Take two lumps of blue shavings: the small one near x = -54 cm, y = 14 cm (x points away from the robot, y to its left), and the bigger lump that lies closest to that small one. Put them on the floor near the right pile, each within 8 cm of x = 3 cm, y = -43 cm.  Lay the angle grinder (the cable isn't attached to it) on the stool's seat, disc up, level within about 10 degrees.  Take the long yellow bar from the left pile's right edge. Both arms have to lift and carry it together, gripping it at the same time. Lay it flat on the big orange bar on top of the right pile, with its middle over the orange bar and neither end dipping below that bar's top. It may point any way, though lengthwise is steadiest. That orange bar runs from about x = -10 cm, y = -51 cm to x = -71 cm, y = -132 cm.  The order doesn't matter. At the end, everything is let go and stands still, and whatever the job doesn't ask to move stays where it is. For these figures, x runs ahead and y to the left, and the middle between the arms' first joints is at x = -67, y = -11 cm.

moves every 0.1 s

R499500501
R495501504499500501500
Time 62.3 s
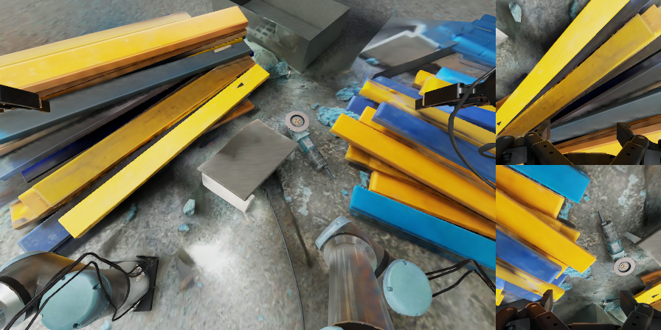C565 R604586328497588547400498496087 L380584322497587549400499497087

R489503509498500503500
R480505515496500505500
R470507522495501507500
R459511528493501509500
R448515533491501510500
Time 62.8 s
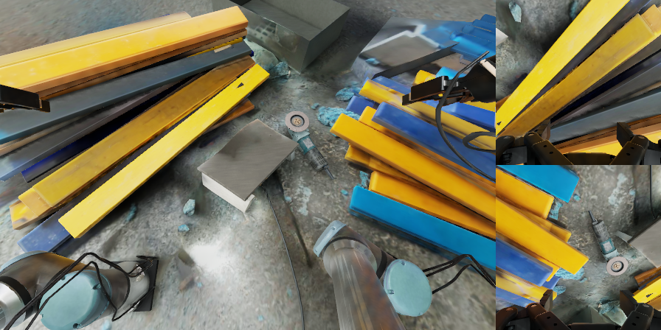C565 R597588332492590543400492497087 L380584322497587549400499497087

R435519536489501511500
R422523539487502510500
R408528539486502510500
R394534536484503508500
R380539531483503507500
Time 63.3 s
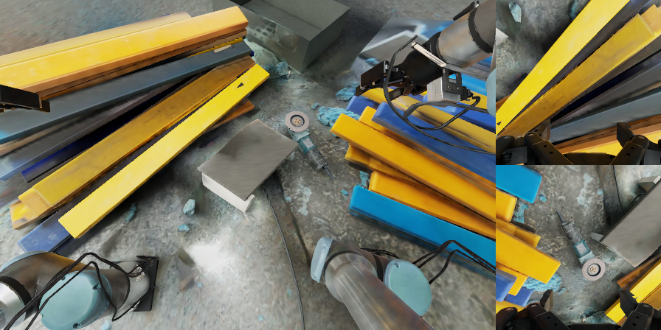C565 R573596344482593531402481501087 L380584322497587549400499497087

R404532522487502504500
R393536515487502503500
R382541507486503501500
R404533503489502500500
R389540495488503499500
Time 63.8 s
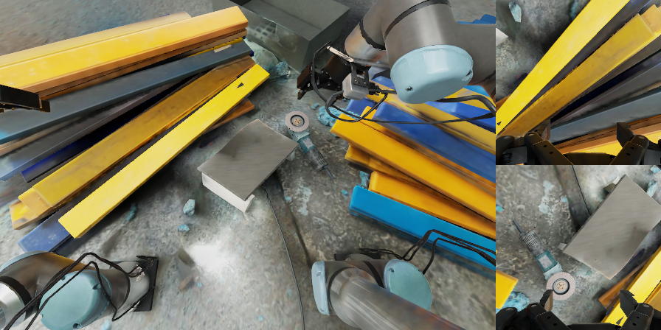C565 R540607348480596517402479506087 L380584322497587549400499497087

R376547484488503497500
R399538484491502497500
R385546472491503496500
R376552459491503495500
R400542464493502496500
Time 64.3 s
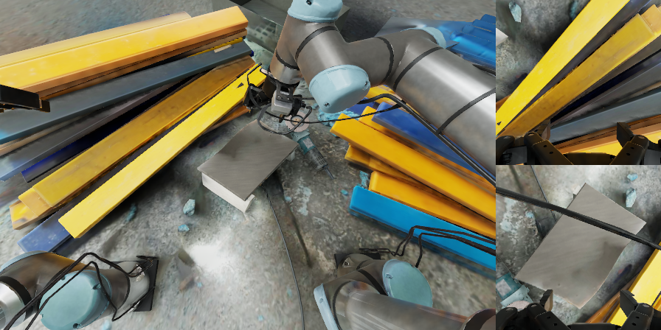C565 R507620342484598507402483511087 L380584322497587549400499497087

R391548451493503494500
R387553438494503493500
R410543448495502494500
R406548436496502494500
R406551427497502493500
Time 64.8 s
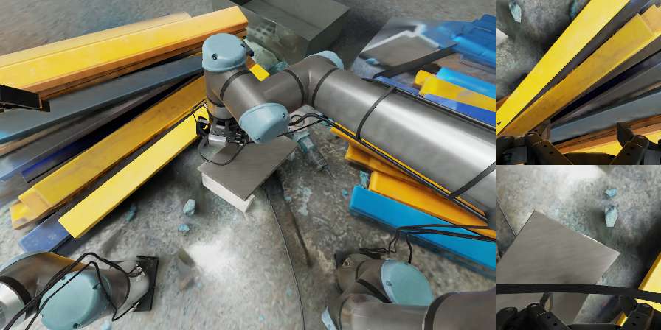C565 R476635326490599501402490515087 L380584322497587549400499497087

R427540440498502495500
R426543432498502494500
R430544428499502494500
R433545424500502494500
R439542426500502494500
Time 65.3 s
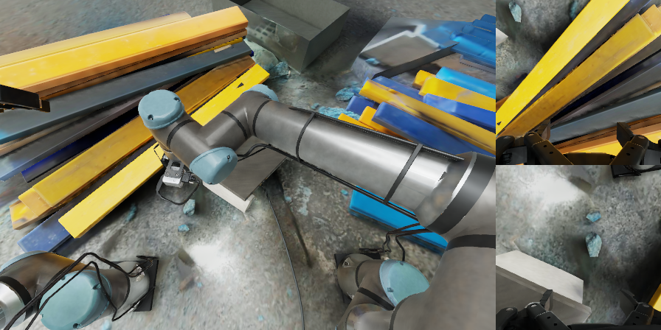C565 R456647308496600499401496517087 L380584322497587549400499497087

R451536435501501495500
R464527451501501497500
R477517468
R487510481
R493505490
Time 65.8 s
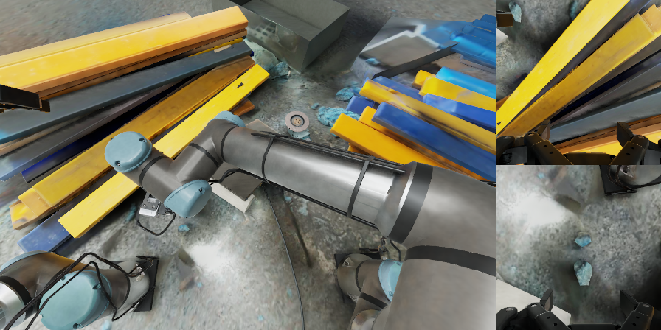C565 R444656291500600500402500518087 L380584322497587549400499497087

R496502496
R498501498
hold
hold
hold
R499506500500500500488
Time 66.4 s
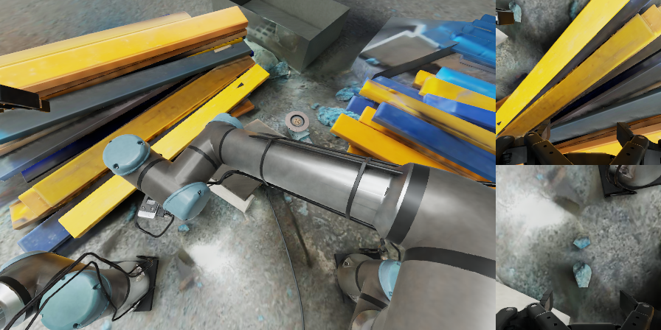C565 R443657291500600500402500518087 L380584322497587549400499497087

R499512499500500500488
R499515499500500500488
R500520499
R500522499
R500524499
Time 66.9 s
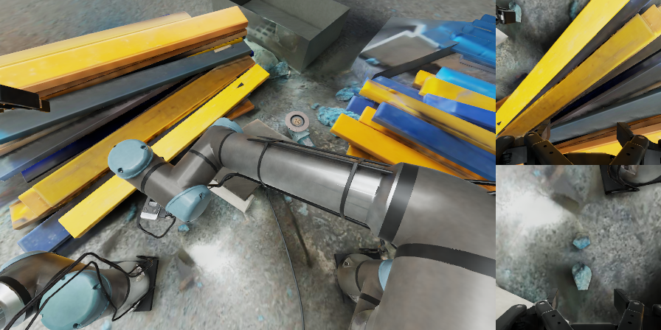C565 R443661291500600500402500518075 L380584322497587549400499497087

R500525499
R500525499
R500520499
R501521499
R501521499
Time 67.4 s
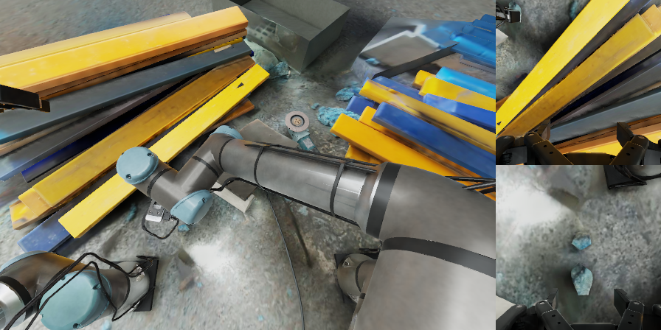C565 R442668290500600500402500518075 L380584322497587549400499497087

R501523499
R500524499
R500525499
R500524499
R500522499
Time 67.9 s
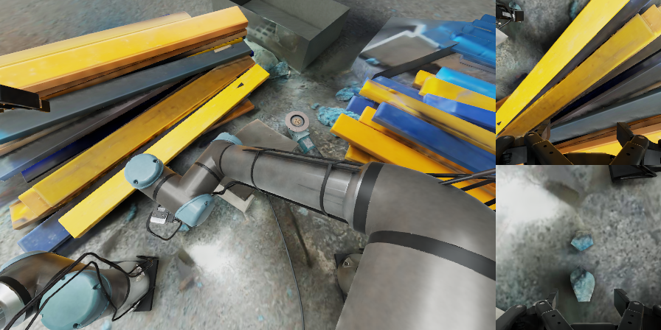C565 R442674290500600500402500518075 L380584322497587549400499497087

R501521499
R501519499
R501518499
R501517499
R500515499
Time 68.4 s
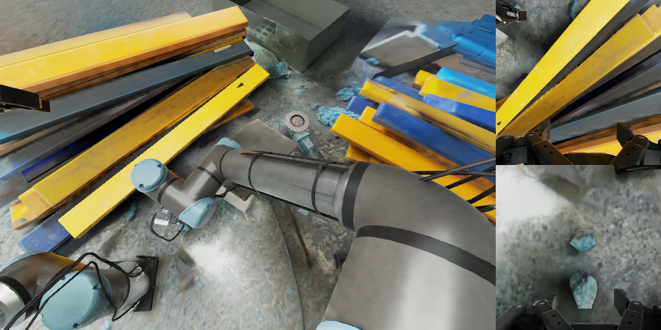C565 R443680290500600500402500518075 L380584322497587549400499497087

R500514499
R500512499
R500511499
R501510499
R501510499
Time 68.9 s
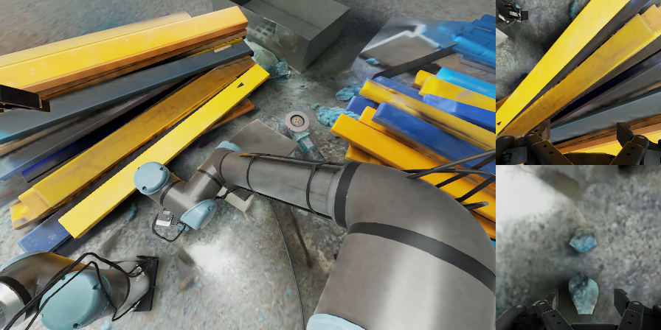C565 R442683290500600500402500518075 L380584322497587549400499497087

R501508500
R501508500
R500507500
R500506500
R500506500
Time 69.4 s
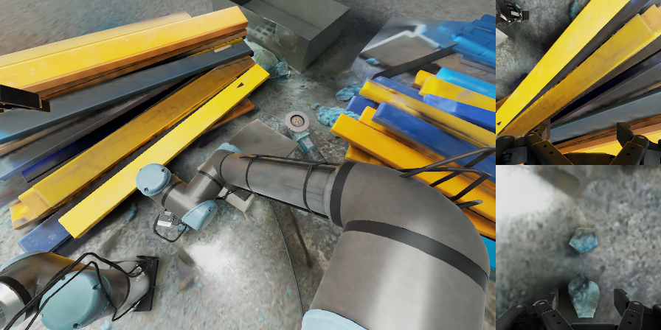C565 R442686290500600500402500518075 L380584322497587549400499497087

R501505500
R501505500
R501505499
R501505500
R501505500
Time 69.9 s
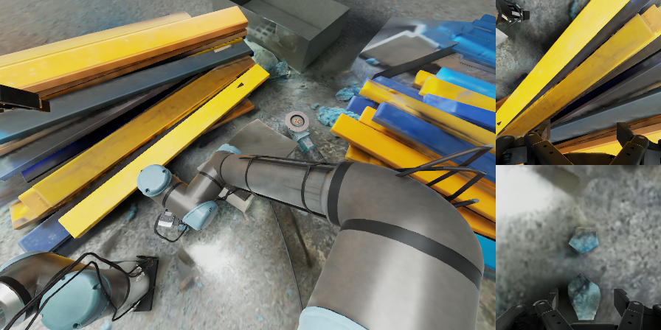C565 R442687290500600500402500518075 L380584322497587549400499497087

R501505500
R501505500
R500505500
R500505500
R500504500
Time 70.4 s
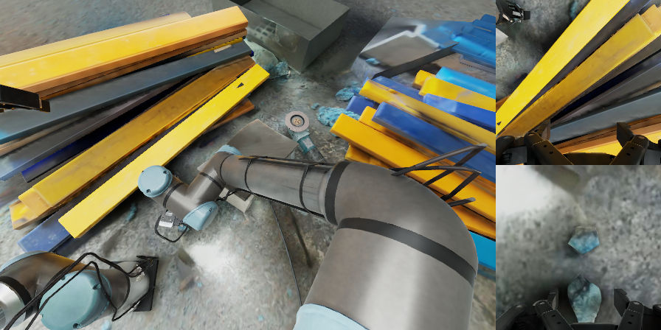C565 R442688290500600500402500518075 L380584322497587549400499497087

R501503500
R501502500
R501502499
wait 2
R501501500500500499460
R500501500500500499460
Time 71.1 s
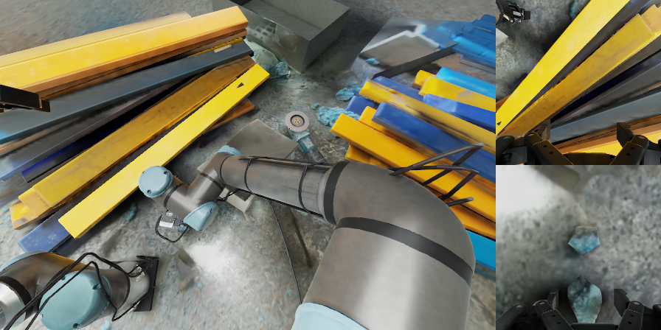C565 R443689290500600500402500518075 L380584322497587549400499497087

R500501500500500500460
hold
R500499500500500500460
R501500500499500500460
R500500500500500500500
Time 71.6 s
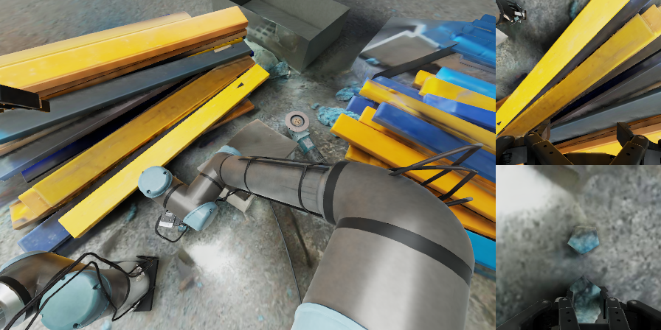C565 R442689290500600501402500518034 L380584322497587549400499497087

hold
R500499500500500500504
hold
R500489500500500500467
R500478500500500500467
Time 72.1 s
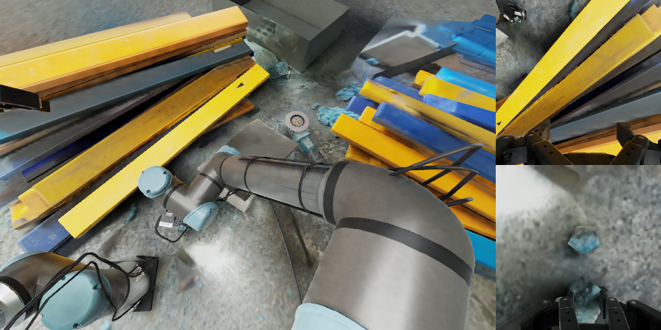C565 R442689290500600501402500518034 L380584322497587549400499497087

R500457500500500500465
R499438501500500500464
R500423501500500500468
R501413502500500500469
R502430502500500500469
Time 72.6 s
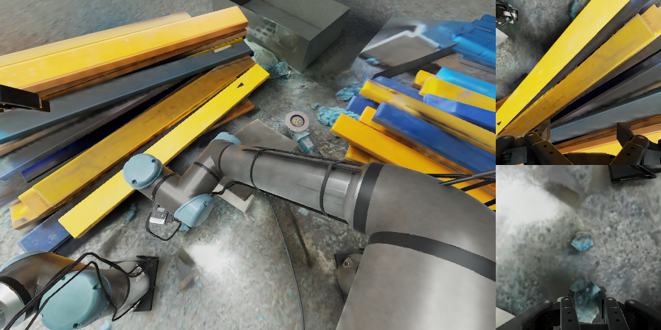C565 R442673290500600500402500518031 L380584322497587549400499497087

R510430510
R518431519
R530431531
R540432541
R534448535
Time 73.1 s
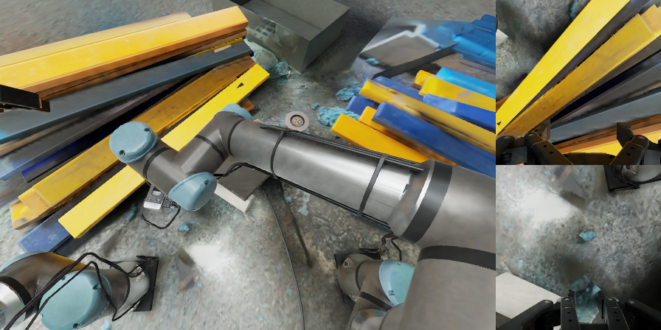C565 R447653295500600500402500518031 L380584322497587549400499497087

R538450539
R541451542
R546447547
R550443552
R539455541
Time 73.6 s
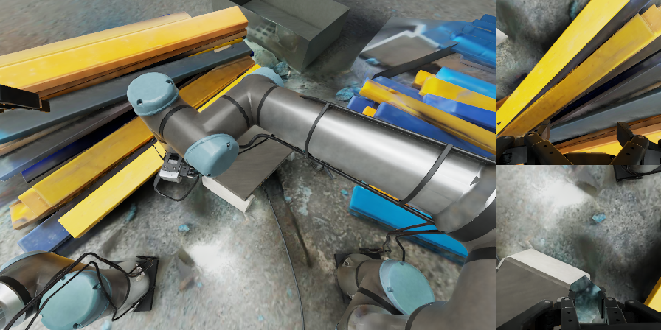C565 R460638308500600500402500518031 L380584322497587549400499497087

R540453542
R542452543
R546447547
R550443551
R540455540
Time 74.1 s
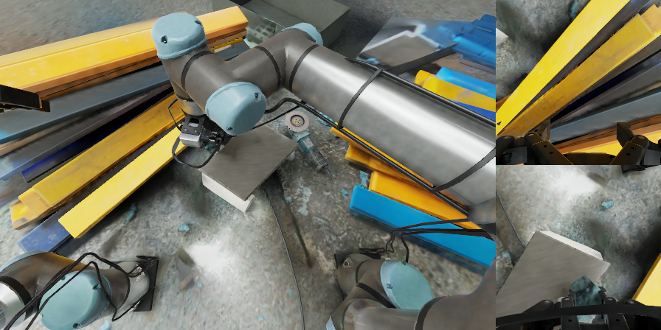C565 R474622323500600500402500518031 L380584322497587549400499497087

R540455539
R539456539
R536459536
R532463533
R523473523
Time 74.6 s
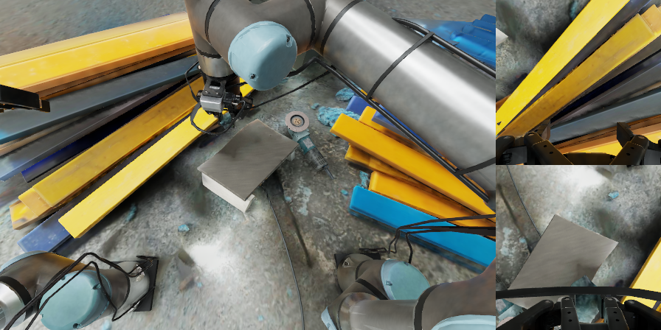C565 R485610334500600500402500518030 L380584322497587549400499497087

R515482515
R509489508
R505494504
R503497502
hold
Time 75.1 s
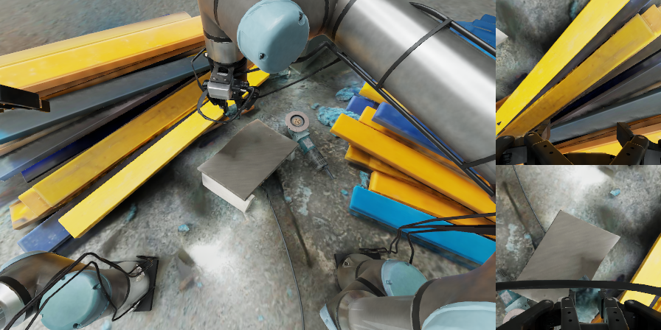C565 R488606337500600500402500518030 L380584322497587549400499497087

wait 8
R503507512500503500490
R514528547500512500490
R536560596500526500490
R535557590500524500490
R563588628500536500490
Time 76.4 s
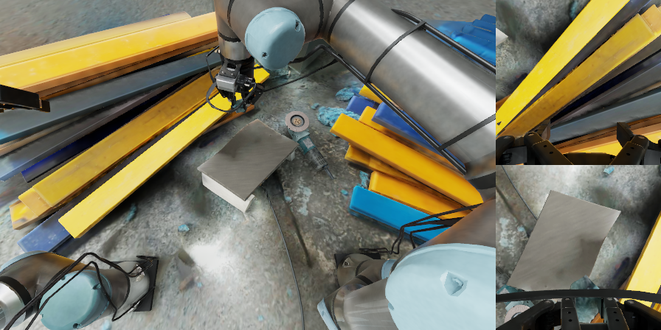C565 R493616353500600500405500532030 L380584322497587549400499497087

R554570600500528500490
R543553575500522500490
R573580600500531500490
R561564578500525500490
R603602609500538500490
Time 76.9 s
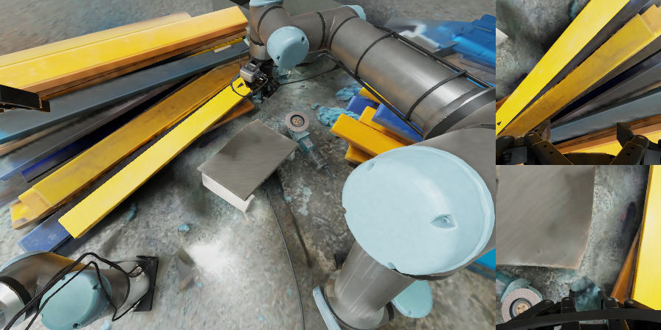C565 R510638381500600500419500559030 L380584322497587549400499497087

R586583585500530500490
R568564564500523500490
R597586573500530500490
R577567555500523500490
R610593565500532500490
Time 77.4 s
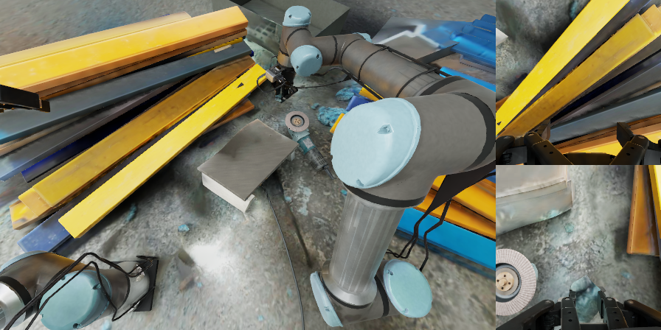C565 R533659402500600500438500578030 L380584322497587549400499497087

R588573549500525500490
R600582547500528500490
R575561532500521500490
R566553525500518500490
R545535516500512500490
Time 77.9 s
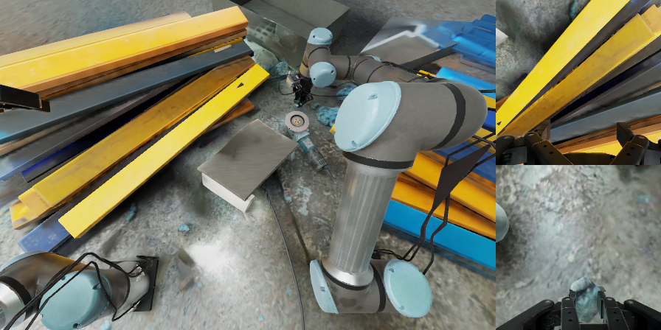C565 R559682416500600500460500592030 L380584322497587549400499497087

R529522510500507500490
R517512506500504500490
R509506504
R505503502
R503502502
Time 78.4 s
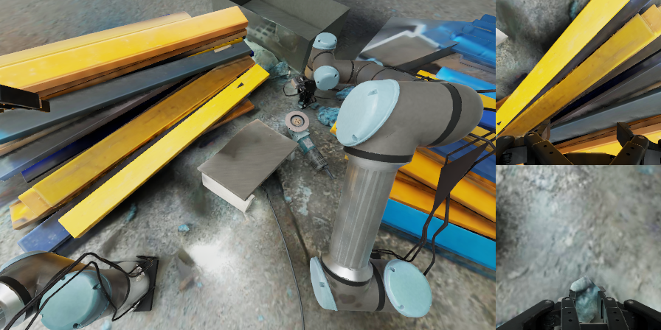C565 R566687418500600500466500594030 L380584322497587549400499497087

R503501502
R502501501
R502501501
R502501501
R502501501
R502501501
R502501501
R502500501
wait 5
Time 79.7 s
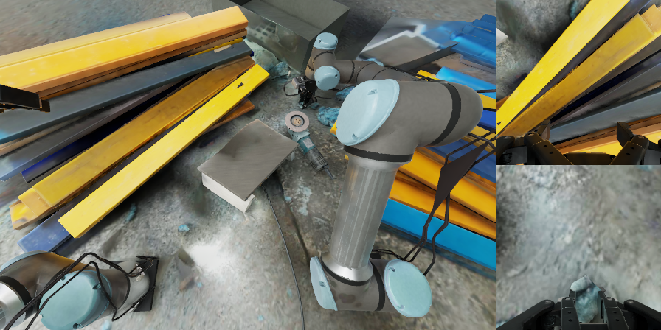C565 R567687418500600500466500594030 L380584322497587549400499497087

R499500500500500500530
R499500500500500500530
R499500500500500500530
R499500500500500500530
R499500500500500500522
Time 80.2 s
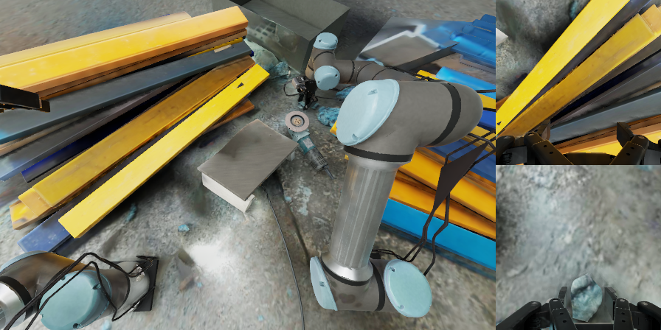C565 R567687418500600500466500594056 L380584322497587549400499497087

R500500500500500500506
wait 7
R500491500
R500481500
R499462500
R499443500
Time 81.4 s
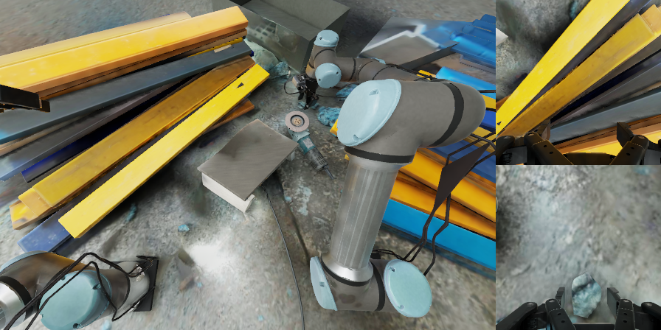C565 R567685418500600500466501594059 L380584322497587549400499497087

R494430494500500500511
R489422488500500500511
R478423475500500500511
R469427465500500500510
R462432456
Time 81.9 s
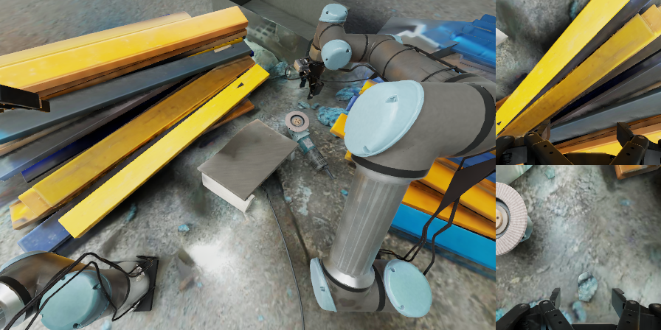C565 R563664415500600500466500594070 L380584322497587549400499497087

R457437450
R466454460
R464455458
R463455456
R459451452
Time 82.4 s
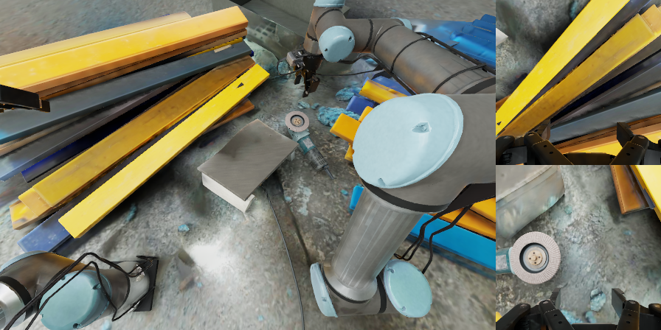C565 R552648402500600499467501594070 L380584322497587549400499497087

R455448448
R453446445
R453445444
R464457457
R466459459
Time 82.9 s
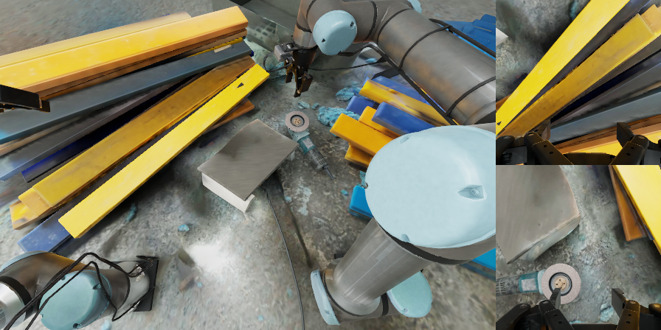C565 R538631386500600500467501594070 L380584322497587549400499497087

R467460460
R470464464
R472468467
R480476477
R487484485
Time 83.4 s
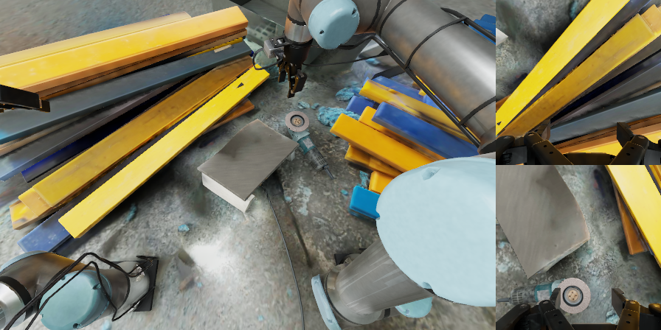C565 R530622376500600499467501594070 L380584322497587549400499497087

R493490492
R496494496
R498496498
R499497499
R499498499
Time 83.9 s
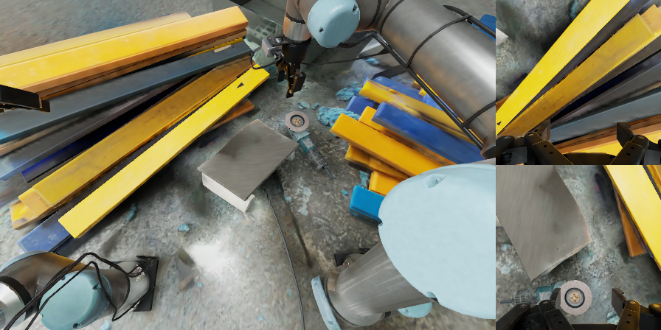C565 R528620374500600499467501594070 L380584322497587549400499497087

hold
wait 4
R491503497500499500500
R468512487500496500500
R432524470500492500500
R393540446500488500500
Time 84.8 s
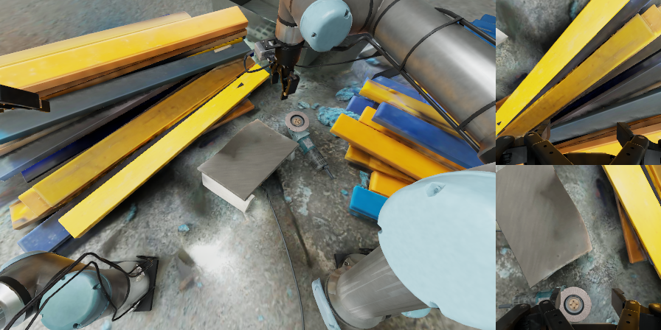C565 R524621373500600500465500594070 L380584322497587549400499497087

R406536451500489500500
R382547427500486500500
R411536441500490500500
R388547412500486500500
R415537429500489500500
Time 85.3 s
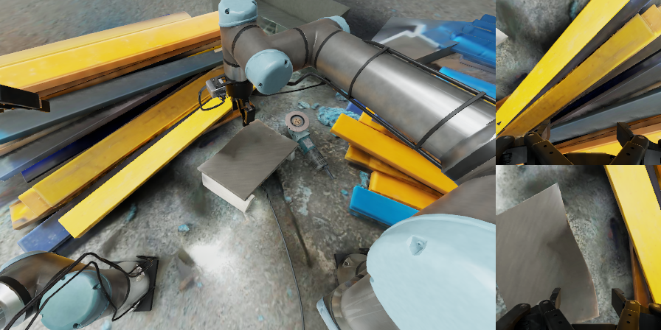C565 R489633352500600500452500588070 L380584322497587549400499497087

R394548396500486500500
R420538417499489500500
R406549383499486500500
R430538408499489500500
R422547378500486500500
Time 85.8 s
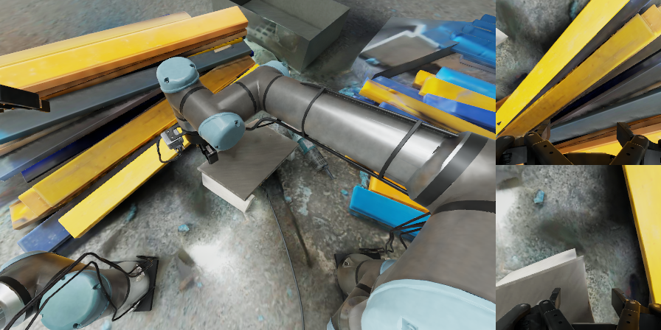C565 R462646323500600500441500581070 L380584322497587549400499497087

R443536405500489500500
R440542381500487500500
R458532409500490499500
R459536394500489499500
R465535395500489499500
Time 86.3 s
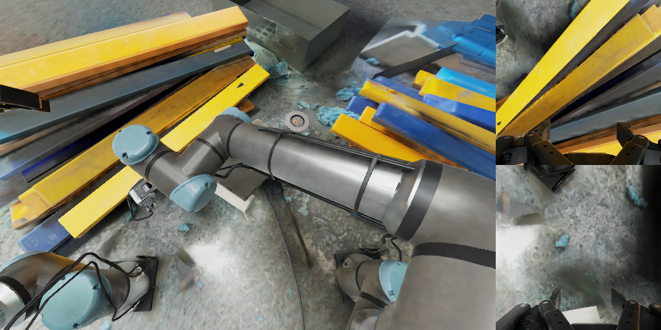C565 R445656292500600500431500573070 L380584322497587549400499497087

R473531408500491499500
R482523433500493500500
R490515459500496500500
R495509478
R498506490
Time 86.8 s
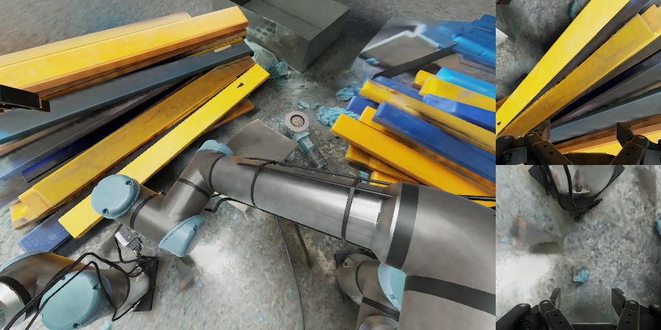C565 R439662273500600500427500568070 L380584322497587549400499497087

R500504495
R500503498
R501503499
hold
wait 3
R500507501
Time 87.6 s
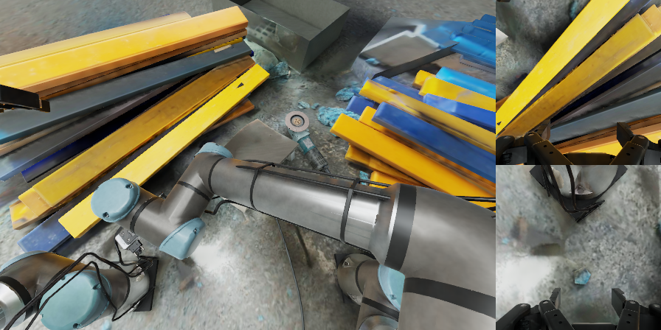C565 R439663272500600500427500568070 L380584322497587549400499497087

R500512501
R500517501
R500520501
R500522500
R501523500
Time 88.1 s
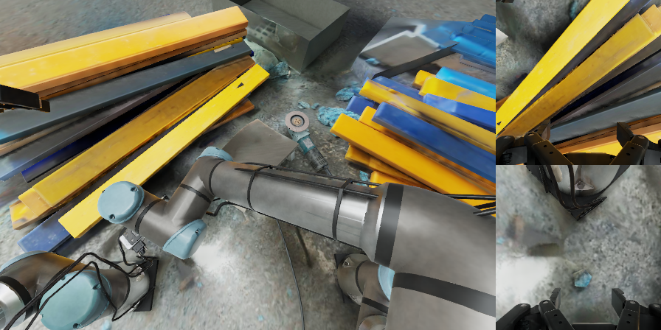C565 R439667272500600500427500568070 L380584322497587549400499497087

R501524500
R501524501
R500523501
R500522501
R500520501
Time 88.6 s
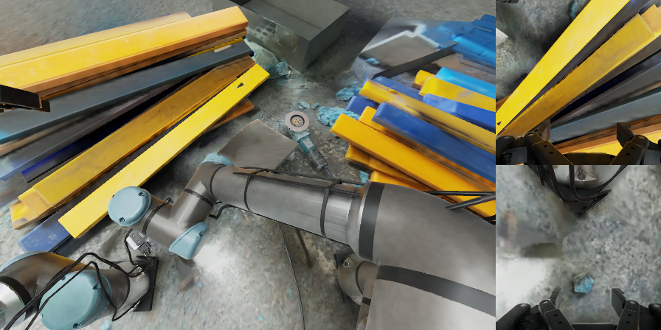C565 R439674272500600500427500568070 L380584322497587549400499497087

R500519501
R500517501
R500516501
R500514501
R501513501
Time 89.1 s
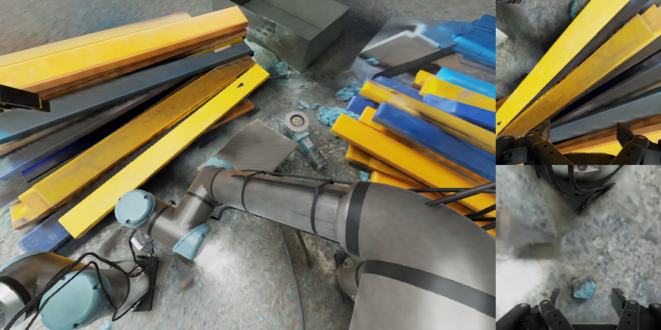C565 R439680272500600500427500568070 L380584322497587549400499497087

R501512501
R501511501
R500510501
R500508501
R500507501
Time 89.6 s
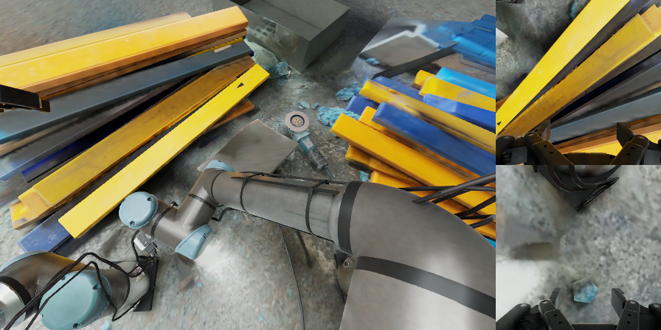C565 R440683272500600500427500568070 L380584322497587549400499497087

R500506501
R500506501
R500505501
R500505501
R500505501
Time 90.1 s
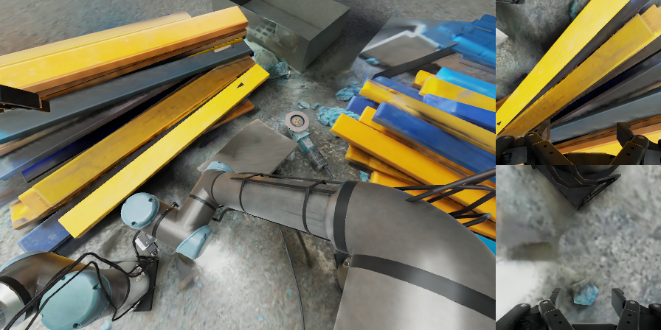C565 R440685272500600500427500568070 L380584322497587549400499497087

R500504501
R500504501
R500504501
R500504501
R500504501
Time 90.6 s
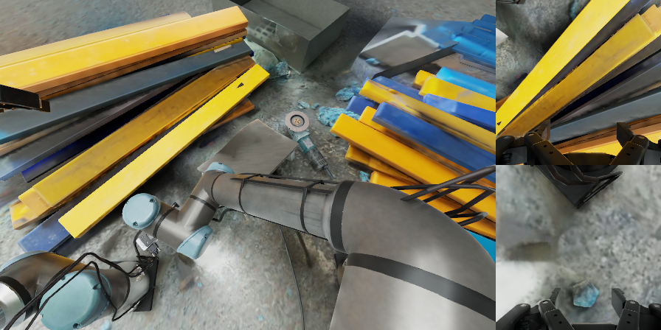C565 R440686272500600500427500568070 L380584322497587549400499497087

R500504501
R500504501
R500504501
R500503501
R500502501
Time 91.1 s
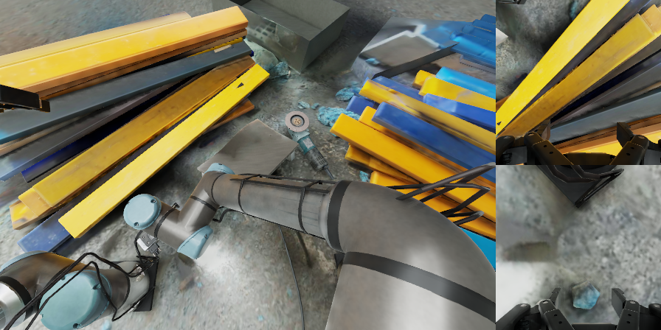C565 R439688272500600500427500568070 L380584322497587549400499497087

hold
hold
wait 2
R500500501500500500460
R500500500500500500460
R500500500500500500460
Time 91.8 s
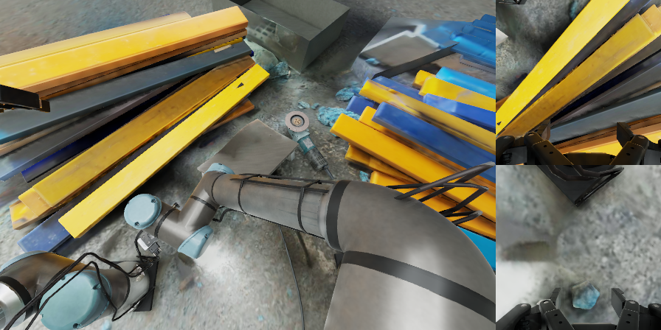C565 R440688272500600500427500568069 L380584322497587549400499497087

hold
R500500500500500500460
R500500500500500500462
R500500500500500500469
R500500500500500500469
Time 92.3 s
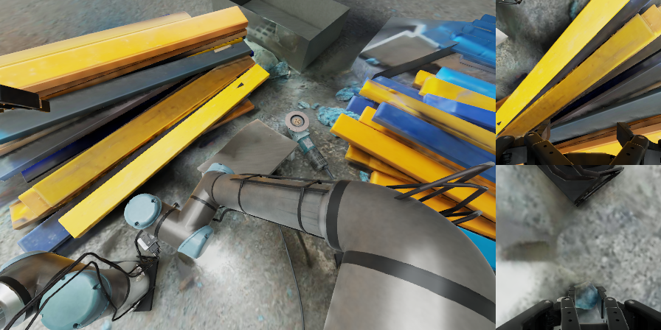C565 R440688272500600500427500568031 L380584322497587549400499497087

R500500500500500500469
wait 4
R500490500
R500480500
R500460500
R499441501
R506428507
R512420513
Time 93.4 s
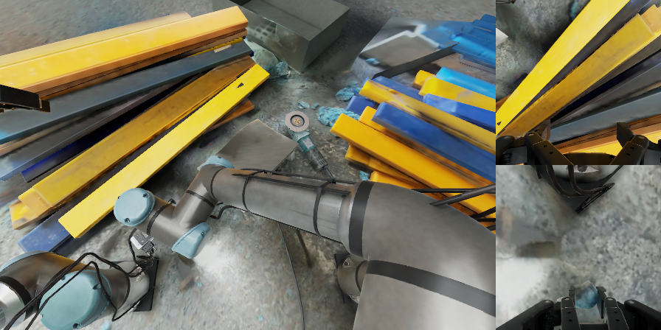C565 R440676272500600500427500568031 L380584322497587549400499497087

R524422524
R534426534
R542432542
R534449534
R537452537
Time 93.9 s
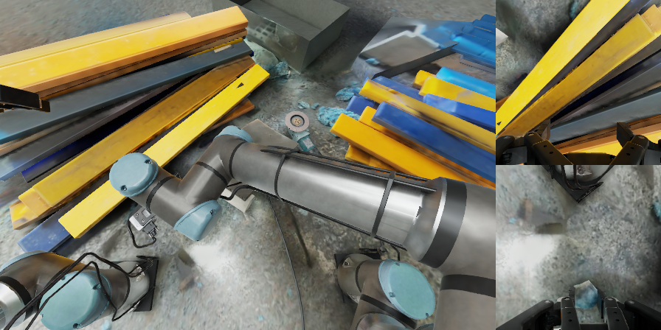C565 R448657281500600500427500568031 L380584322497587549400499497087

R540453539
R545449544
R547447546
R547447547
R540454540
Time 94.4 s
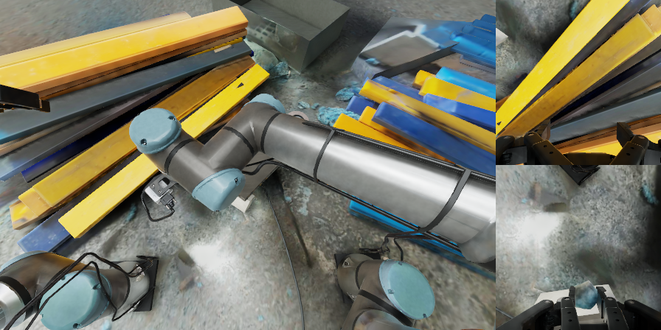C565 R462641295500600500427500568030 L380584322497587549400499497087

R534461533
R523473522
R514482514
R507489508
R503494504
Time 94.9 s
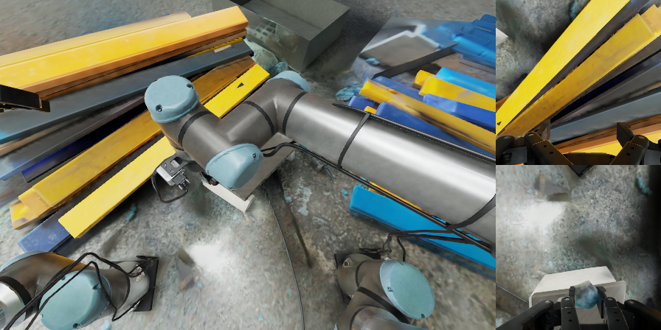C565 R469634302500600500427500568030 L380584322497587549400499497087

R502496502
R501497501
R500497500
R500498500
R500498500
R500498500
R500498500
R500498500
R500498500
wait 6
R501501502500501500490
R502502508500505500490
R505503518500510500490
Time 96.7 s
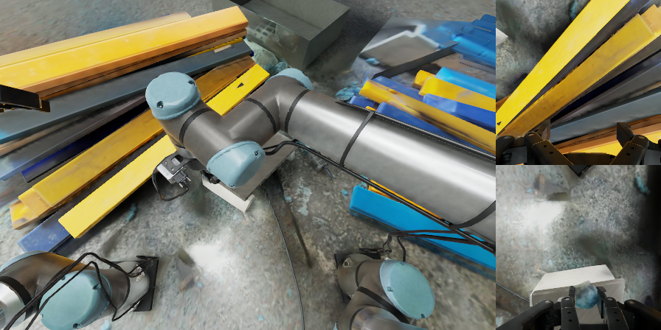C565 R469633302500600500427500568030 L380584322497587549400499497087

R509505530500517500490
R514507543500525500490
R519509555500532500490
R526511566500539500490
R532513576500545500490
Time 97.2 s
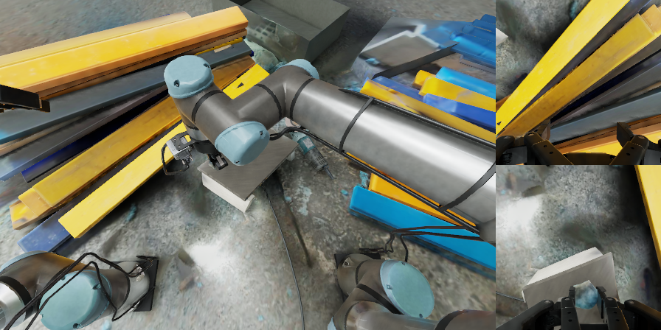C565 R474635316500600500448500586030 L380584322497587549400499497087

R540514584500551500490
R548516591500555500490
R557517596500559500490
R565519599500563500490
R574520600500565500490
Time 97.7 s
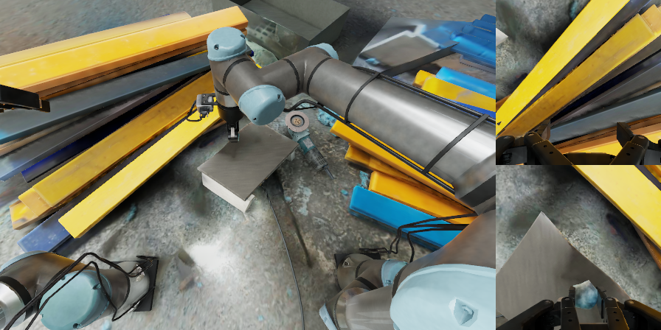C565 R489639343500600500504500600030 L380584322497587549400499497087

R581522600500567500490
R565517575500551500490
R570518573500552500490
R576518572500553500490
R586520575500558500490
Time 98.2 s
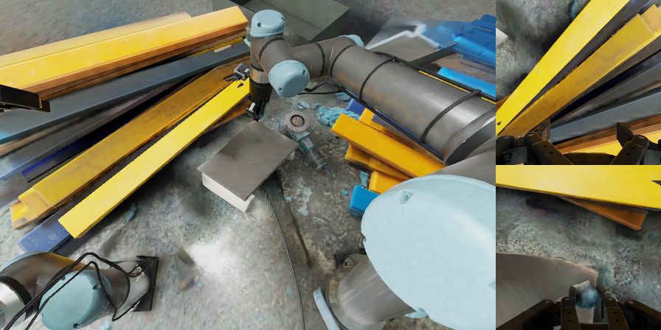C565 R508644366500600500555500584030 L380584322497587549400499497087

R595522576500561500490
R601523572500562500490
R602523566500560500490
R601522559500557500490
R597521551500553500490
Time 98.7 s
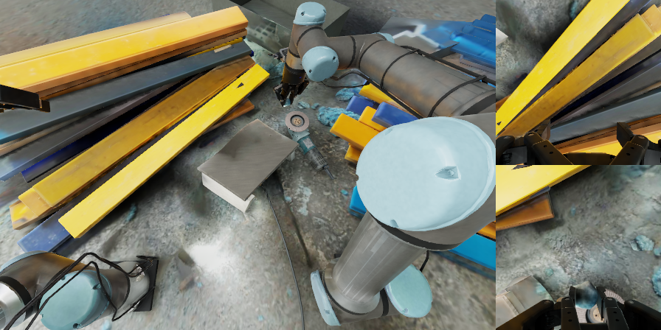C565 R540651389500600500596500529030 L380584322497587549400499497087

R590519544500549500490
R581517536500543500490
R570515529500536500490
R556512522500529500490
R541509515500521500490
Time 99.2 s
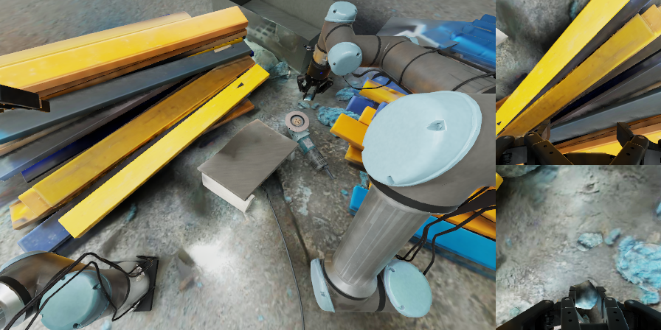C565 R563655400500600500599500487030 L380584322497587549400499497087

R526506509500513500490
R515504505500508500490
R508503503500504500490
R504503502
R502502501
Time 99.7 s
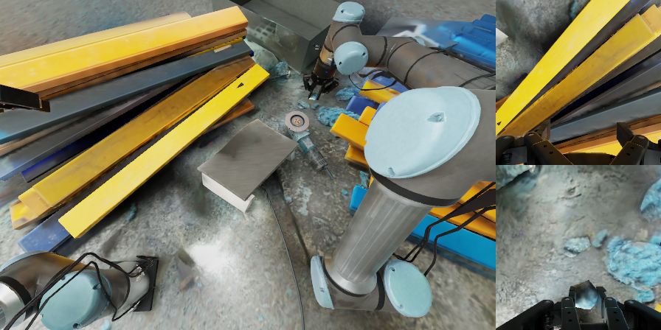C565 R568656402500600500598500478030 L380584322497587549400499497087

R501502501
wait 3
R500507500
R500513500
R500518499
R500520498
R500521498
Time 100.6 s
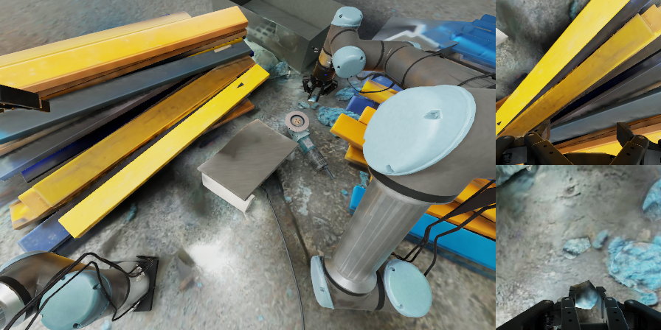C565 R568660402500600500598500478030 L380584322497587549400499497087

R500522499
R500524499
R500525499
R499526499
R499526498
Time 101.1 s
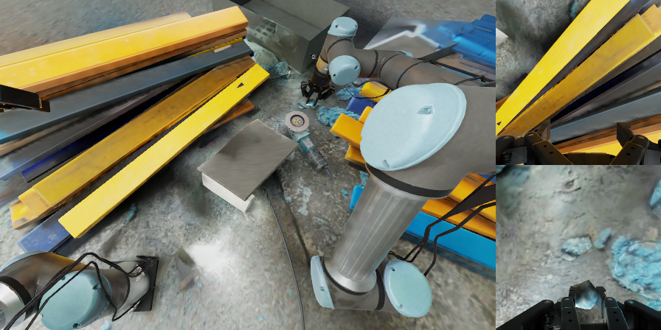C565 R568666402500600500598500478030 L380584322497587549400499497087

R499525498
R499525498
R500524498
R500523499
R500522499
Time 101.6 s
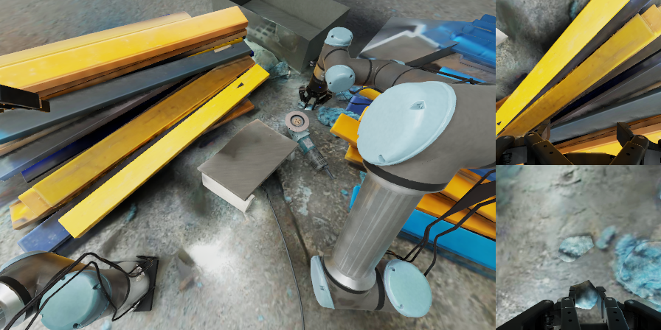C565 R568674402500600500597500478030 L380584322497587549400499497087

R500520499
R499519498
R499517498
R499516498
R499514498
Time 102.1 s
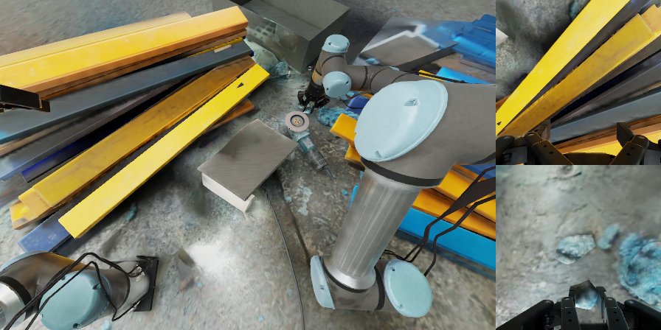C565 R568679402500600500597500478030 L380584322497587549400499497087

R500513498
R500511498
R500508499
R500508499
R499507499
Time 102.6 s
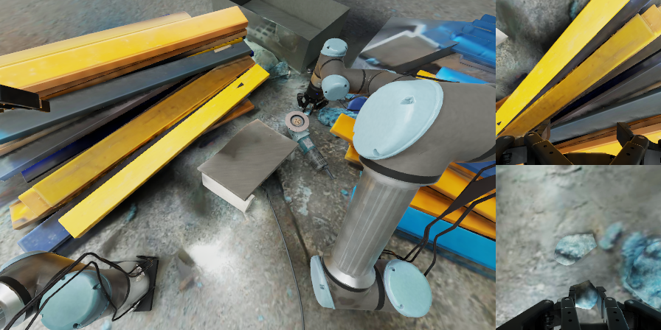C565 R568682402500600500597500478030 L380584322497587549400499497087

R499507498
R499507498
R499507498
R499507498
R500506498
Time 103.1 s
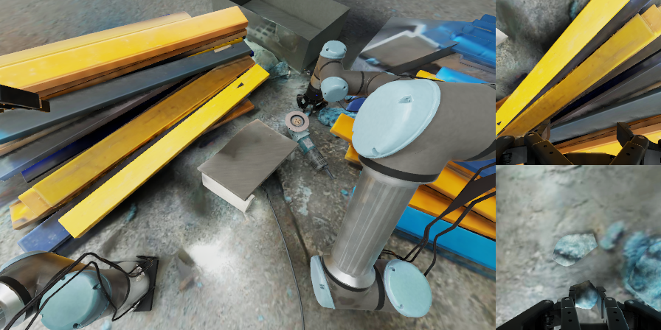C565 R568683402500600500597500478030 L380584322497587549400499497087

R500506499
R500506499
R499506499
R499505498
R499505498
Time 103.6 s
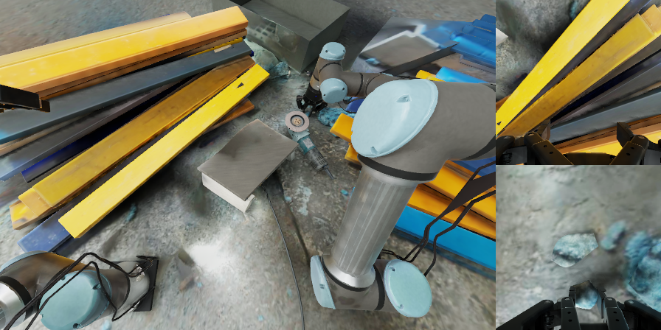C565 R568685402500600500597500478030 L380584322497587549400499497087

R499505498
R499505498
R500505498
R500505498
R500504498
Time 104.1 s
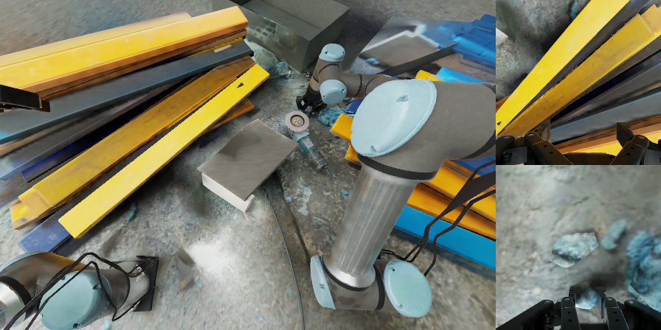C565 R568686402500600500597500478030 L380584322497587549400499497087

R499503499
R499502499
R499502499
hold
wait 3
R500500499500500500530
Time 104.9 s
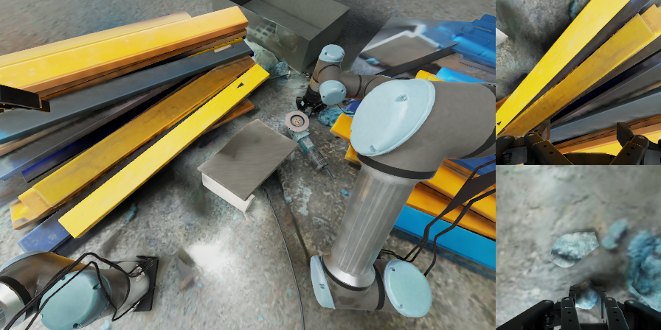C565 R568687402500600500597500478030 L380584322497587549400499497087

R500500499499500500530
R500500499499500500530
R500500499500500500530
R500500500500500500522
R500499500500500500506
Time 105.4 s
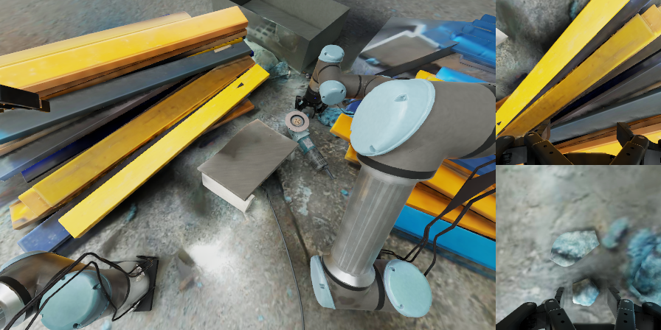C565 R568687402500600500597500478060 L380584322497587549400499497087

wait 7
R500491501
R500484501
R500470501
R500459501
R500449501
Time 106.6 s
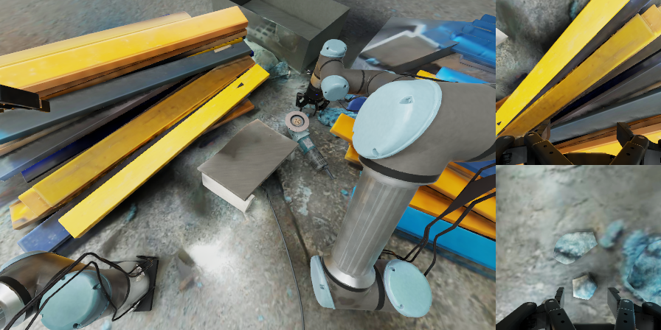C565 R568682402500600499597500478060 L380584322497587549400499497087

R500443501
R500447500500500500519
R500453500500500500519
R500467500500500500519
R500478500500500500519
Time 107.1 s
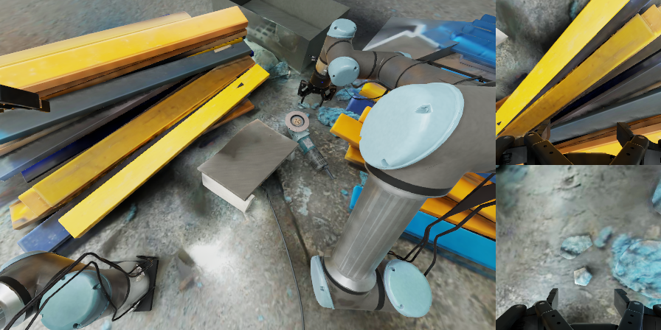C565 R568666402500600499597500478077 L380584322497587549400499497087

R500488500
R500494500
R500497501
hold
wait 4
R501499498501499501500
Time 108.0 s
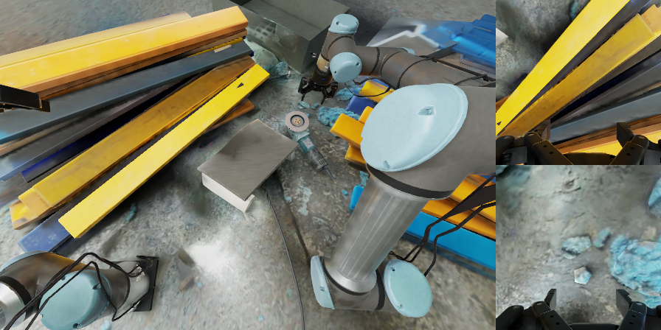C565 R568664402500600499597500478079 L380584322497587549400499497087

R503497492502496502500
R506494482504492504500
R511491470506486506500
R513488458508481509500
R514486446511476510500
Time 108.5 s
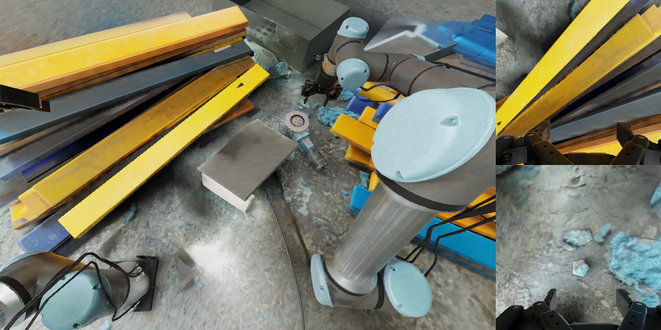C565 R570662396495600504599505488079 L380584322497587549400499497087

R513486436514472511500
R511487427518469510500
R507489421521467509500
R503492417523466507500
R498495417524466505500
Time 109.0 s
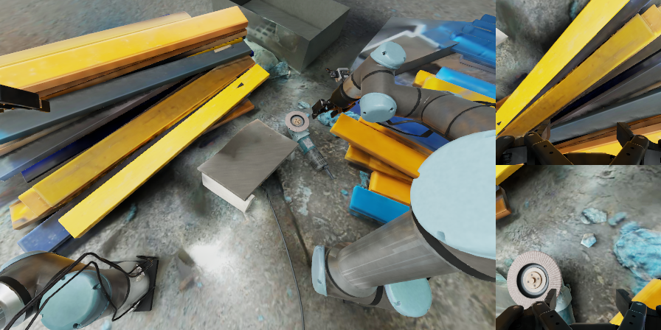C565 R573658374481597518596515522079 L380584322497587549400499497087

R494499419524467503500
R490502425524470501500
R488504433522474500500
R488505445519478499500
R490505459514484499500
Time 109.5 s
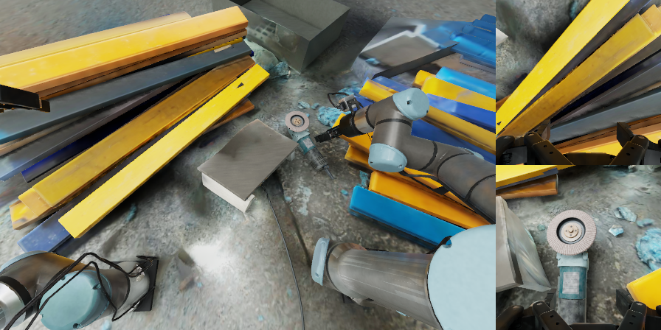C565 R570658353472590533585507552079 L380584322497587549400499497087

R493504474509490499500
R496503485505494500500
R498502492502497500500
R500501496
R500501498
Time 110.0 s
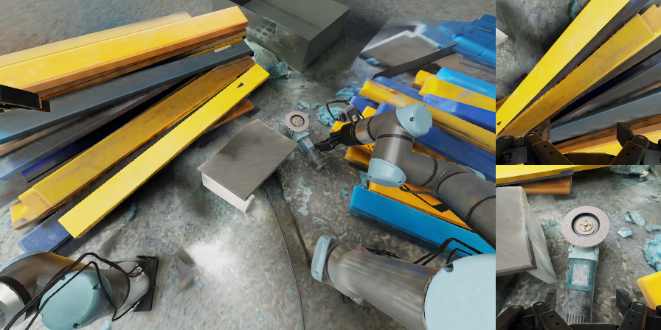C565 R569658348470588536581504558079 L380584322497587549400499497087

R500501498
R500501498
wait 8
R498505502
R497511504
R495516506
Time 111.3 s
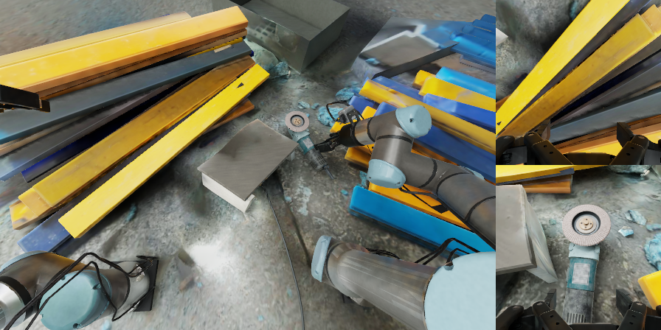C565 R569659348470588536581504559079 L380584322497587549400499497087

R495515505
R494517505
R493518505
R493520506
R492521506
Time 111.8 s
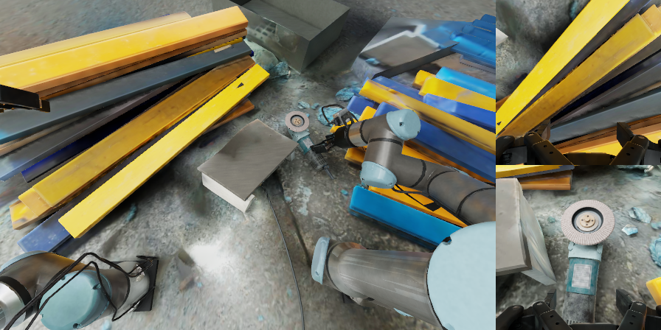C565 R567665350470588536581504559079 L380584322497587549400499497087

R492522507
R492523507
R493520506
R493519506
R493517507
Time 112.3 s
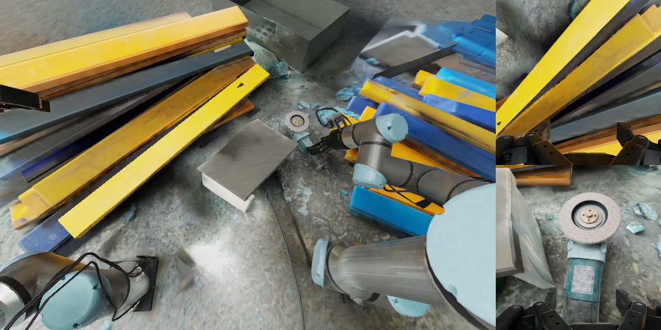C565 R565671352470588536581504559079 L380584322497587549400499497087

R494517507
R494516507
R494515507
R495513507
R495512507
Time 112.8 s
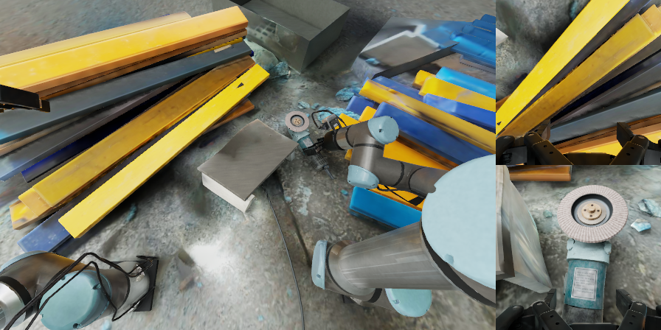C565 R563676353470588536581504559079 L380584322497587549400499497087

R496510507
R496509506
R497508506
R497507505
R497507505
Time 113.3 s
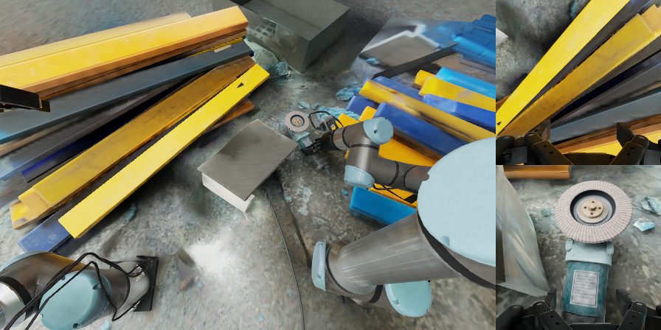C565 R562679355470588536581504559079 L380584322497587549400499497087

R497506505
R497505505
R498505505
R498504504
R498504504
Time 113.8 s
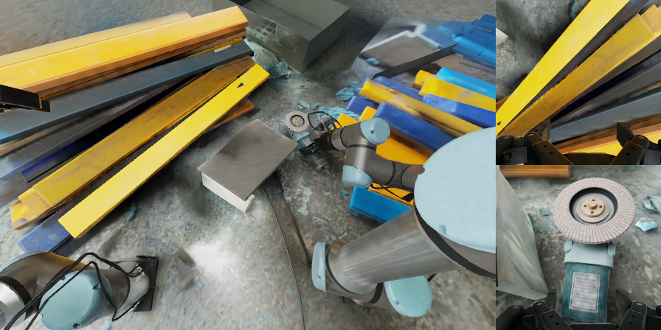C565 R562680356470588536581504559079 L380584322497587549400499497087

R498503503
R498503503
R499503503
R499503503
R499503504
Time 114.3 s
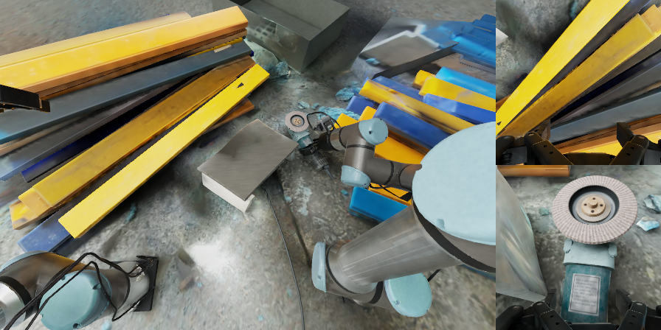C565 R561681356470588536581504559079 L380584322497587549400499497087

R498503504
R498503504
R498503503
R498503503
R499502503
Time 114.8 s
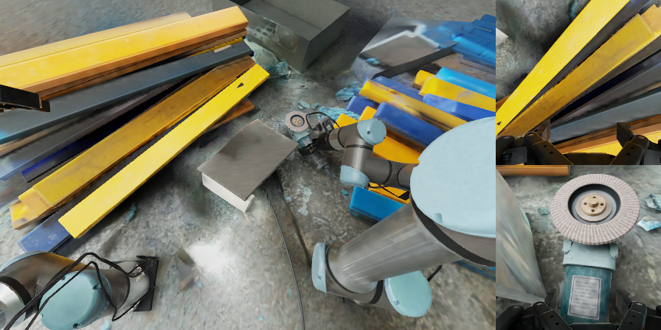C565 R561682357470588536581504559079 L380584322497587549400499497087

R499501502
R499500502
hold
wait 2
R500500501501500500460
R500500501501500500460
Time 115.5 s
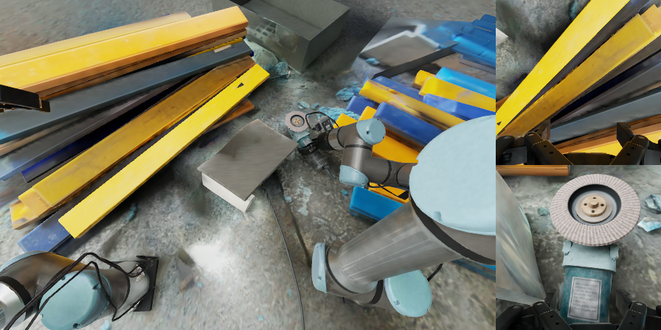C565 R561683357470588536581504559079 L380584322497587549400499497087

R500499501500500500460
hold
R500500500500500500460
R500500500500500500460
R500500500500500500460
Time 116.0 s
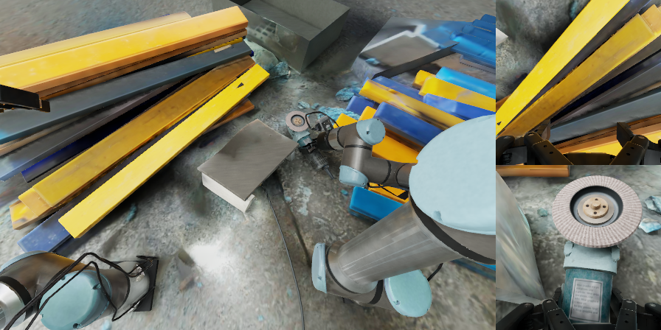C565 R561682358470588537581504559064 L380584322497587549400499497087

hold
R500499500
R500498500
R500495500
R500493500
R503485497
R506477494
R509470491
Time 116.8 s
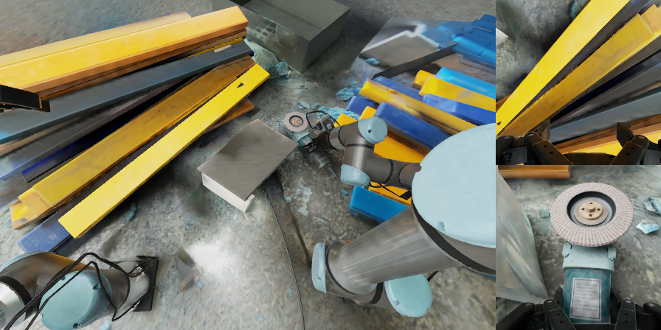C565 R561680357470588536581504559063 L380584322497587549400499497087

R512464488500500500460
R513461486500500500460
R513459485500500500460
R512454486
R510450488
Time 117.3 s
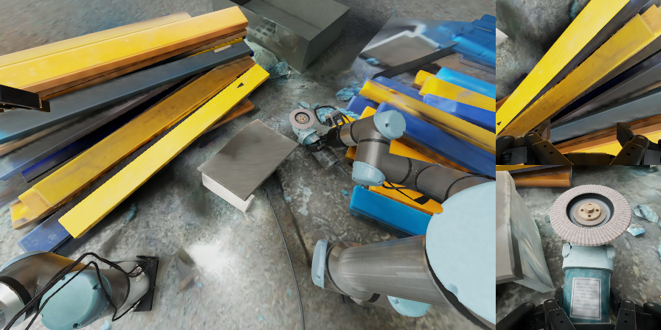C565 R565669353470588536581504559062 L380584322497587549400499497087

R507438492
R505427496
R503420498
R501417499
R501427500
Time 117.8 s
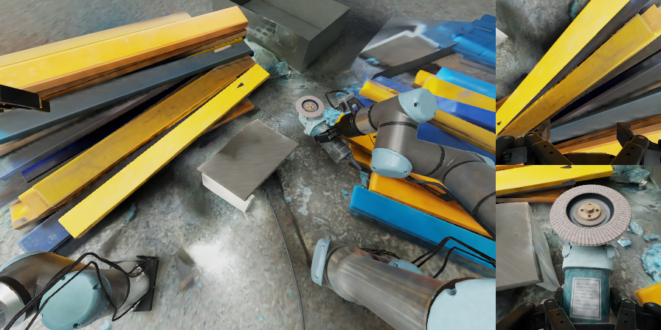C565 R566650351470589535581504559062 L380584322497587549400499497087

R500438500
R500456500
R500472500
R500483500
R500491501
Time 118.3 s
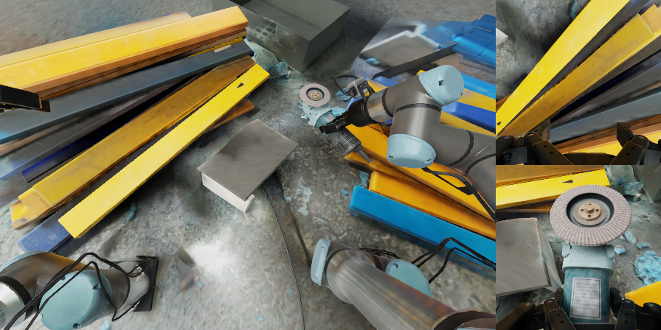C565 R566636351470589535581504559062 L380584322497587549400499497087

R501494501
R501496501
R501496501
R501497501
R500497501
R498497501501498500490
R492498501501494499490
R482499500500487499490
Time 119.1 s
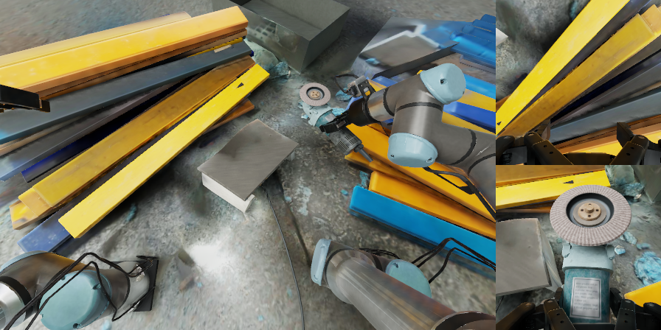C565 R566635351470589535581504559062 L380584322497587549400499497087

R470501498499479498490
R457503496498470498490
R446504493498462498490
R436505490498454498490
R427505485498448499490
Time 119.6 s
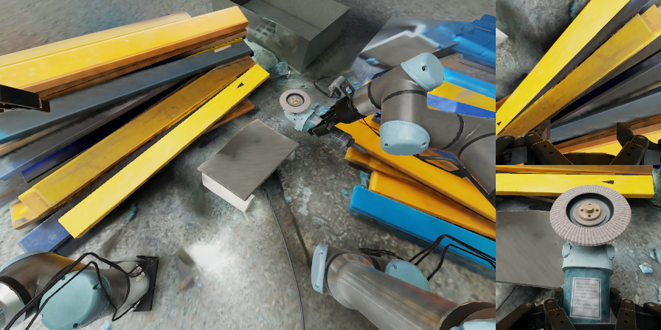C565 R552637349462590522557504582062 L380584322497587549400499497087

R421506480499444500490
R417506475499441502490
R415506470499439504490
R416505466499439506490
R418504462499440507490
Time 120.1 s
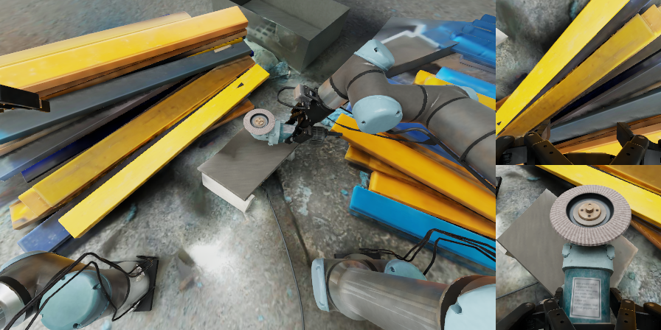C565 R528639342456589494499506600062 L380584322497587549400499497087

R423503460499443509490
R429503460499447509490
R437502461499453510490
R446501465499460509490
R457501470499467508490
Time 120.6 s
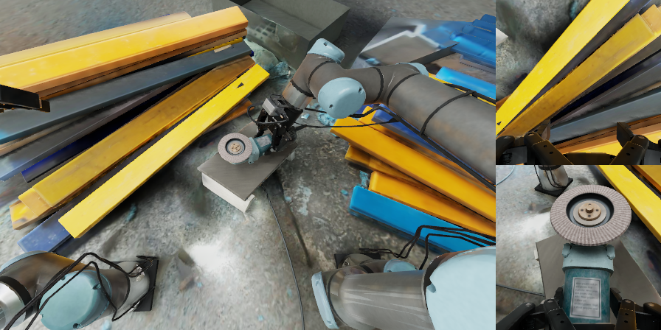C565 R509640331457586471451505587062 L380584322497587549400499497087

R468500478499476506490
R480499485499485504490
R488499492499491503490
R494499496500496502490
R496499498
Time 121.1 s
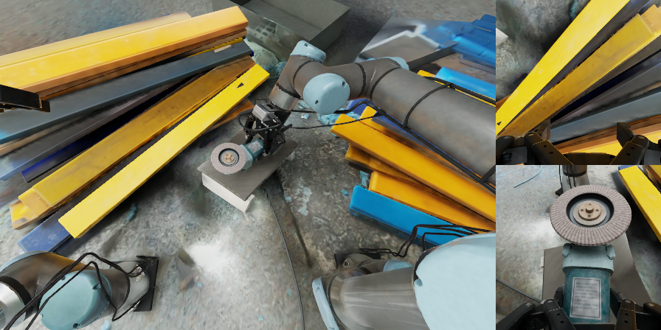C565 R502641326460583462434503575062 L380584322497587549400499497087

R498498499
R498498500
R499498500
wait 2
R499500500
R499501500
R500502500
R500503499
R500504499
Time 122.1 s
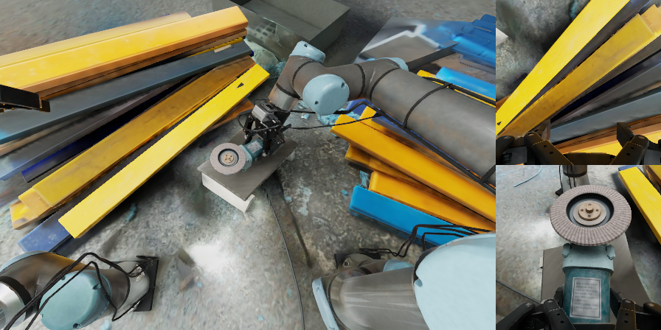C565 R501641325460583462434502575062 L380584322497587549400499497087

R500504499
R500504500
R500504500
R500505500
R500505500
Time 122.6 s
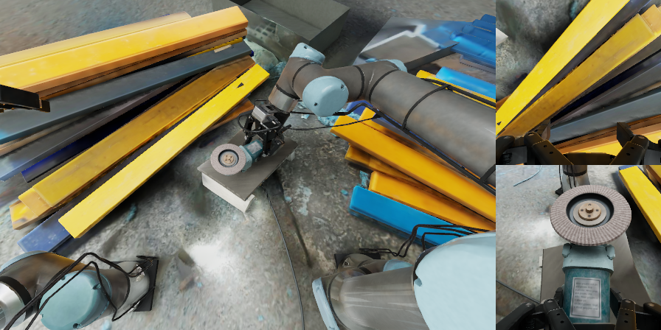C565 R501642325460583462434502575062 L380584322497587549400499497087

R500505500
R500505500
R500505499
R500505499
R500505499
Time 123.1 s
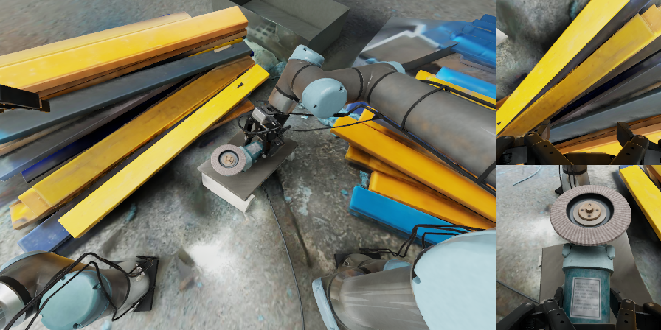C565 R501643325460583462434502575062 L380584322497587549400499497087

R500505500
R500505500
R500505500
R500505500
R500505499
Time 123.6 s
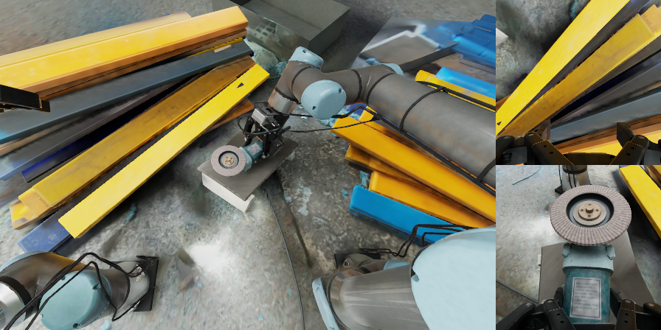C565 R501644326460583462434502575062 L380584322497587549400499497087

R500505499
R500505499
R500504500
R500504500
R500505500
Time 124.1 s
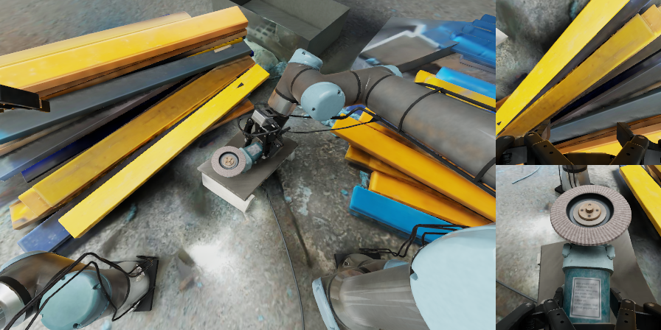C565 R501645325460583462434502575062 L380584322497587549400499497087

R500505500
R500505499
R500505499
R500505499
R500505499
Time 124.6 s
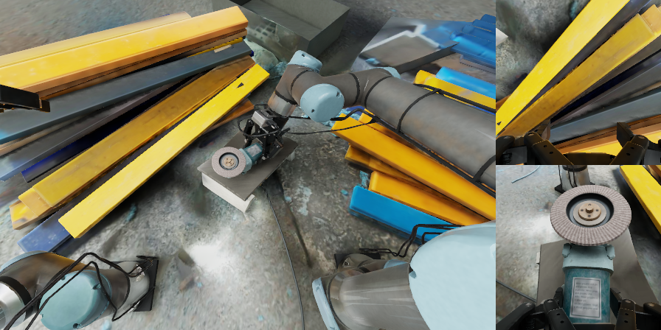C565 R501647325460583462434502575062 L380584322497587549400499497087

R500504500
R500504500
R500504500
R500504500
R500500500
hold
R501499500
R501499499
R502498499
R502499499
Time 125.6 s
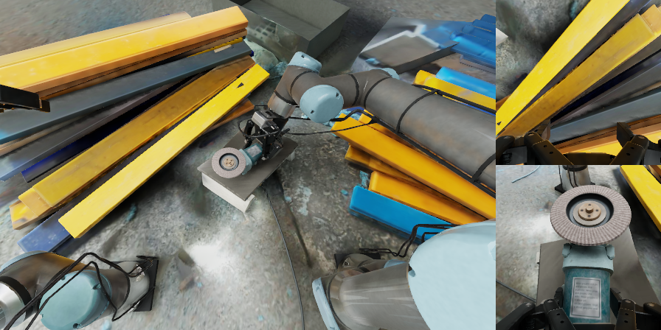C565 R501647325460583462434502575062 L380584322497587549400499497087

R502499500
R502499500
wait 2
R501500500500500500525
R501500500500500500525
R501500500500500500525
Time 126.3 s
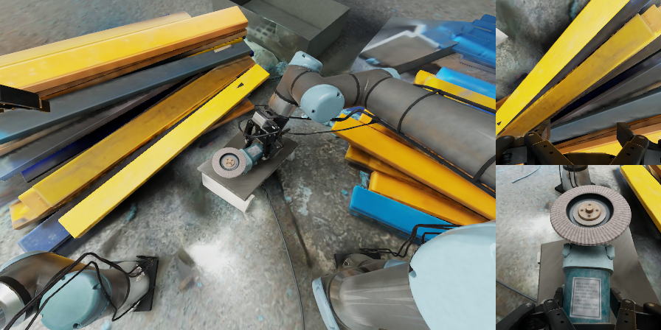C565 R501647325459583462434502575065 L380584322497587549400499497087

R501500500500500500525
R501501500500500500519
hold
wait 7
R503491503
R507483506
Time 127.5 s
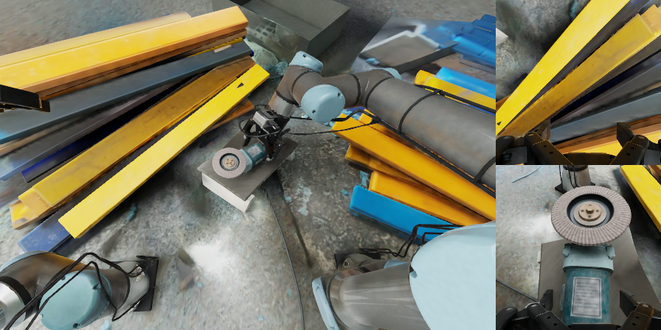C565 R502647325459583462434502575087 L380584322497587549400499497087

R514466513
R520451519
R519440530500500500478
R517434540500500500478
R509436549500500500478
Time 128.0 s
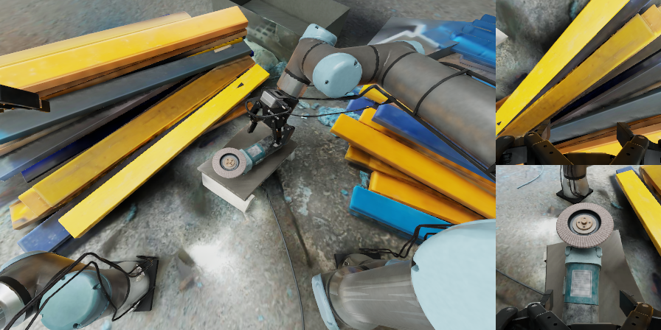C565 R506633332460583462434502575079 L380584322497587549400499497087

R503441554
R499451550500500500494
R497461543
R497473530
R498483519
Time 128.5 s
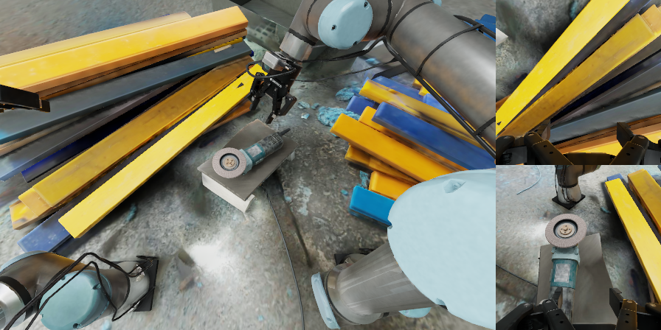C565 R507619345460583462434502575065 L380584322497587549400499497087

R499491510
R500495505
R500497503
R500498502
hold
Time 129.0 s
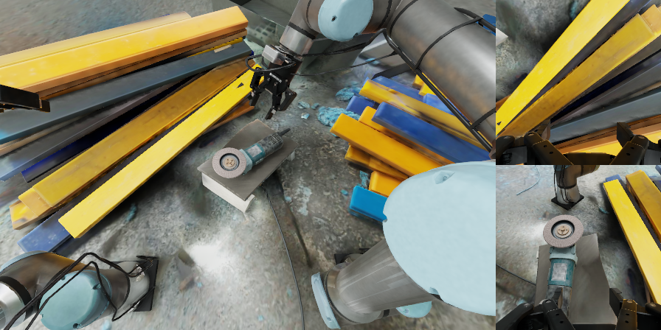C565 R506617348460583462434502575065 L380584322497587549400499497087

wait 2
R499501503
R497505510502500502500
R493512521505501504500
R488520534508501507500
R483528547511502510500
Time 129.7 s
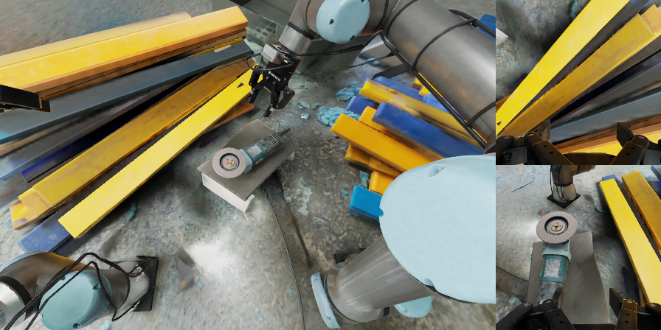C565 R505619351458583464434499575065 L380584322497587549400499497087

R479536559513502512500
R476541568516502515500
R474545576518501517500
R474548580521501518500
R474549581523500519500
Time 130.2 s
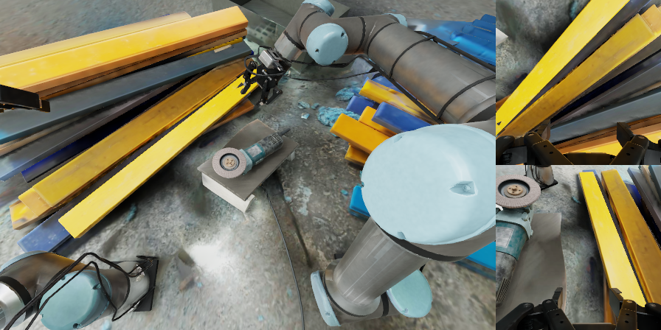C565 R498630371445581478437478575065 L380584322497587549400499497087

R475549579524500520500
R477547575525499521500
R480545569526499521500
R483542562526498520500
R486539553526497519500
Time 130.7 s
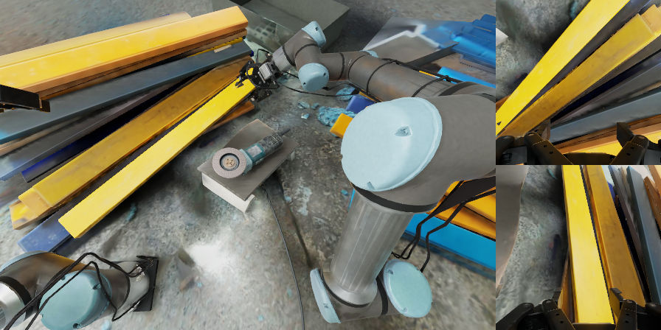C565 R491646396428569500446444563065 L380584322497587549400499497087

R489535544525497518500
R491532535524496517500
R493528527522496515500
R495524520520496513500
R497520513517497511500
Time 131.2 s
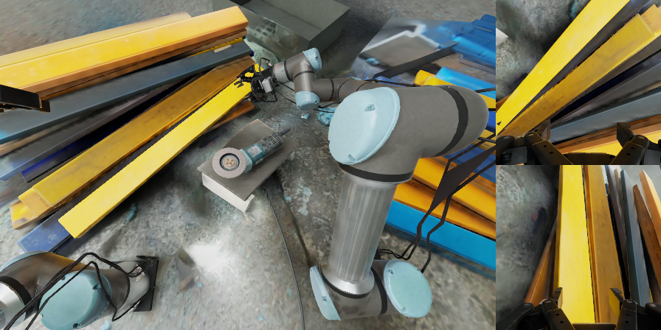C565 R488655407417554512455422544065 L380584322497587549400499497087

R498516508514497509500
R499512504510498506500
R499508502506498504500
R500505500503499502500
R500503500
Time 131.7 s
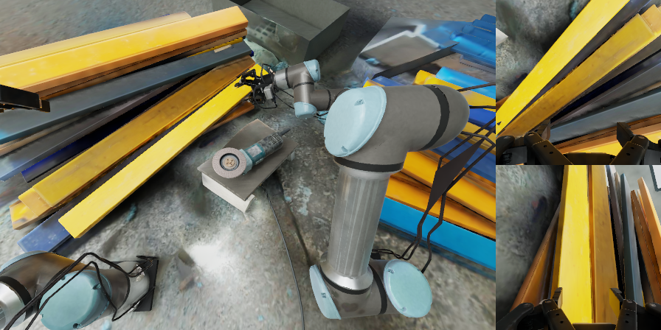C565 R488658409414548515460416536065 L380584322497587549400499497087

R500502499
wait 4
L503509502498500501500
L512533508492501504500
L524568514484501510500
L538607516476503518500
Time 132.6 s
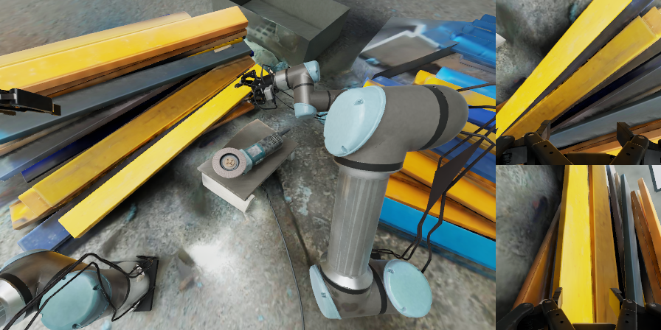C565 R488658409413547515460415535065 L382588323496589546400497497087

L533594512479503516500
L540617506475505524500
L542631496474507533500
L534608493479507529500
L533617484480510537500
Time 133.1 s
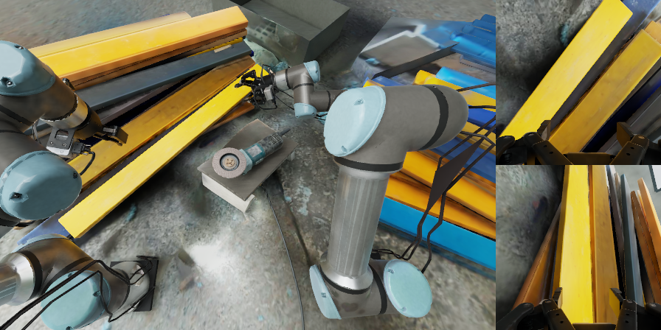C565 R488658409413547515460415535065 L395626325472594521405470507087

L527615476483515544500
L521614471487520551500
L514603470492524555500
L507583473497527552500
L502561479501526545500
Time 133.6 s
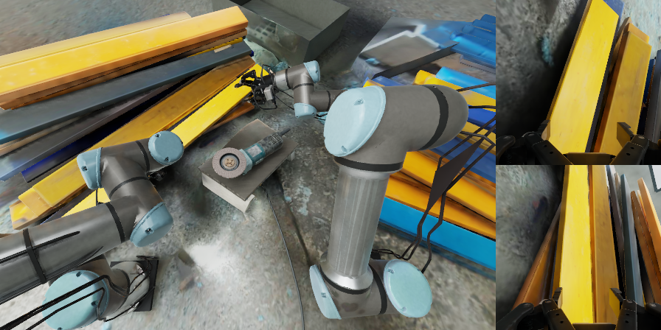C565 R488658409413547515460415535065 L401658317433572519434431529087

L500540486502522534500
L499523492502515522500
L499512496502509513500
L499506498501505507500
L499503499500502503500
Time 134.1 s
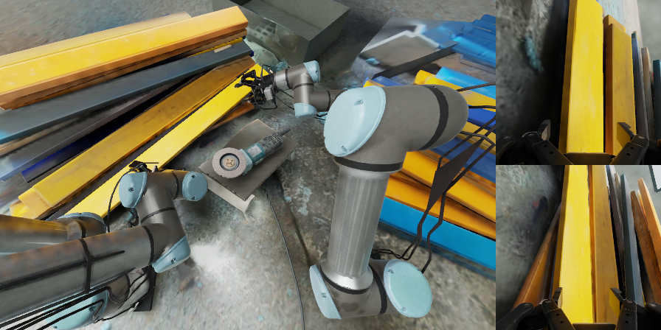C565 R488658409413547515460415535065 L401666315422554531457418537087

hold
hold
hold
hold
L497505503501500501487
L494509506501500501487
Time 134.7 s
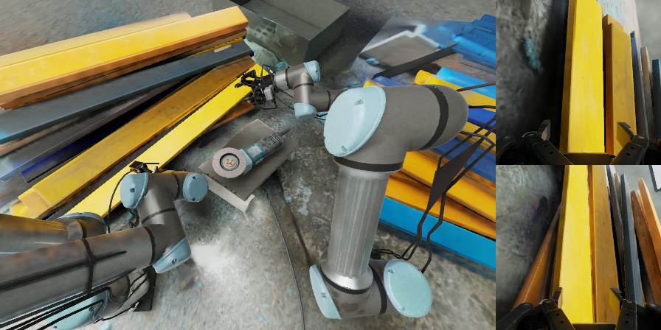C565 R488658409413547515460415535065 L401666315422554531458417537087

L494510506501500501487
L491512508
L490513509501500502494
L492511508
L491510509
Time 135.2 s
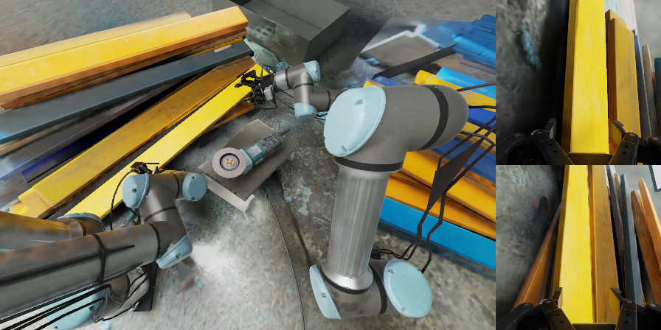C565 R488658409413547515460415535065 L399670317421553532459416536075

L490508509502500502500
L489507510
L488507511
L487507511502500502500
L487507511
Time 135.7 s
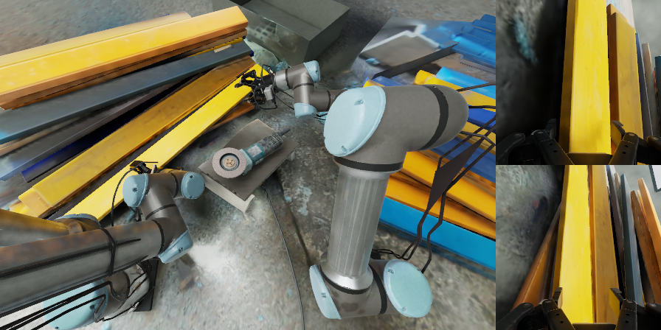C565 R488658409413547515460415535065 L395672320420551532460415535074

L491499508502500502500
L495491505503500503500
L500485501503500503489
L504481499504500504489
L506478499505500504481
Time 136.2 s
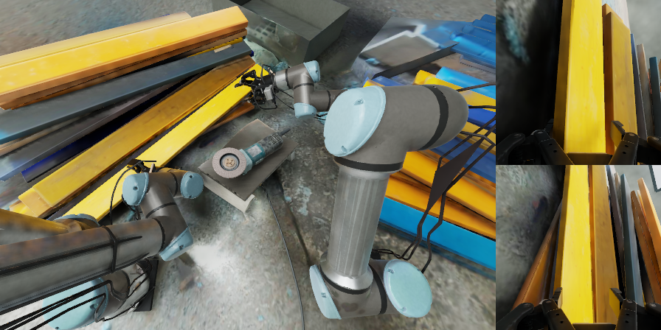C565 R488658409413547515460415535065 L394670321418547533463413533071

L507477499505501505481
L505476500505501504482
L504476501504501503486
L502476503503500502486
L500477504502500501490
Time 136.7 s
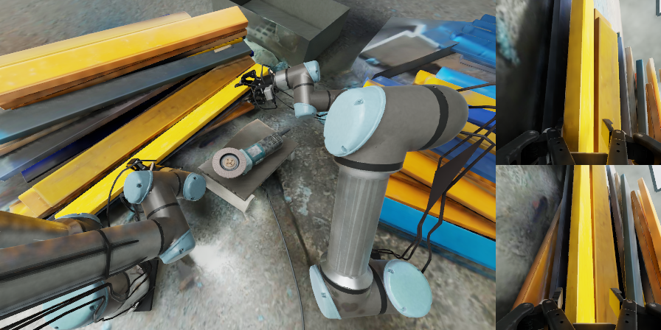C565 R488658409413547515460415535065 L394664320417543535467411530053

L500482504501500500493
L500487504501500500495
L500492503
L501495502
L501497502
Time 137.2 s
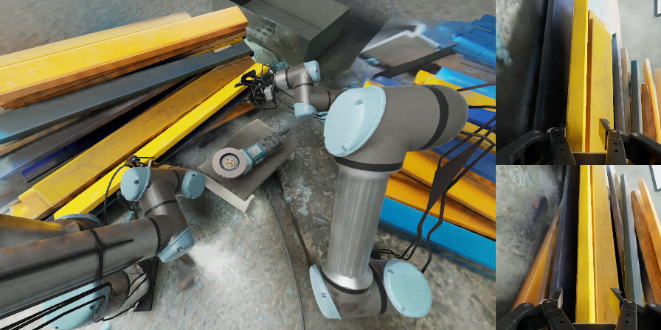C565 R488658409413547515460415535065 L394660321416542535467410529045

L501498502
L501498501
L501498501
R496502504500501500489 L501498501
R492504508500501500489 L501498501
R489506510500502500489 L501498501
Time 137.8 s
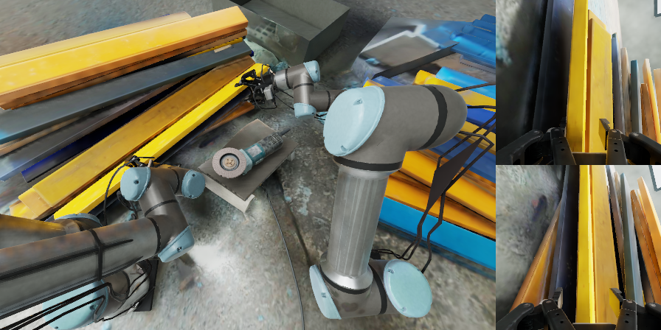C565 R488659409413547516460415535065 L394660321416542535467410529045

R485509512 L501499501
R484511513 L501499501
R484512514
R483513514
R485511512
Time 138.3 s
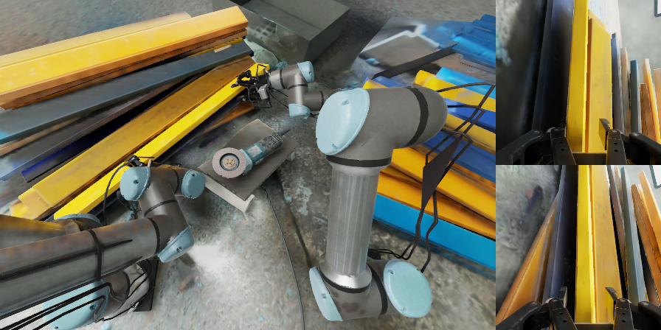C565 R483662414414547517461415536054 L394660321416542536467410529045

R485511512
R485512512
R487510510
R492503506500500500477
R497495503500500500477
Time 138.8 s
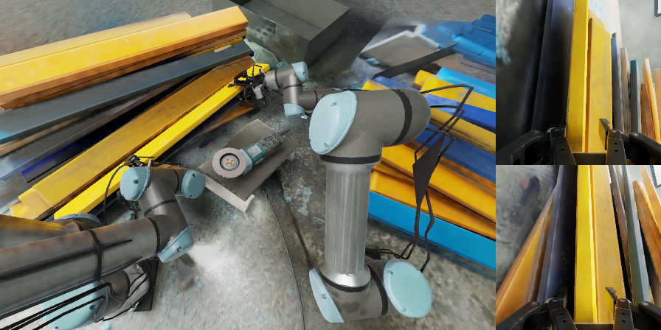C565 R480664417414547517461415536054 L394660321417542536467410529045

R499493501500500500460
R500494500500500500460
R500494500500500500461
R500495500501500500469
R500497500500500500473
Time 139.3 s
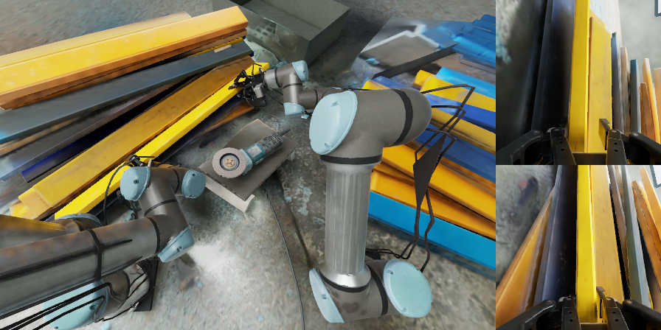C565 R480663417414547517461415536027 L394660322417542536467410528045

R500498500500500500473
R500498500500500500473
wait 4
L499501501498501498500
L497502503496501495500
L497502504494502493500
L496502505493502492500
L498501503494502494487
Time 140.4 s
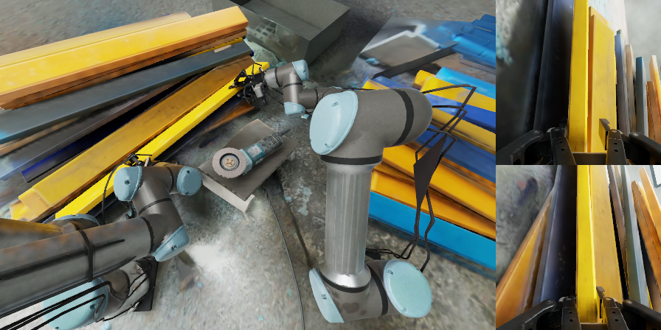C565 R480663417414547517461415536027 L394660322419547535463413533045

L500501501496501496487
L501500500498501497460
L501500500499500498460
L500500500500500499463
L500500500500500500468
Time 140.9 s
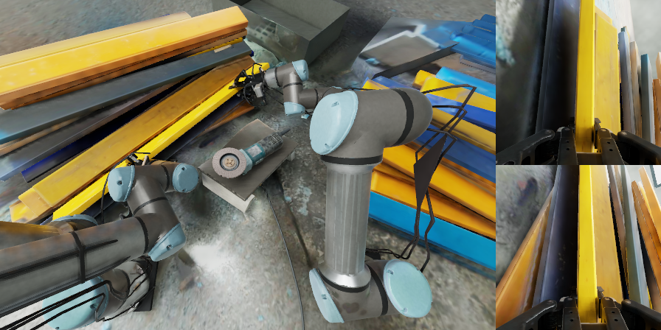C565 R480663417414548517461416536025 L394661322421551534461415535025

L500499500500500500476
L500499500500500500476
L500499500500500500476
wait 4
R503493501 L502492502
R506486501 L504484503
R509477502 L507476504
R513470503 L510469506
R513469503 L510468506500501500490
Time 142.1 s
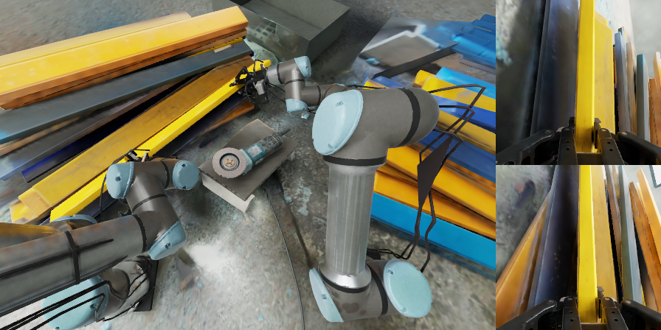C565 R481658417414547517461415536025 L395656323421551534461415536025

R513469503500501500490 L510468506
R510477502 L508476505
R507484502 L505483503
R504491501 L503490502
R502495501 L502494501
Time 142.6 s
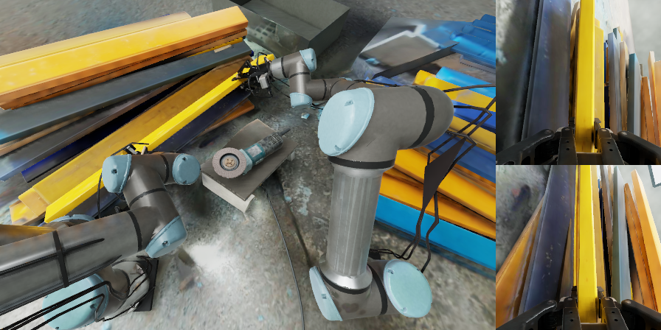C565 R484652418414547517461415536025 L397650324421551534461415536025

R502497500 L501496501
R501498500 L501497501
R501498500 L501498501
L500498501
hold
R509493499500501500490 L505493504500502499490
R518488498500503499490 L509487507500503499490
R535477496499505499490 L518477514499506498490
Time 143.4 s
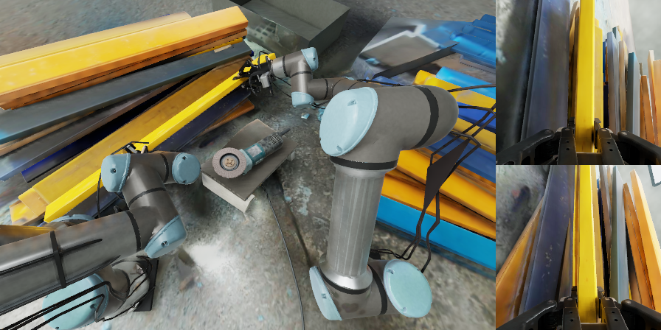C565 R486651418414548518461416537025 L398649325422551535461415537025

R549468495498508498490 L525467519498508498490
R562460493497510497490 L532459524497510497490
R570454491497511496490 L537453527497511497490
R575451490497512496490 L540450530497512496490
R558462492497509497490 L531460523498509497490
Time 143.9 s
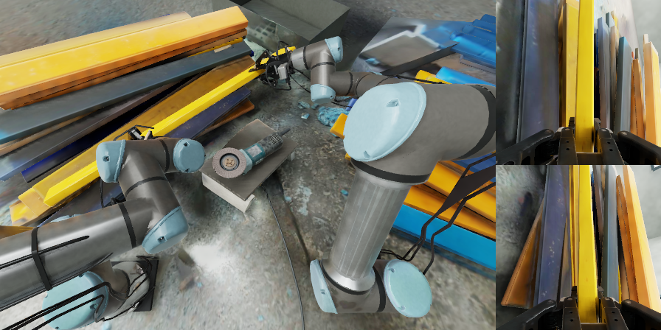C565 R504638416418551525462418543025 L408637332427555541462418543025

R559461491497509497490 L532459524498509497490
R561460490497509497490 L534458525497510497490
R568455489497511497490 L538455529497511497490
R560463489497509497490 L534462525498510497490
R549472490498508498490 L528471521498508498490
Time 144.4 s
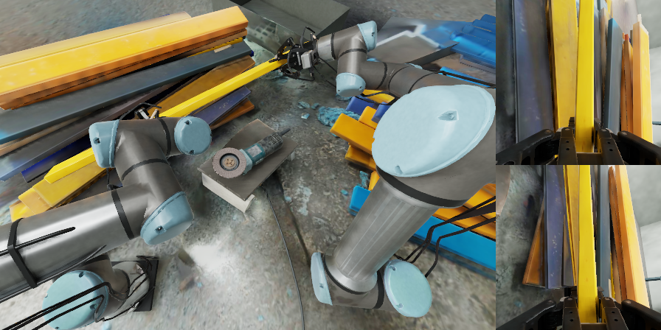C565 R522626413422554532465420549025 L418626339433558546464420549025

R538481491499506498490 L522479515499507499490
R530488491499505499490 L518485512499505499490
R527491492499505499490 L515488510499505499490
R525493492499504499490 L514490509499505500490
R524493492499504499490 L514490509500504500490
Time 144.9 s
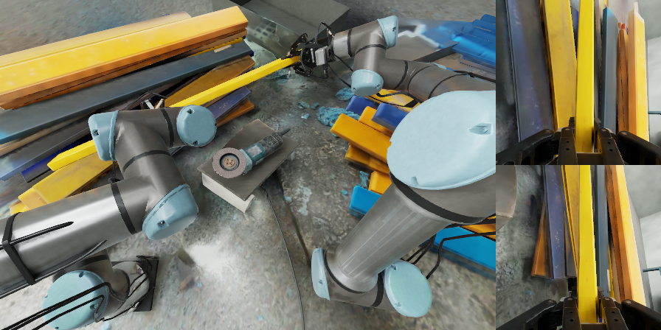C565 R532622410425555535467421552025 L424622342437560549466422552025

R522494493499504499490 L513491508500504500490
R521496492499504499490 L513493508500504500490
R521498491499504500490 L512494507500504500490
R522500490499504500490 L513496507500504500490
R522501489499504500490 L513496507500504500490
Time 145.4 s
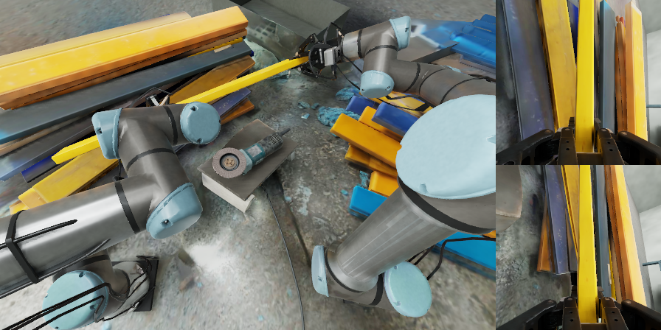C565 R538620408426556538468422554025 L427620344439560551469422554025

R522501489499504500490 L513497507500504500490
R522501489500504500490 L513497507500505500490
R522501489500504500490 L513497507500505500490
R521501489500504500490 L513497506500504500490
R521501489500504500490 L513498506499504500490
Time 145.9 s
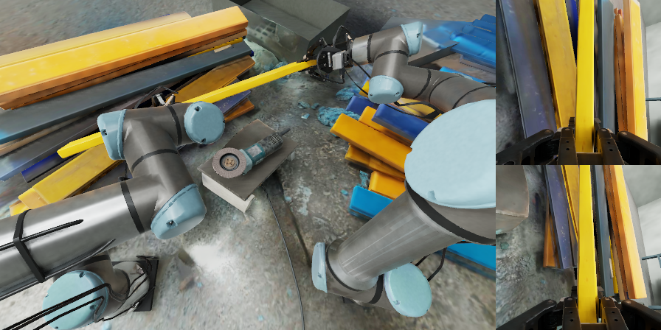C565 R545621404428556541471422556025 L431620346441561554471422556025

R521502489500504500490 L513498506499504500490
R521502488500504500490 L513498506499504500490
R521502488499504500490 L513499506500505500490
R521502488499504500490 L514499506500505500490
R521502488499504500490 L514499506500505500490
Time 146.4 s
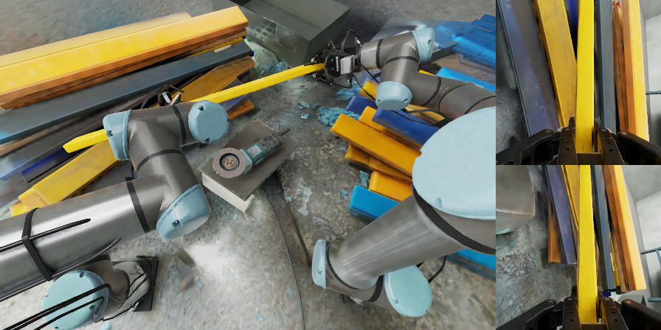C565 R551621401430557543473423558025 L435620347444561556473423558025

R521503488499504500490 L514499506500505500490
R520503488499504500490 L513499506500504500490
R520503488500504500490 L513499506500504500490
R520503488500504500490 L513499506500504500490
R521503487500505500490 L514499507500504500490
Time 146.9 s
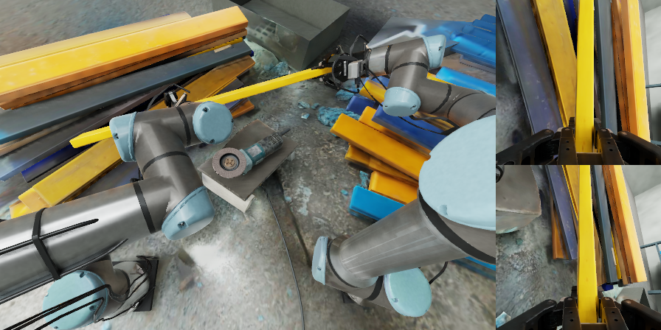C565 R556622397432557546476423559025 L439620348446561557476423559025

R521502487500505500490 L514499507500504500490
R521502487499505500490 L515498507500505500490
R521502487499504500490 L515498507500505500490
R521503487499504500490 L515498507500505500490
R520503488499504500490 L514498507500504500490
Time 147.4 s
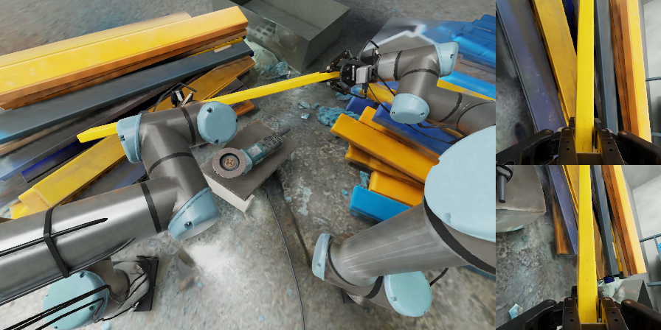C565 R563622393434557549479424561025 L443621350449562560479424561025

R520503488499504500490 L514498507500504500490
R520503488499504500490 L514498507500504500490
R520503487499504500490 L515499507500504500490
R521503487499504500490 L515499507500505500490
R521503487500504500490 L516499507500505500490
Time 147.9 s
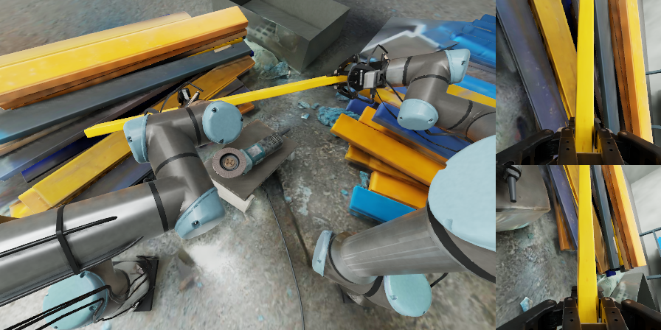C565 R569623389436558551481424562025 L448621352452562561481424562025

R521503487500505500490 L516498507500505500490
R521503487500505500490 L516498507500505500490
R520502487500504500490 L515498507500504500490
R520502487499504500490 L515498507500504500490
R520502487499504500490 L515498508500504500490
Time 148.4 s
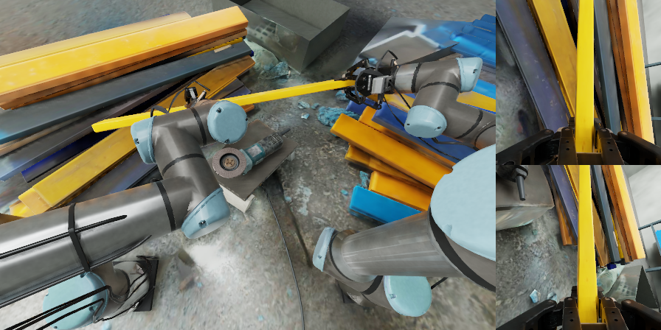C565 R576624385439558554484424564025 L452622354454563563484425564025

R520503487499504500490 L516499508500505500490
R520503487499505500490 L516499508500505500490
R520503486499505500490 L517499508500505500490
R521503486499505500490 L517499508500505500490
R521503486499505500490 L517498508500505500490
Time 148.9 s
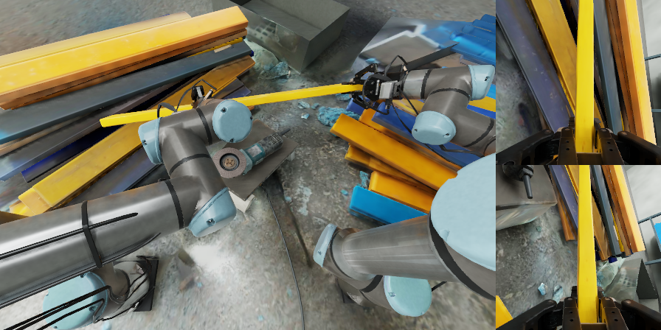C565 R582624381442558556488425565025 L457622356458563565488425565025

R519503487499504500490 L516498507500504500490
R519503487499504500490 L516498507500504500490
R519503487499504500490 L517499508500504500490
R520503486499504500490 L517499508500505500490
R520503486500505500490 L518499508499505499490
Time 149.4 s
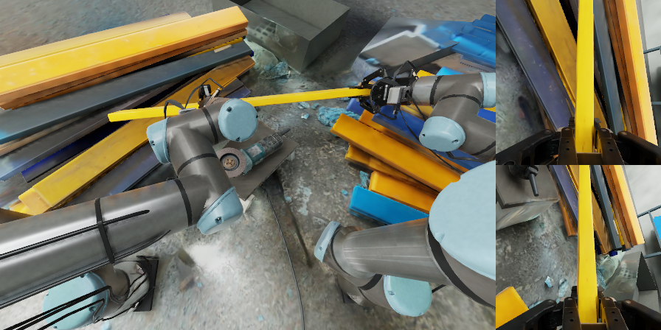C565 R587625378444559558490425566025 L461622357460563566490425566025

R520503486500505500490 L518499508499505499490
R520503486500505500490 L518499508499505499490
R520502486499505500490 L518499508500505500490
R519502486499504500490 L517498508500504500490
R519502486499504500490 L518498508500504500490
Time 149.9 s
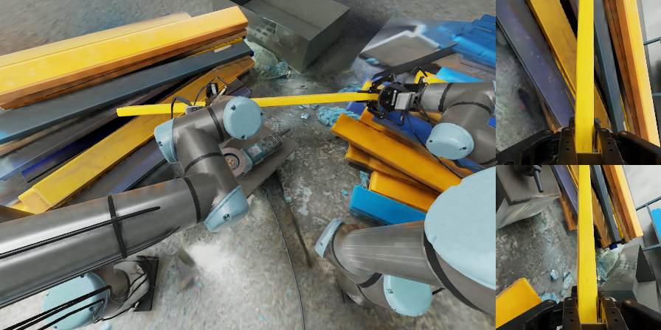C565 R593625374447559561494426567025 L466623359464564567494426567025

R519503486499504500490 L518499508500505500490
R520503486499504500490 L519499508500505500490
R520503485499505500490 L519499508500505500490
R520503485499505500490 L519499508500505500490
R520503485499505500490 L519499509500505500490
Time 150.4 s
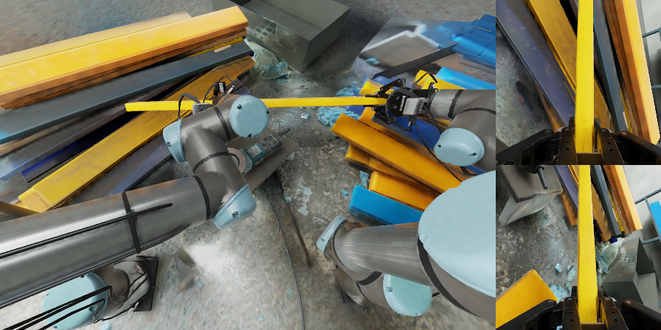C565 R600626369450560563497426568025 L472623361467565569497427568025

R520503485499505500490 L520499509500505500490
R519503486499504500490 L519499508500505499490
R519503486499504500490 L519499508500505499490
R519503486499505500490 L519499508500505499490
R519503486499505500490 L520499509500505500490
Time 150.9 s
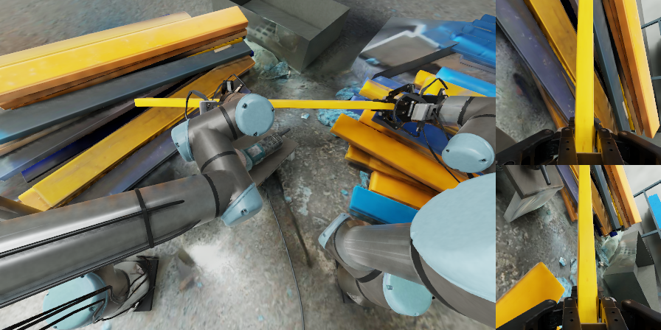C565 R605626365453560564500427568025 L477624363471565570501427568025

R519503485499505500490 L521499509500505500490
R520503485499505500490 L521499509500505500490
R520503485499505500490 L521499509499505500490
R520503485499505500490 L521499509499505500490
R519502486500505500490 L520499508499504500490
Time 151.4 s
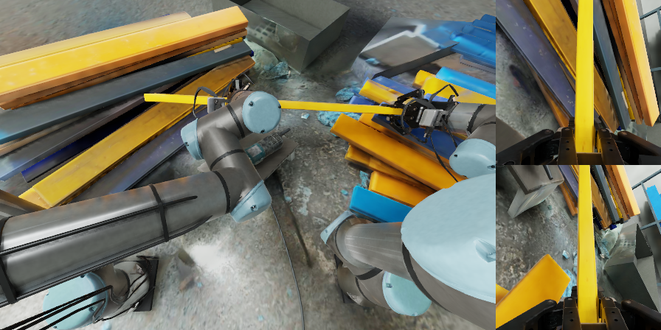C565 R611627360457561566504428569025 L483624366474566571504428569025

R518502486500505500490 L520499509500504500490
R518502485500505500490 L521499509500505500490
R519502485499505500490 L522499509500505499490
R519502485499505500490 L522499509500505499490
R519502485499505500490 L523499509500505499490
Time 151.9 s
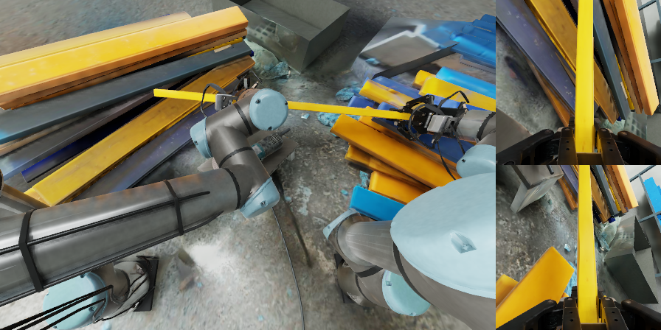C565 R617627356461561569508428569025 L490625368478567571508428569025

R519503485499505500490 L523499509500505500490
R519503484499505500490 L523499509500505500490
R518503485499505500490 L522499509500505500490
R518503485499505500490 L522499509500505500490
R518503485499505500490 L523499509500505499490
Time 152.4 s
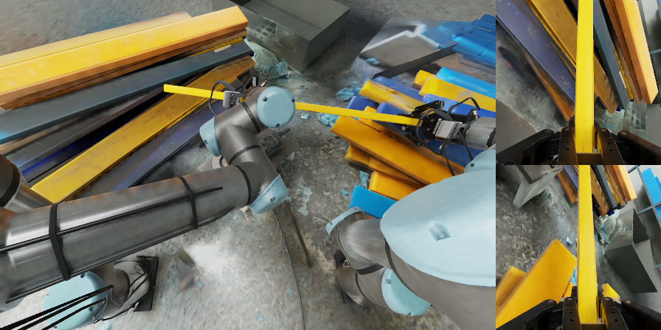C565 R622628351464562570511428569025 L496626370482567572511429569025

R518503485499505500490 L523499509500505499490
R518503485499505501490 L524499509499505499490
R519502485499505501490 L524499510499505499490
R519502485499505501490 L525499510499505500490
R518502485499505500490 L525499510500506500490
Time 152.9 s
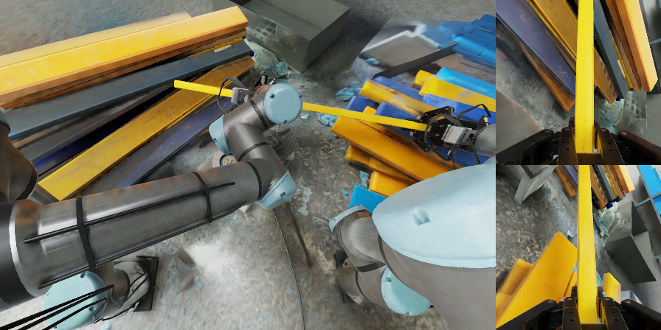C565 R628628346468563571515429569025 L504627373486568572515430569025

R517502485499505500490 L523499509500505500490
R516503486499505500490 L523499509500505500490
R516503486499505500490 L523499509500505499490
R517503486500505500490 L524499509500505499490
R517502486500505500490 L524499509500505499490
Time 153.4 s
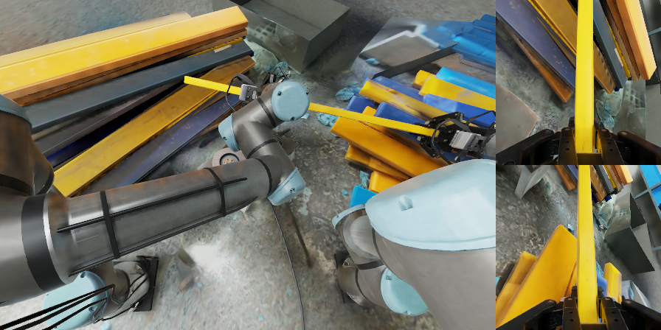C565 R634629342472563572519430569025 L511627375490568572519430569025

R517502485500505500490 L524499509500505499490
R516502486499505501490 L524499509500505499490
R516502486499505501490 L524499509500505500490
R515502486499504501490 L523498509500505500490
R515502486499504501490 L523498509500505500490
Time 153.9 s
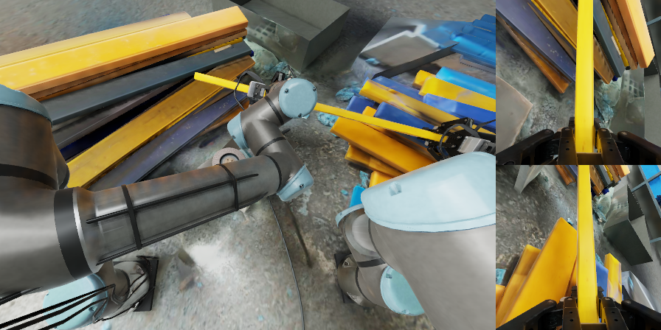C565 R639629338476564573523430568025 L518628377494569572523431568025

R515502487499504500490 L524499509500505500490
R515502487499505500490 L524499509500505499490
R515502487499505500490 L524499509500505499490
R515502487499505500490 L525499509499505499490
R515502486499505500490 L525499509499505499490
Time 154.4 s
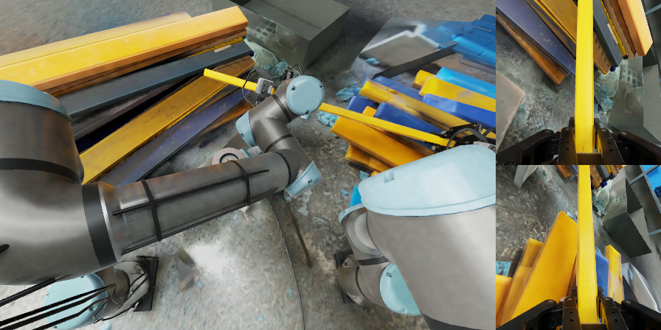C565 R643630334480564574526431567025 L524629379497569572526431567025

R515502486499505500490 L525499509499505499490
R514502487500504500490 L523499508500504499490
R514502488500504500490 L523499508500504499490
R514502488500504501490 L523498508500504500490
R514502488499504501490 L524498508500505500490
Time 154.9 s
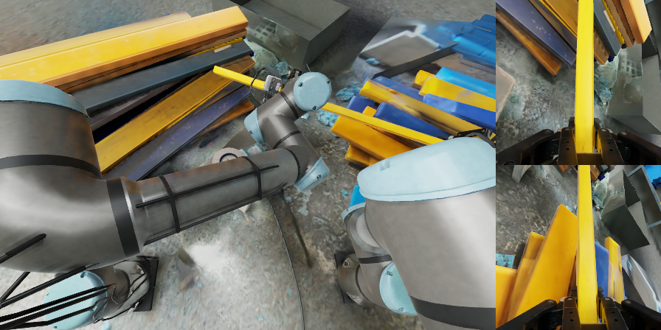C565 R648630330484565574529431566025 L531629382501570571530432567025

R514502488499505501490 L525498508500505500490
R514502488499505500490 L525499508500505500490
R514501488499505500490 L525499508500505499490
R514502488499505500490 L525499508500505499490
R513502488499504500490 L524499508500505499490
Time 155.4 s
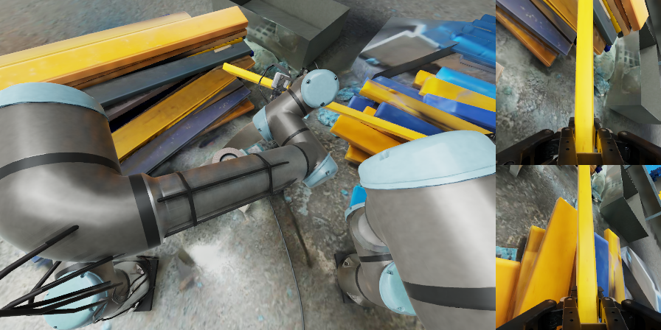C565 R652630326487566575533432565025 L539630384505571570533432566025

R513502488500504500490 L524499508500504499490
R513503488500504501490 L524500508500504499490
R513503489500504501490 L524500508500504499490
R513503489499504501490 L524500507500504500490
R514503489499505500490 L524500507500504500490
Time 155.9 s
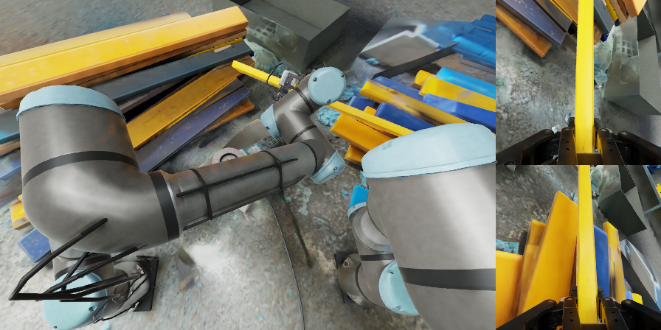C565 R656631323491566575536432564025 L546631386508571570536433565025

R514504489499505500490 L525501507500505500490
R514504489499505500490 L525501507500505500490
R513504489499504500490 L524501506500504500490
R513506490500504500490 L523503506500504499490
R514508491500503500490 L522505505500503499490
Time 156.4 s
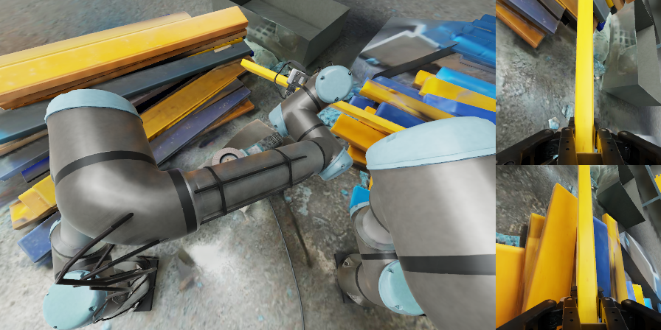C565 R660632319494567574539433563025 L553632387511572569539433563025

R514511492 L522507504500503499490
R515512493500502501490 L522508504
R515513493500502501490 L522508504500503500490
R515514493500503501490 L522508504
R515514493 L522509504
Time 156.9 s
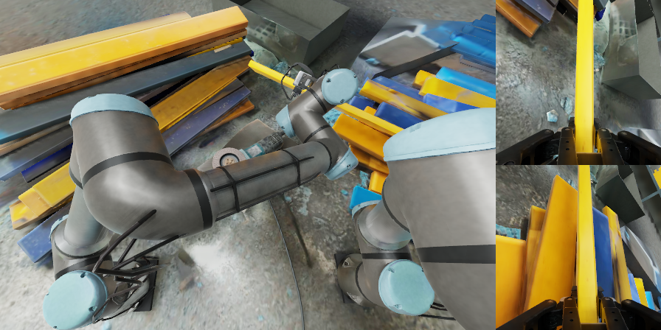C565 R665635317496566575541433562025 L559636388513572568541433562025

R513513494 L520508503500502500490
R513514495 L518509503
R512515496 L516510502
R511515497500501500490 L514511501
R510515497 L513510501
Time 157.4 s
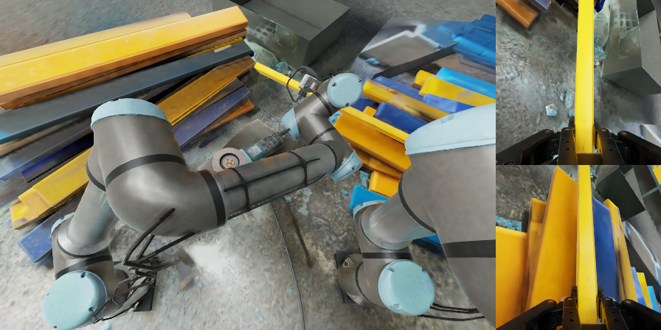C565 R668639316497567575542433561025 L564639389514572568542434562025

R510514498 L512509501501501500490
R509513498 L511508501
R508512498 L510507501
R507511498 L509506501
R507510498 L508505501
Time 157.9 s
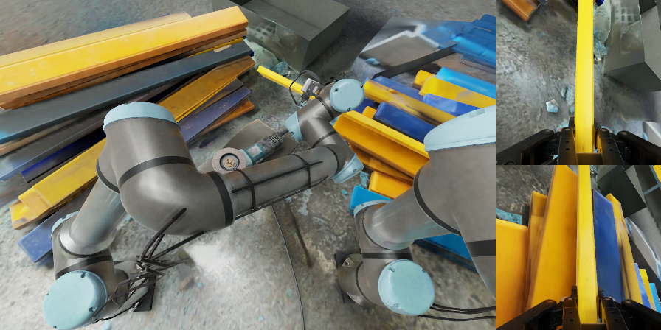C565 R671642315498567575542433561025 L567643388514572568543434562025

R505509499 L507503501
R504508499 L506502501
R504508499 L505502501
R503508500 L504502501
R503507500 L504502501
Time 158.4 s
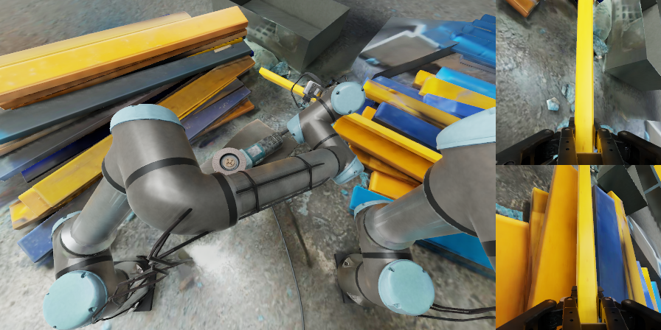C565 R673645314498567575542433561025 L569645388514572568543434561025

R502507500 L503501501
R502506500 L503501502
R502506500 L503500502
R502505500 L503500502
R502505500500501501490 L503499502
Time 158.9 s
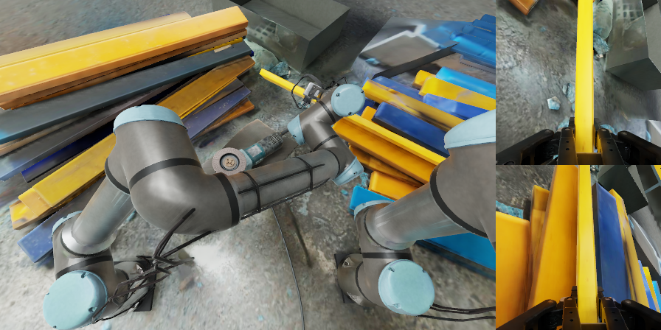C565 R673647314498567575542433561025 L569647388514572568543434561025

R501505500 L502499501
R501505500 L502500501
R500505500
R500505500 L501500501
R500505500 L501501501
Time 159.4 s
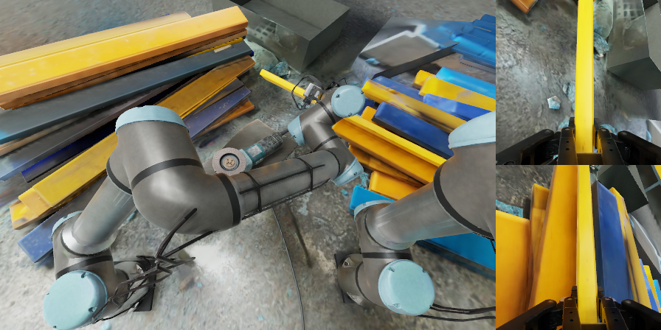C565 R674648314498567575543433561025 L570647388514572568543434561025

R500505500 L501501501
R500505500 L501502501
R500505500 L501501501
R500504500
R500504500
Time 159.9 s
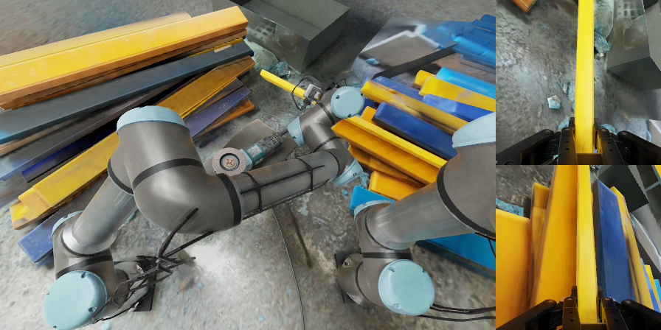C565 R674649314498567575543433561025 L570648388514572568543434561025

R499503500
R499502500
hold
hold
R499501500500499500514 L500500501500500500514
R500501500500499500508 L500500501500500500509
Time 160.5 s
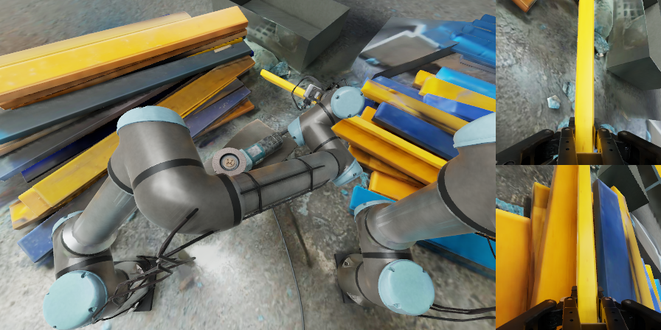C565 R674649314498567575543433561025 L570648388515572568543433561025

R500501500500499500508 L500500501500500500509
R500501501500500500508 L500500501500500500509
L499501501500500500508
hold
hold
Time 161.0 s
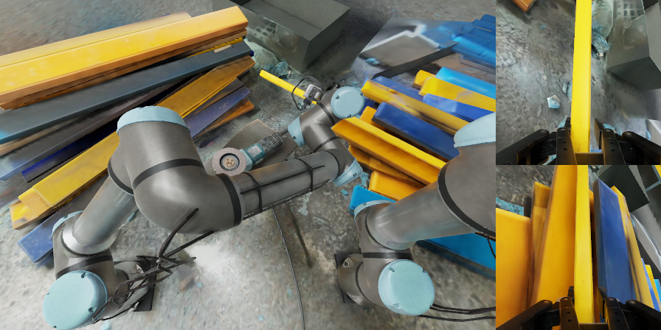C565 R674649314498567575543433561033 L570648388515572568543433561033

hold
hold
hold
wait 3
R500501501500500500508 L501500502501500499508
R501501503500500500508 L502500503501500499508
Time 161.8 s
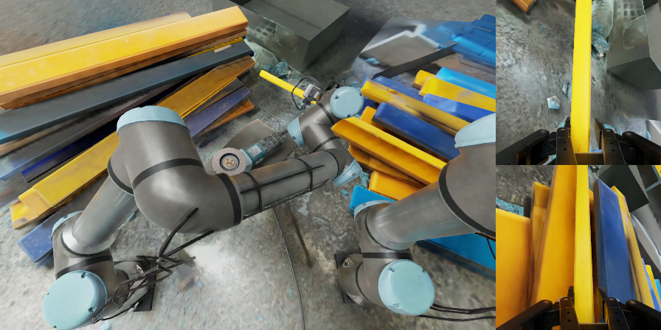C565 R674649314498567575543433561033 L570648389515572568543433561034

R501503504500500500521 L502502504502500498521
R502505505500500500520 L503504505503500498521
R502508506500500500527 L503506506503500498530
R503510507500500500526 L504509507503500498526
R503512508500500500529 L504511508503500498533
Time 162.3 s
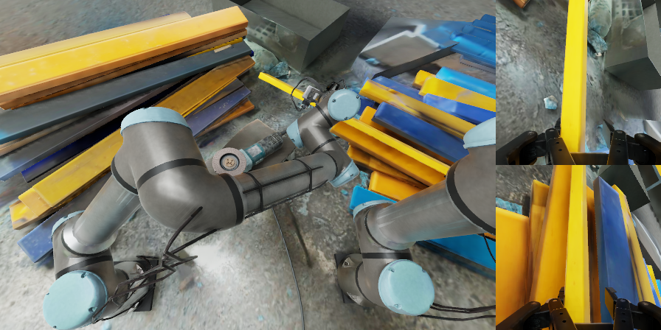C565 R674651316498567575543433561054 L571649390516570570542431559055

R503514509500500500528 L504512509503500498528
R499512504500500500520 L503513507503500498525
R496509499500500500519 L502515505503500498520
R492505492500500500506 L499512499502500498512
R490502488500500500505 L495511493501500499505
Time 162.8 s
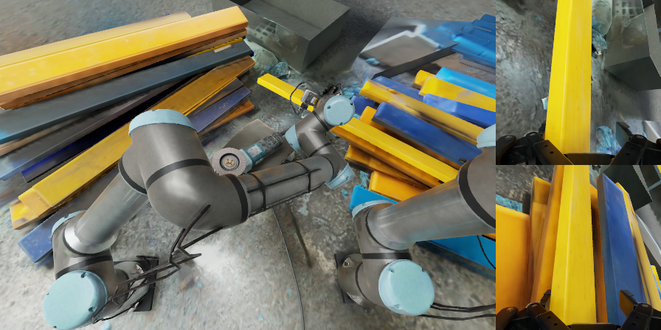C565 R673655317497567575543434561087 L571654392517567572540429557087

R489500483 L492507487
R488500481 L489504483
R489499484 L491497484
R489498483 L490493484
R488497483 L489490484
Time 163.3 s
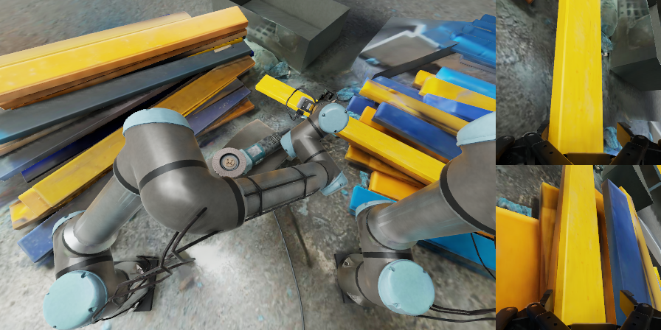C565 R670654313497566575543433561087 L568657388517568572541429558088

R490497485 L491490486
R491489486 L488483488
R492482486 L486478490
R493465488 L482461496
R495451490 L479447501
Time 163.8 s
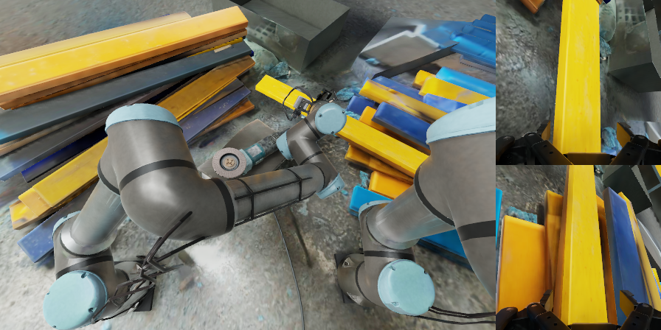C565 R667650308497566575543434561087 L564652385517567572540429557088

R497444493 L479442506
R498443495 L480441509
R499456497 L485455507
R500470498 L491468505
R501483498 L495479503
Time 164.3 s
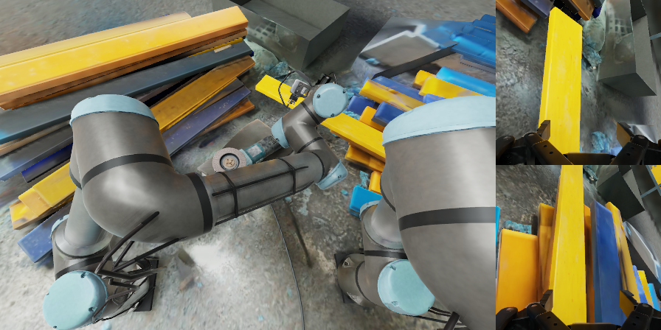C565 R666637307497566575543434561087 L558639387517567572540429557088

R501491499 L498487501
R501495499 L500491500
R501497499 L501493500
R501498499 L501494499
R501499499 L501495499
R501499499 L501495499
R502499499 L501495499
R502499499 L501495499
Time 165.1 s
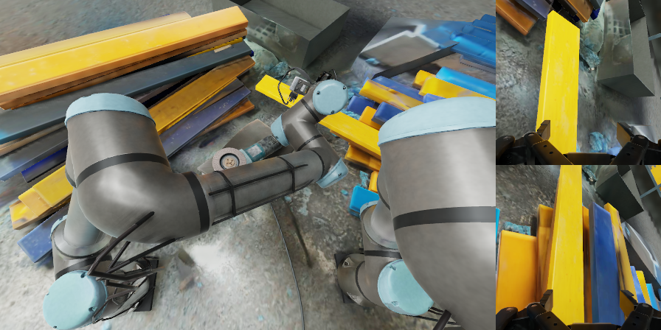C565 R666635307497566575543433561087 L558636387517567572540429557088

R502499499 L501496499
L501497500
L501498500
hold
hold
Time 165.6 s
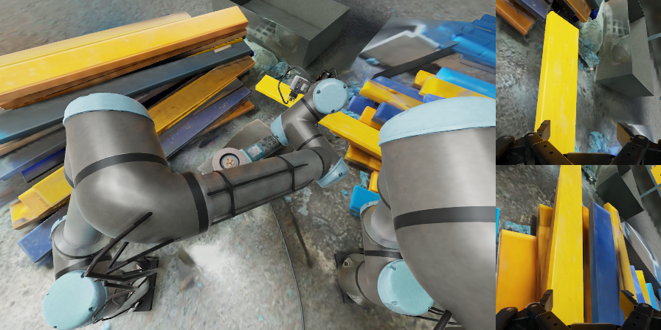C565 R666635307497567575543433561087 L558635387518567572540428557088

hold
hold
hold
hold
hold
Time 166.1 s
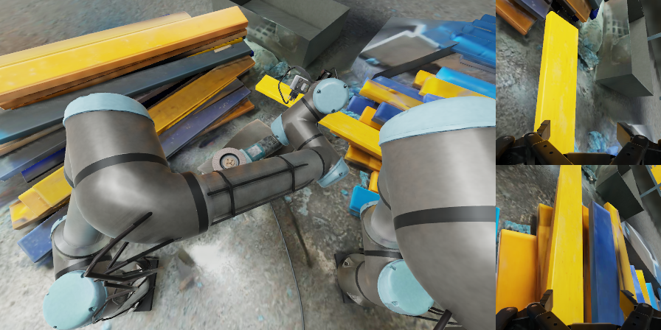C565 R666635307498567575543433561087 L558635387518567572540428557088

hold
hold
hold
hold
hold
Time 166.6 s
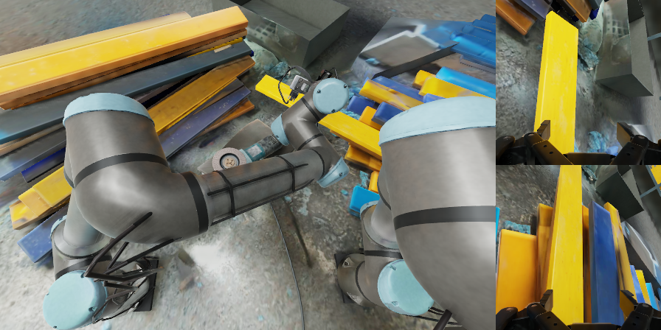C565 R666635307498567575543433561087 L558635387518567572540428557088

done
